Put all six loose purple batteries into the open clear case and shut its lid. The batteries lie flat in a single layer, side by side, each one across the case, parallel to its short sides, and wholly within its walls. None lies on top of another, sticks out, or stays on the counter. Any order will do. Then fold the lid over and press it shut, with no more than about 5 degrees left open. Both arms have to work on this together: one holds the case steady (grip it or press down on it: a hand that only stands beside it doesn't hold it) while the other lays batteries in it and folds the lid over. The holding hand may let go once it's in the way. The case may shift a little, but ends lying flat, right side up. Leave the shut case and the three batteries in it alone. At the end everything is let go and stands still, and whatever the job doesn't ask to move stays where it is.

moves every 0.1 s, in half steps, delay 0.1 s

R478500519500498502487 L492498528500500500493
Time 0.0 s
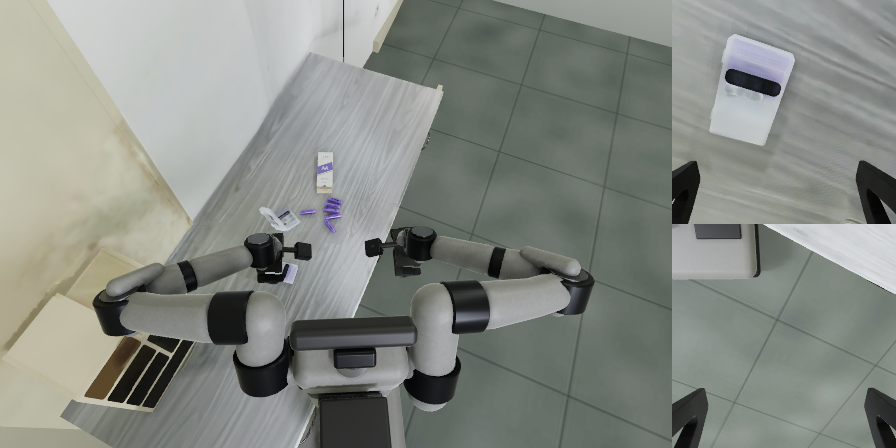C562 R545764360499600500496500600089e603678311 L456766357499600498505498400089e403678303

R451504538503496505487 L486494554500500498493
R435504549504496507492 L483490571
R436506545501496506492 L486492567500500498495
R438510543501498506491e461524556 L490496566500500498495
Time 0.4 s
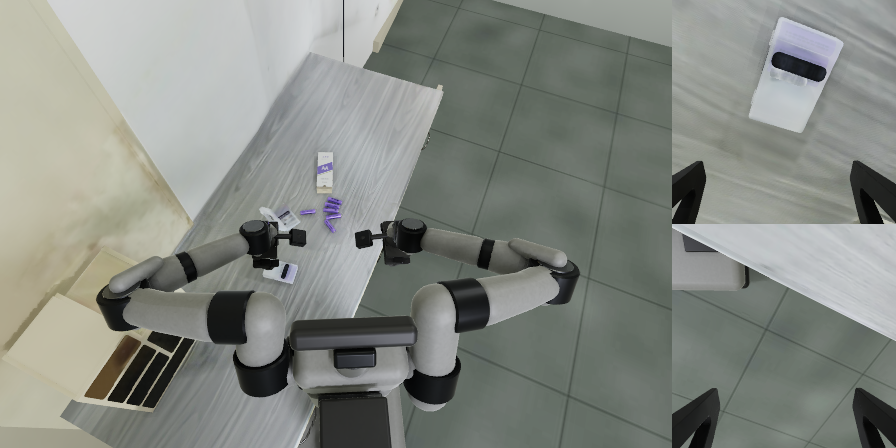C562 R537764367496600502494498600074e600682318 L452765368499600499507499400081e404679306

R436510543501498506495e458522552 L489496568
R437504547503496503492 L489496568501496496495e515508529
R434504545503496503492 L487496571503492495495e515510529
R437506547503496505500 L489496570503490493500
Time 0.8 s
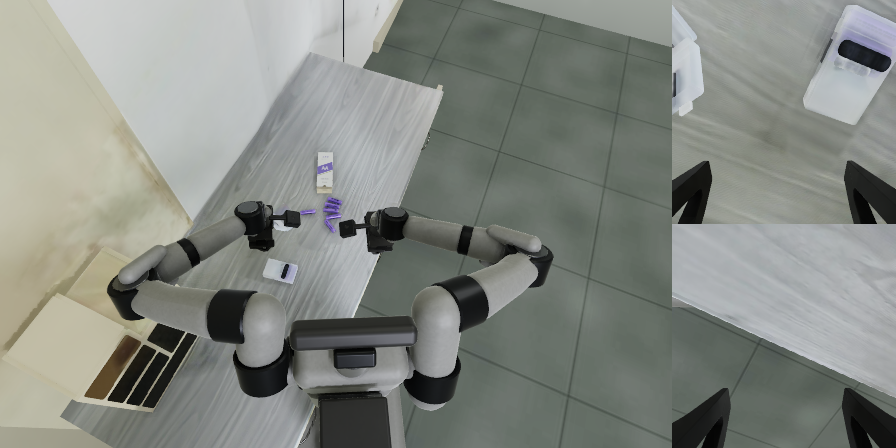C562 R525766376493600502493497600061e592687328 L447765381500600499511499401074e407681312

R437506549503498505493 L493498569502488491500
R437508547503498503493 L492504565502486491500
R433512542501496504500 L491510561500486492500
R433512542501496506492 L493512559500486492491
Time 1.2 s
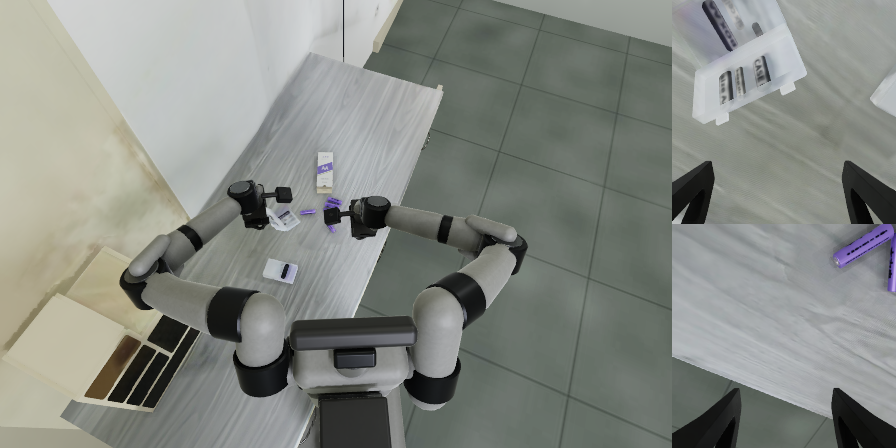C562 R514766386490599505493495600051e583692335 L442763397504600504522503403073e410685318

R436510543501496506492 L494508565502486491491
R435512541501496504495 L494508565502488491495
R433514542501496504492 L492512565502486491500
R432514542501496506492 L490514566502484491500
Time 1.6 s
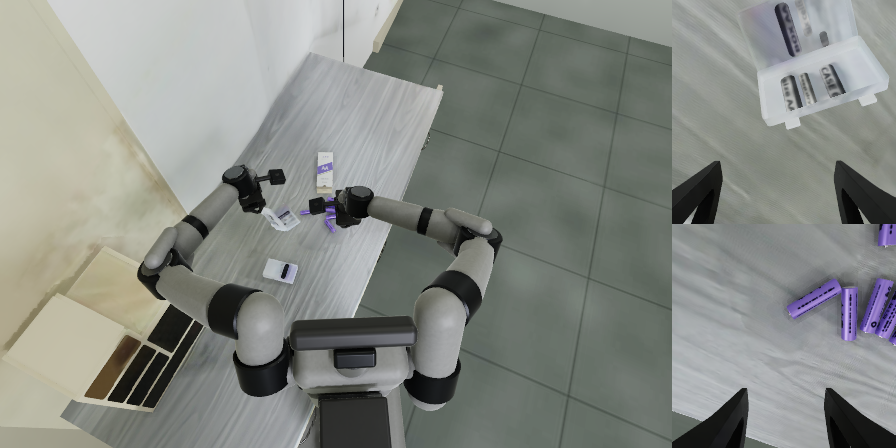C562 R503768396488599506492493599041e573696342 L439764410509599506534503406064e415690325

R433514540501496506495 L494516565502484491500
R435516539501496506500 L498520562502484491500
R433518540501496506500 L499522560502482489500
R433518540503496505500 L500524555502482489500
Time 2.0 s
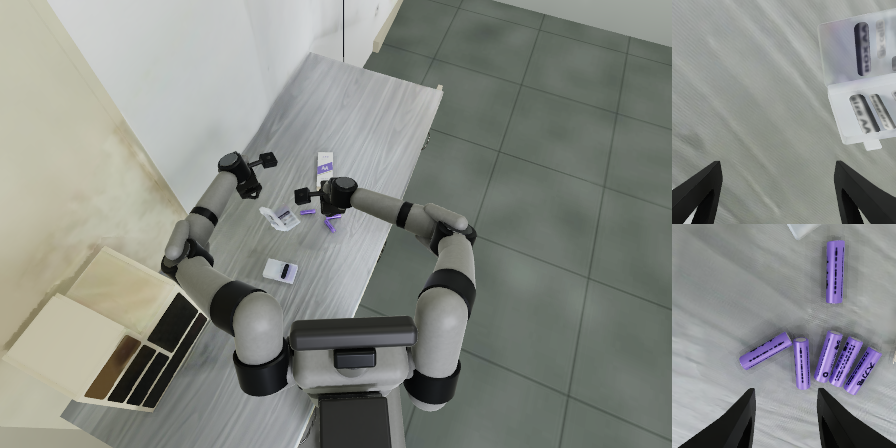C562 R492770406484599507490491599035e561699346 L434767424513599510548503412064e423695332

R440522532504494507500 L505526540502482491500
R448524524502494508500 L513526524502486491500
R461526519501496506500 L512524516503488493500
R471524517503496503500 L503518512503490497500
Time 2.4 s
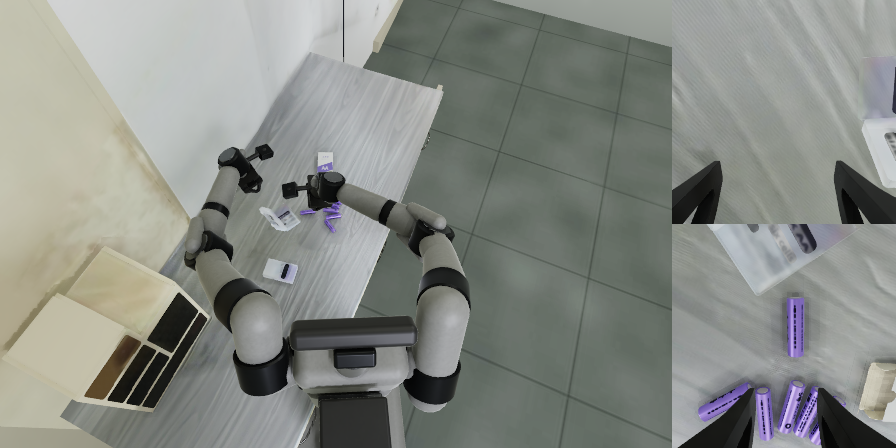C562 R482773412480598508488490599035e551703348 L433771431518597513559500419064e431699338

R472518512503496505500 L500514510503492497500
R479512507 L502510508
R490514502 L503504505
R494518499 L505502503
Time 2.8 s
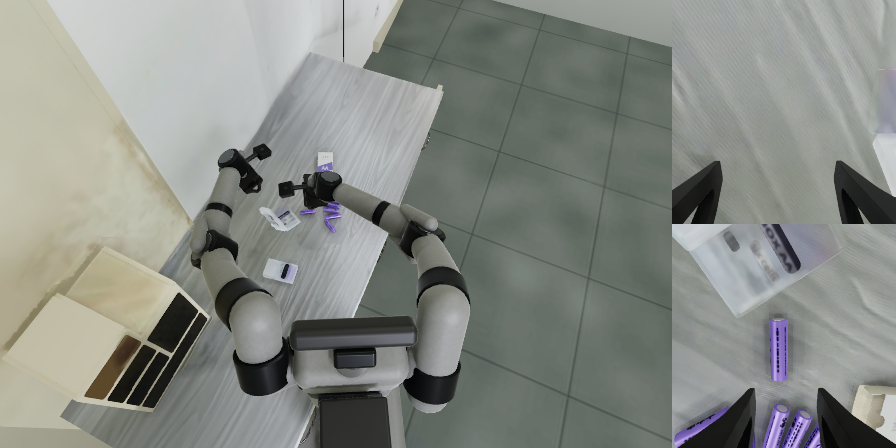C562 R479776415478597509487488598035e547705348 L433774432519597515564499423064e433700339

R496520499 L505498503
R495518497 L503498503
R496514499
R496514499
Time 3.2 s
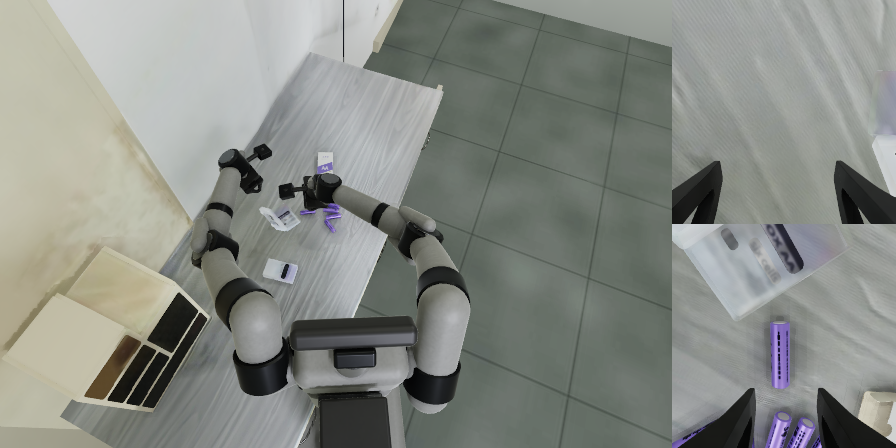C562 R478779415478597509487488598035e546706348 L433774432519597515564499423064e433700340

R496514499
R496512499
R496508499
R496506499
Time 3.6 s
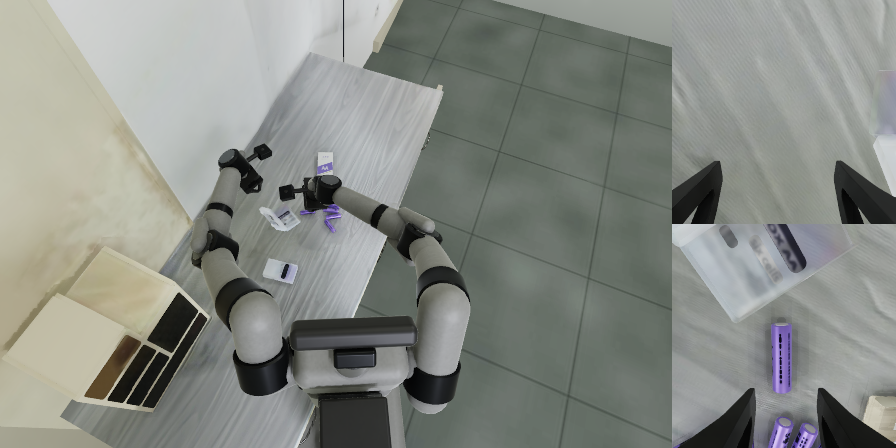C562 R479780415478597509487488598035e546707347 L433774432519597515564500423064e433700340

R496504499
R496504499
R496504499
R496504499
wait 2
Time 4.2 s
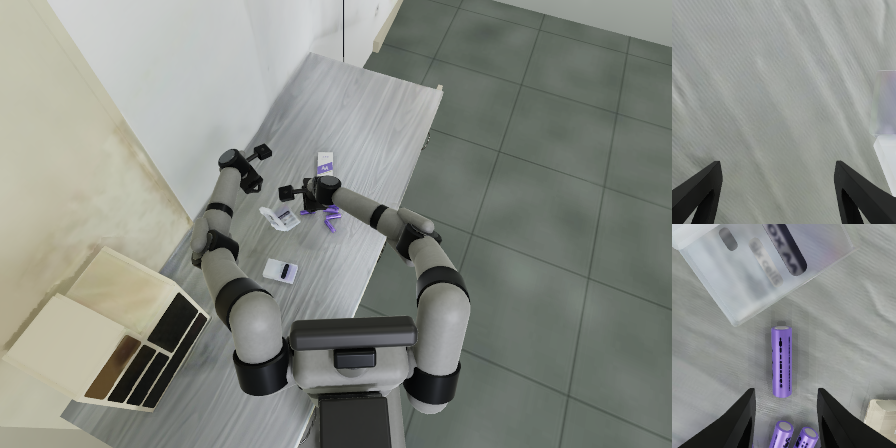C562 R478781415477597509487488598035e546707347 L433774432519597515564500423064e433700340

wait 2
R498514502
R497528503
R496536499
R497536497
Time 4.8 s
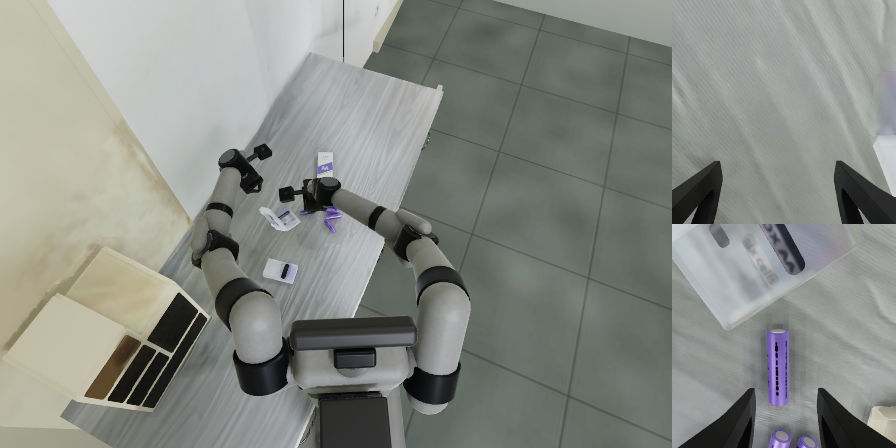C562 R478784415478597509487487598035e544708347 L433774432519597516563500423064e433700340

R498528498500498500488
R498524498498498500488
R498512498498500500481
R498502498500500500488
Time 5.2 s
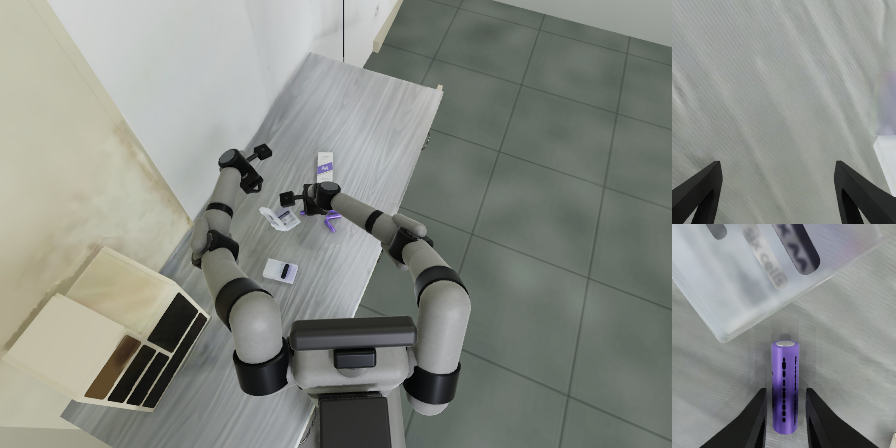C562 R478790415478597508486488598019e542710346 L433774432519597516563500423064e433700340

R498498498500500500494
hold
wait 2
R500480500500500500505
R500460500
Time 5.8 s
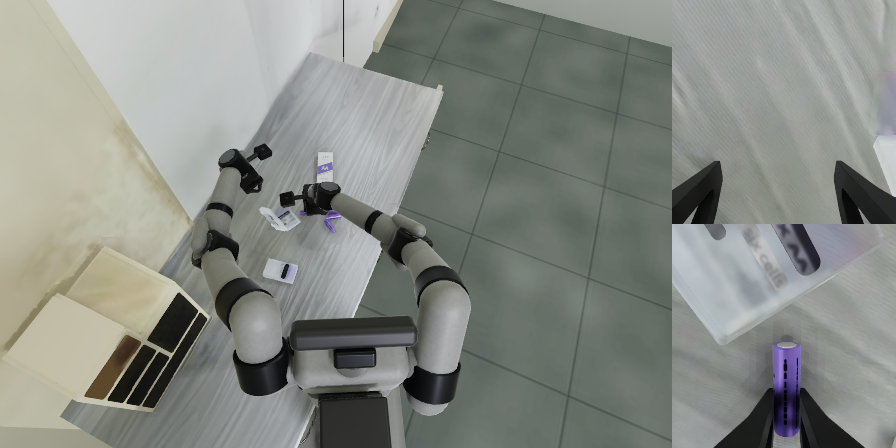C562 R478790415477597509486488598014e542710346 L433774432519597516563500423064e433700340

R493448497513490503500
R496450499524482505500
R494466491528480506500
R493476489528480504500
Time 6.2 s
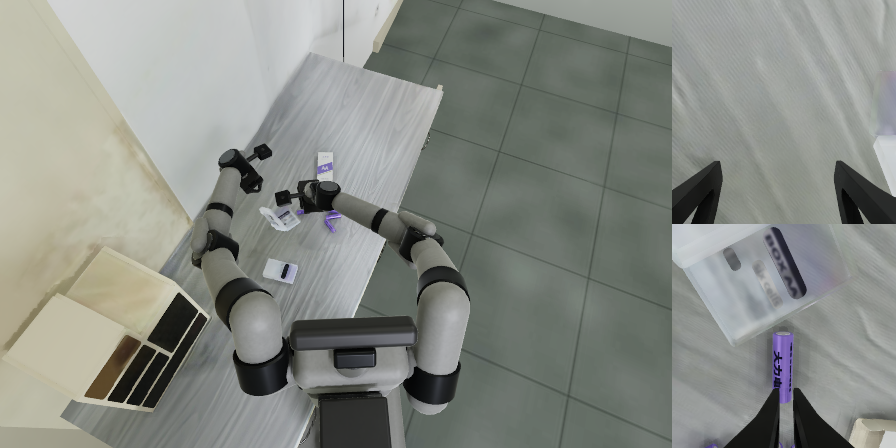C562 R475781414474595517478477595008e548709346 L433774432519597516563500423064e433700340

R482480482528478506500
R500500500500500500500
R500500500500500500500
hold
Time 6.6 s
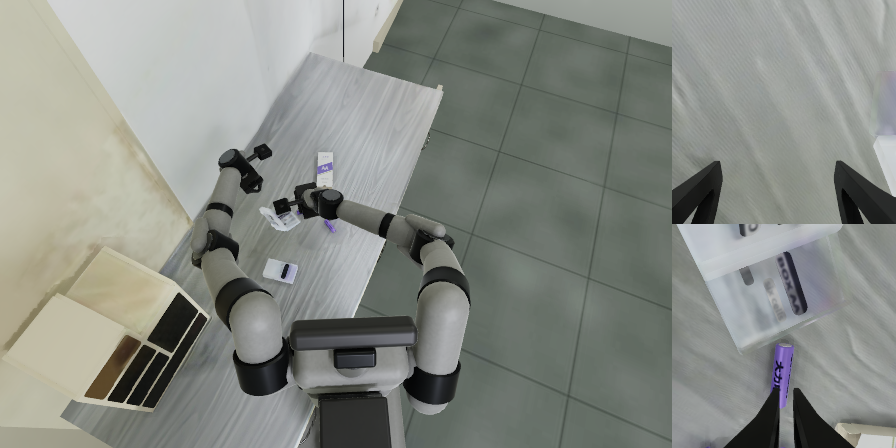C562 R473778413470592525471466590008e553709345 L433774432519597516563500423064e433700340

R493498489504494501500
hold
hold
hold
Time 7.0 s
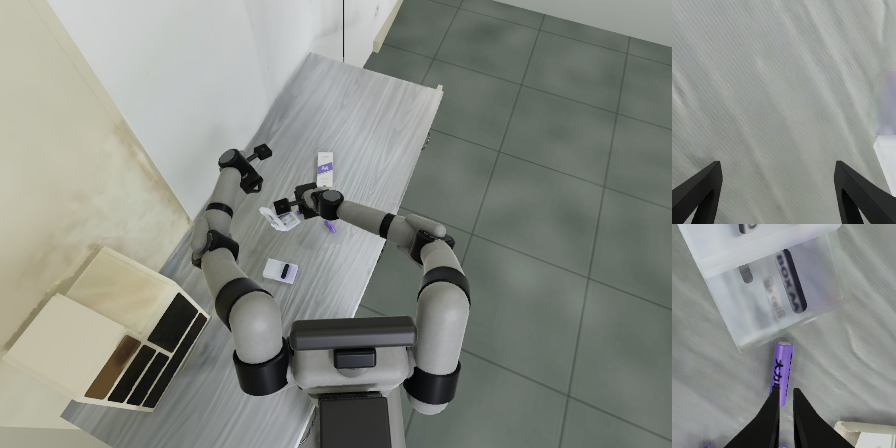C562 R473778412469592526470465589008e553709345 L433774432519597516563500423064e433700340

hold
R503496505491506498511
R507494511483510496511
R508494517478514495518
R504492518478514495512
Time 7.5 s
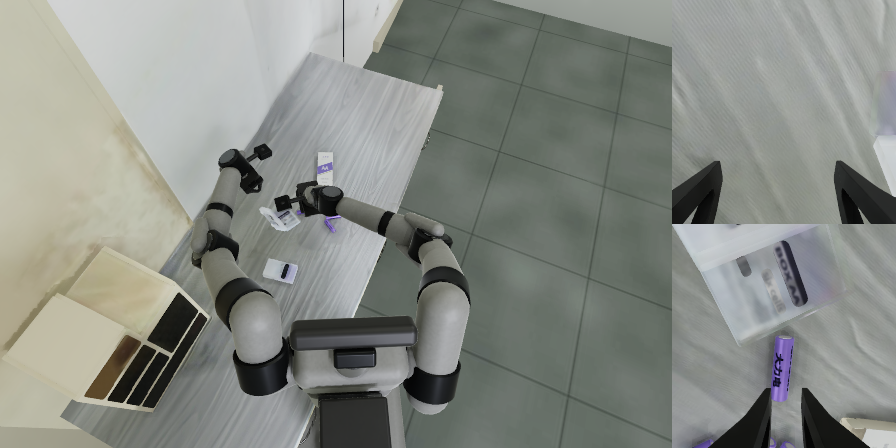C562 R474778413472594521473472592019e551708346 L433774432519597516563500423064e433700340

R503500512478512495508
R502504508478512495500
R498508502485508497500
R494510501494502499500
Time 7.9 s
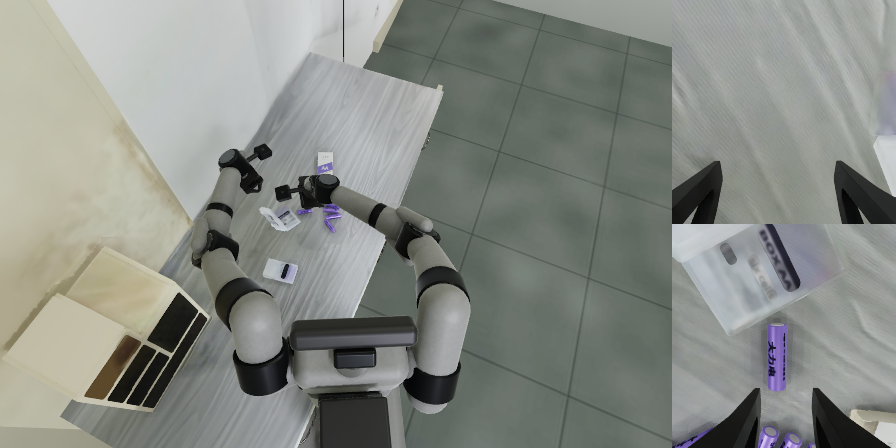C562 R475779416477597510480486597029e545706348 L433774432519597516563500423064e433700340

R498512498
R502512500
R502514500
R502514500
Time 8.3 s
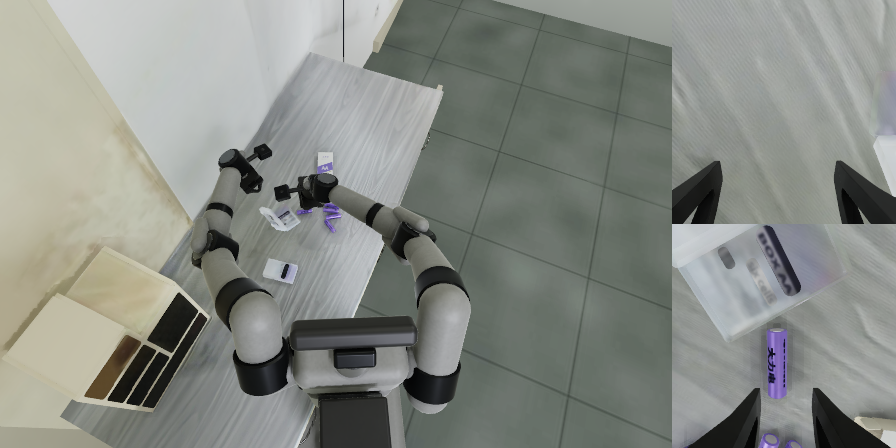C562 R475781416477597508480487597029e542706348 L433774432519597516563500423064e433700340

R500512498
R500510500
R500506500
hold
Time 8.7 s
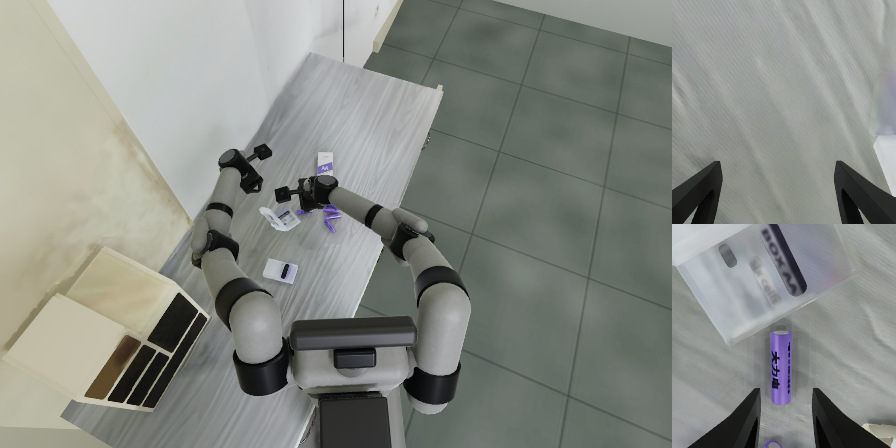C562 R475783416477597507480488597029e542707348 L433774432519597516563500423064e433700340

hold
hold
R500512500 L500500500500500500464
R498524500 L500500500500500500464
R500532498 L500500500500500500478
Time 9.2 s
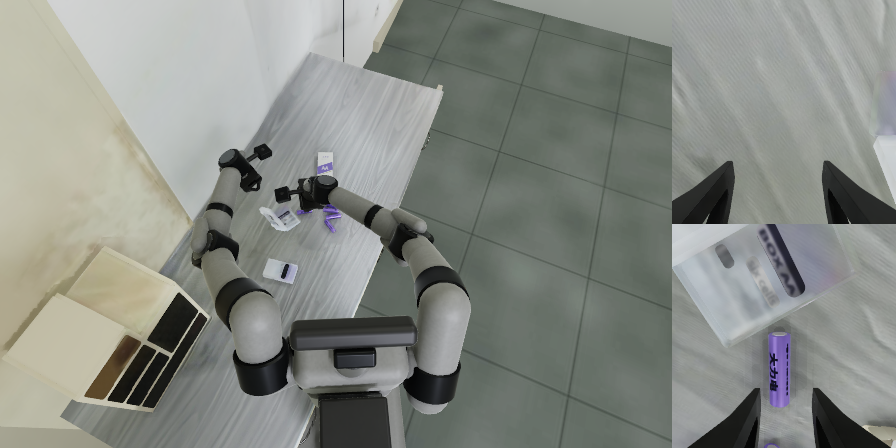C562 R475784416477597508481487597029e541707347 L433774432519597516563500423039e433700340

R500530498
R498524500500502500493
R498520500500502500493
R497512497500500500483
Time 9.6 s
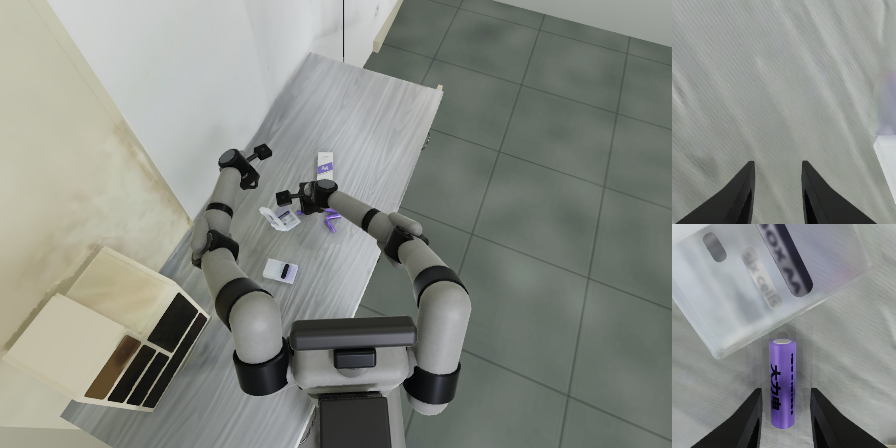C562 R475789416477597508481488597025e539709347 L433774432519597516563500423026e433700340

R500504498500500500487
R500500500500500500494
hold
hold
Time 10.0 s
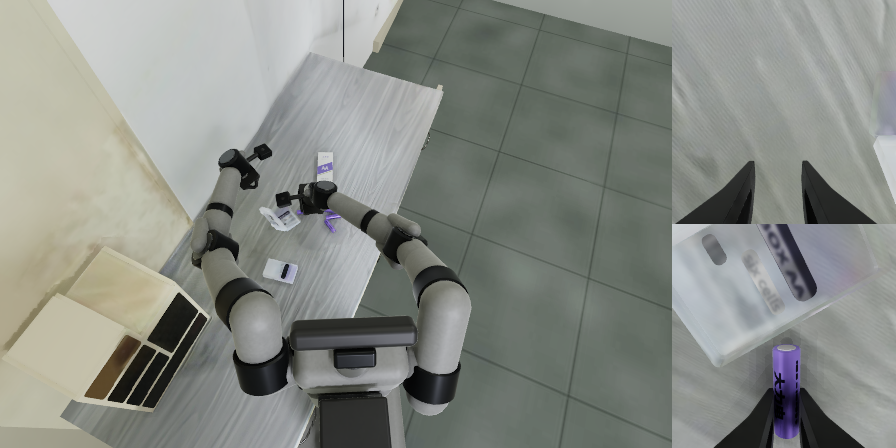C562 R474790416477597508482488597014e539710347 L433774432519597516563500423026e433700340

hold
R502480500500500500505
R500460500
R498450498511492502500
R496452499524484505500
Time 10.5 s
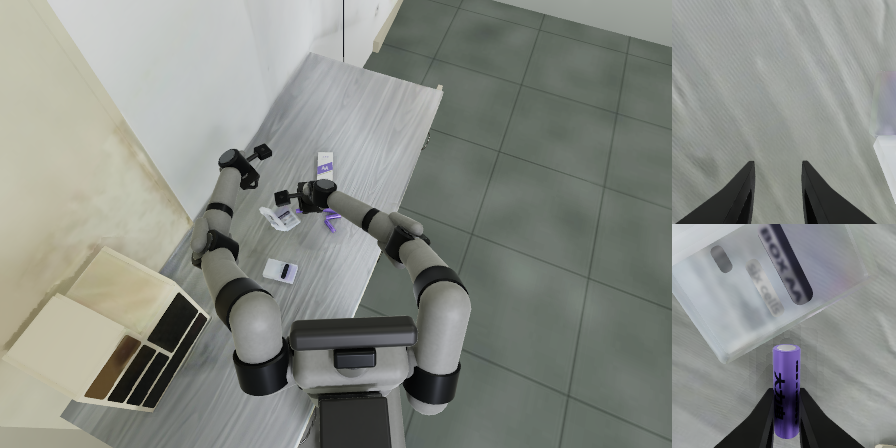C562 R473786415476597509480486597014e541709347 L433774432519597516563500423026e433700340

R496468491528480506500
R499478486526482506500
R492482481526482506500
R483482479528480506500
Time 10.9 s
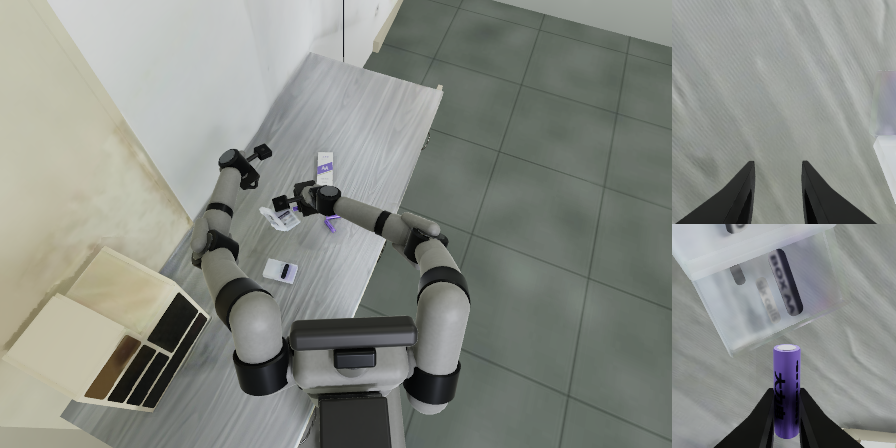C562 R471779413470592524469467589013e551709346 L433774432519597515563500423026e433701339

R481492478528480506500 L526488488
R483496477526482506500 L550478476
R492502483515488505500 L540482479
R493504485513488503500 L532494477
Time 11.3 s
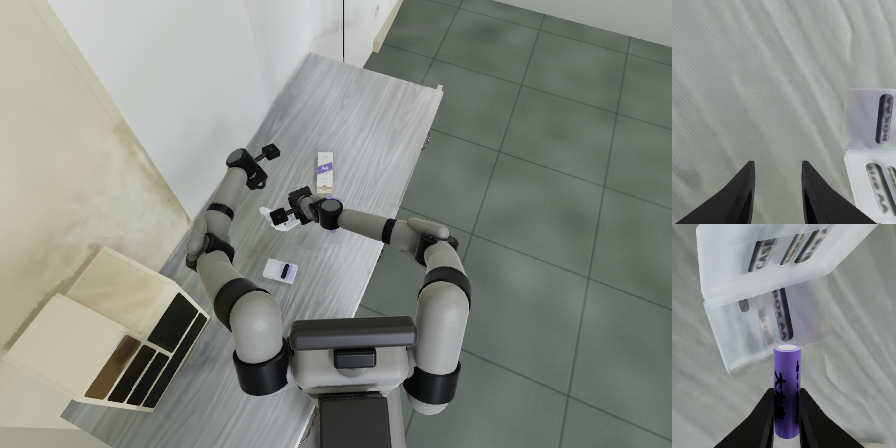C562 R467777409462585536460450577013e556710344 L441771431520597516562500422026e431701338

R490502490517488504500 L534504468
R488504484517486504500 L548508467
R493510485517486504500 L542516476
R497510495517488504500 L525522482
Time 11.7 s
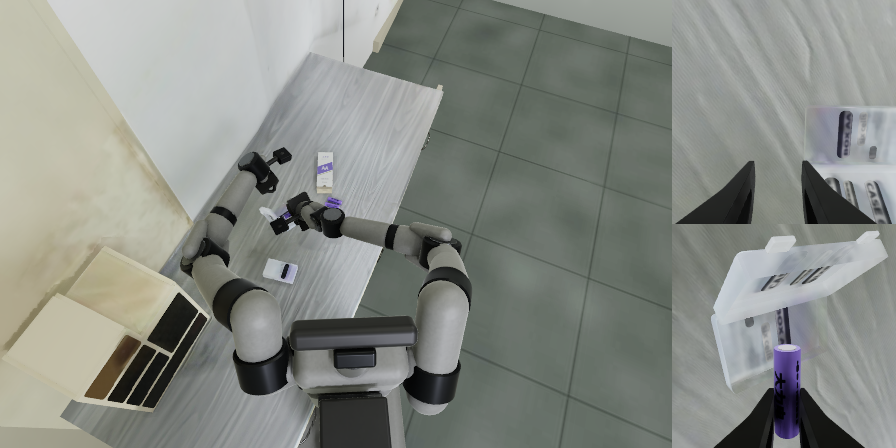C562 R465777407456579542456440567014e558711343 L449771426519597517563501422026e428702335

R499510494513490503500 L516526482
R499508494511492502500 L517520484
R502512498506496501500 L508518492
R502518500 L503516495
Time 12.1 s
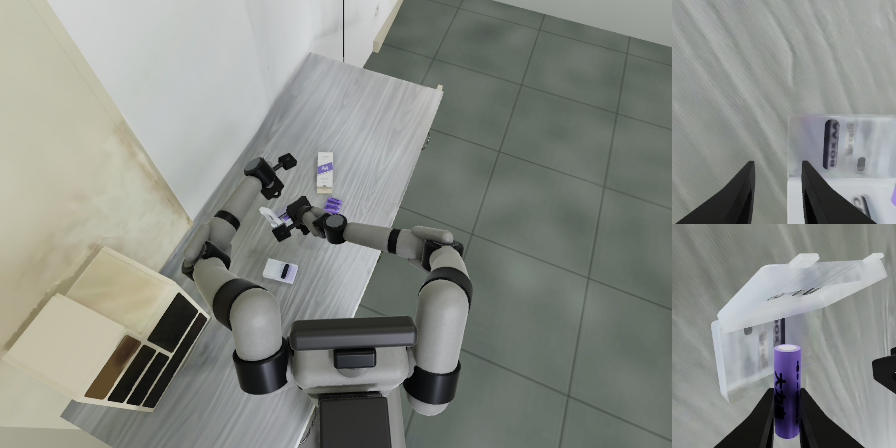C562 R464778407451574547453433558014e560713342 L452775424518597516563501423026e428705335

R504520499 L503516497
R504518499 L503514497
R498512498 L500514498
R498514498 L500514498
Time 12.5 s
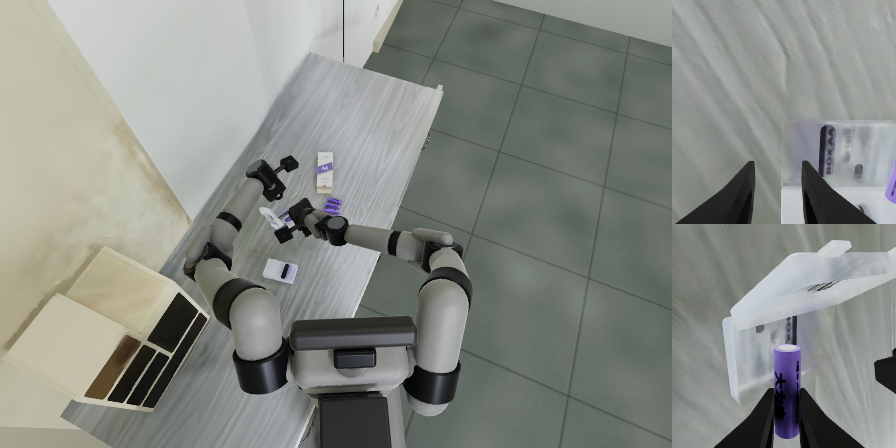C562 R465781407451574547453433557014e560714341 L453777424519597516563500422026e429706335

R500512498 L500514498
R500510498 L498510500
R500506498 L498504500
hold
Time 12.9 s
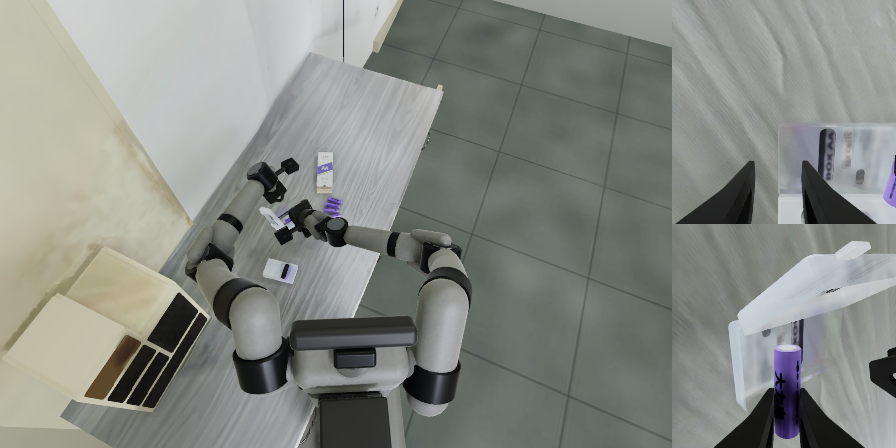C562 R465783407451574547453433558014e559715341 L453779423519597515563500422026e429707335

hold
hold
L500506502500500500487
L503512503500500500487
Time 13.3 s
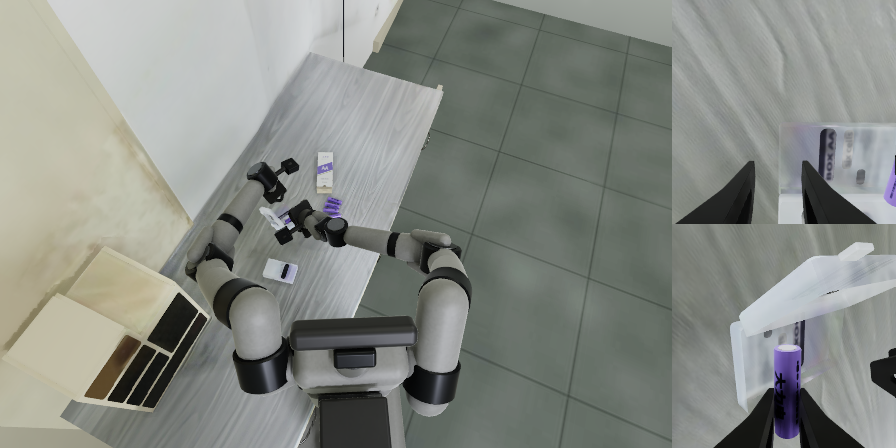C562 R465783407451574547453433557014e559715341 L453779423519597515563500422024e429707335

L503522503500500500493
L502526502
L500528500
L500524500
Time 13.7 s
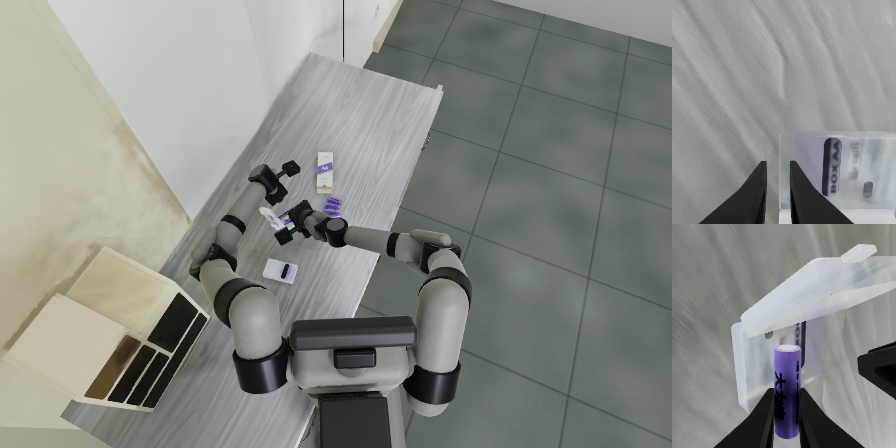C562 R465783407451574547453433557014e559715341 L454784424519597515563500422013e431709335

L500516500
L500512502
L498510502
L498512500
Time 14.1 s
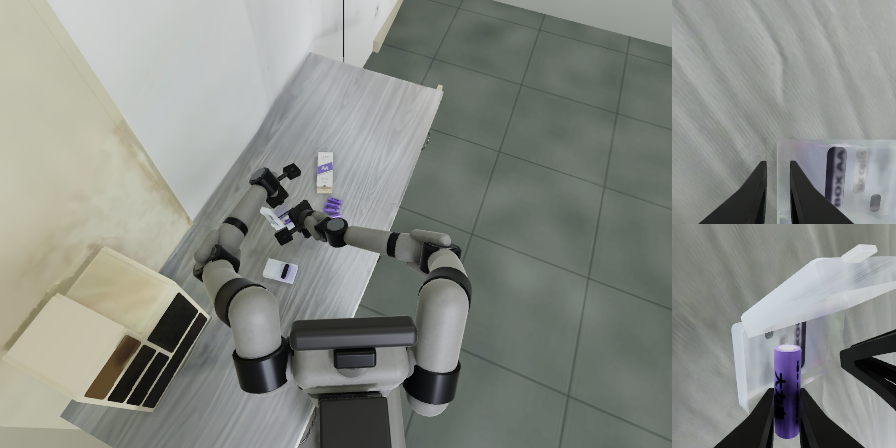C562 R465783406451574547453433557014e559715341 L454787424519597515563500422013e432711335

L498510500
L498510500
L498510502
L498508502
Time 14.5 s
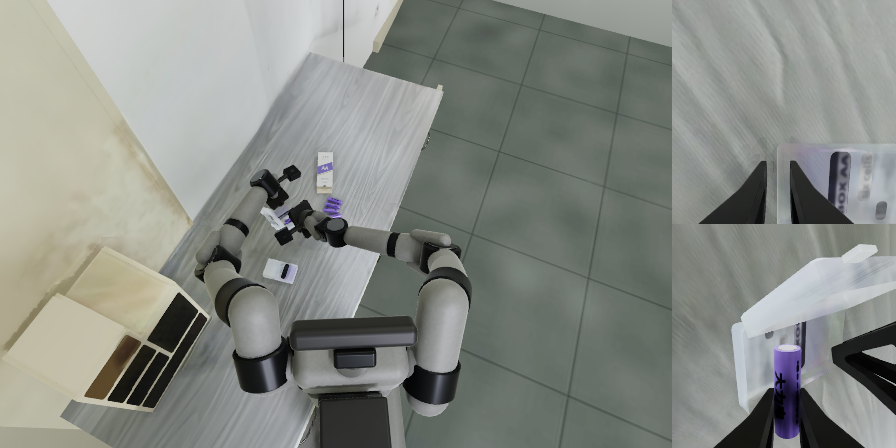C562 R465783406451574547453433557014e559715341 L454789424519597515563500422013e433712335

L498506500
L498502502500500500494
L498500502500500500494
hold
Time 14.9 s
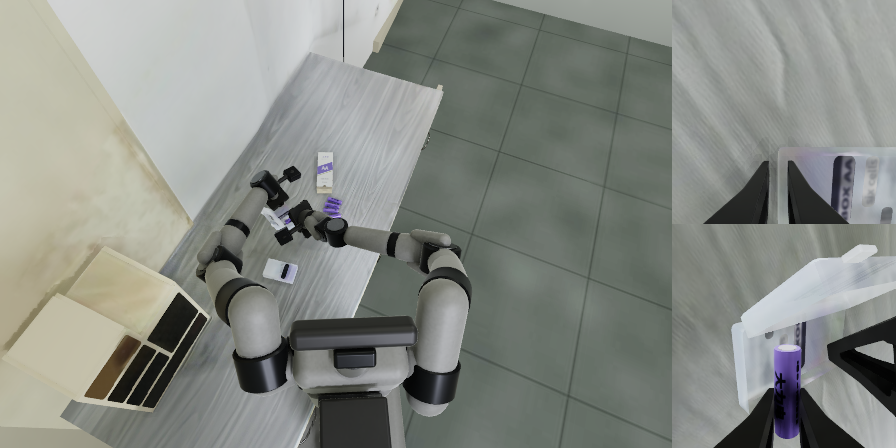C562 R465783406451574547453433557014e559715341 L454790424519597515563500422008e433712336

hold
hold
hold
L500498500500500500495
L500500500500500500495
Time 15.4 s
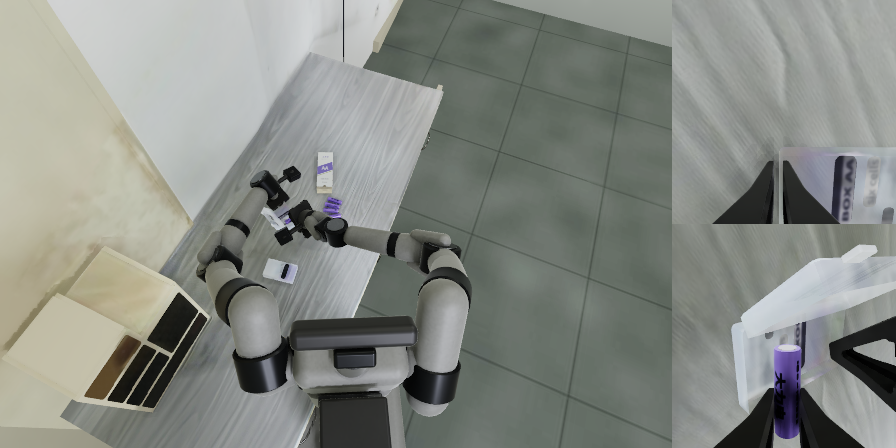C562 R465783406451574547453433557014e559715341 L454790424519597515563500422003e433712336

hold
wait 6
R496512501
R492522502
R491522498
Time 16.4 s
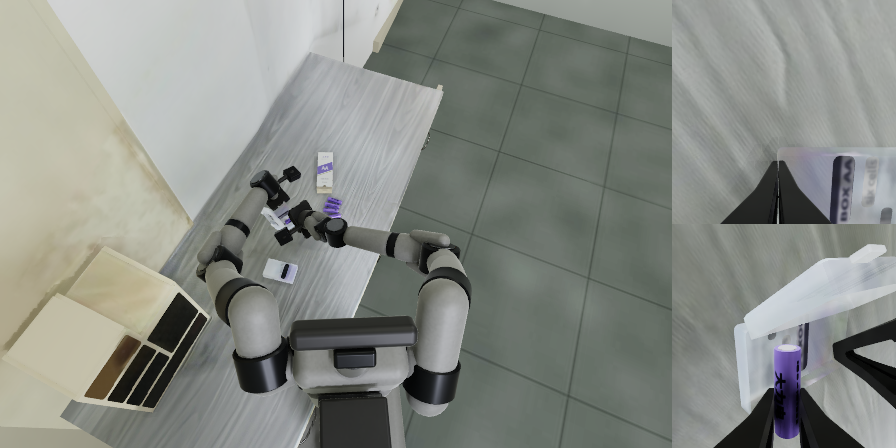C562 R465785407452574547453433557014e558716341 L454790424519597515563500422000e433712336

R491514496
R494508499
R498510498
R498504502500500500514
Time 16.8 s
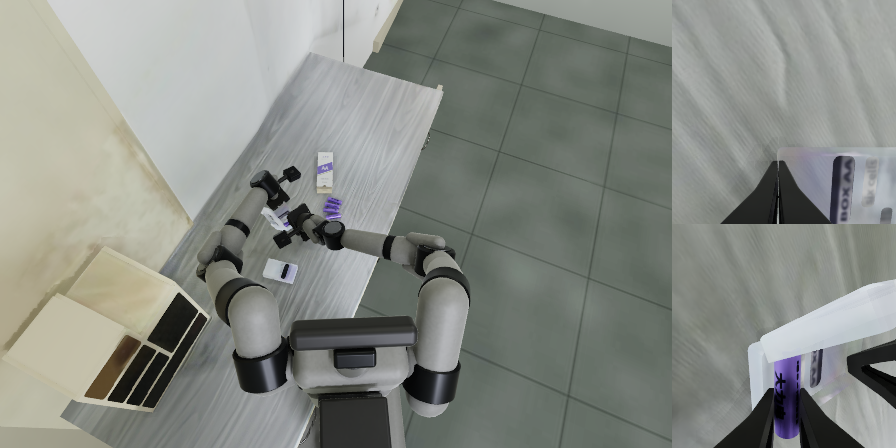C562 R463788406451574547453433557014e556718341 L454790424519597515563500422000e433712336

R498500502498500500505
R495500505
R496504509
R494502510
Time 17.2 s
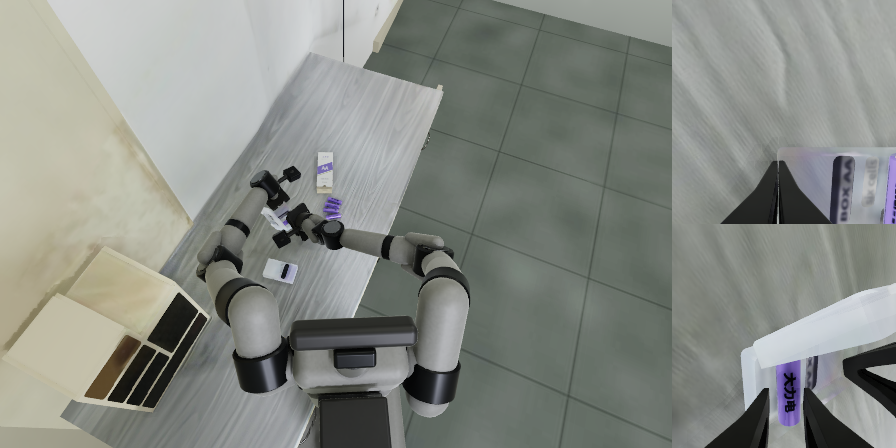C562 R462788407451573547453432557019e555718341 L454790424519597515563500422000e433712336

R495500507
R495498507
R496498509
R496498511
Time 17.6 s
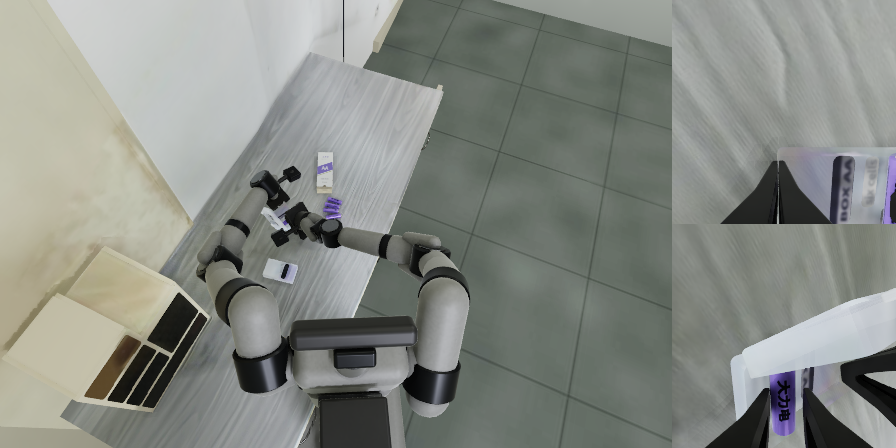C562 R461788408451574546453433557019e553718341 L454790424519597515563500422000e433712336

R496498509
R497500505
hold
hold
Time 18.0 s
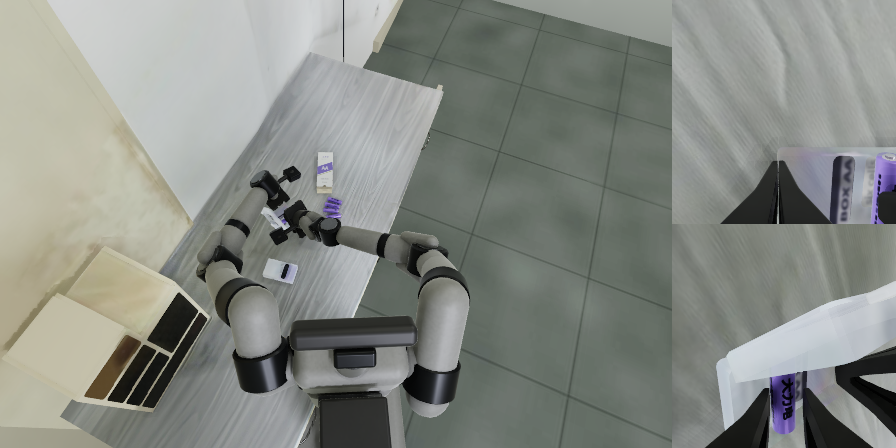C562 R460788409451574546453433557019e552718342 L454790424519597515563500422000e433712336

R503498503
R503498503
hold
hold
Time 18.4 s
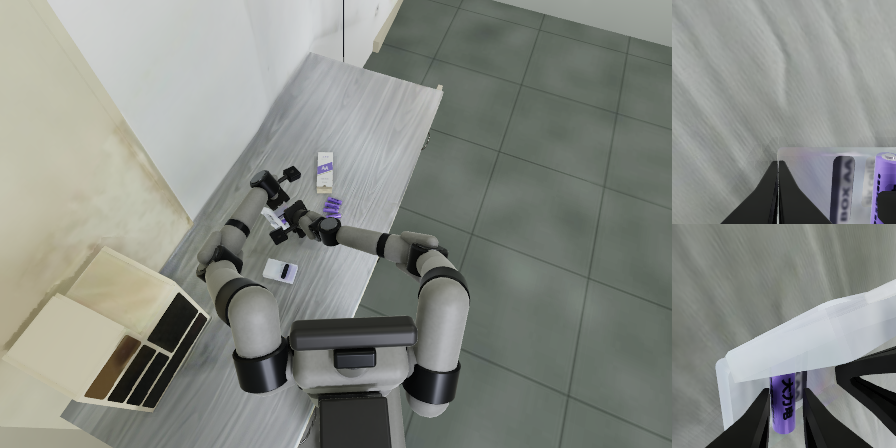C562 R460788409451574546453433557019e553718342 L454790424519597515563500422000e433712336

hold
R512486491
R522472479
R528472479502486489500
R529480485502474481500
R529476491503468479500
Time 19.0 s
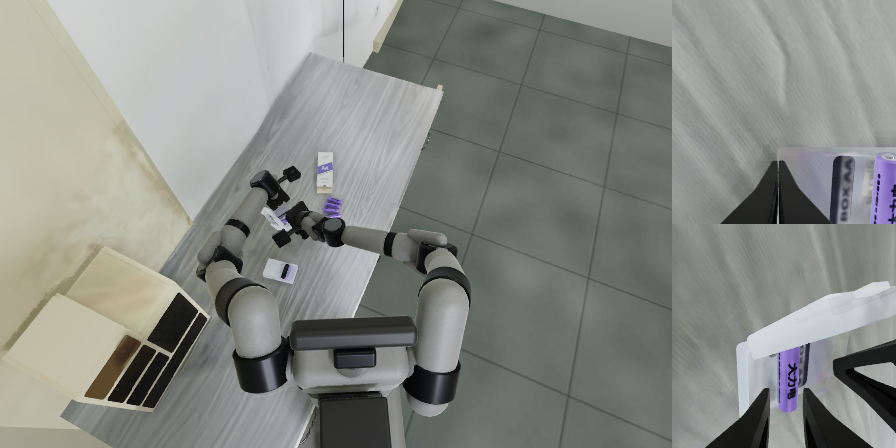C562 R463784405451576543447435554019e558714342 L454790424519597515563500422000e433712336

R529474491503466479500
R531478491503464479505
R534480495503466479505
R538484498503466479505
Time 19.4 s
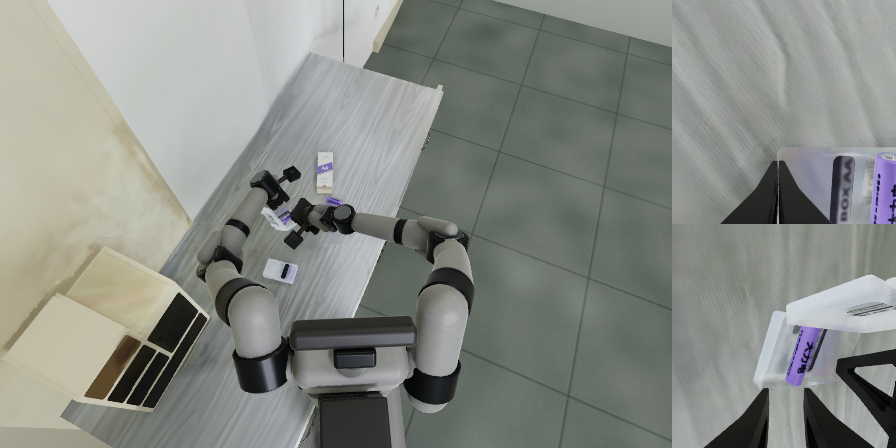C562 R468780403453582532427443537020e561704344 L454790424519597515563500422000e433712336

R541486501503468479500
R546490504503468477500
R544490503503468477500
R542490503503466479500
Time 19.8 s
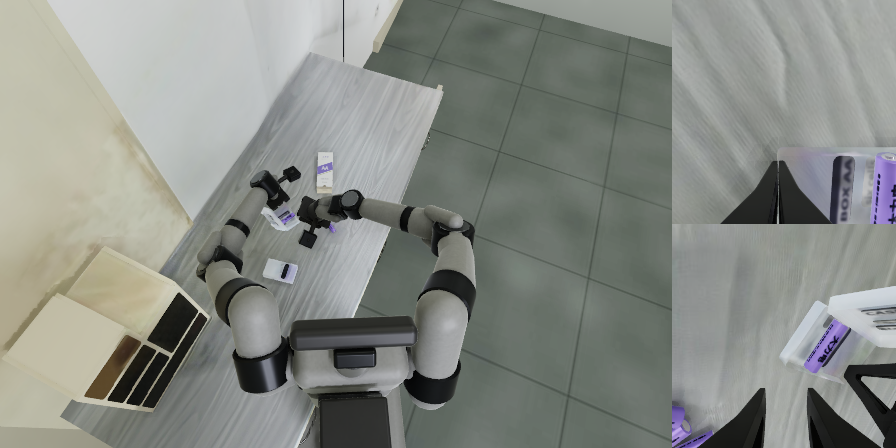C562 R475778402458588522412455517023e562696345 L454790424519597515563500422000e433712336

R540490503503466479500
R538492506503468479506
R528490504504466481506
R523492503504466481505
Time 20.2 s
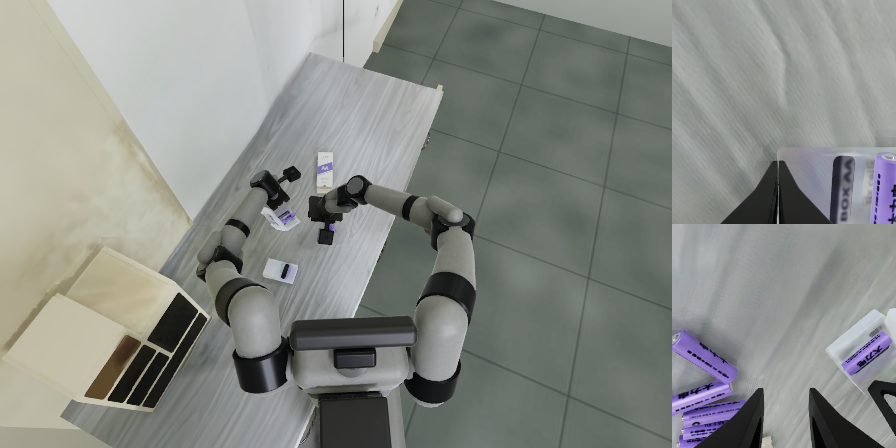C562 R485777402469594514405470494026e560691346 L454790424519597515563500422000e433712336

R524494505502466481500
R519496504502466481500
R515496505502466483500
R511500504502466483500
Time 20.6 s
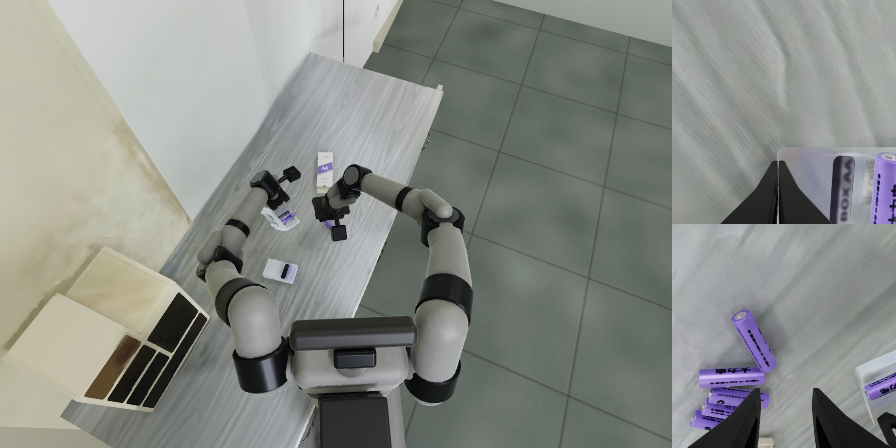C562 R491778402481598509406484471029e553688348 L454790424519597515563500422000e433712336

R509502504502466481500
R502506500502466481500
R494506499502466481500
R489508498500480492500
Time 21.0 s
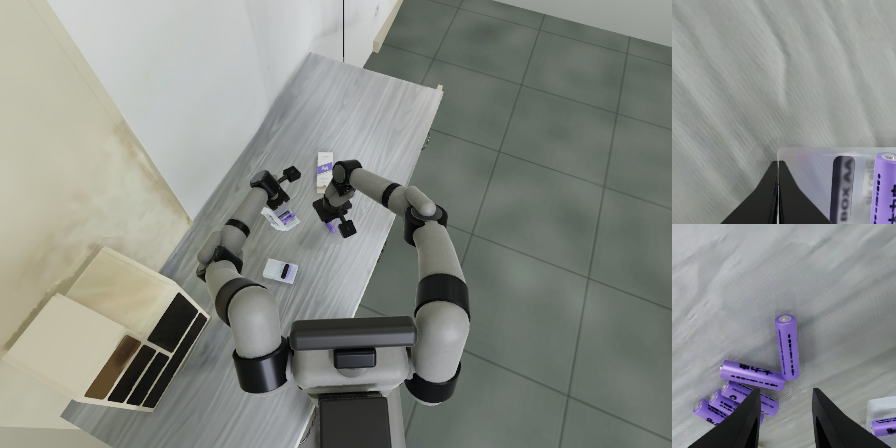C562 R495779403493599508414498448029e545688349 L454790424519597515563500422000e433712336

R489512496500494500500
R495516495
R500516500
R500514500
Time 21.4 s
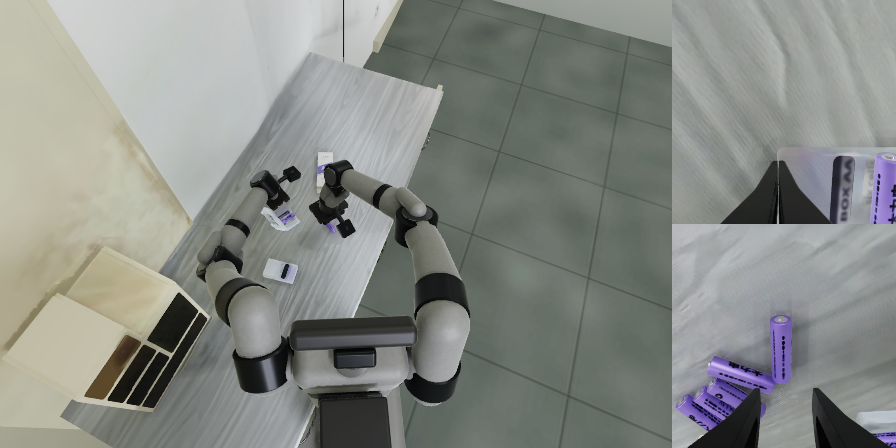C562 R493781403496600507418501443029e541689349 L454790424519597515563500422000e433712336

R498514498
R493512497
R494510499
R496506501
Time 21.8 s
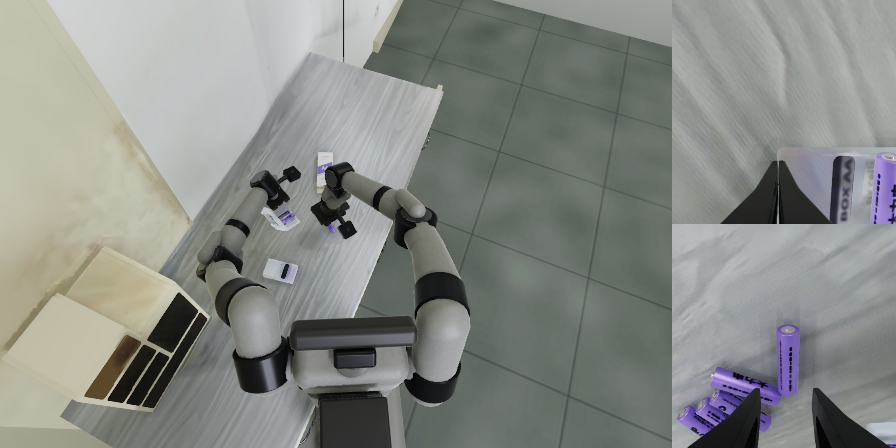C562 R494783403496600507418501443029e541690349 L454790424519597515563500422000e433712336

R496502501
R496500499
R496500499
R496500499
hold
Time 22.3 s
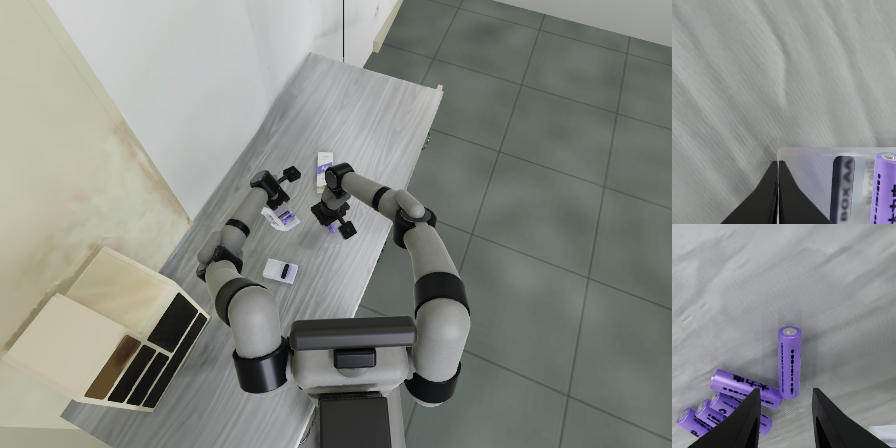C562 R494783403496600508418501443029e541691349 L454790424519597515563500422000e433712336

hold
R495506497
R492512492
R496520493
R499522494
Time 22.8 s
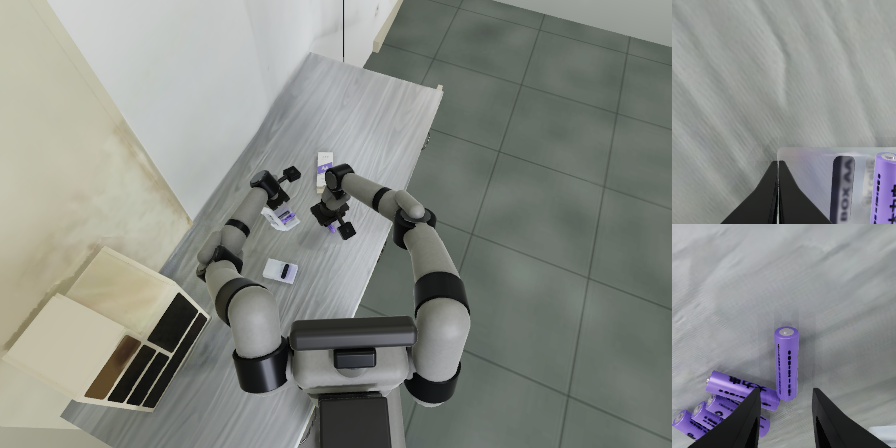C562 R493785403495600508417500444029e540692349 L454790424519597515563500422000e433712336

R497520497
R502518500
R502518500500500498493
R500518500500498500493
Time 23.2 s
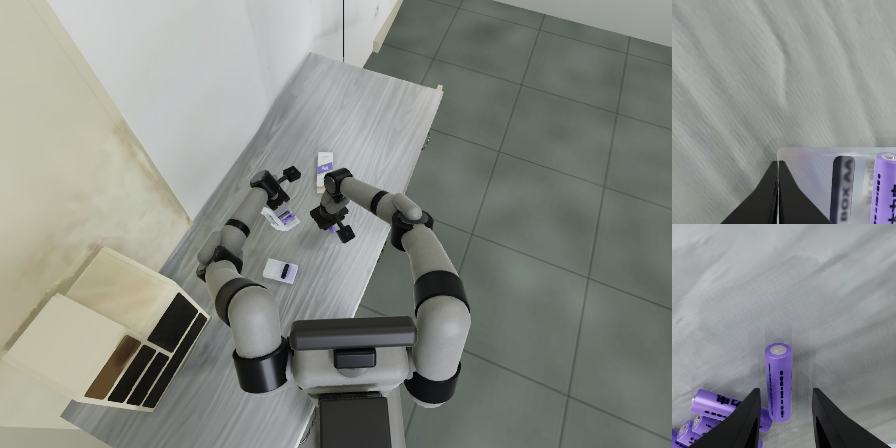C562 R493788402495600507417500444028e539694349 L454790424519597515563500422000e433712336

R498510498500498500482
R500504500500500500487
R500500502500502500495
hold
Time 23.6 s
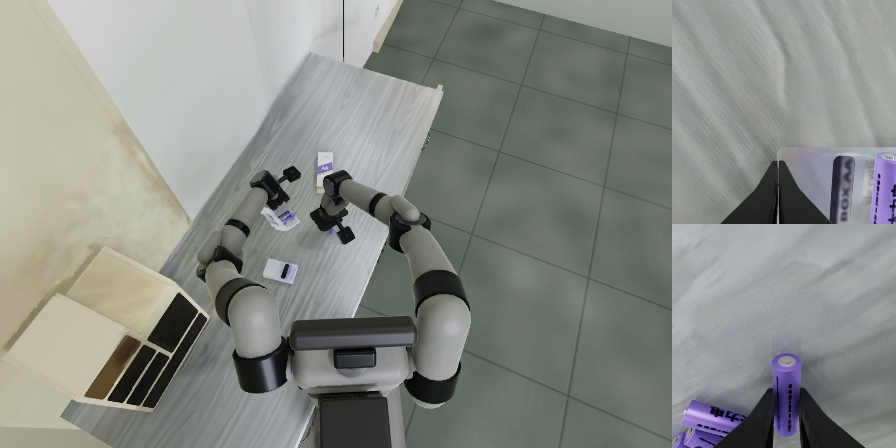C562 R493790402495600507418500443014e539695349 L454790424519597515563500422000e433712336

hold
hold
R500482500500500500505
R500462500
R498454502500512508500
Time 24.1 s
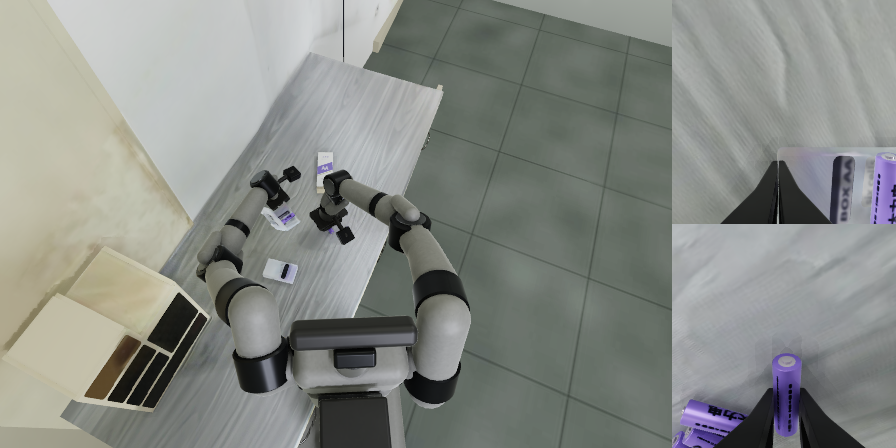C562 R492788401494600507417499444014e540694349 L454790424519597515563500422000e433712336

R501462506499528515500
R501474506500536516500
R497476507500534516500
R485476505500532518500
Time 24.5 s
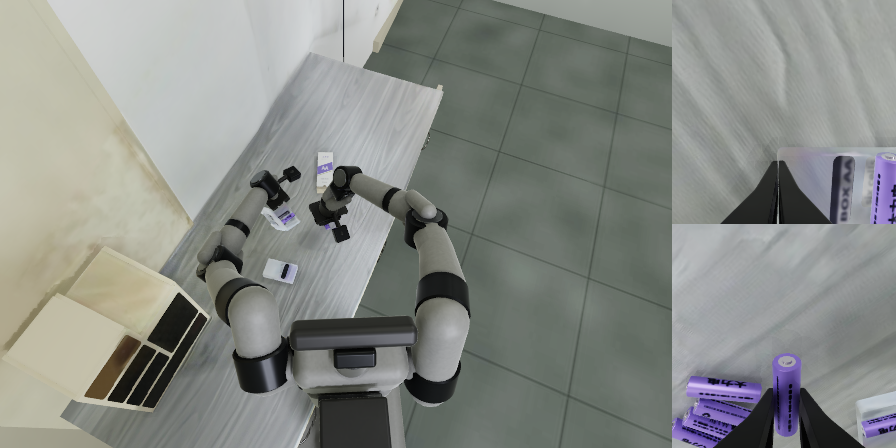C562 R490782402484598508409489460014e548691349 L454790424519597515563500422000e433712336

R479480505498532519500
R476484501498534519500
R474488502498534519500
R471494498496532519500
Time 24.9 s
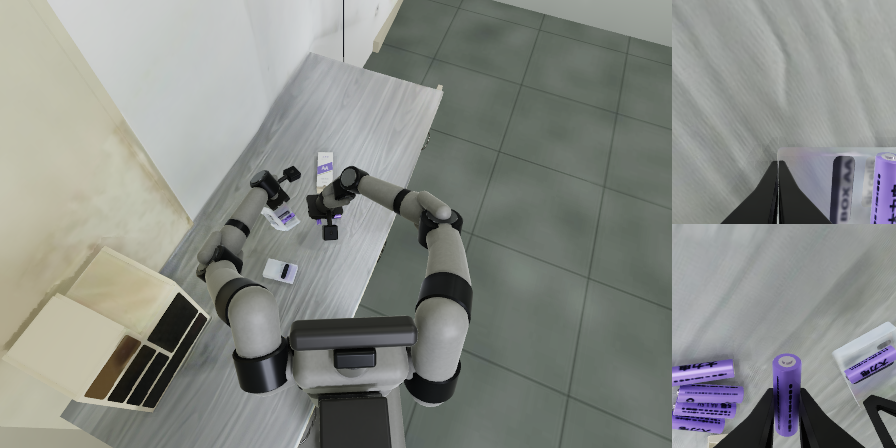C562 R484777404472595513405475483014e555691348 L454790424519597515563500422000e433712336

R469496499496532519500
R463498498496534519500
R461498499496534519500
R462500496496532519500
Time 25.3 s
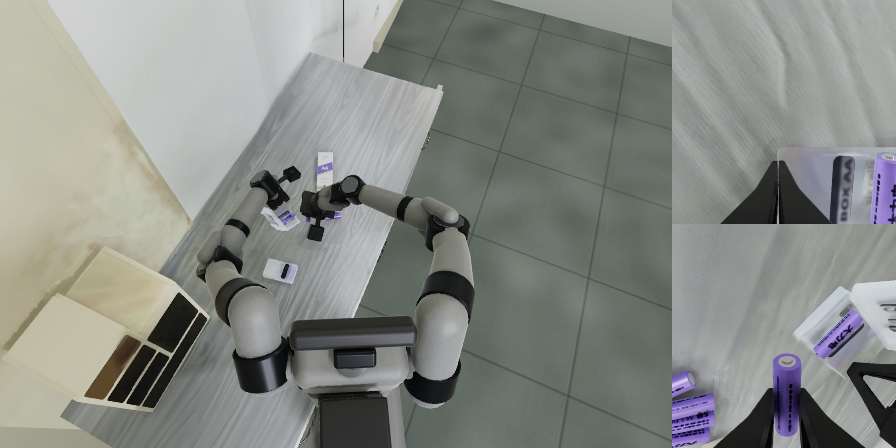C562 R477775405463591520408461506014e559694347 L454790424519597515563500422000e433712336

R465502498496532519500
R465506498497532521500
R464506496497532521500
R466506495497532521500
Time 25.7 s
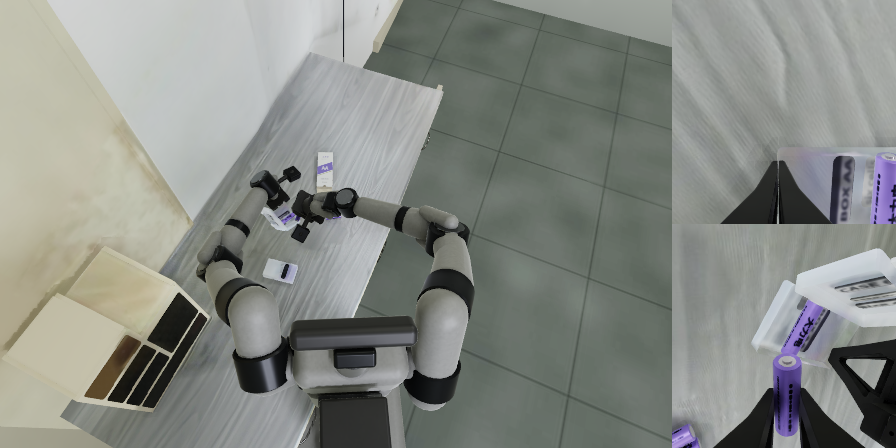C562 R470776406457586529418450528014e560700345 L454790424519597515563500422000e433712336

R466506495497532521500
R470508494497534523500
R468506493497532523500
R476508493497532523500
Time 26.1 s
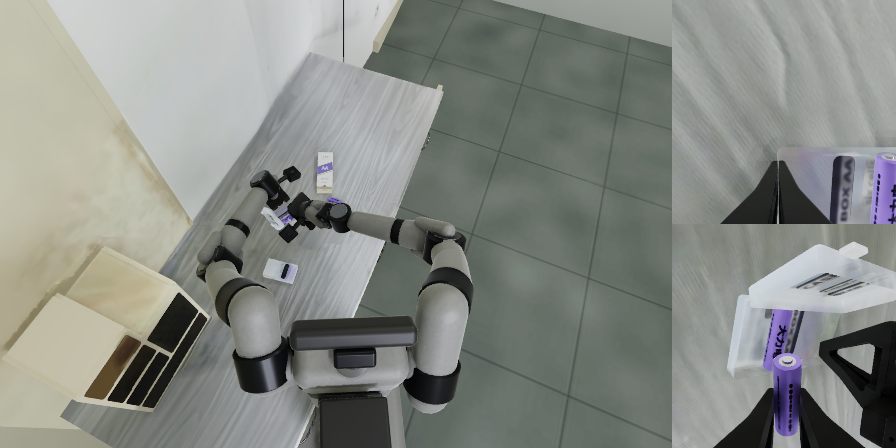C562 R466778407454579539436439547014e560708344 L454790424519597515563500422000e433712336

R483510496497532523500
R488514492497518515500
R492516492497504507500
R495510497
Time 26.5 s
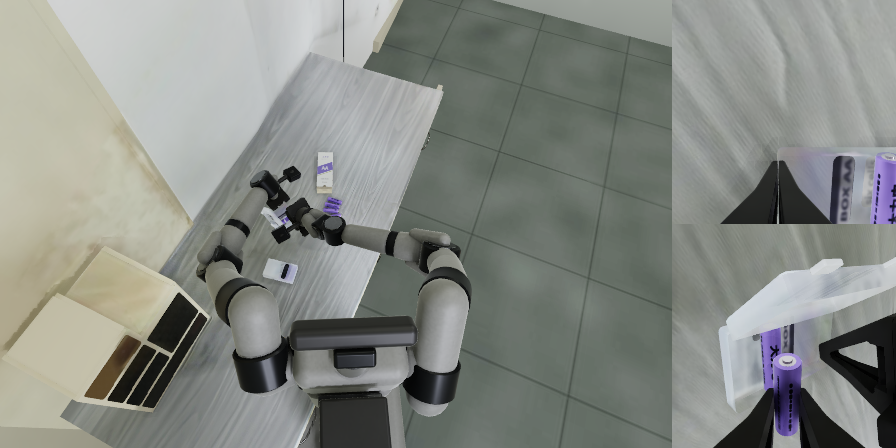C562 R463781406452574546452434558014e558715341 L454790424519597515563500422000e433712336

R498508500
R498510498
R495510497
R495510497
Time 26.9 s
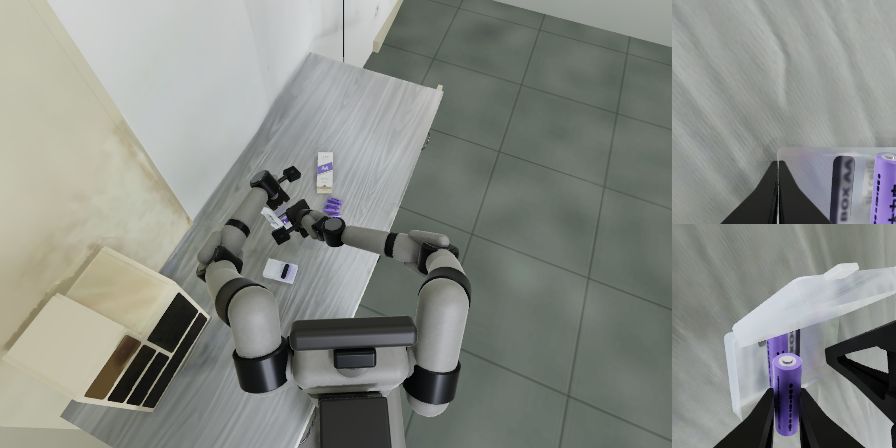C562 R463783406452574546453433558014e558716341 L454790424519597515563500422000e433712336

R498506498
hold
hold
hold
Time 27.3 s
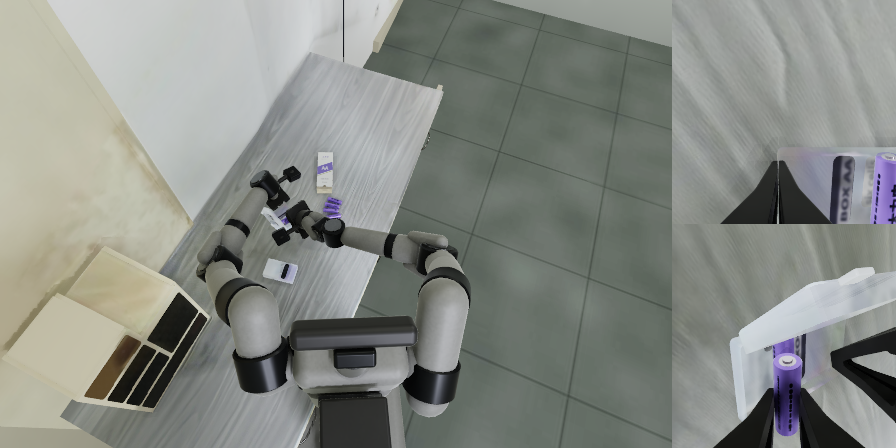C562 R463784406451574546453433558014e557717341 L454790424519597515563500422000e433712336

hold
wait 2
R498512502
R499524504
R498520500
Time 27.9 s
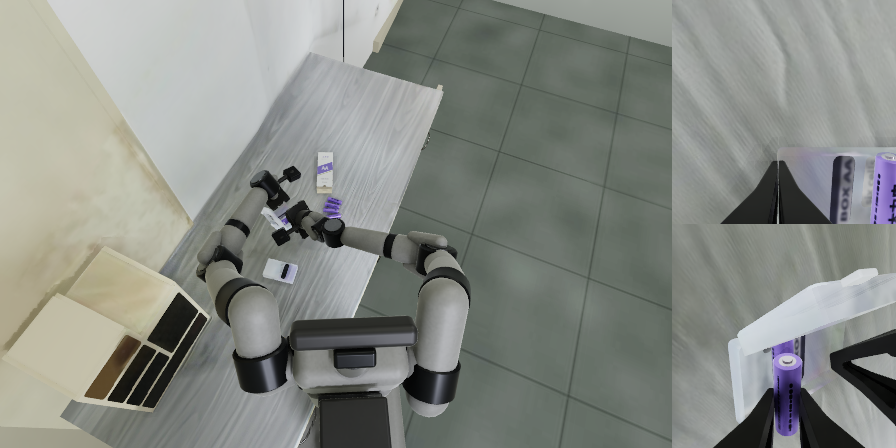C562 R463785407451574546453433557014e557717341 L454790424519597515563500422000e433712336

R498510498
R496502501
R498506500
R500508500
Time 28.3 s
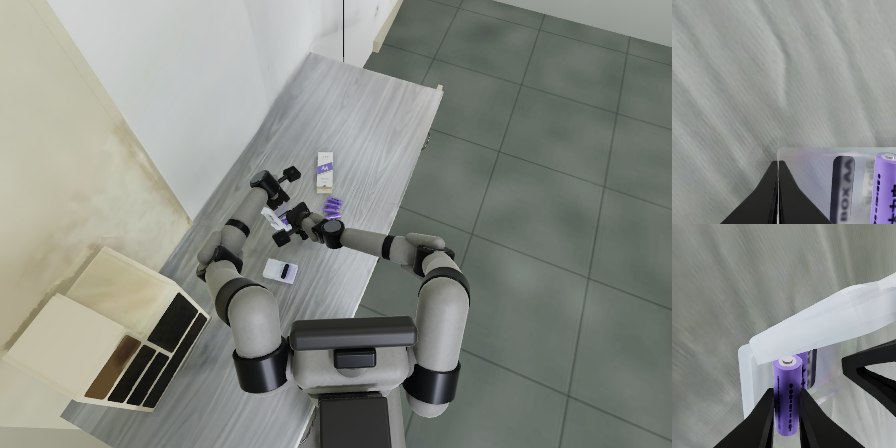C562 R463787407451574546453433558014e556718341 L454790424519597515563500422000e433712336

R498504500500502500514
R497498503500502500505
R493496504
R495502505
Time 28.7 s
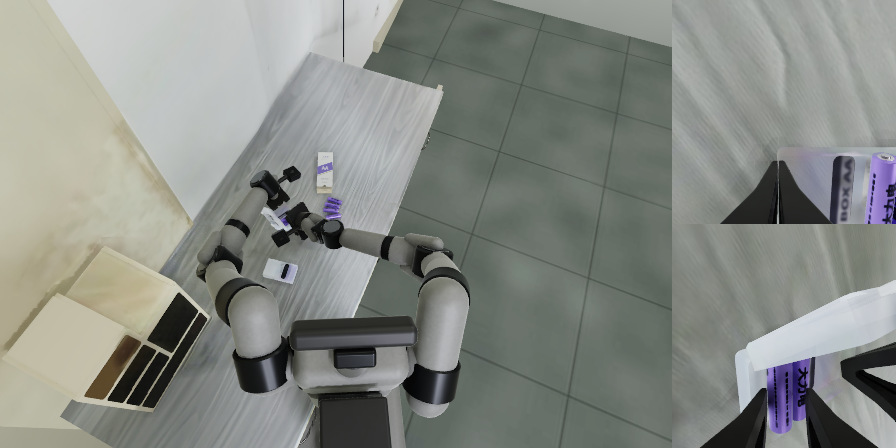C562 R462788407451574546453433557020e555719341 L454790424519597515563500422000e433712336

R496500509
R494500510
R491500506
R493500506
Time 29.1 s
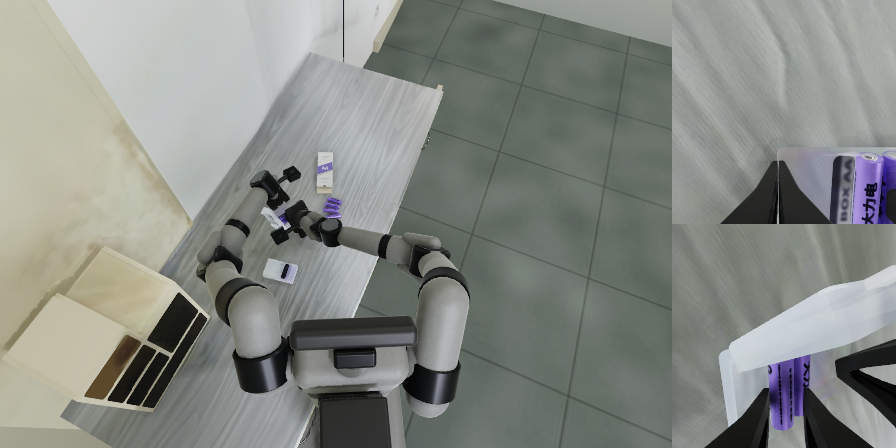C562 R461788409451573547454432558019e553719341 L454790424519597515563500422000e433712336

R496502501
hold
hold
hold
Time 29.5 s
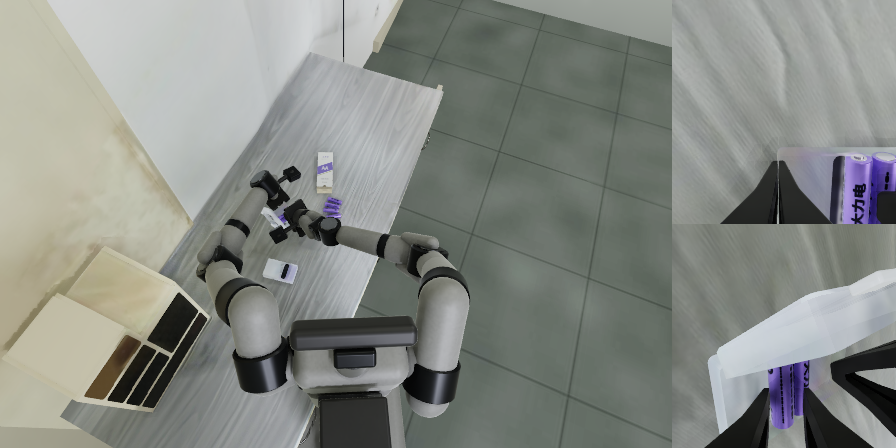C562 R460788410451573547454432557019e553719341 L454790424519597515563500422000e433712336

hold
R510488488
R519474477
R537464475489508496500
R553464482476518493500
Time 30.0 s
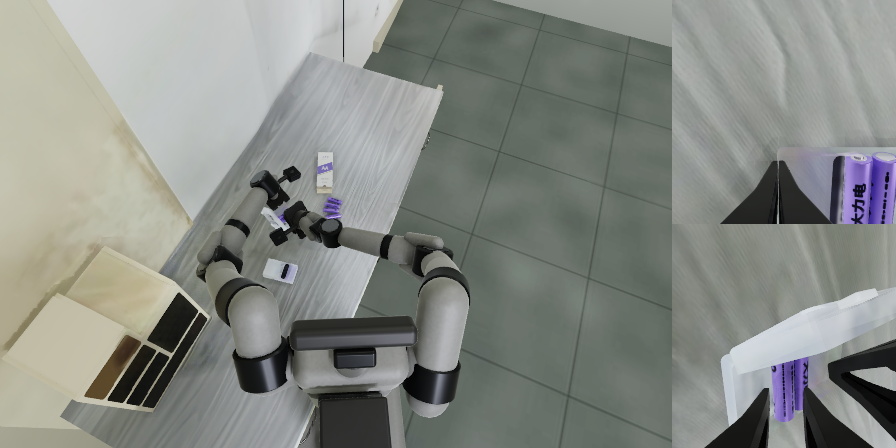C562 R462785406451574546454434559019e556717341 L454790424519597515563500422000e433712336

R564464494474522492500
R570464501474522492500
R578472509474520492505
R579476513474520494505
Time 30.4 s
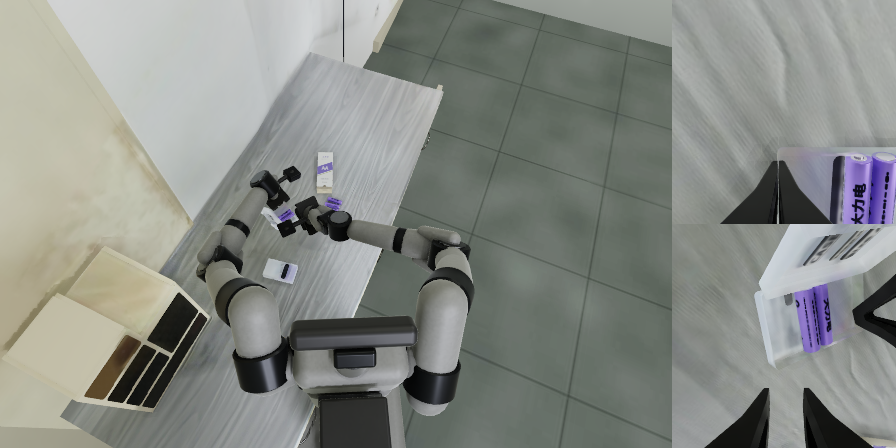C562 R474779404461585536460449576019e564712341 L454790424519597515563500422000e433712336

R554486511485514495500
R549490509483514496500
R555492506476516495500
R541486511485514497500
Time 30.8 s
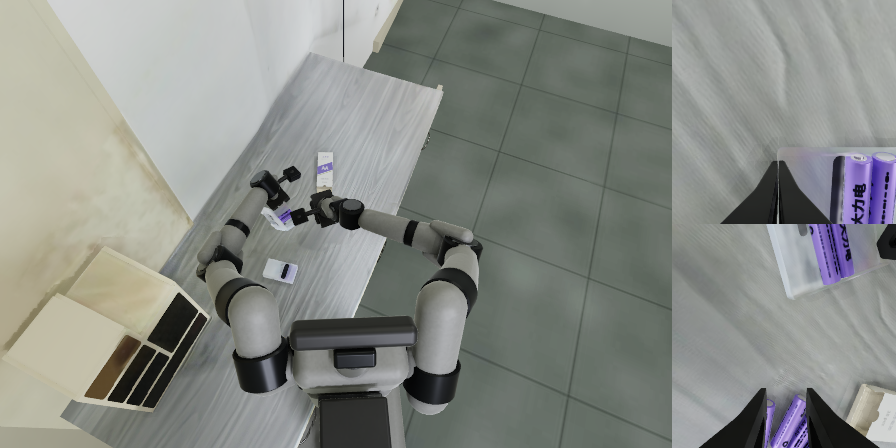C562 R485777406468591526467463587022e568708341 L454790424519597515563500422000e433712336

R545492517485516495500
R541504507478516495500
R535504511482514494500
R525502511482514494500
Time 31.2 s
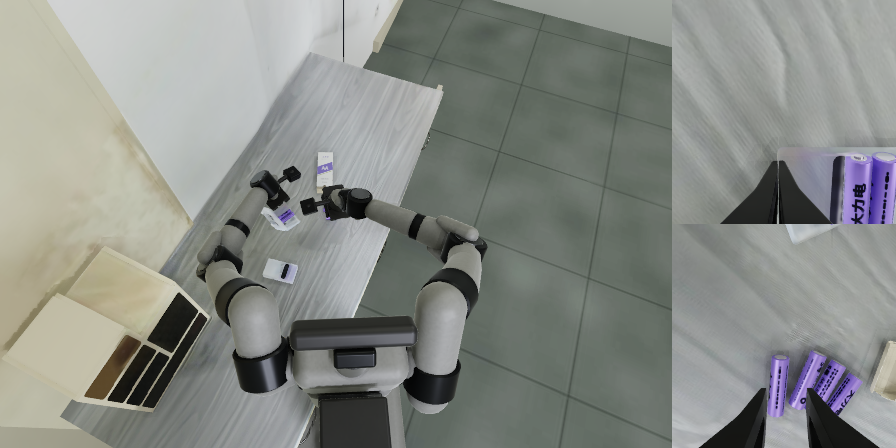C562 R494777408474595518475475594022e569705342 L454790424519597515563500422000e433712336

R513508503476516495500
R509506502483514498500
R500506502494506499500
R498510498
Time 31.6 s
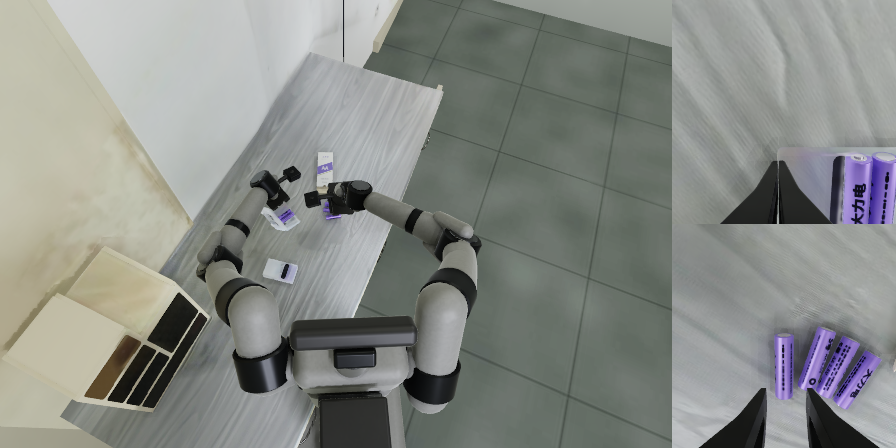C562 R497779409478597509483487598022e567705343 L454790424519597515563500422000e433712336

R500512498
R500512498
R500514498
R500512498
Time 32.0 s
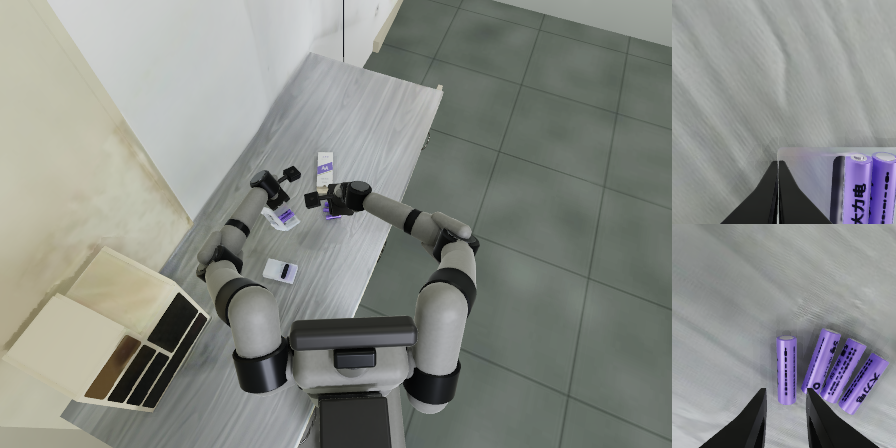C562 R497781409478597508484488598022e566706343 L454790424519597515563500422000e433712336

R498510500
R498508500
R498504500
hold
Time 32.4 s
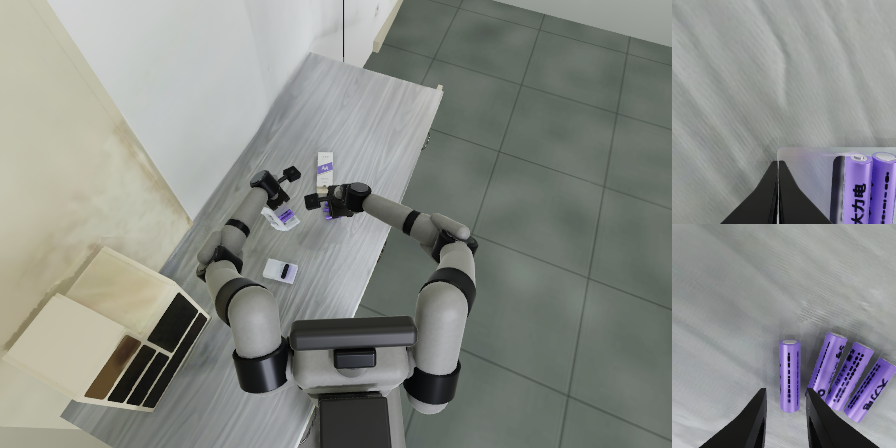C562 R497782409478597508484489598022e565706343 L454790424519597515563500422000e433712336

hold
hold
R501508504
R504514507502498502500
R503520503
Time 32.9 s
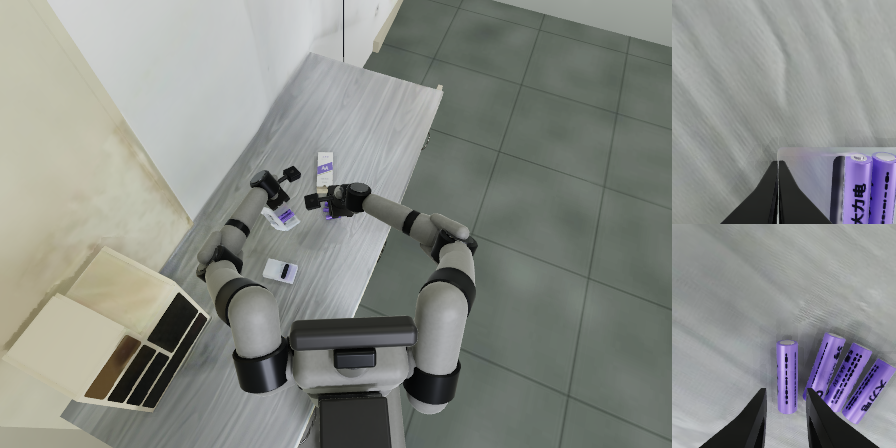C562 R497783409478597508483488598022e565707343 L454790424519597515563500422000e433712336

R502522500
R502514500
R498510500
R498508502
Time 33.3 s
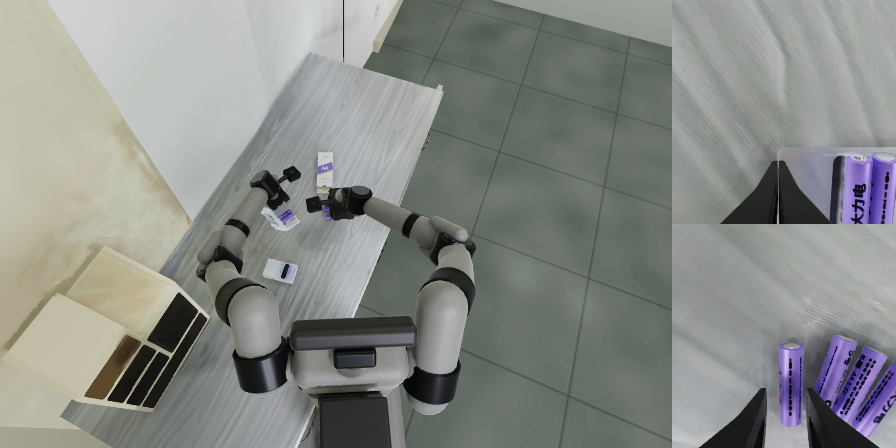C562 R498787409477597508483488598022e565709343 L454790424519597515563500422000e433712336

R500506500
R500504498500500500496
R500504498
R501508496500500500495
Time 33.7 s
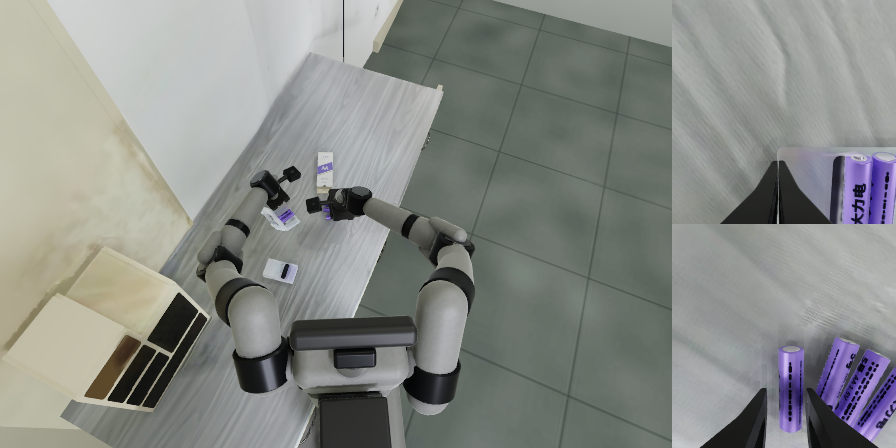C562 R498788410477597509483487598020e564709343 L454790424519597515563500422000e433712336

R501510494
R501510496
R502508498
R502506498
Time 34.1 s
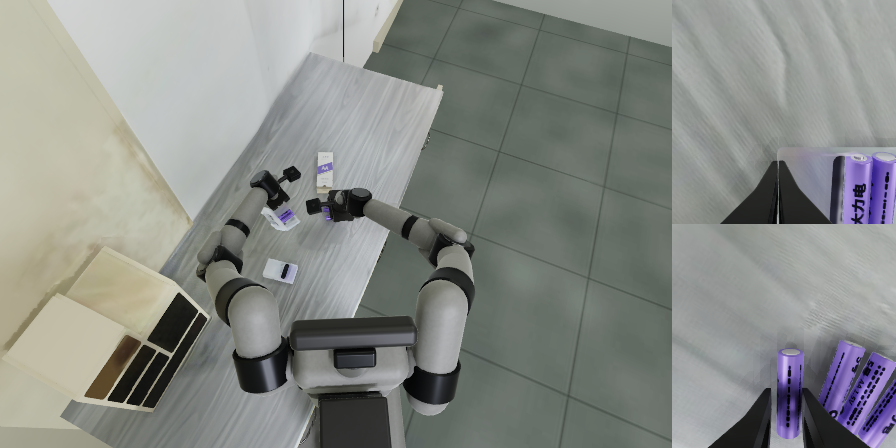C562 R498789409477597509483487598017e564710342 L454790424519597515563500422000e433712336

R500504498
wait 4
R502502498500500500493
R500500500500500500493
hold
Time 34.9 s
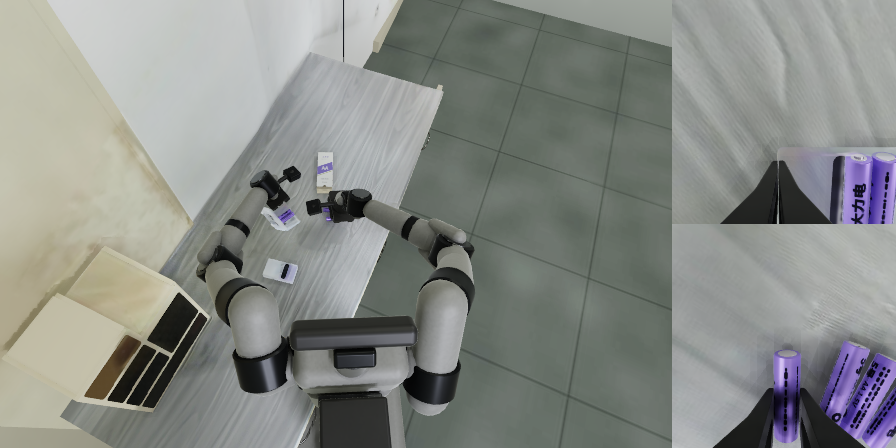C562 R498790409477597509483487598014e564710342 L454790424519597515563500422000e433712336

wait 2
R500480498500500500505
R500460500
R492448502513490503500
R487444507526482506500
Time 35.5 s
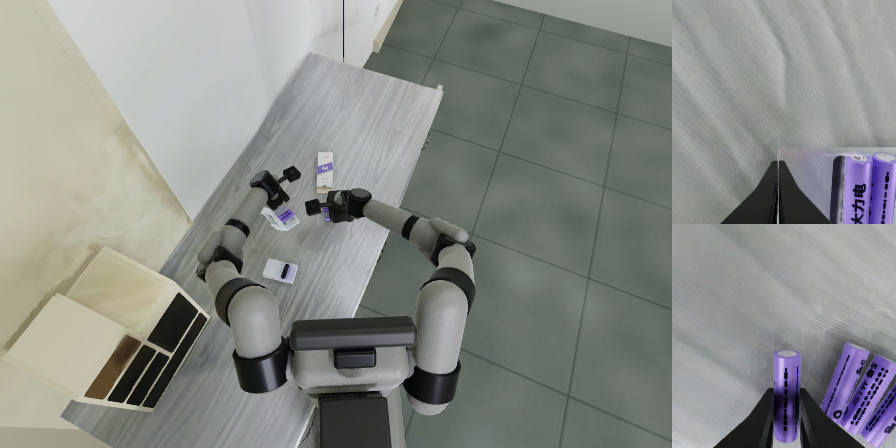C562 R497786408477597510481486597014e566709342 L454790424519597515563500422000e433712336

R474456502532476507500
R463466500534476507500
R447468502535476509500
R436470498533476509500
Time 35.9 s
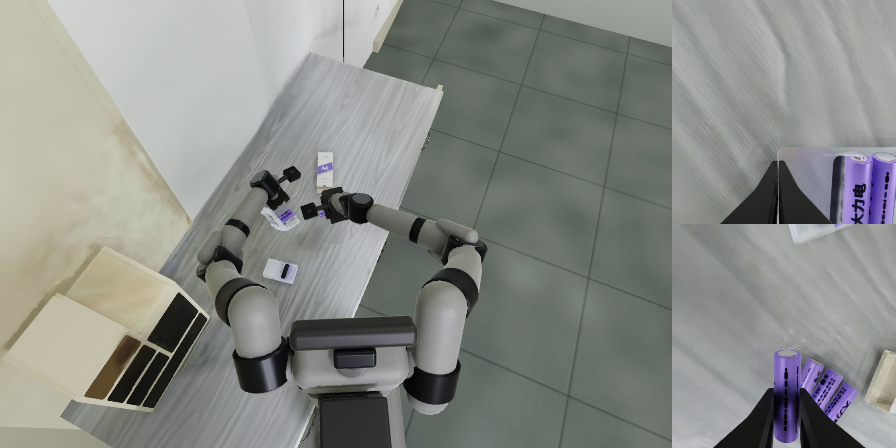C562 R491779408469592526468465588014e570707341 L454790424519597515563500422000e433712336

R431478495533478509500
R425484494533476509500
R418490490531474511500
R423492493531476511500
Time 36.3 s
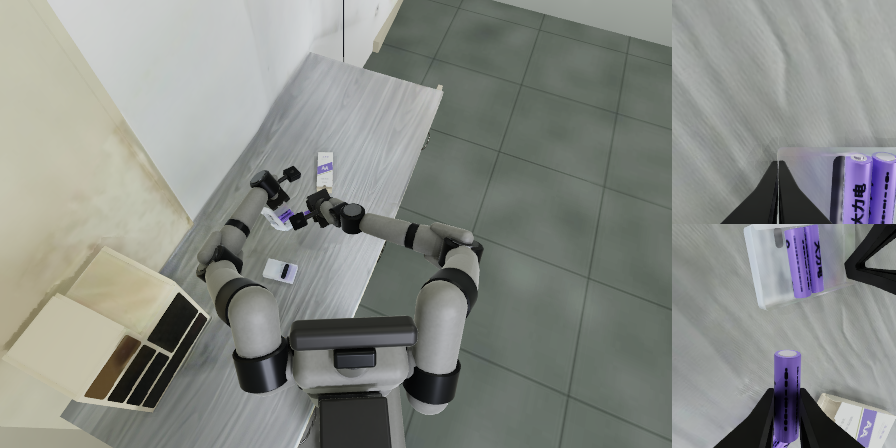C562 R478776408459582541457443570014e568709341 L454790424519597515563500422000e433712336

R461500499517488504500
R469510499506496501500
R464510502504498501500
R456510497
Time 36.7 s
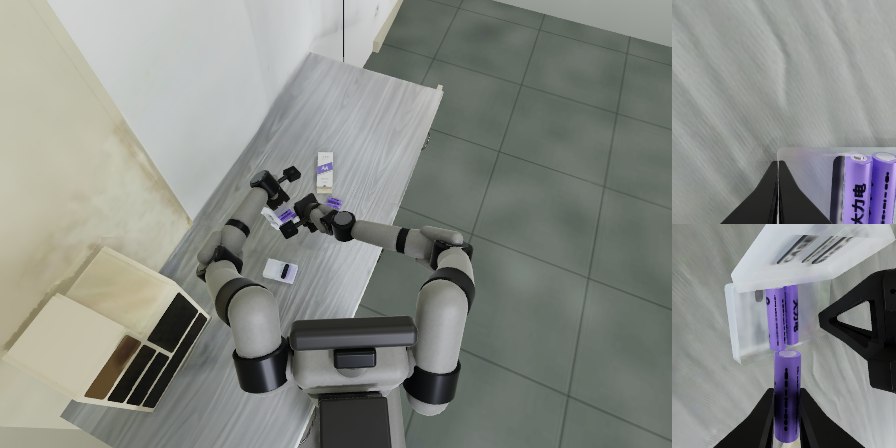C562 R469777407453576546453435560014e564712341 L454790424519597515563500422000e433712336

R462508496503498503500
R475506499
R490510500
R496512501
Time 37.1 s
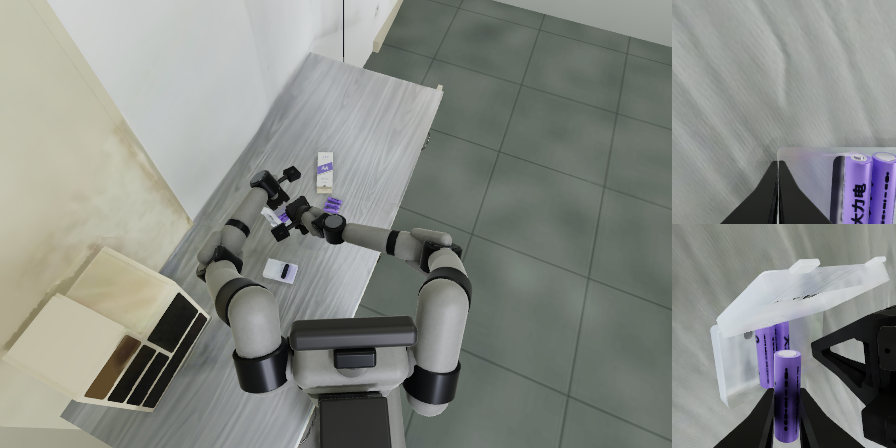C562 R463779407452574546453433558014e559715341 L454790424519597515563500422000e433712336

R498514500
R498510502
R496508501
R498508502
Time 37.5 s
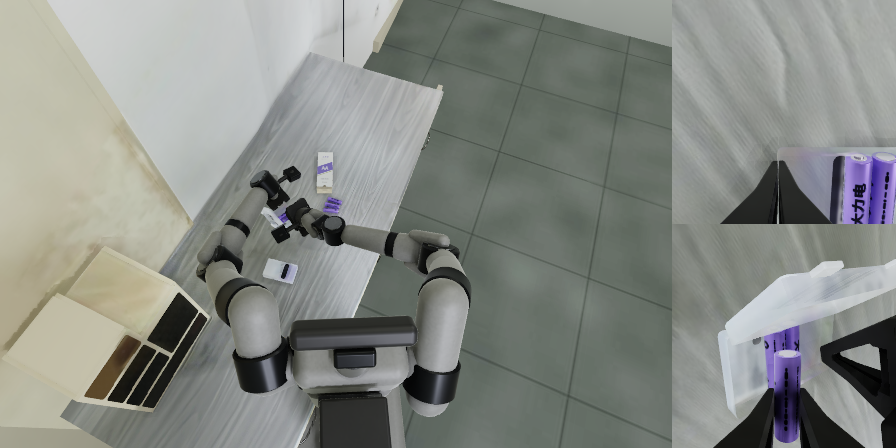C562 R463781407452575546453434558014e558716341 L454790424519597515563500422000e433712336

R498508500
R498504502
hold
hold
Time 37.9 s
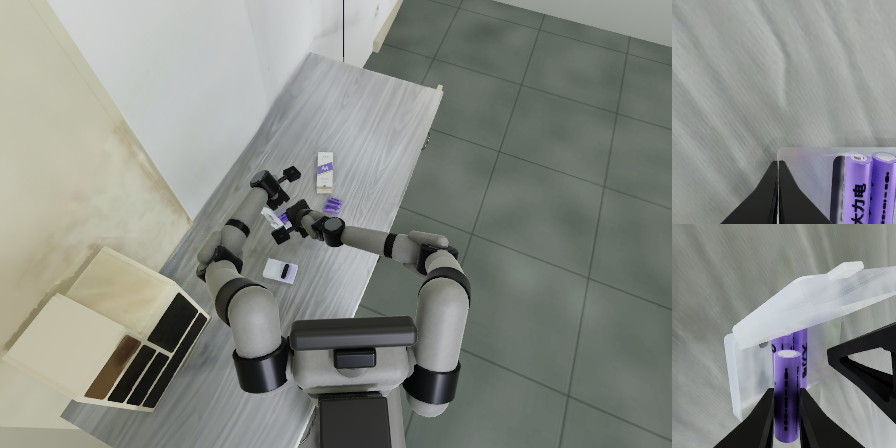C562 R463783407452575546453434559014e557717341 L454790424519597515563500422000e433712336

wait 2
R498510502502498500500
R498522502
R498524498
R493518495
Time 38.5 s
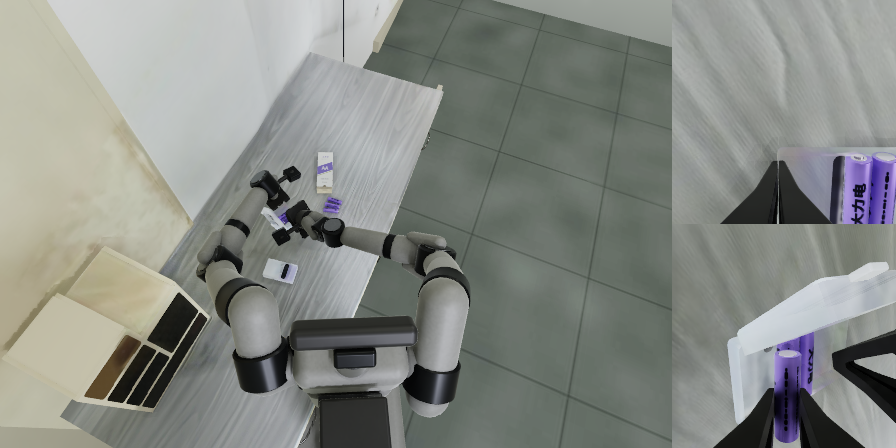C562 R463786407452574546453433557014e556718341 L454790424519597515563500422000e433712336

R491510496
R495510497
R500504500500500500514
R500500502500500500505
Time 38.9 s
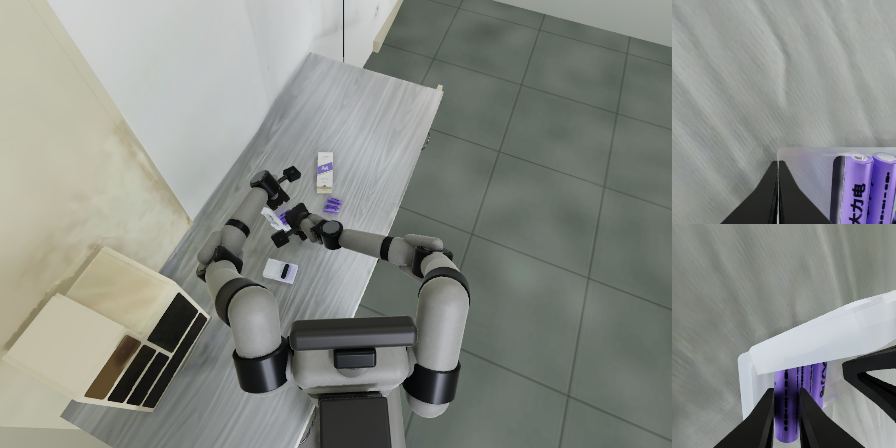C562 R462788407451574546453433557015e555719340 L454790424519597515563500422000e433712336

R495496507
R496498509
R496498511
R495496513
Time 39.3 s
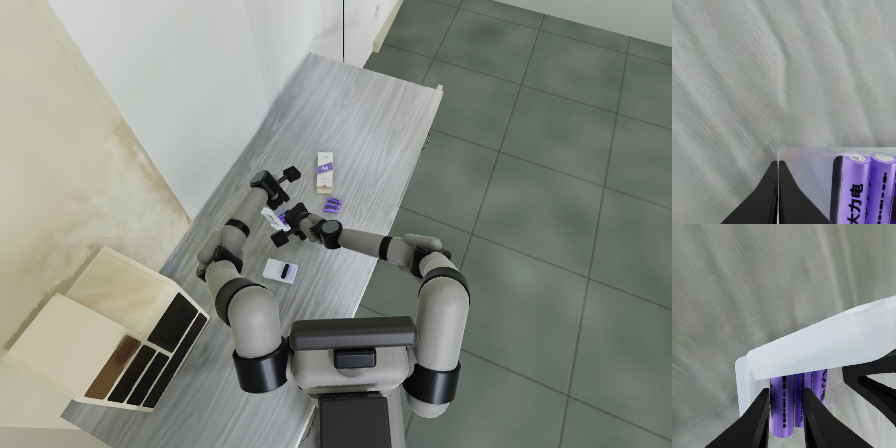C562 R461788407451574546453433557019e554719341 L454790424519597515563500422000e433712336

R497498513
R496496509
R497496507
R499498504
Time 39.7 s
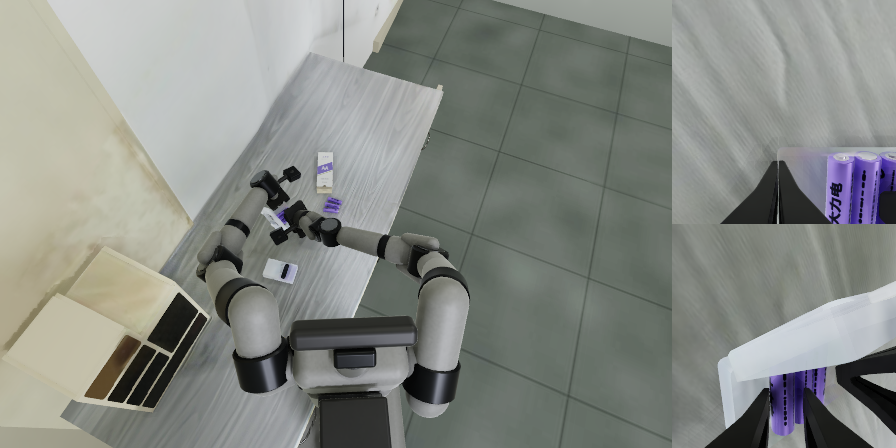C562 R460788409451574546453433557019e553719341 L454790424519597515563500422000e433712336

hold
hold
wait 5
R512486489
R522474479
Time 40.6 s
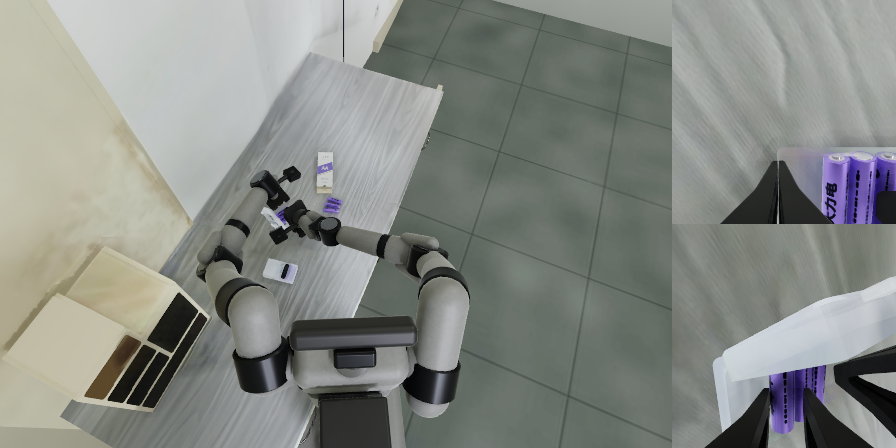C562 R460788409451574546453433557019e553719341 L454790424519597515563500422000e433712336

R533470474490512500500
R544478478479526499500
R554478476477530499500
R559476472478528501500
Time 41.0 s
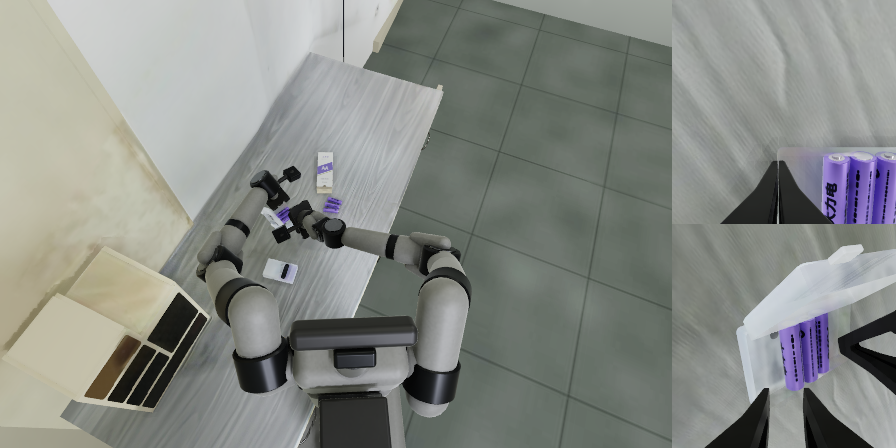C562 R466782405456578545460438567019e560717340 L454790424519597515563500422000e433712336

R573484478475528499500
R578486484475530499500
R552488493485518499500
R547490498485518499505
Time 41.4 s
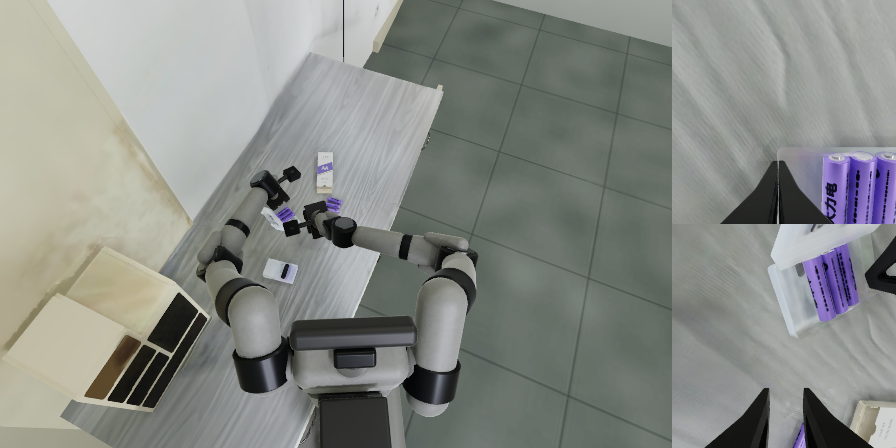C562 R479779401464584540474450582019e568714338 L454790424519597515563500422000e433712336

R560490501479524499505
R562484519478528501505
R565492533475530499500
R551494546475530499500
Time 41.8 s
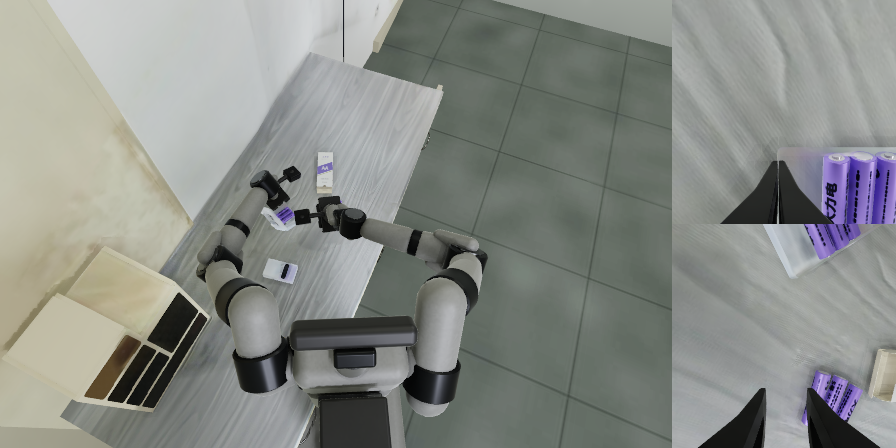C562 R490777403470589533488462592023e571712338 L454790424519597515563500422000e433712336

R543498556475530499500
R524498562476528501500
R512498561478526501500
R502498536485516499500
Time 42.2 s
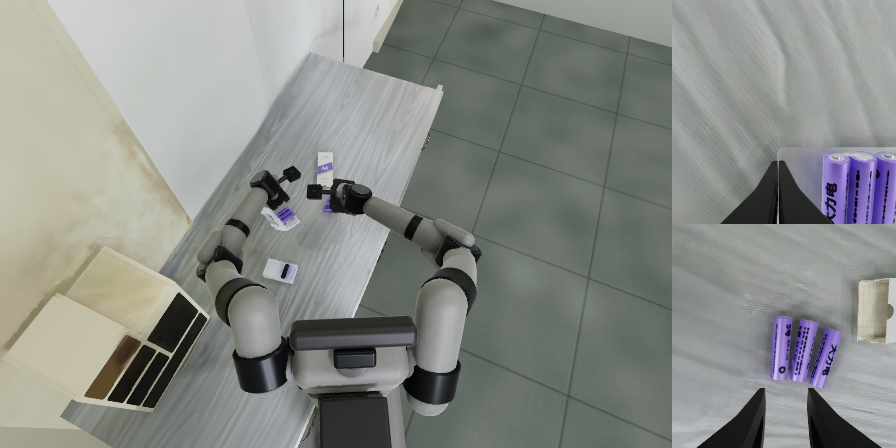C562 R499777416476594523508478597023e567710342 L454790424519597515563500422000e433712336

R494498530486516501500
R497504533482520502500
R502500534486520501500
R497502525484520500500
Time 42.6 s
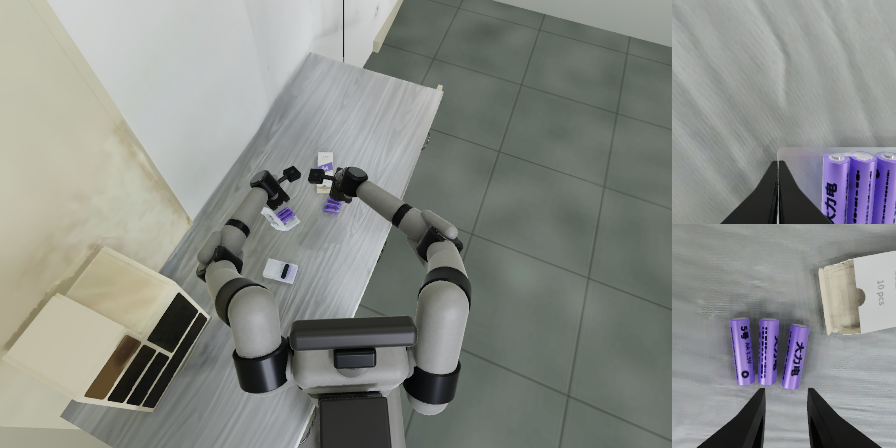C562 R500778423478596515522490597023e556708346 L454790424519597515563500422000e433712336

R494506518480522500500
R492502512487516499500
R488504503
R492510500
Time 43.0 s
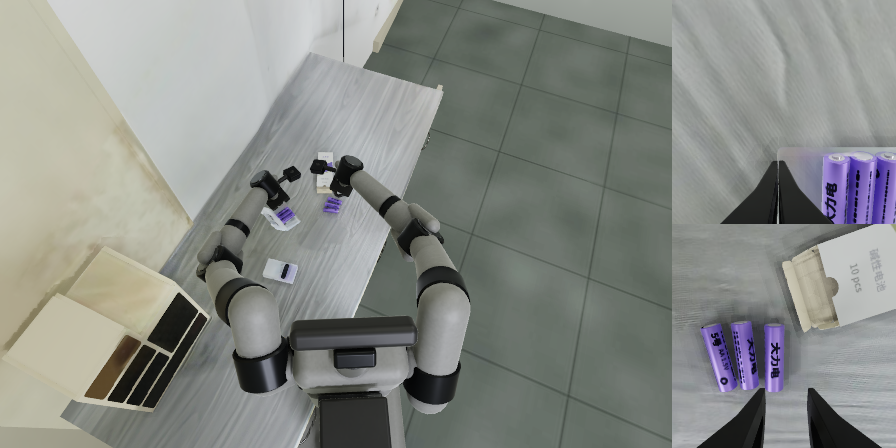C562 R500779427480598508533499594023e546705349 L454790424519597515563500422000e433712336

R502514500
R504514499
R504516499
R504514501
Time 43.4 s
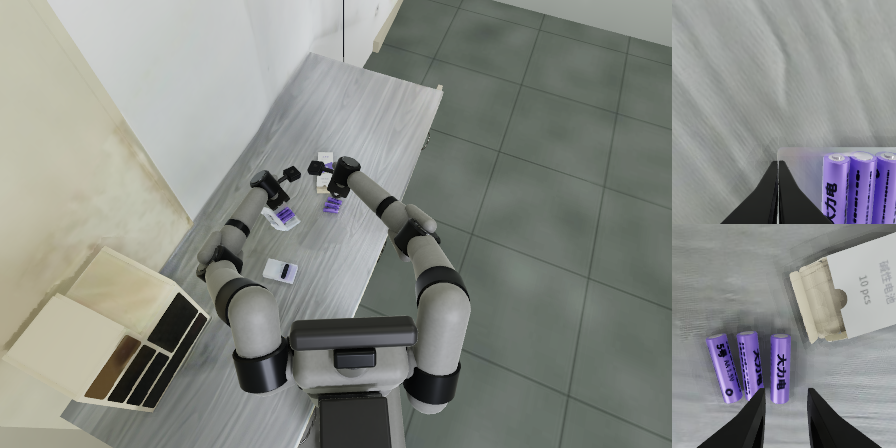C562 R500781426480598507533500594023e545706349 L454790424519597515563500422000e433712336

R500514500
R496510499
R498506500
hold
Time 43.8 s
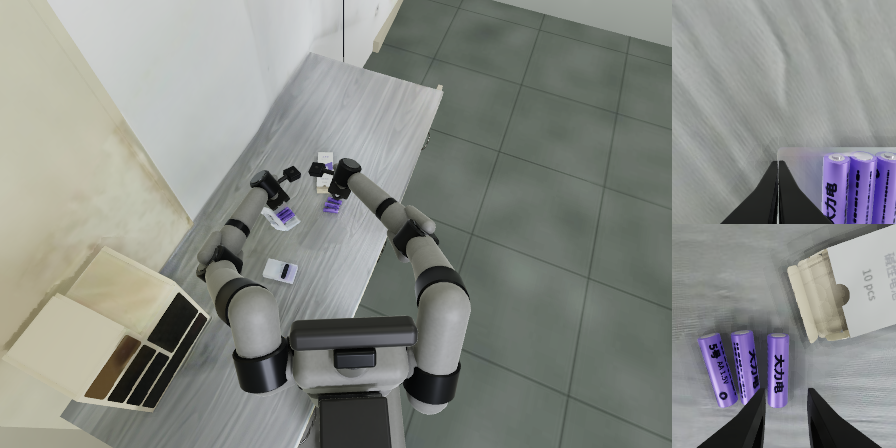C562 R500783426480598507533500594023e544706348 L454790424519597515563500422000e433712336

hold
hold
hold
R502508498500502500500
R501514496500504500500
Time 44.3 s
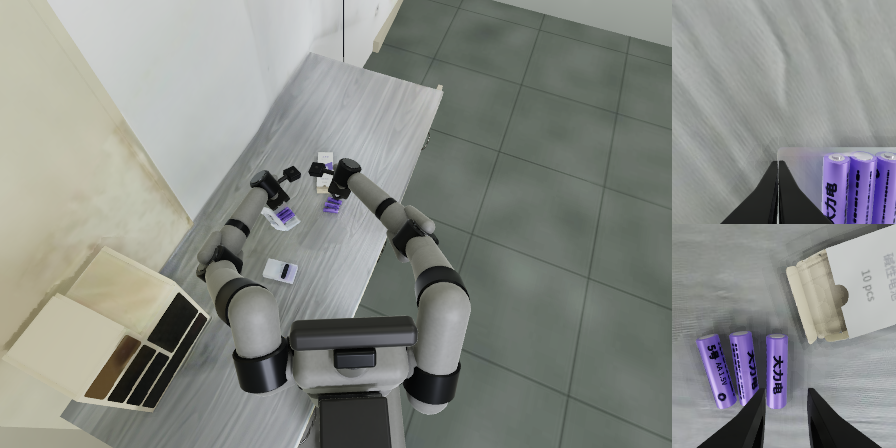C562 R500783427480598508533499594023e544707348 L454790424519597515563500422000e433712336

R501520496
R497520497
R500514498
R498510498
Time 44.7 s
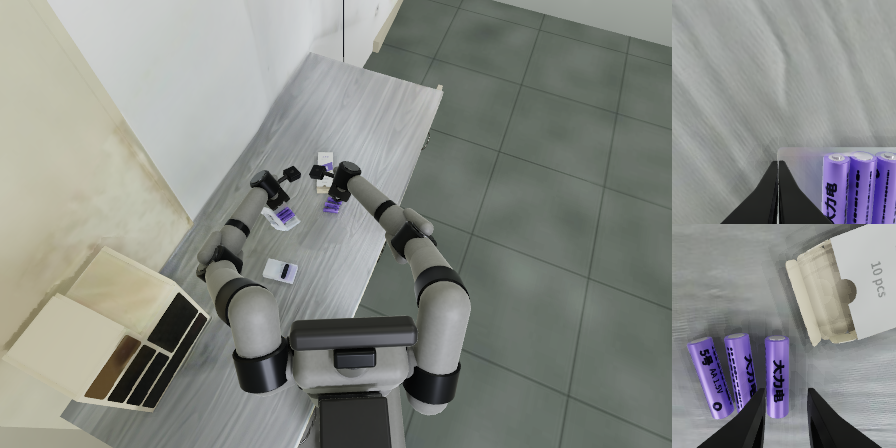C562 R500786426480598508535499594023e543708348 L454790424519597515563500422000e433712336

R500508502
R500508502500500500496
R500508502
R498508502500500500495
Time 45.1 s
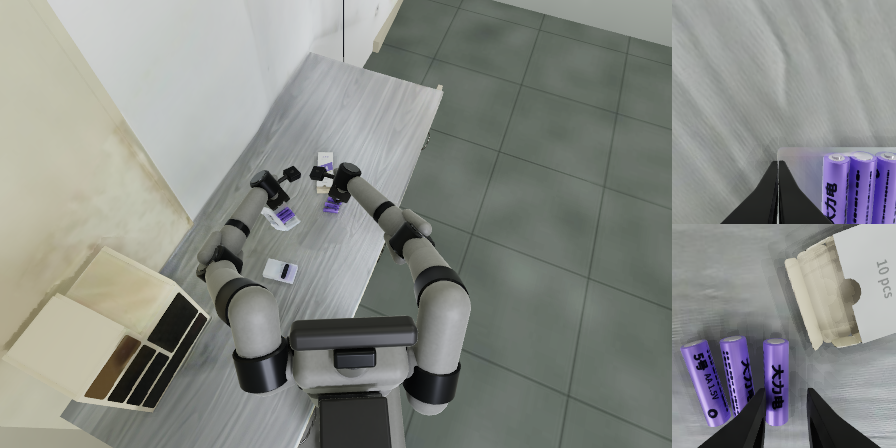C562 R500788426480598508535499594022e542708348 L454790424519597515563500422000e433712336

R501510504
R500510502
R498508500
R498506500
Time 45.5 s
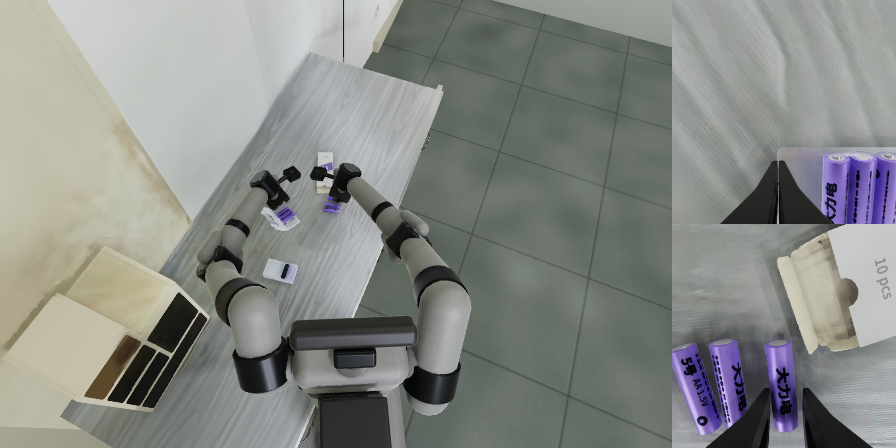C562 R500790427481598508535499594018e540708348 L454790424519597515563500422000e433712336

hold
hold
hold
R500500500500500500491
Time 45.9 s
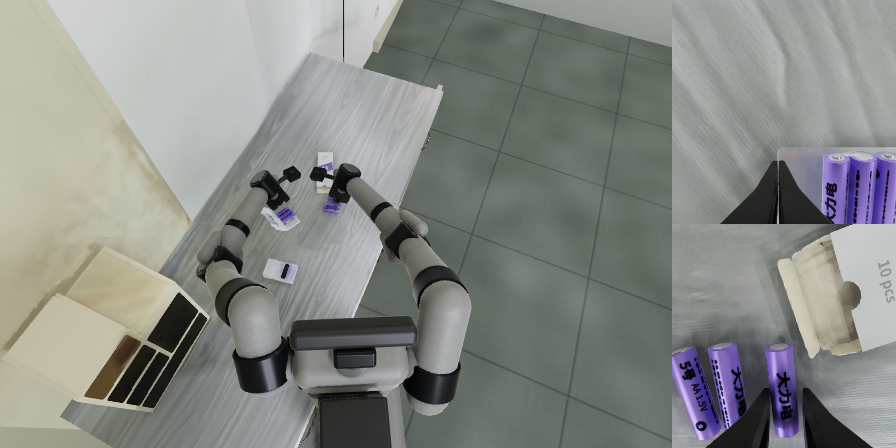C562 R500790427480598508535499594018e540708348 L454790424519597515563500422000e433712336

R500500500500500500491
hold
hold
hold
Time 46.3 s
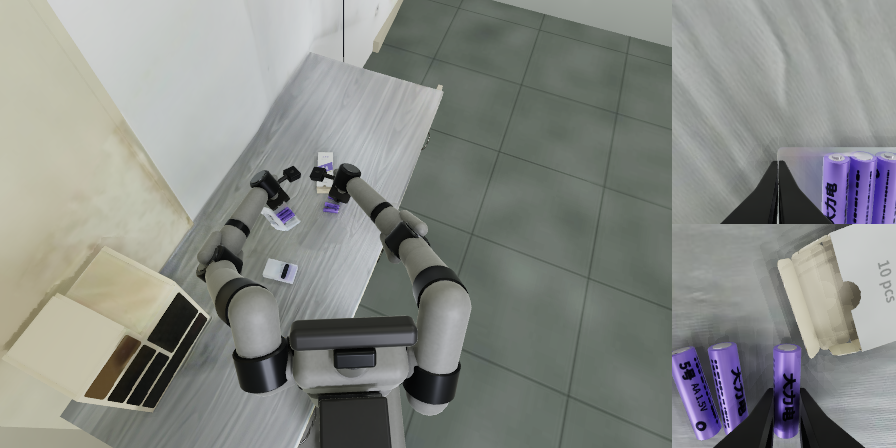C562 R500790427480598508535499594014e540708348 L454790424519597515563500422000e433712336

R500480500500500500505
R500460500
R498454498509488502500
R500458500521476501500
R502474489522474499500
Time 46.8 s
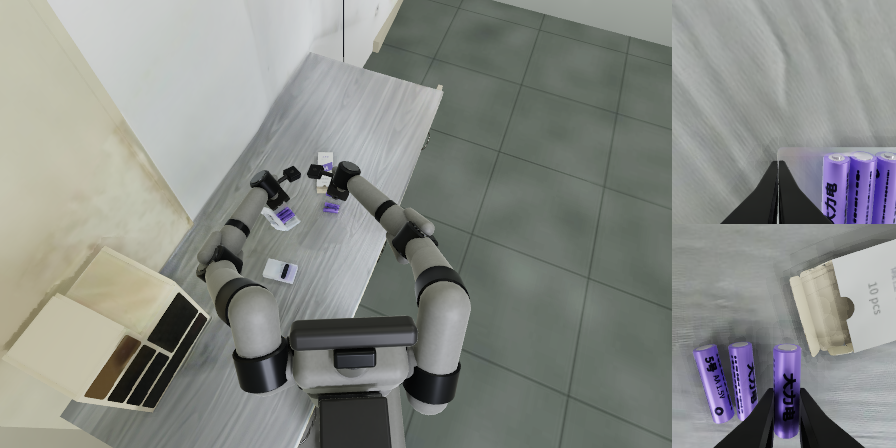C562 R498783427479597511529495596014e546708348 L454790424519597515563500422000e433712336

R504484483522474499500
R492486475522472499500
R485486471520472500500
R480486468521472501500
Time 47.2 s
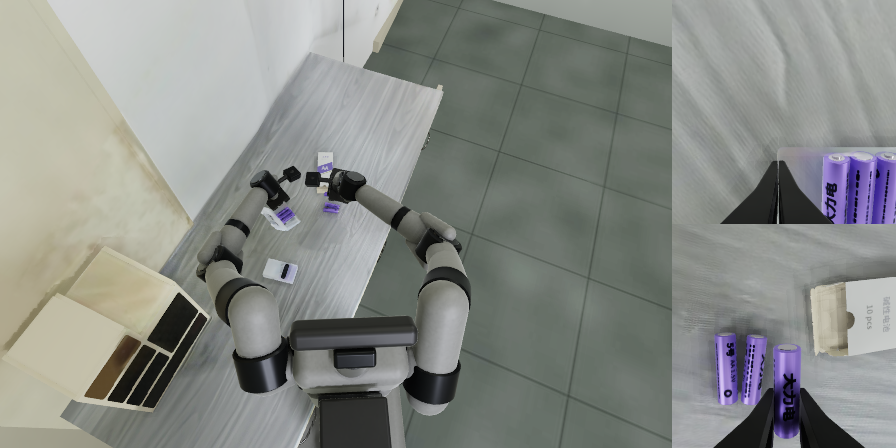C562 R497779424477594524510478597014e558710345 L454790424519597515563500422000e433712336

R478488466523470501500
R476492464522470499500
R476492466522472499500
R468490468523472501500
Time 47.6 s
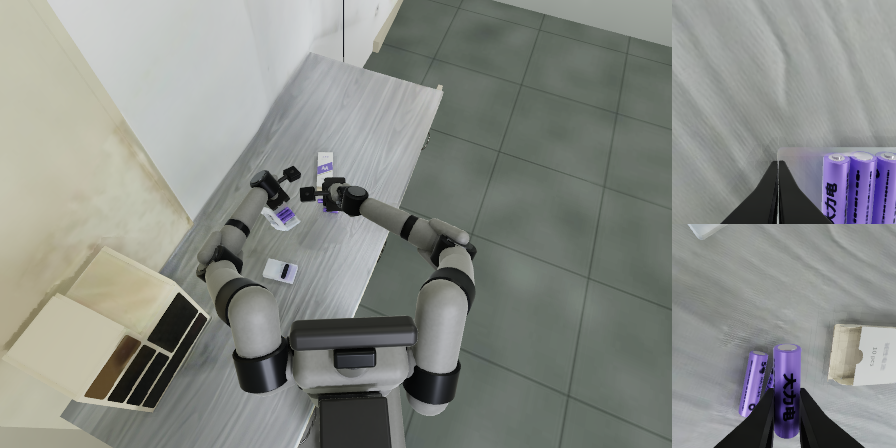C562 R491777417470590533490463592014e566711342 L454790424519597515563500422000e433712336

R464492469522470499500
R460496470522470499500
R457494473525470501500
R456494479525472501500
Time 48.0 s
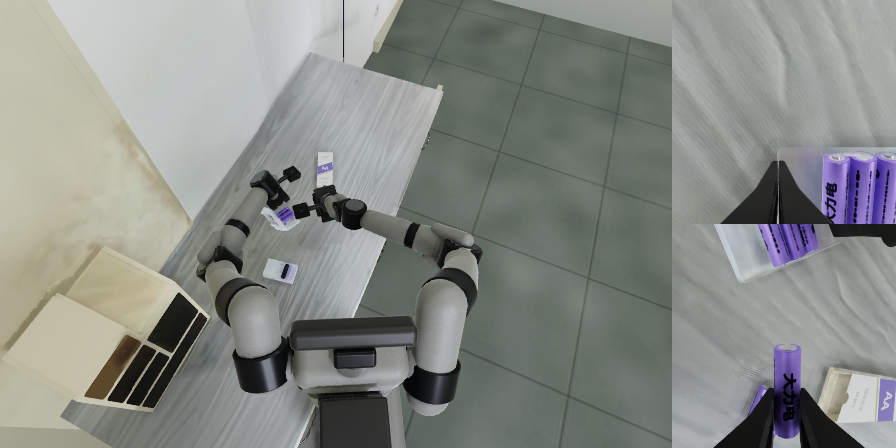C562 R484776412463583541472448581014e569711340 L454790424519597515563500422000e433712336

R456498479522472499500
R451498484520472500500
R446500486520472500500
R445506492515484501500
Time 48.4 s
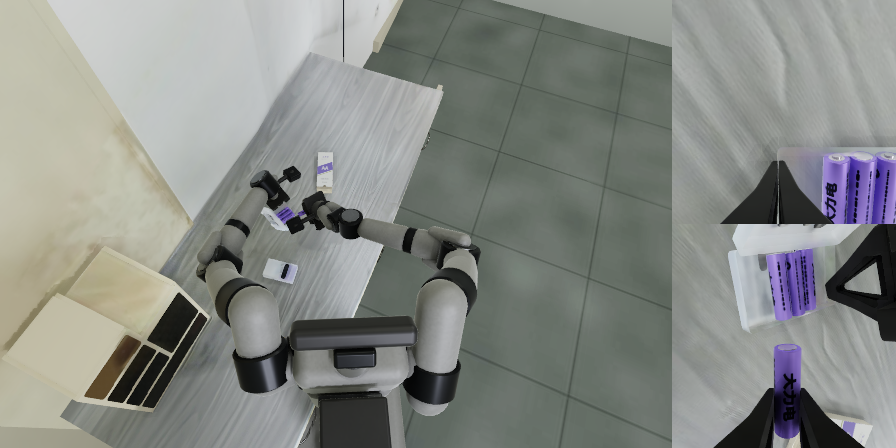C562 R475776408454577545457437564014e567712340 L454790424519597515563500422000e433712336

R451512493506492501500
R456512494
R466512495502496500500
R474512494
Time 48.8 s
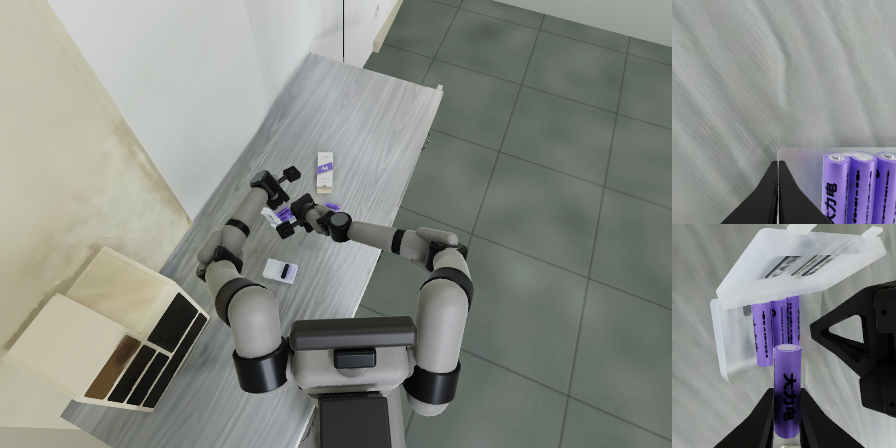C562 R466777408452574547454433558014e562714341 L454790424519597515563500422000e433712336

R485514495
R495516495
R499518496
R499516496
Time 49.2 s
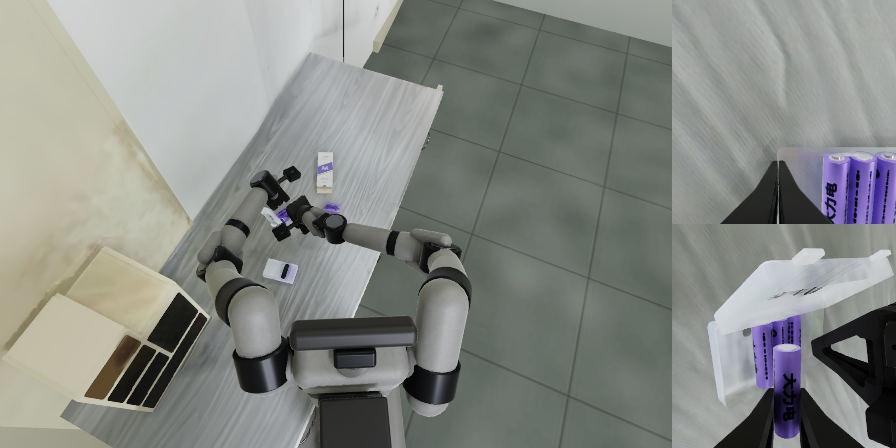C562 R464780408451574547453433558014e559715341 L454790424519597515563500422000e433712336

R497512497
R497512497
R499512496
R499510496
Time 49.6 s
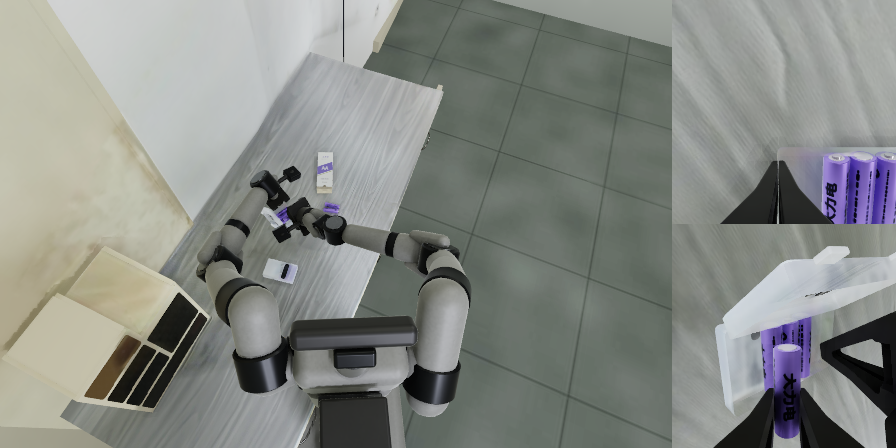C562 R464782408451574547453433558014e558716341 L454790424519597515563500422000e433712336

R499506496
R499502496
hold
hold
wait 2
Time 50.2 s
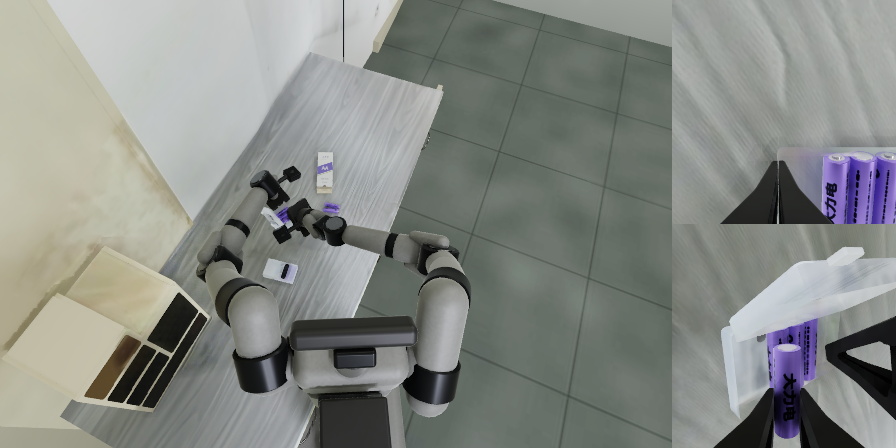C562 R464783408451574546453433558014e558717341 L454790424519597515563500422000e433712336

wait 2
R498510500
R497520503
R496524499
R493518495
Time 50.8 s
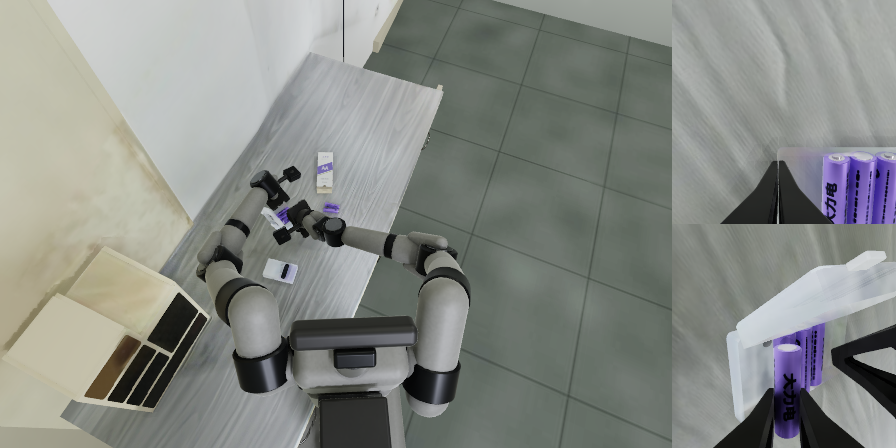C562 R463785408452574546453433557014e557718341 L454790424519597515563500422000e433712336

R493512497
R495512497
R498508500500500500514
R498502502500500500505
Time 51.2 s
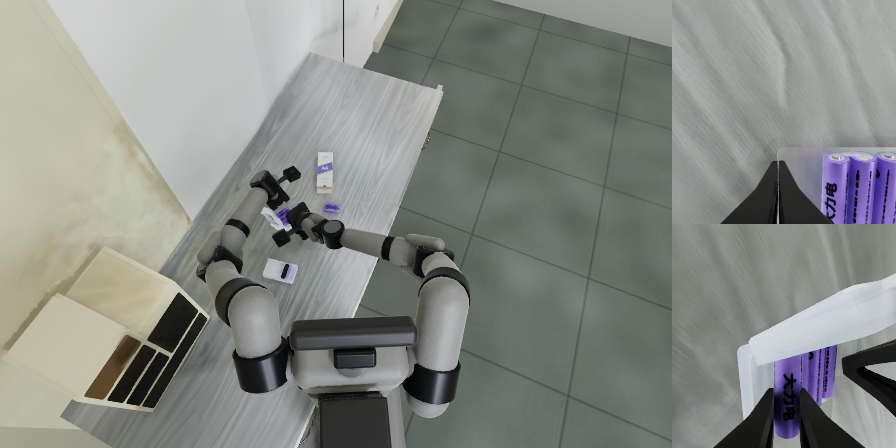C562 R463788407451574547453433557015e556719340 L454790424519597515563500422000e433712336

R493498506
R494500508
R494500508
R492498510
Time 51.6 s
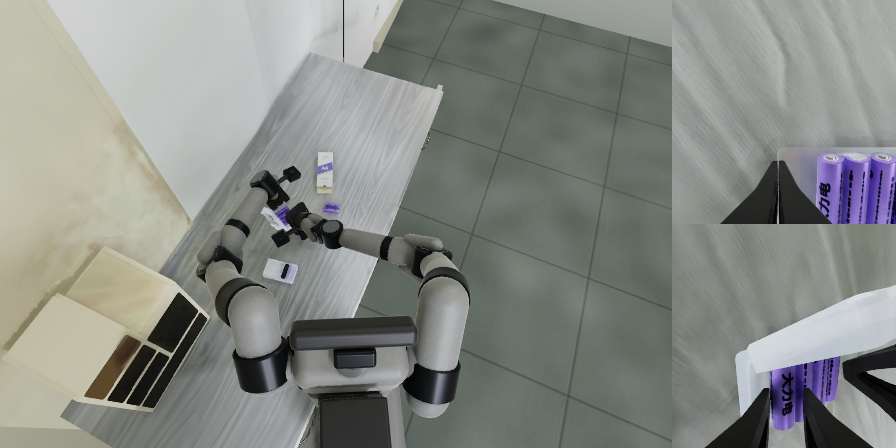C562 R462788408451574546453433557019e555719341 L454790424519597515563500422000e433712336

R492498512
R494498510
R497500505
hold
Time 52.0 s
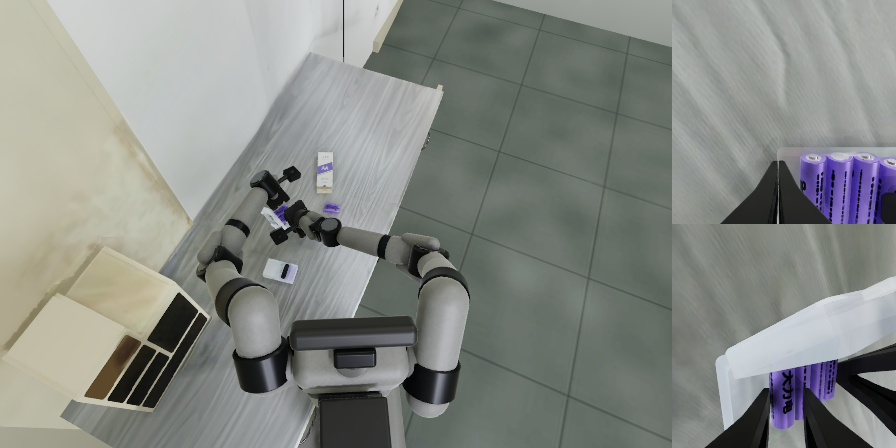C562 R460788409451573547453432557019e553719341 L454790424519597515563500422000e433712336

hold
hold
R510486492
R520474479
R557456481498504498500
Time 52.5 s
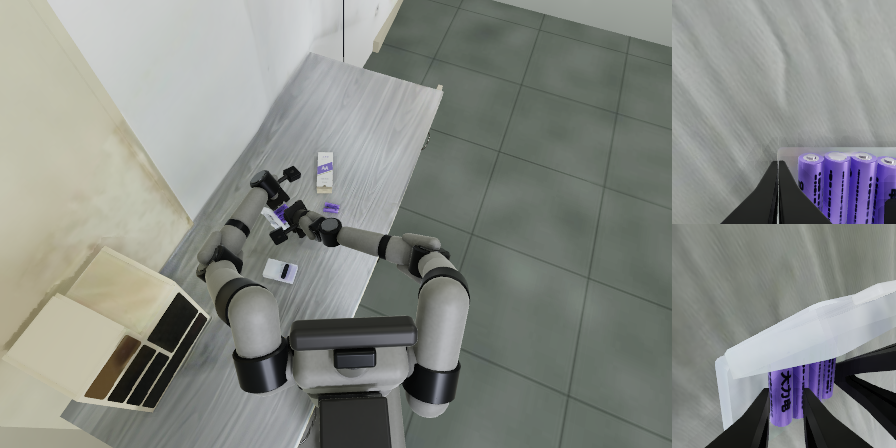C562 R460786408450573547453432556019e555718341 L454790424519597515563500422000e433712336

R595450493495508497500
R597462511489520496505
R579480521481532496505
R553486519475534499505
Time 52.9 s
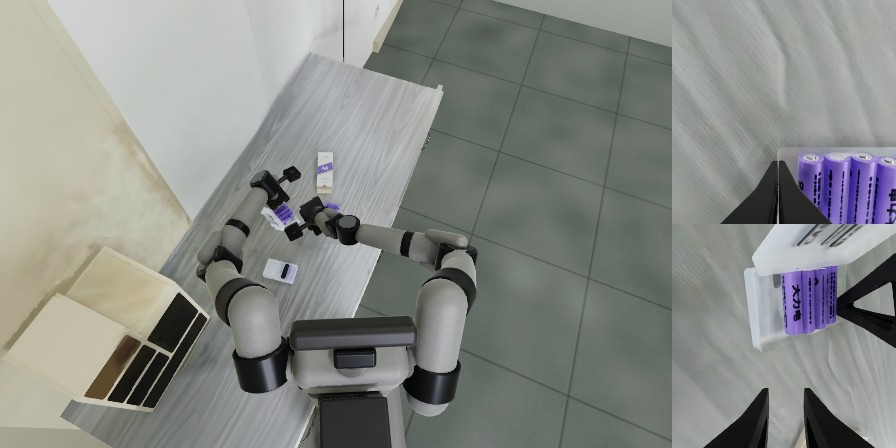C562 R476779407456577547458437565021e567713340 L454790424519597515563500422000e433712336

R542484513476532501500
R547488518477532499500
R550492520477534499500
R545496519477534499500
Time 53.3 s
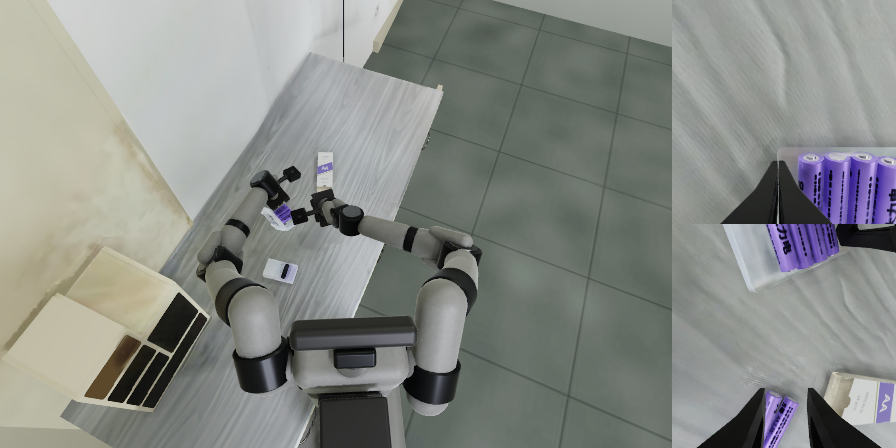C562 R485777411466584542475449582023e569712340 L454790424519597515563500422000e433712336

R539496518477532499500
R530502514475532499500
R526504515475534499500
R516510509477534499500
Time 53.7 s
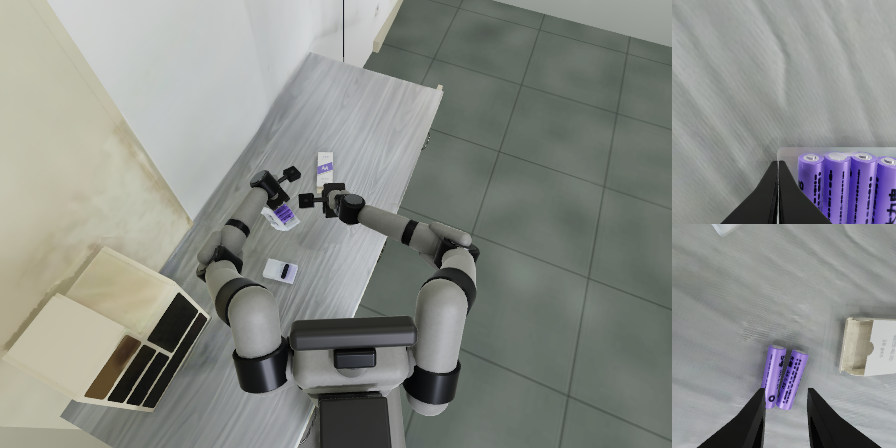C562 R493777414476591535496463593023e566711341 L454790424519597515563500422000e433712336

R507512503477532499500
R498514498484518502500
R495514497494506501500
R499514496
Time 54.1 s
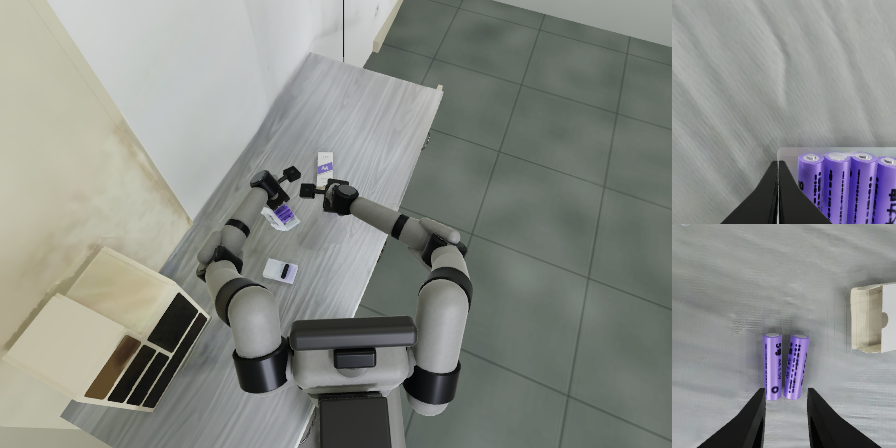C562 R495779416482594528512474596023e561712343 L454790424519597515563500422000e433712336

R503518495
R500514498
R498512498
R498512498
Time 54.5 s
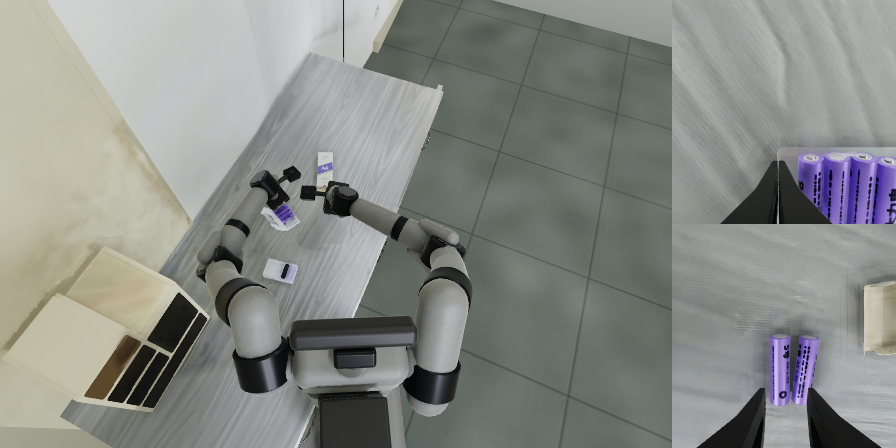C562 R495782415483595527513475596023e560713343 L454790424519597515563500422000e433712336

R500510500
R500506500
hold
hold
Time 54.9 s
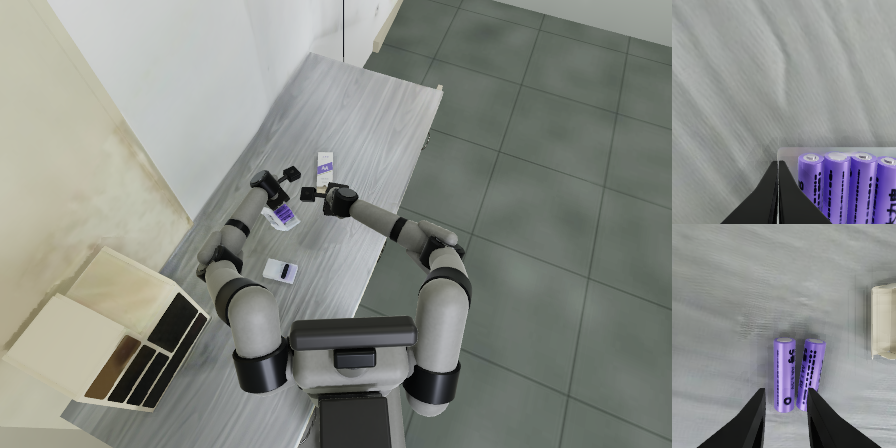C562 R495783415482595526513476596023e560714343 L454790424519597515563500422000e433712336

hold
R504506499
R508514500
R508520500
R506522501
R504512499
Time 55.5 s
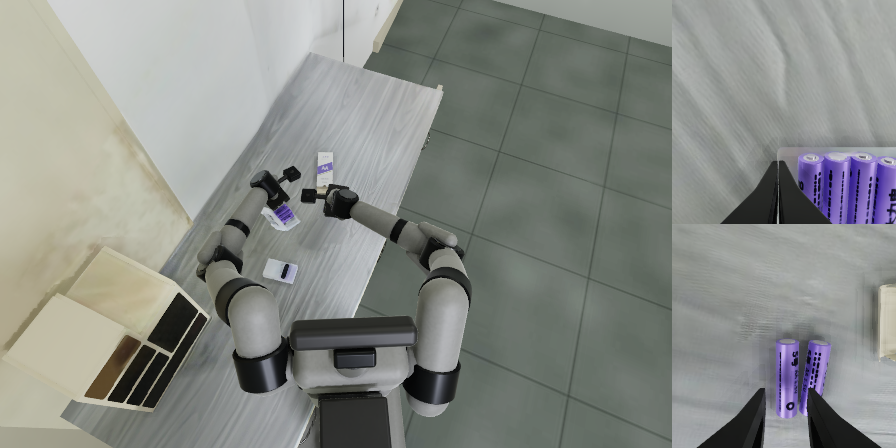C562 R496786415482595526513475596023e560715342 L454790424519597515563500422000e433712336

R500508500
R498506500
R498508498500502500496
R499508496
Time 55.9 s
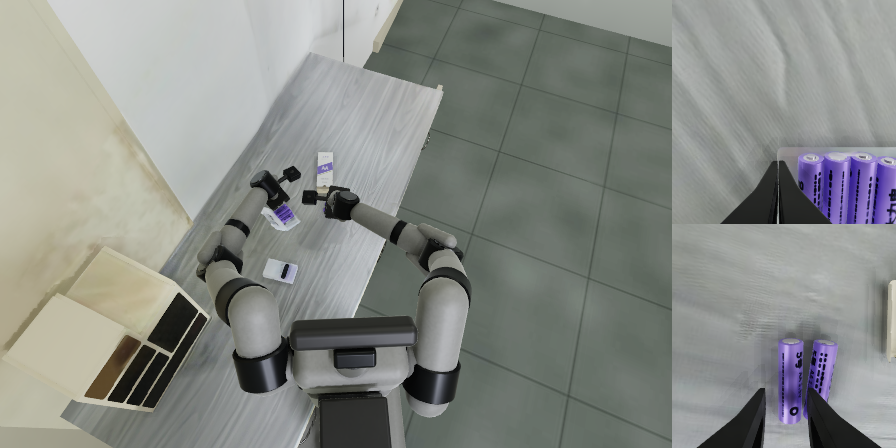C562 R496788415483595527513475596023e560716342 L454790424519597515563500422000e433712336

R499508496500502500495
R501508496
R501510494
R501512494
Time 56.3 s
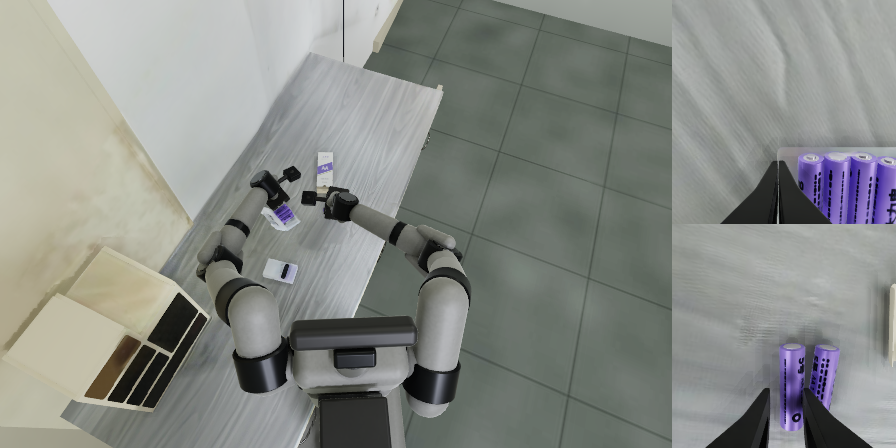C562 R496788415482594528513474596018e559717342 L454790424519597515563500422000e433712336

R503512493
R503508495
R503502497
hold
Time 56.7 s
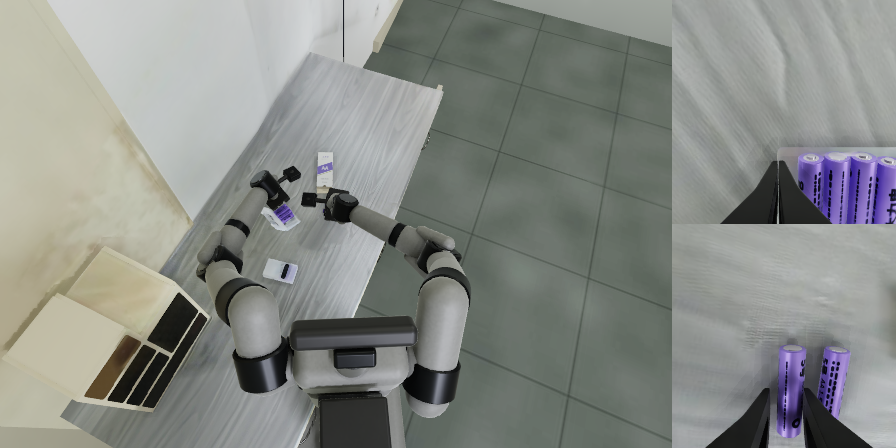C562 R496790414482595527514475596018e559717341 L454790424519597515563500422000e433712336

hold
R500500500500498500491
R500500500498500500491
hold
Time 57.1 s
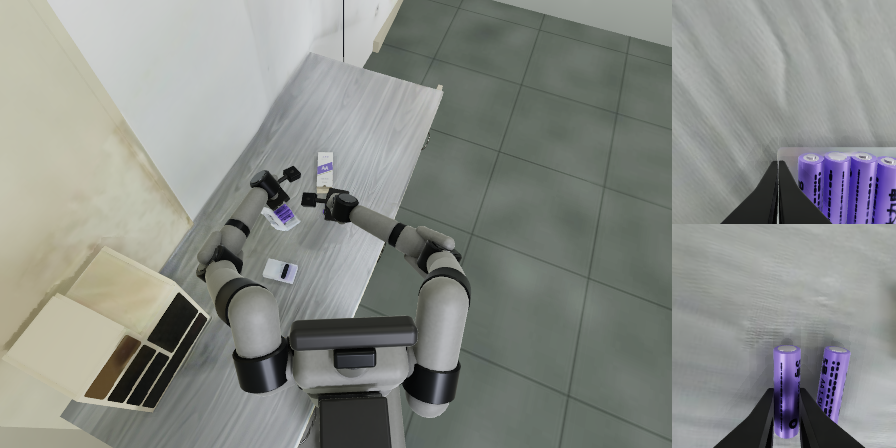C562 R496790414482595527514475596014e559717341 L454790424519597515563500422000e433712336

hold
hold
R502482500500500500506
R502462500
R493446489509486502500
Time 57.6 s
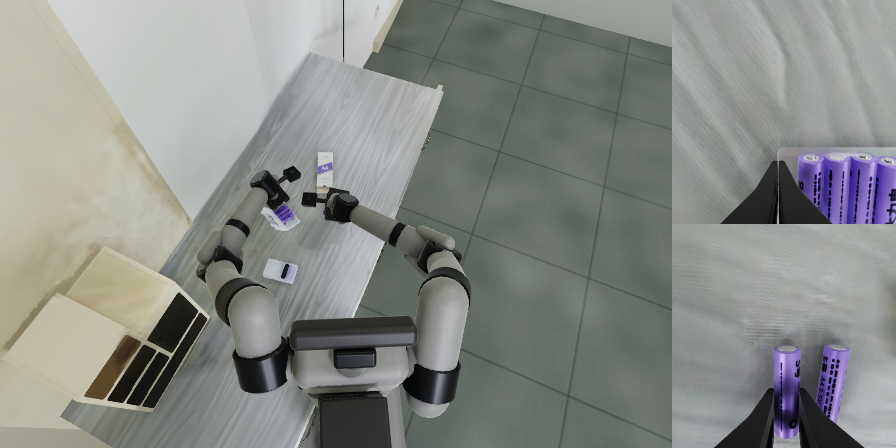C562 R496789414483595527514476596013e560717341 L454790424519597515563500422000e433712336

R485444481519472502500
R480462457519468502500
R479470445519470502500
R483478463513480501500
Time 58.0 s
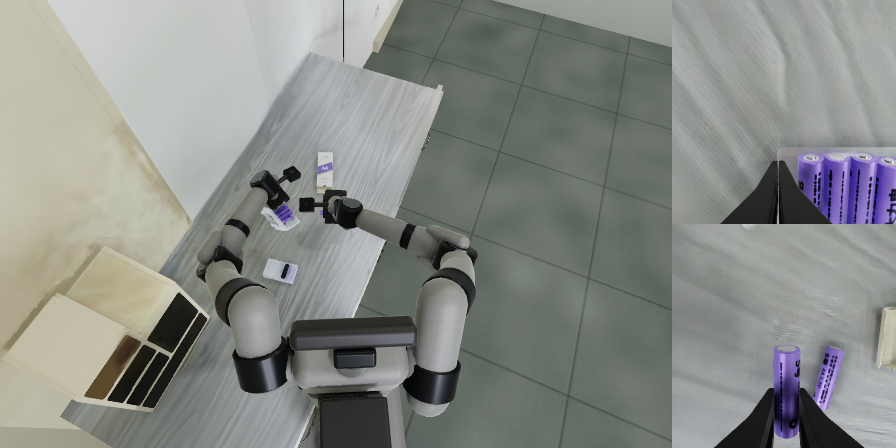C562 R493780408477592532498466594013e567713340 L454790424519597515563500422000e433712336

R474478467515480501500
R463476463521474501500
R463482461515476503500
R456486479515478501500
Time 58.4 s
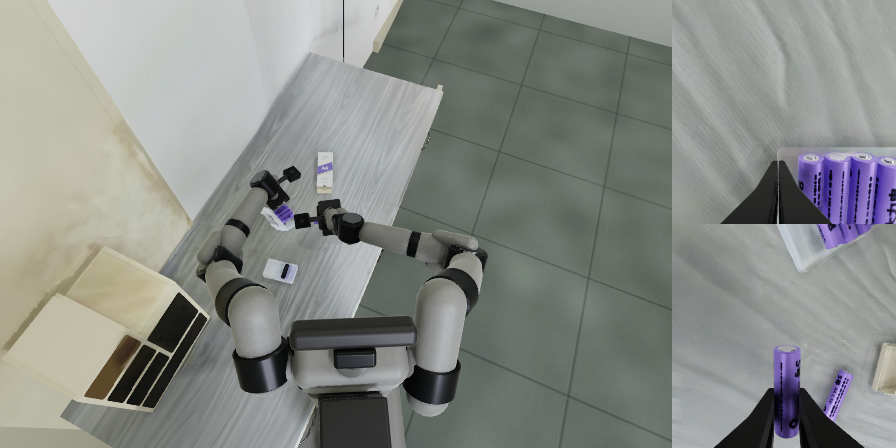C562 R488778399471588537483457589013e572712338 L454790424519597515563500422000e433712336

R445482494521472501500
R427488502521466503500
R424494519519468504500
R454494523515482501500
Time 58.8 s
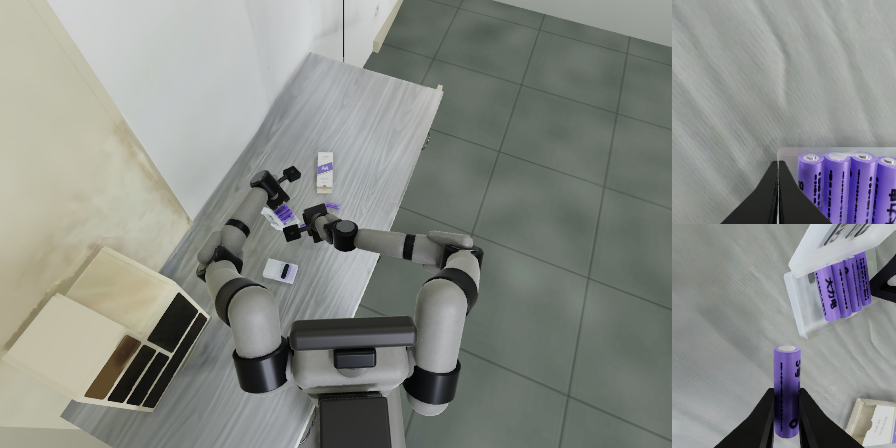C562 R477777398462583540467447578013e569712339 L454790424519597515563500422000e433712336

R456494524515482501500
R456498530515478503500
R458502530513478503500
R466502524515478503500
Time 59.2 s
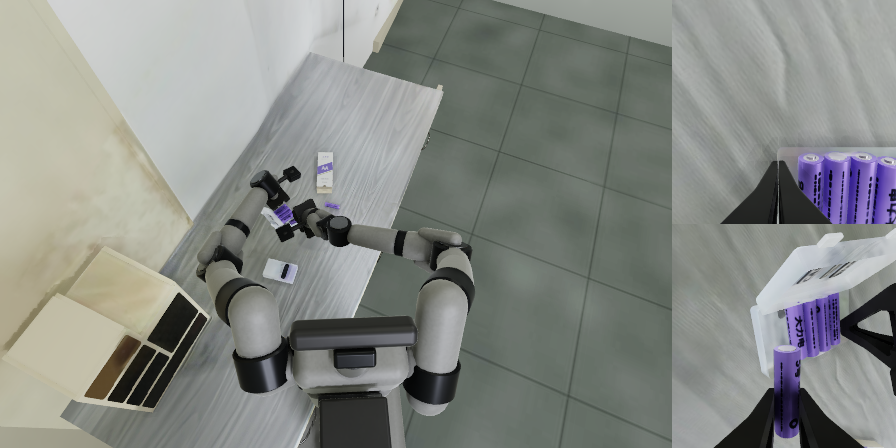C562 R469778403456579542457440568013e564712341 L454790424519597515563500422000e433712336

R471504519517476502500
R478506513515480501500
R489510507506490501500
R490508500
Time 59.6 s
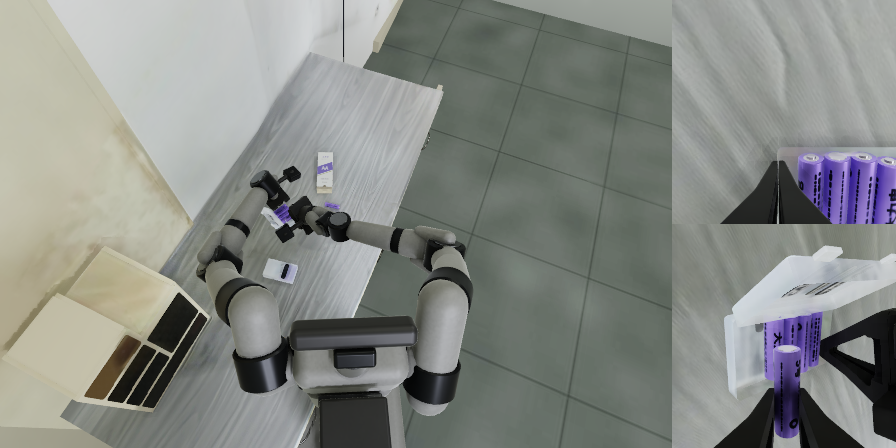C562 R465779407450575543449434556013e561713342 L454790424519597515563500422000e433712336

R492508500
R494508499
R496508499
R496508499
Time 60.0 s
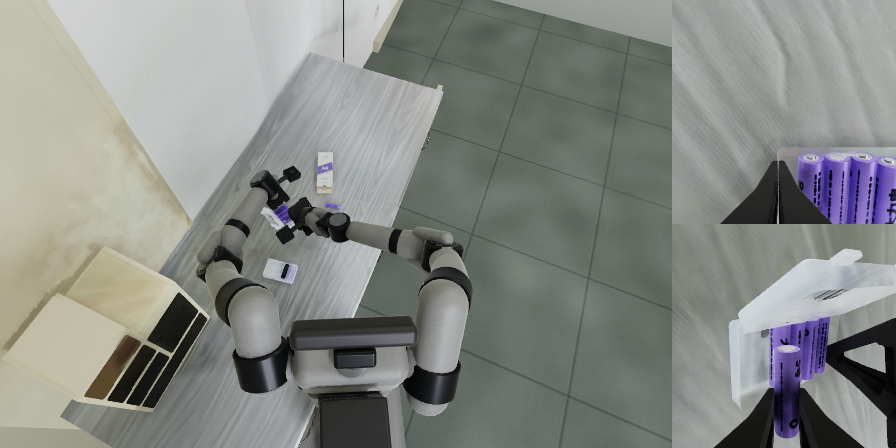C562 R465782407449575543449434555013e560714342 L454790424519597515563500422000e433712336

R494508499
R494504499
R494498499
R494496499
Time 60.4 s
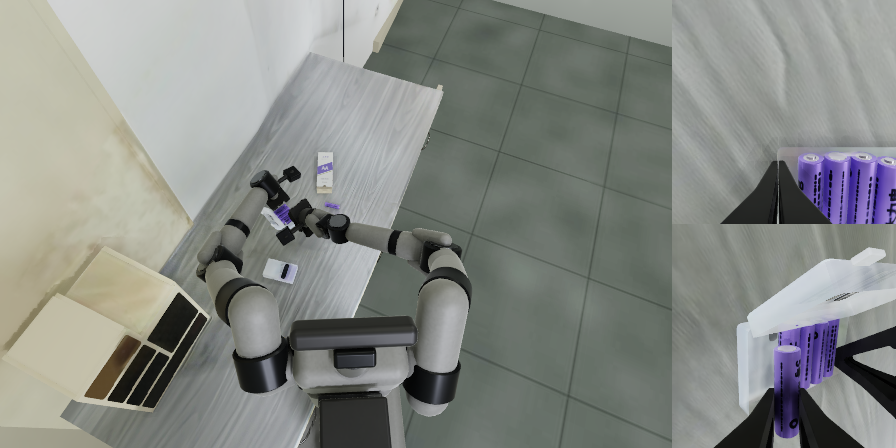C562 R465784407449575543449434555013e559715341 L454790424519597515563500422000e433712336

R494496501
R494496501
R494496499
R496496499
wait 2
R498508500
R496516499
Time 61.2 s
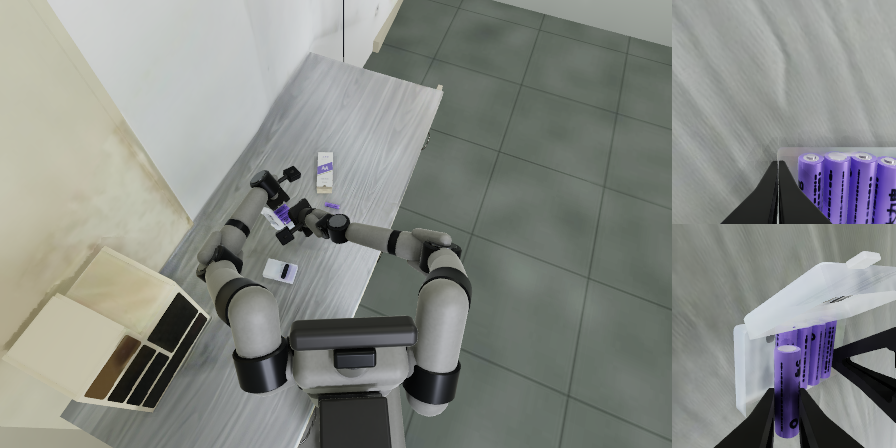C562 R464783407449575543449434555013e559715341 L454790424519597515563500422000e433712336

R495522495
R494520493
R495518495
R497516497
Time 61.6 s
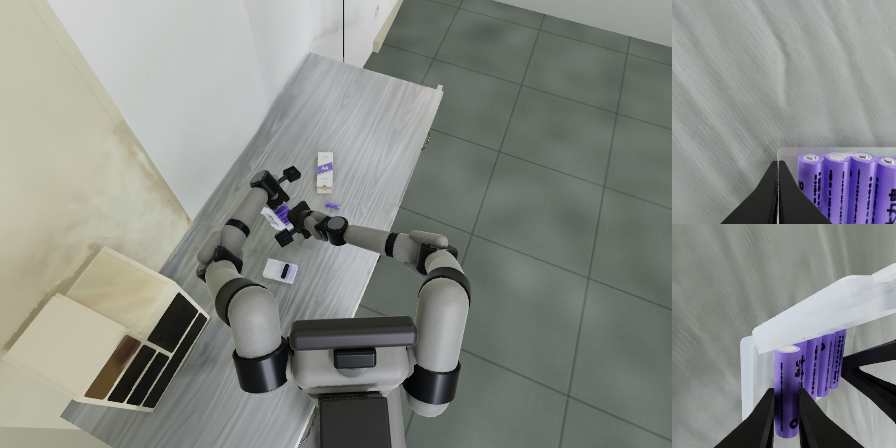C562 R463786406449574543449433555013e557717341 L454790424519597515563500422000e433712336

R498512500
R497506505
R494502508
R494500510
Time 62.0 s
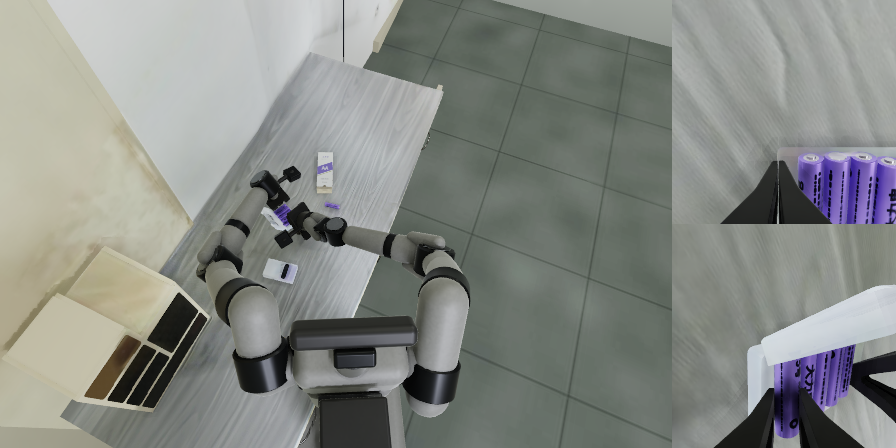C562 R462788407449574543449433555013e556718341 L454790424519597515563500422000e433712336

R495502507
R500502502500500500514
R503502497500500500506
R503502497
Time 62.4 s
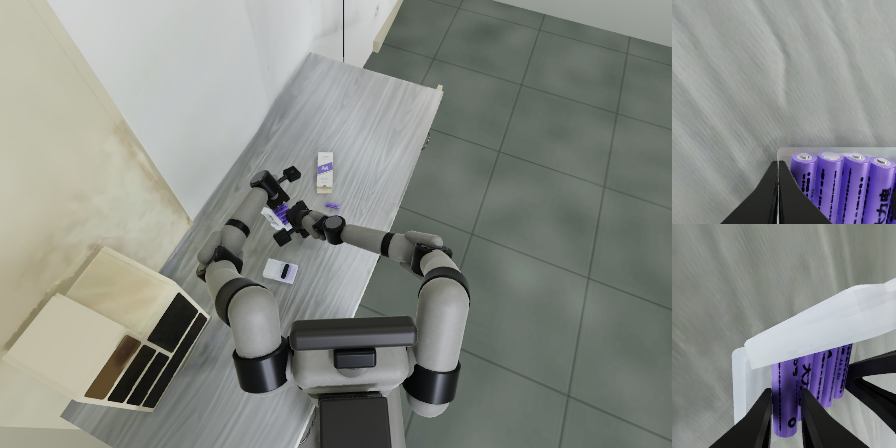C562 R461788408448574543449433554019e555718341 L454790424519597515563500422000e433712336

hold
hold
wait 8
R508488492
R519474483
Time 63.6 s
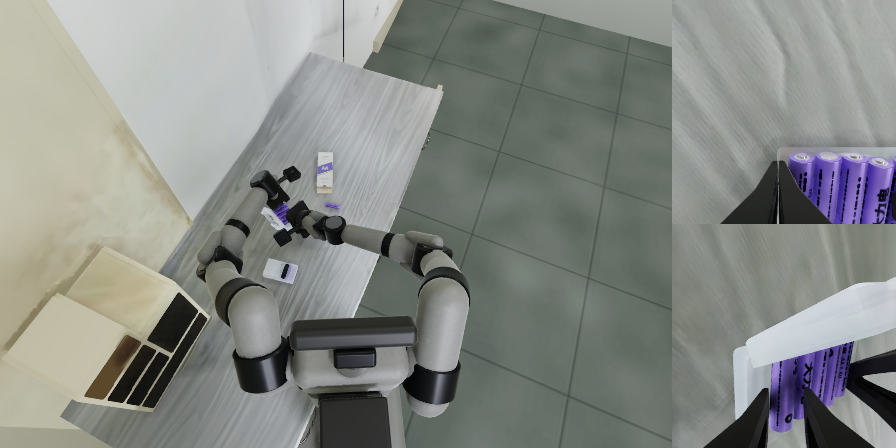C562 R461788407448574543449433554020e556717341 L454790424519597515563500422000e433712336

R533468484494514499500
R546468494485528497500
R552472493481532498500
R556476492481532498500
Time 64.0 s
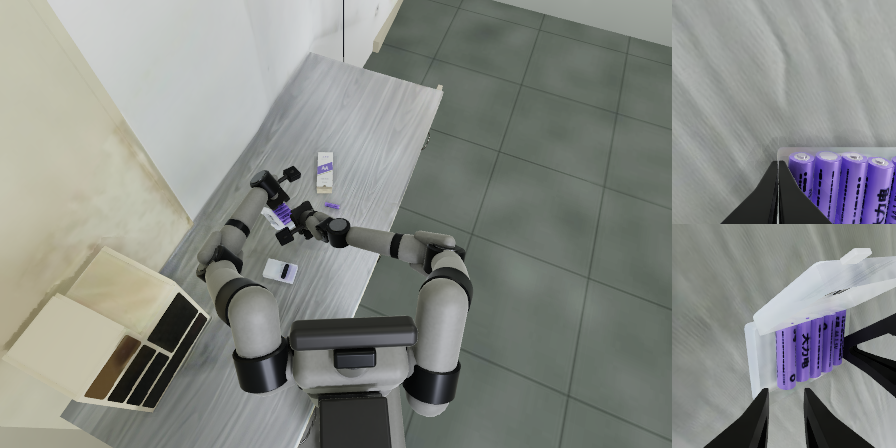C562 R467782404452576544457436563020e562715340 L454790424519597515563500422000e433712336

R566480500481534498505
R570480509481534498505
R568480520483532498506
R565484524481532498500
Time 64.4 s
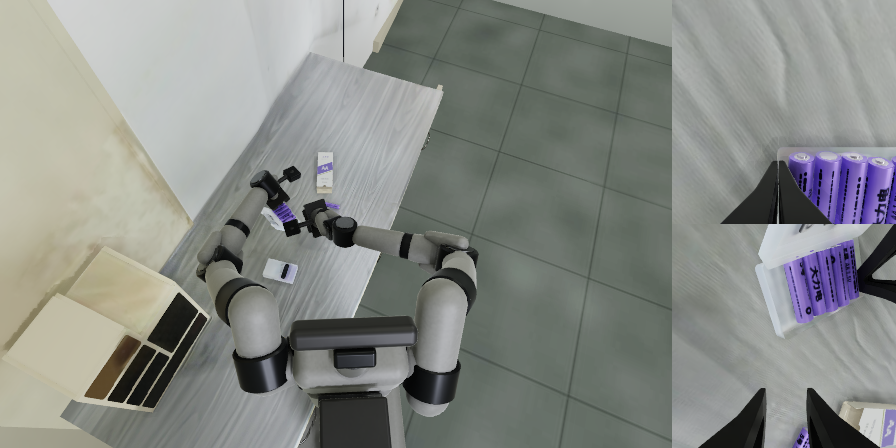C562 R479778403463582543473446580023e568713339 L454790424519597515563500422000e433712336

R559488534481532498505
R552490542482532500500
R543494548482532500500
R542502550481534498500
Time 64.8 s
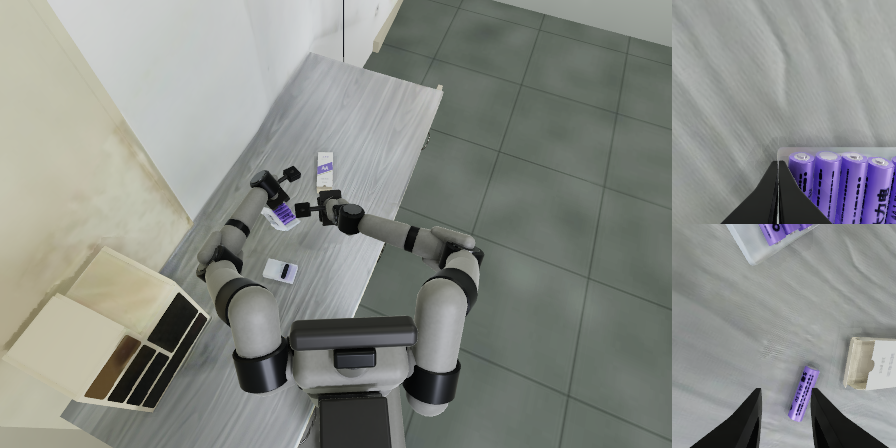C562 R491776410473588540492457590028e569712339 L454790424519597515563500422000e433712336

R517500529487520499500
R508500525488518501500
R510504528486522501500
R514502528488520501500
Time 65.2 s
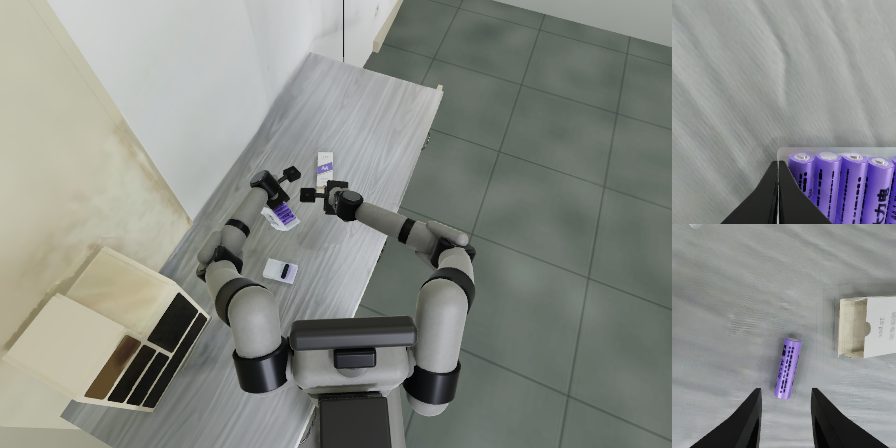C562 R495777417480591535507465593028e565712342 L454790424519597515563500422000e433712336

R506508517485522499500
R503512514484528500500
R498506511488520503500
R492508502495506503500
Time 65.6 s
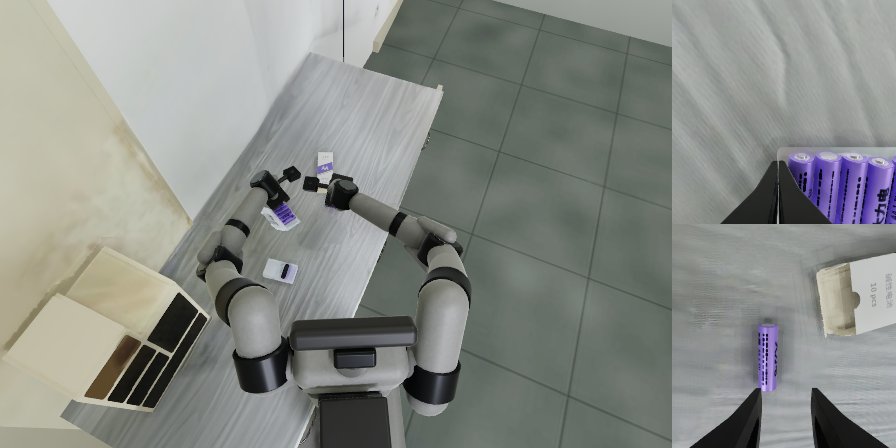C562 R498778421486594531522473594028e558712344 L454790424519597515563500422000e433712336

R498514498
R503518497
R500516500
R500512502
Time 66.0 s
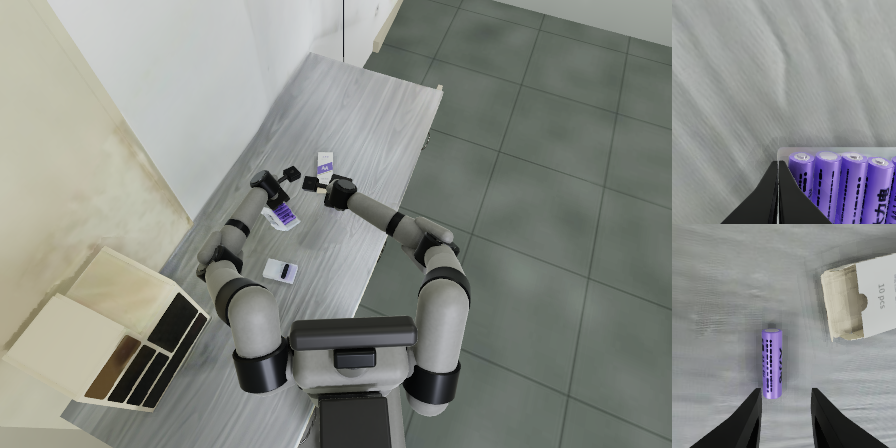C562 R497780420485595529524475594028e557713344 L454790424519597515563500422000e433712336

R500512502
R500512502
R500510502
R501504504
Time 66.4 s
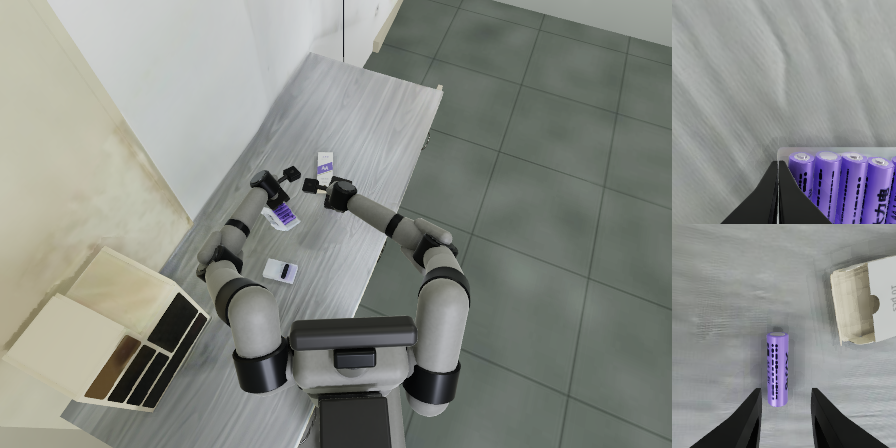C562 R497783420485595528524476594028e556714344 L454790424519597515563500422000e433712336

R501500504
R501498504
R501498504
R501500504
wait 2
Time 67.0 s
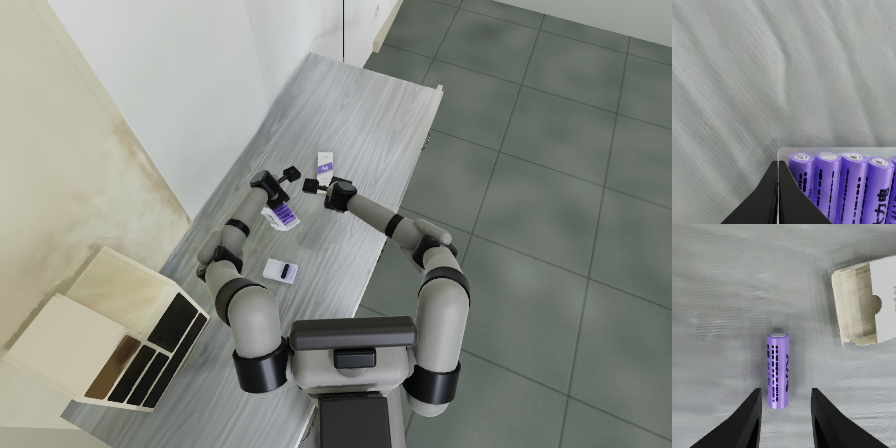C562 R497783420485595528524476594028e556714344 L454790424519597515563500422000e433712336

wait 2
R500510502
R500520500500502498500
R502528498
R499530496
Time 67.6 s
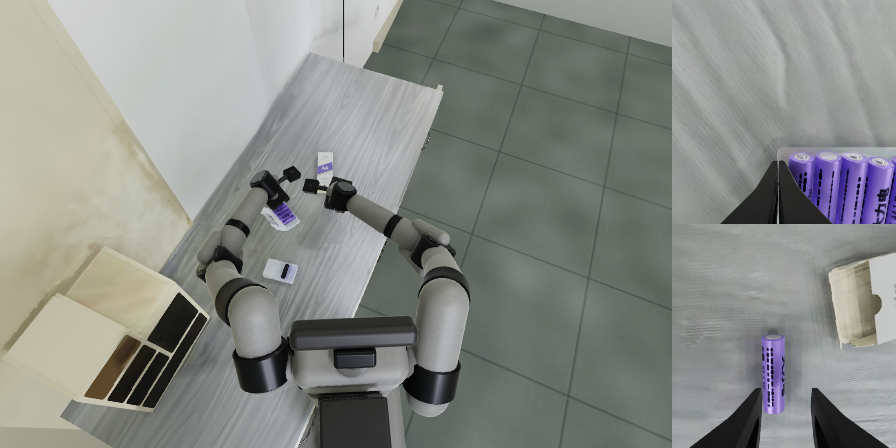C562 R498785421486595529525475594028e555715344 L454790424519597515563500422000e433712336

R500526498498500500494
R500522498498500500494
R498512498500500502483
R498504498500500502487
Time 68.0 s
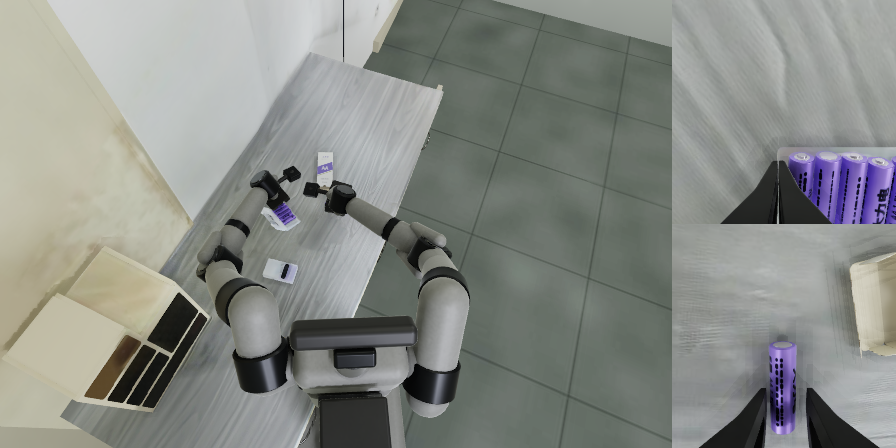C562 R498790421486595528525476594019e553717343 L454790424519597515563500422000e433712336

R500500498500500500495
hold
hold
hold
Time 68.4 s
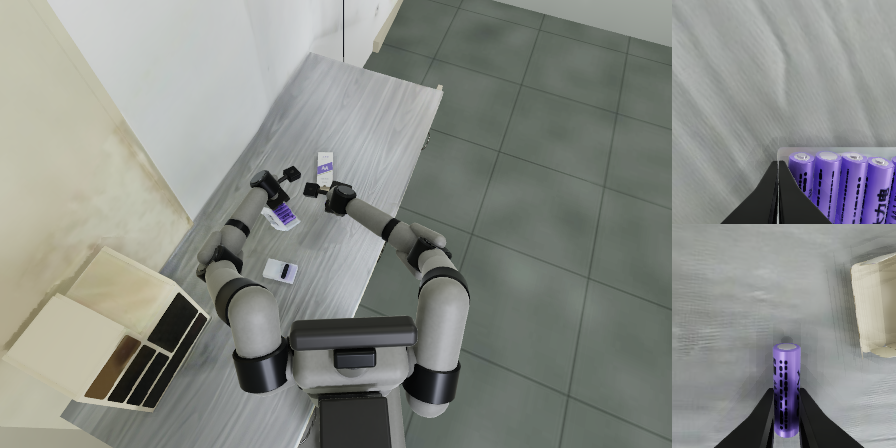C562 R498790421486595528525476594013e554717343 L454790424519597515563500422000e433712336

R500482498
R498460498500500500506
R495450489508486500500
R496452482515474501500
R497468460516468500500
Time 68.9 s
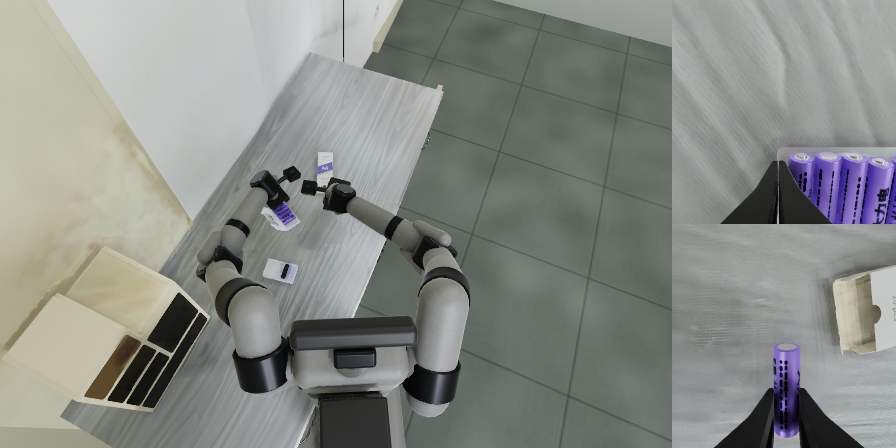C562 R496782420483593532519471594013e558715343 L454790424519597515563500422000e433712336

R498474447516468498500
R486478438516468500500
R478476439518470500500
R488486464510482500500
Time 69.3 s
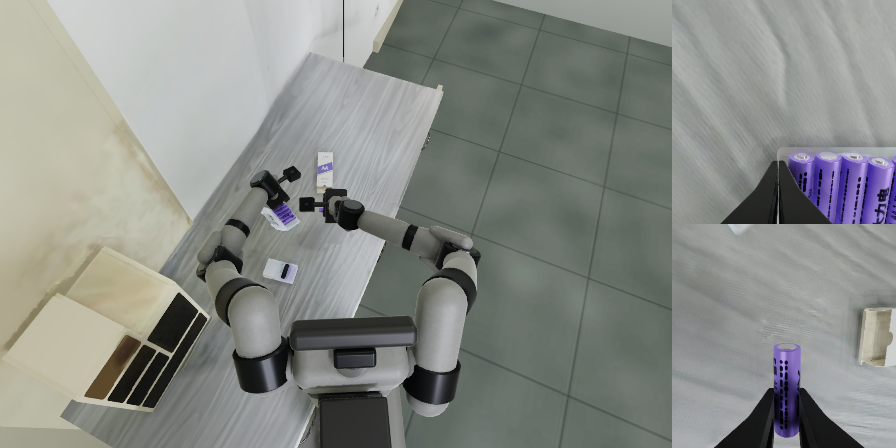C562 R493778408475589537498461592013e569713339 L454790424519597515563500422000e433712336

R477490472512480499500
R465484471518474500500
R441490466518466500500
R434492482516466500500
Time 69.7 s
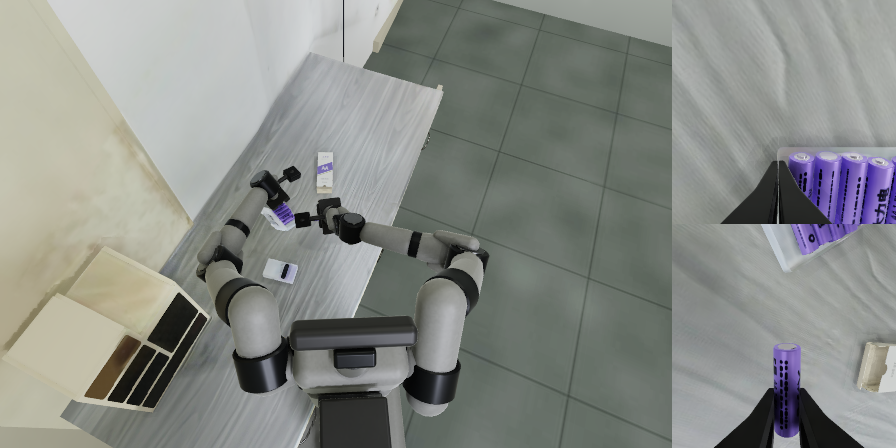C562 R487777401469586541482452586013e572712338 L454790424519597515563500422000e433712336

R428490508521468501500
R429496520521470501500
R456502512510480500500
R462502513510482500500
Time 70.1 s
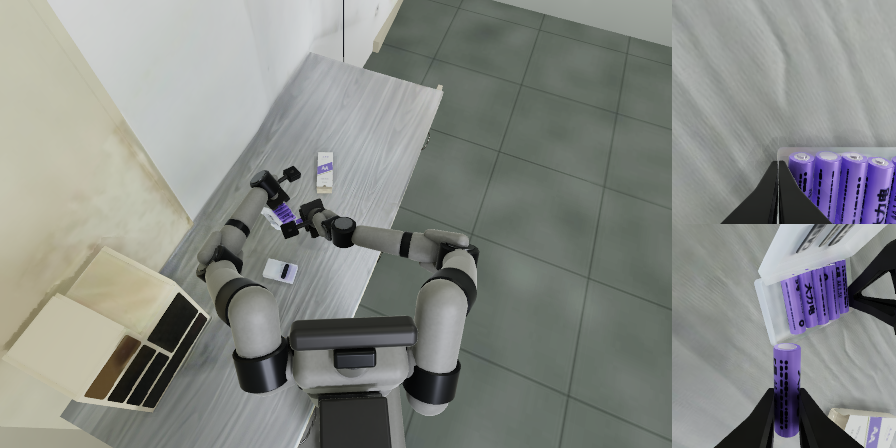C562 R474776401459580543465442574013e567712340 L454790424519597515563500422000e433712336

R461502519514478499500
R465508518512480499500
R468508511513476501500
R476510512516474500500
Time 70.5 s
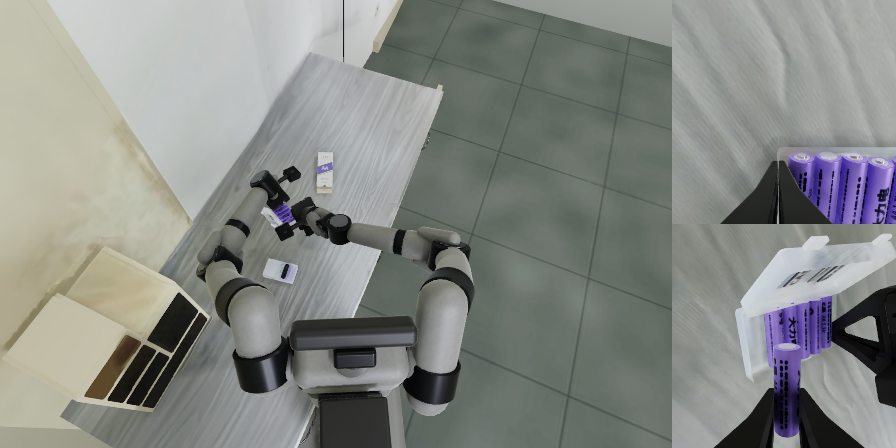C562 R467777404453577543455437564013e563712341 L454790424519597515563500422000e433712336

R490510510512482499500
R497512505504492499500
R496510501
R496512501
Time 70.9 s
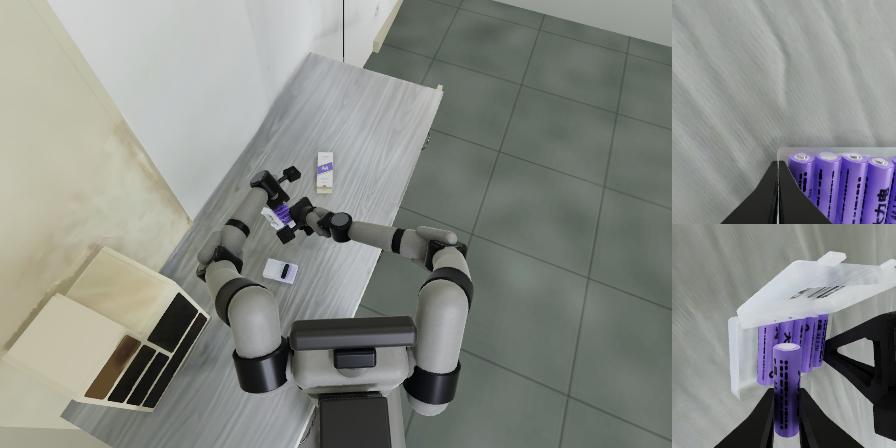C562 R465779406448574543449433555013e562713342 L454790424519597515563500422000e433712336

R498512500
R498514498
R498512498
R498512498
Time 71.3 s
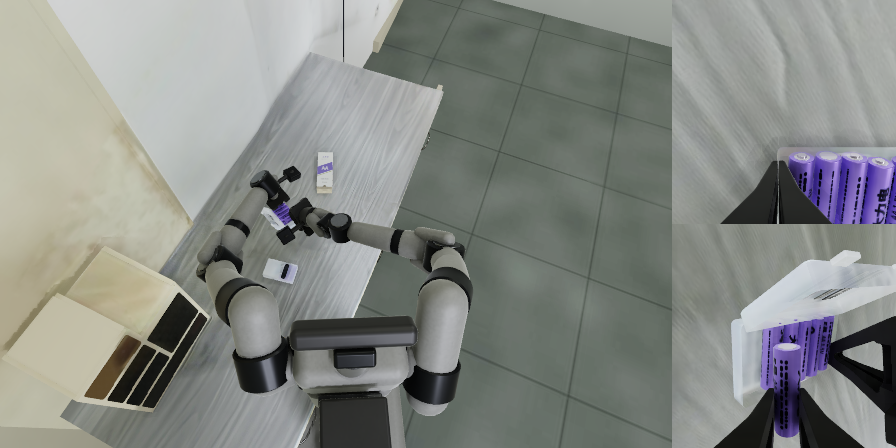C562 R465781406448574543449433554013e561714341 L454790424519597515563500422000e433712336

R498510498
R500506498
hold
hold
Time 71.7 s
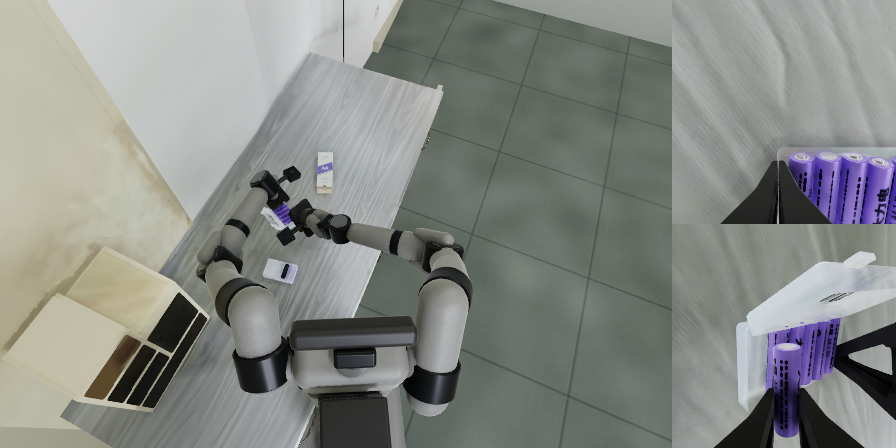C562 R465782406448574543449433554013e560714341 L454790424519597515563500422000e433712336

hold
R500508498
R500514498
R501518496
R499516494
R497510497
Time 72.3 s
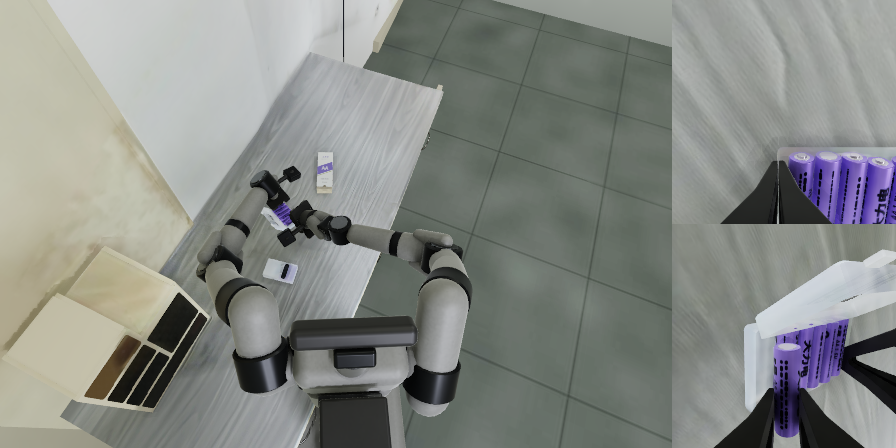C562 R465785406448574543449433554013e560715341 L454790424519597515563500422000e433712336

R495508497
R495508495
R494510493
R499508496500500500514
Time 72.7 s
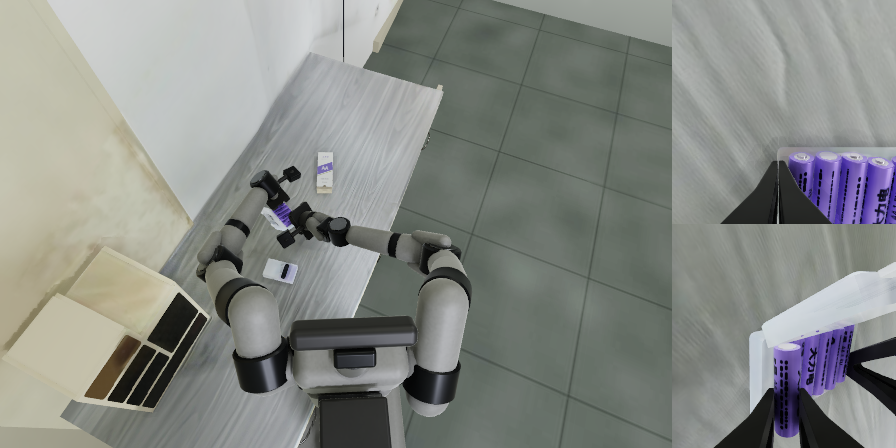C562 R464786405448574543449433554013e559716341 L454790424519597515563500422000e433712336

R502504500500502500508
R502502502500502500505
hold
R502504498
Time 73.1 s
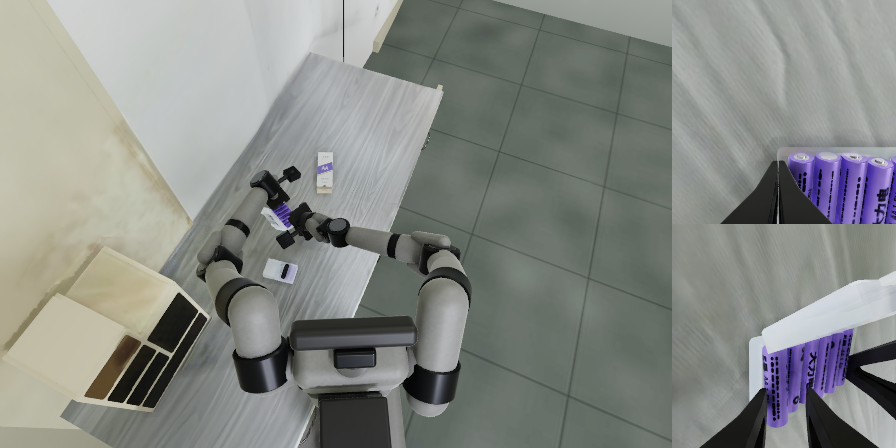C562 R464786405447573543450432554022e559716341 L454790424519597515563500422000e433712336

R502504498
R502504498
R502504498
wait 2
R510488492
R519476483
R508466463502504498488
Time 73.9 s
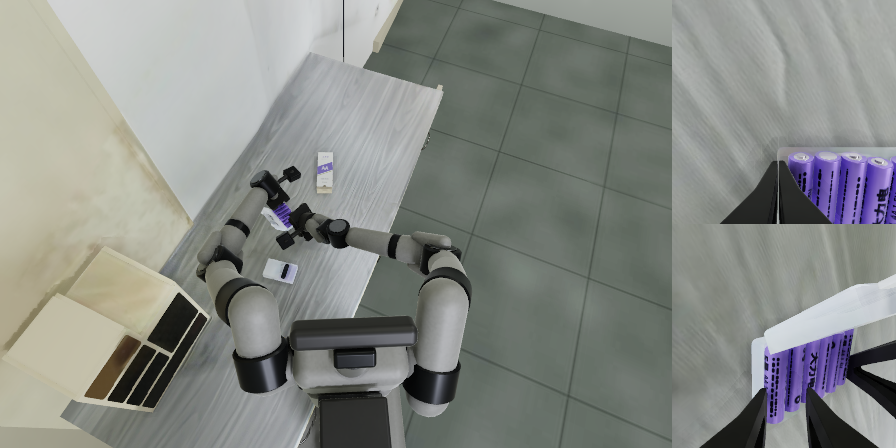C562 R464785403448574543450433554022e560716340 L454790424519597515563500422001e433712336

R495458458507510494488
R483468461503506497494
R467474462504504499500
R463478465506508499500
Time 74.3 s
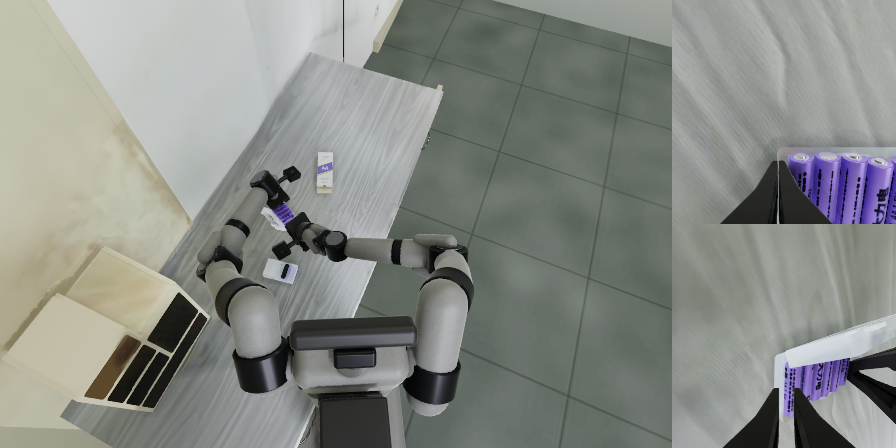C562 R464781395453575547451434556008e562715340 L454790424519597515563500422000e433712336

R465484465
R449482466502500502500
R448490469504506499500
R459496470
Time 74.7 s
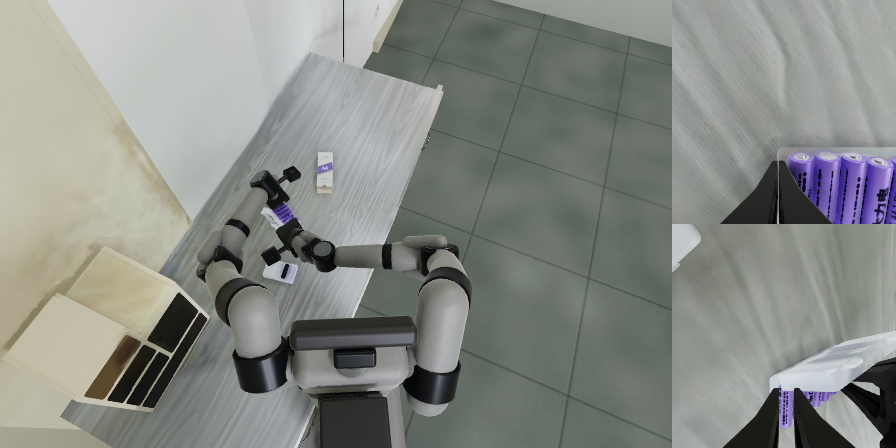C562 R458779389456574550452433557008e557716340 L454790424519597515563500422000e433712336

R451496484502500500492
R455496510503506497492
R457494526
R453488529
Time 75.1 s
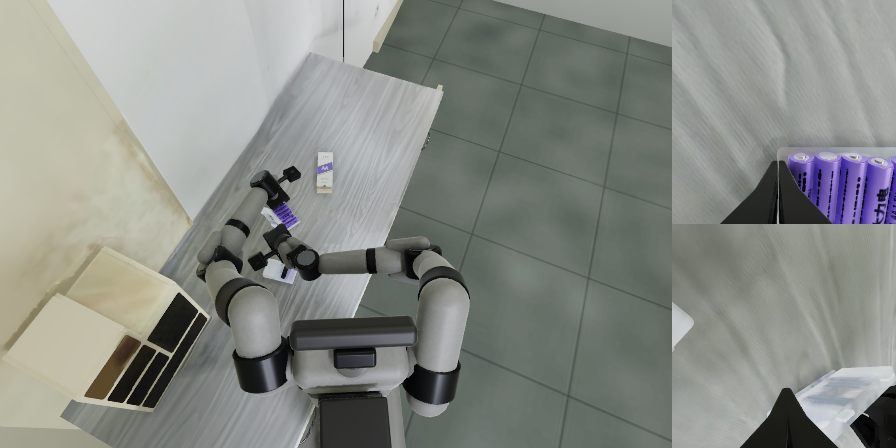C562 R449780386459575552453434558000e549718341 L454790424519597515563500422000e433712336

R493490541
R526494541
R531496528
R522492524
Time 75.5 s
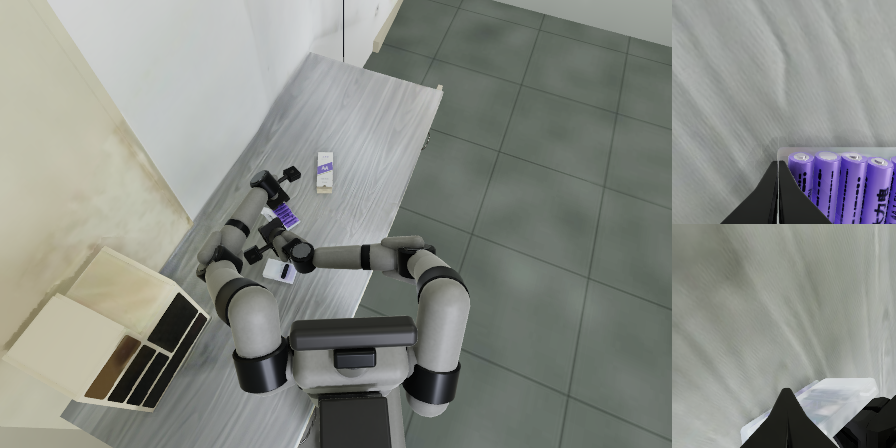C562 R448780392458575552453434558000e546718341 L454790424519597515563500422000e433712336

R509490514
R504490509
R502488508 L498500502500500500514
R499488506 L497500503500500500508
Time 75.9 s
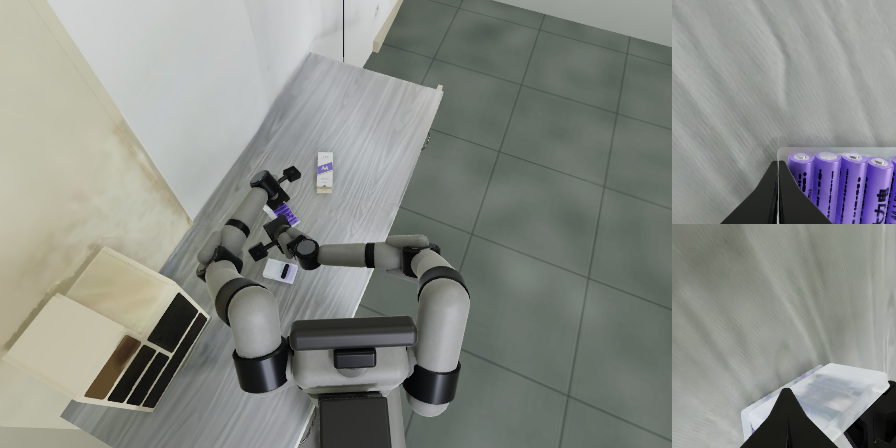C562 R451780393459575552453434558000e549717342 L454790424519597515563500422001e433712336

R503486512 L498472502500500500505
R507486515 L500442502
R517484523 L484432520
R522486526 L468436538
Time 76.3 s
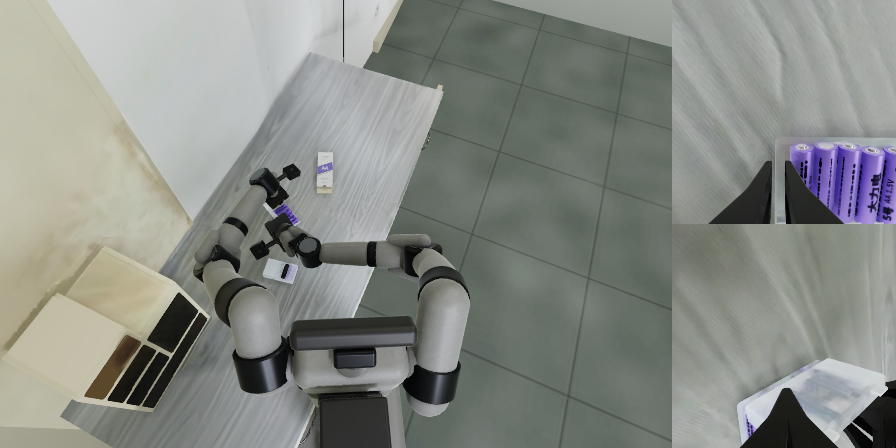C562 R452779395459575552453434558000e550717342 L454785424519597515563499422007e432710336

R522488524 L469456534
R525492531 L478458532
R527496537 L488460529
R530502551 L484458530
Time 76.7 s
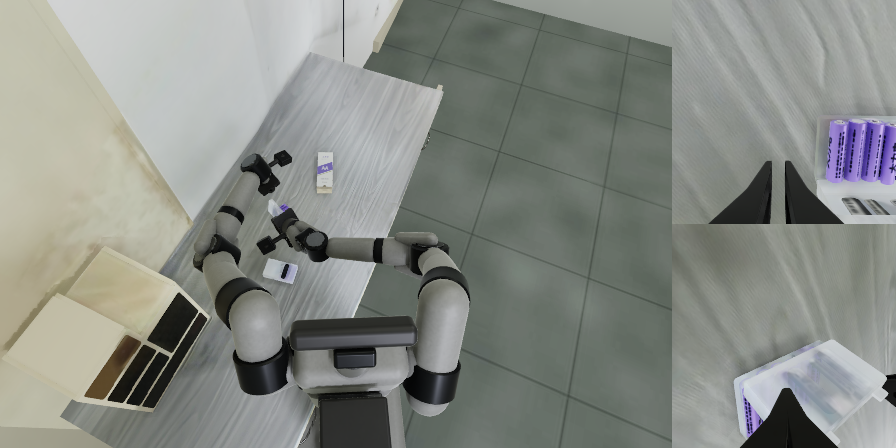C562 R456779399458575551452434558000e553716342 L447777430519597514563499423007e434703339

R532512559 L482460531
R524520554 L489470523502500500540
R516524546 L495476515502502500540
R508524525 L500488508500502500539
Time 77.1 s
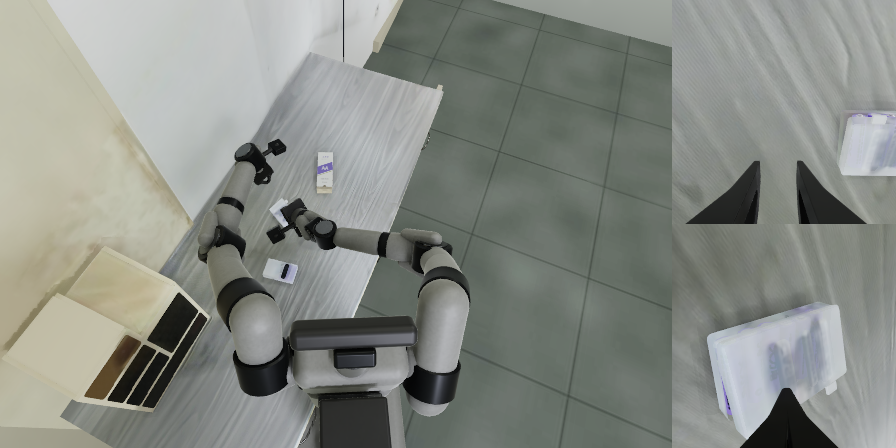C562 R463782409459575552452434558000e554715342 L444770434519597515563500423030e437699342

R496518509 L499494504500500500519
R503522497 L502498502500500500508
R519538492 L504496501
R529552483 L504498501
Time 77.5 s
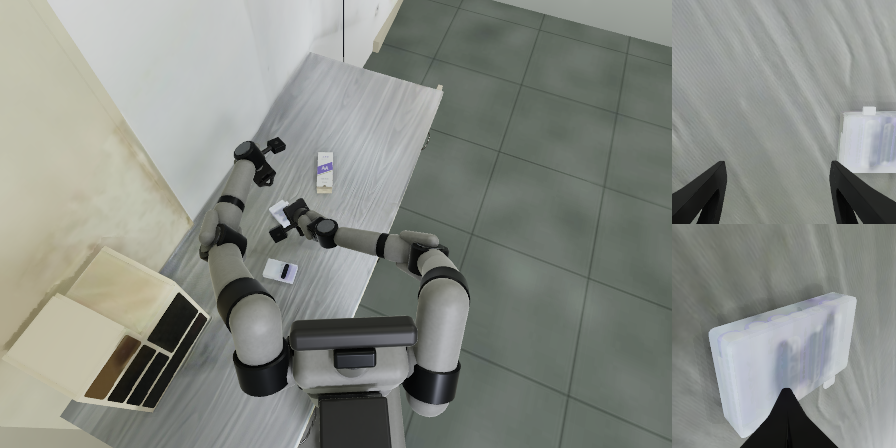C562 R463786411457573553454432557000e553717342 L443770435518597515563500423058e438698342

R540564479
R540562479493500495500
R540560479490502492500
R526538486488502490500
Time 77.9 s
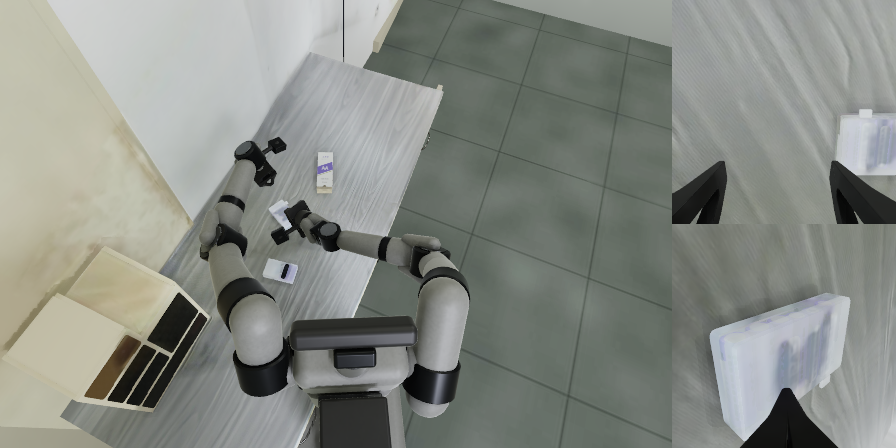C562 R463786411453568556456427552000e554719341 L444769435519597515563500422059e438698342

R511514495488502490500
R503498497488502490500
R496480501492502494500
R505456493497500497525
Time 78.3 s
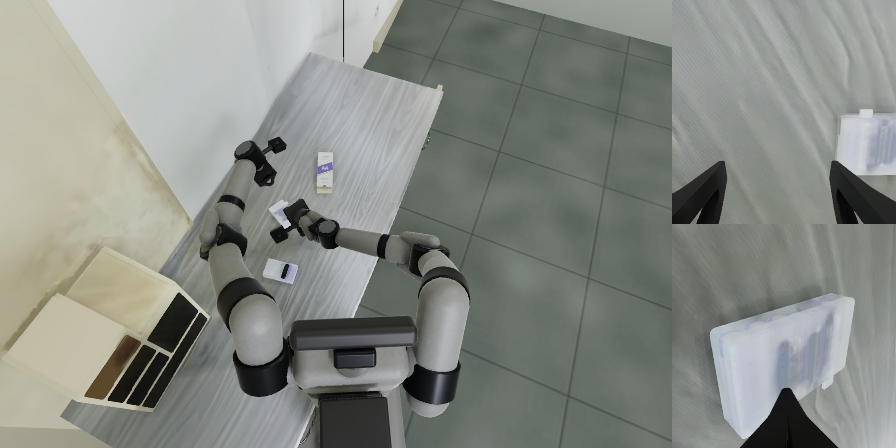C562 R463786411457573553453432556000e554717342 L444769435519597515563500422059e438698342

R511440485500500500525
R514440491502500502520
R518456496502500500539
R513464495502500500536
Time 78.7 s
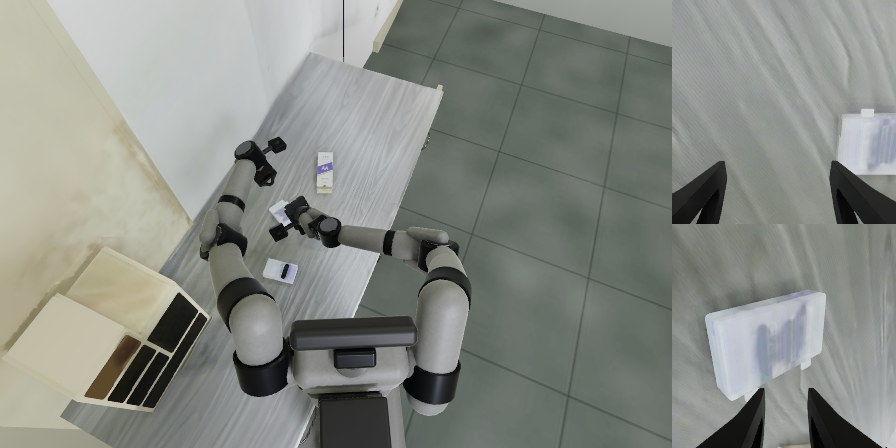C562 R464777408457574552453433557030e558713342 L444769435519597515563500422059e438698342

R509466496502500500523
R506468499500500500505
R506474499
R504476501
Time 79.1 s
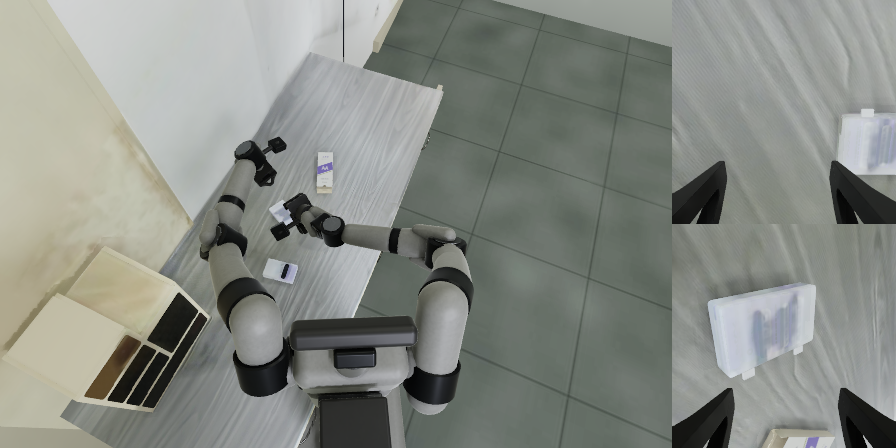C562 R466772406457574552453433557059e561710342 L444769435519597515563500422059e438698342

R504480501
R502482502
R502482500
R502482500
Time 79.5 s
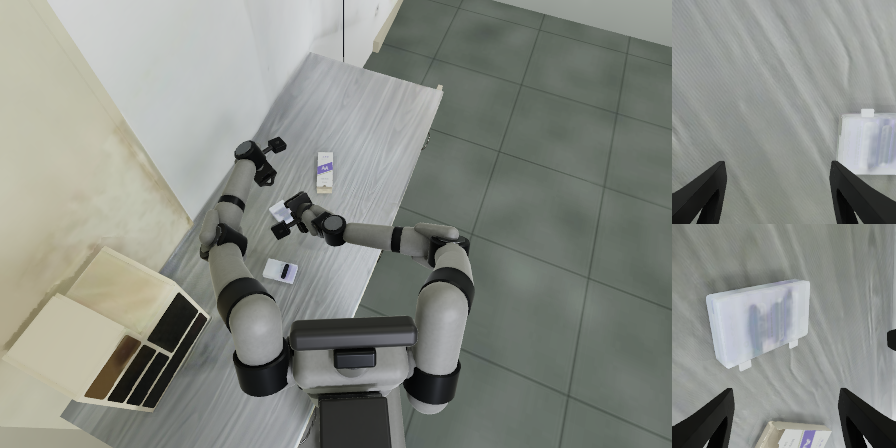C562 R467770406457574552453433558059e562708343 L444769435519597515563500422059e438698342

R502482500
R502488502
R500490502
R500492502
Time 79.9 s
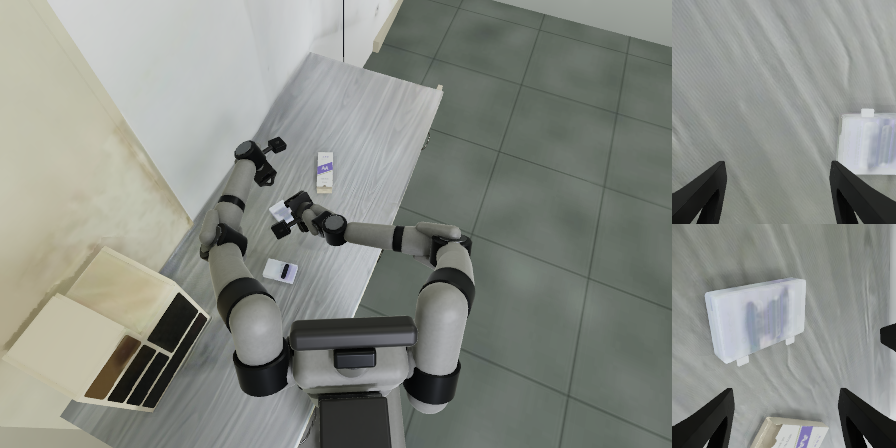C562 R467768405457574552453433557059e563707343 L444769435519597515563500422059e438698342

R500492502
R498492502
R498492502
R498494500
R498496500
hold
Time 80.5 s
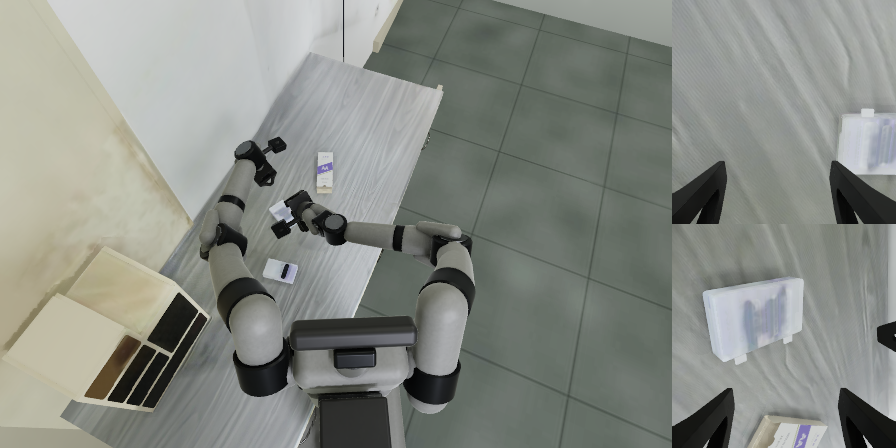C562 R467767405457574552453433557059e563707343 L444769435519597515563500422059e438698342

hold
hold
hold
hold
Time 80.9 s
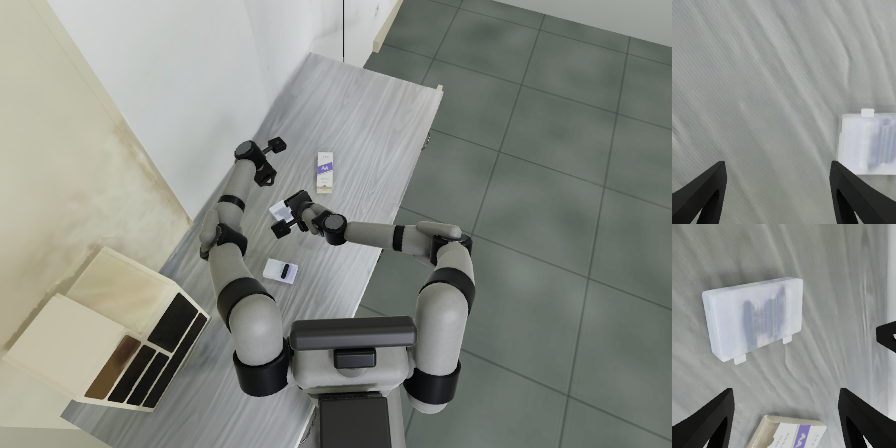C562 R467767405457574552453433557059e563707343 L444769435519597515563500422059e438698342

hold
hold
hold
hold
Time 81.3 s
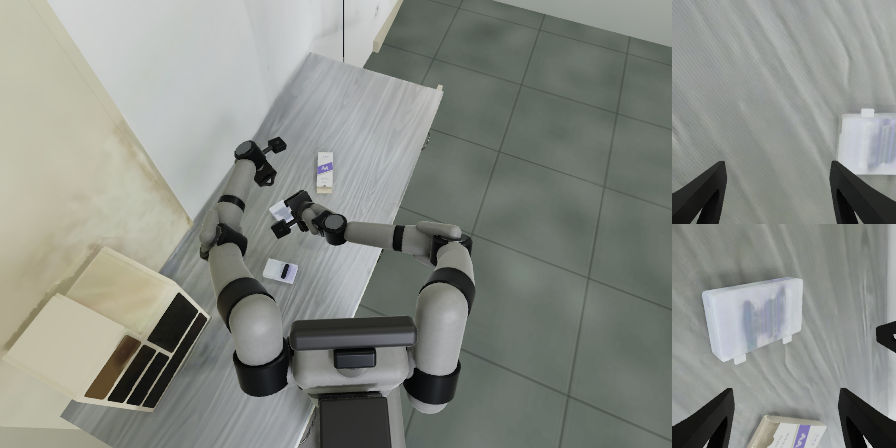C562 R467767405457574552453433557059e563707343 L444769435519597515563500422059e438698342

hold
hold
hold
hold
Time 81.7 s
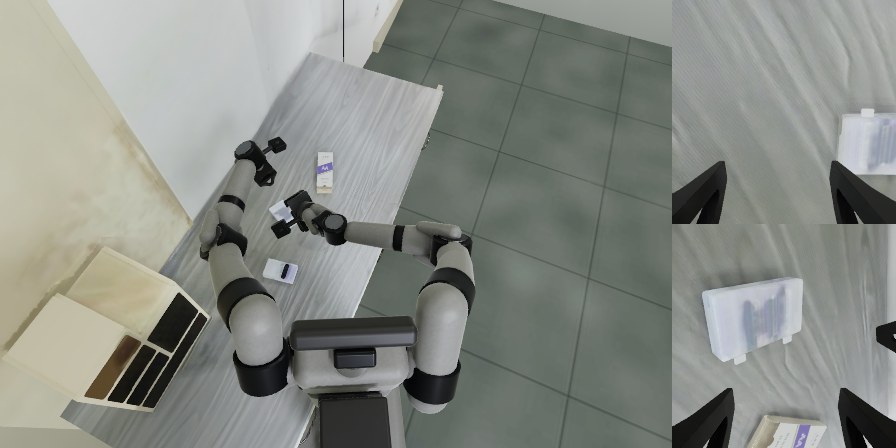C562 R467767405457574552453433557059e563707343 L444769435519597515563500422059e438698342

done
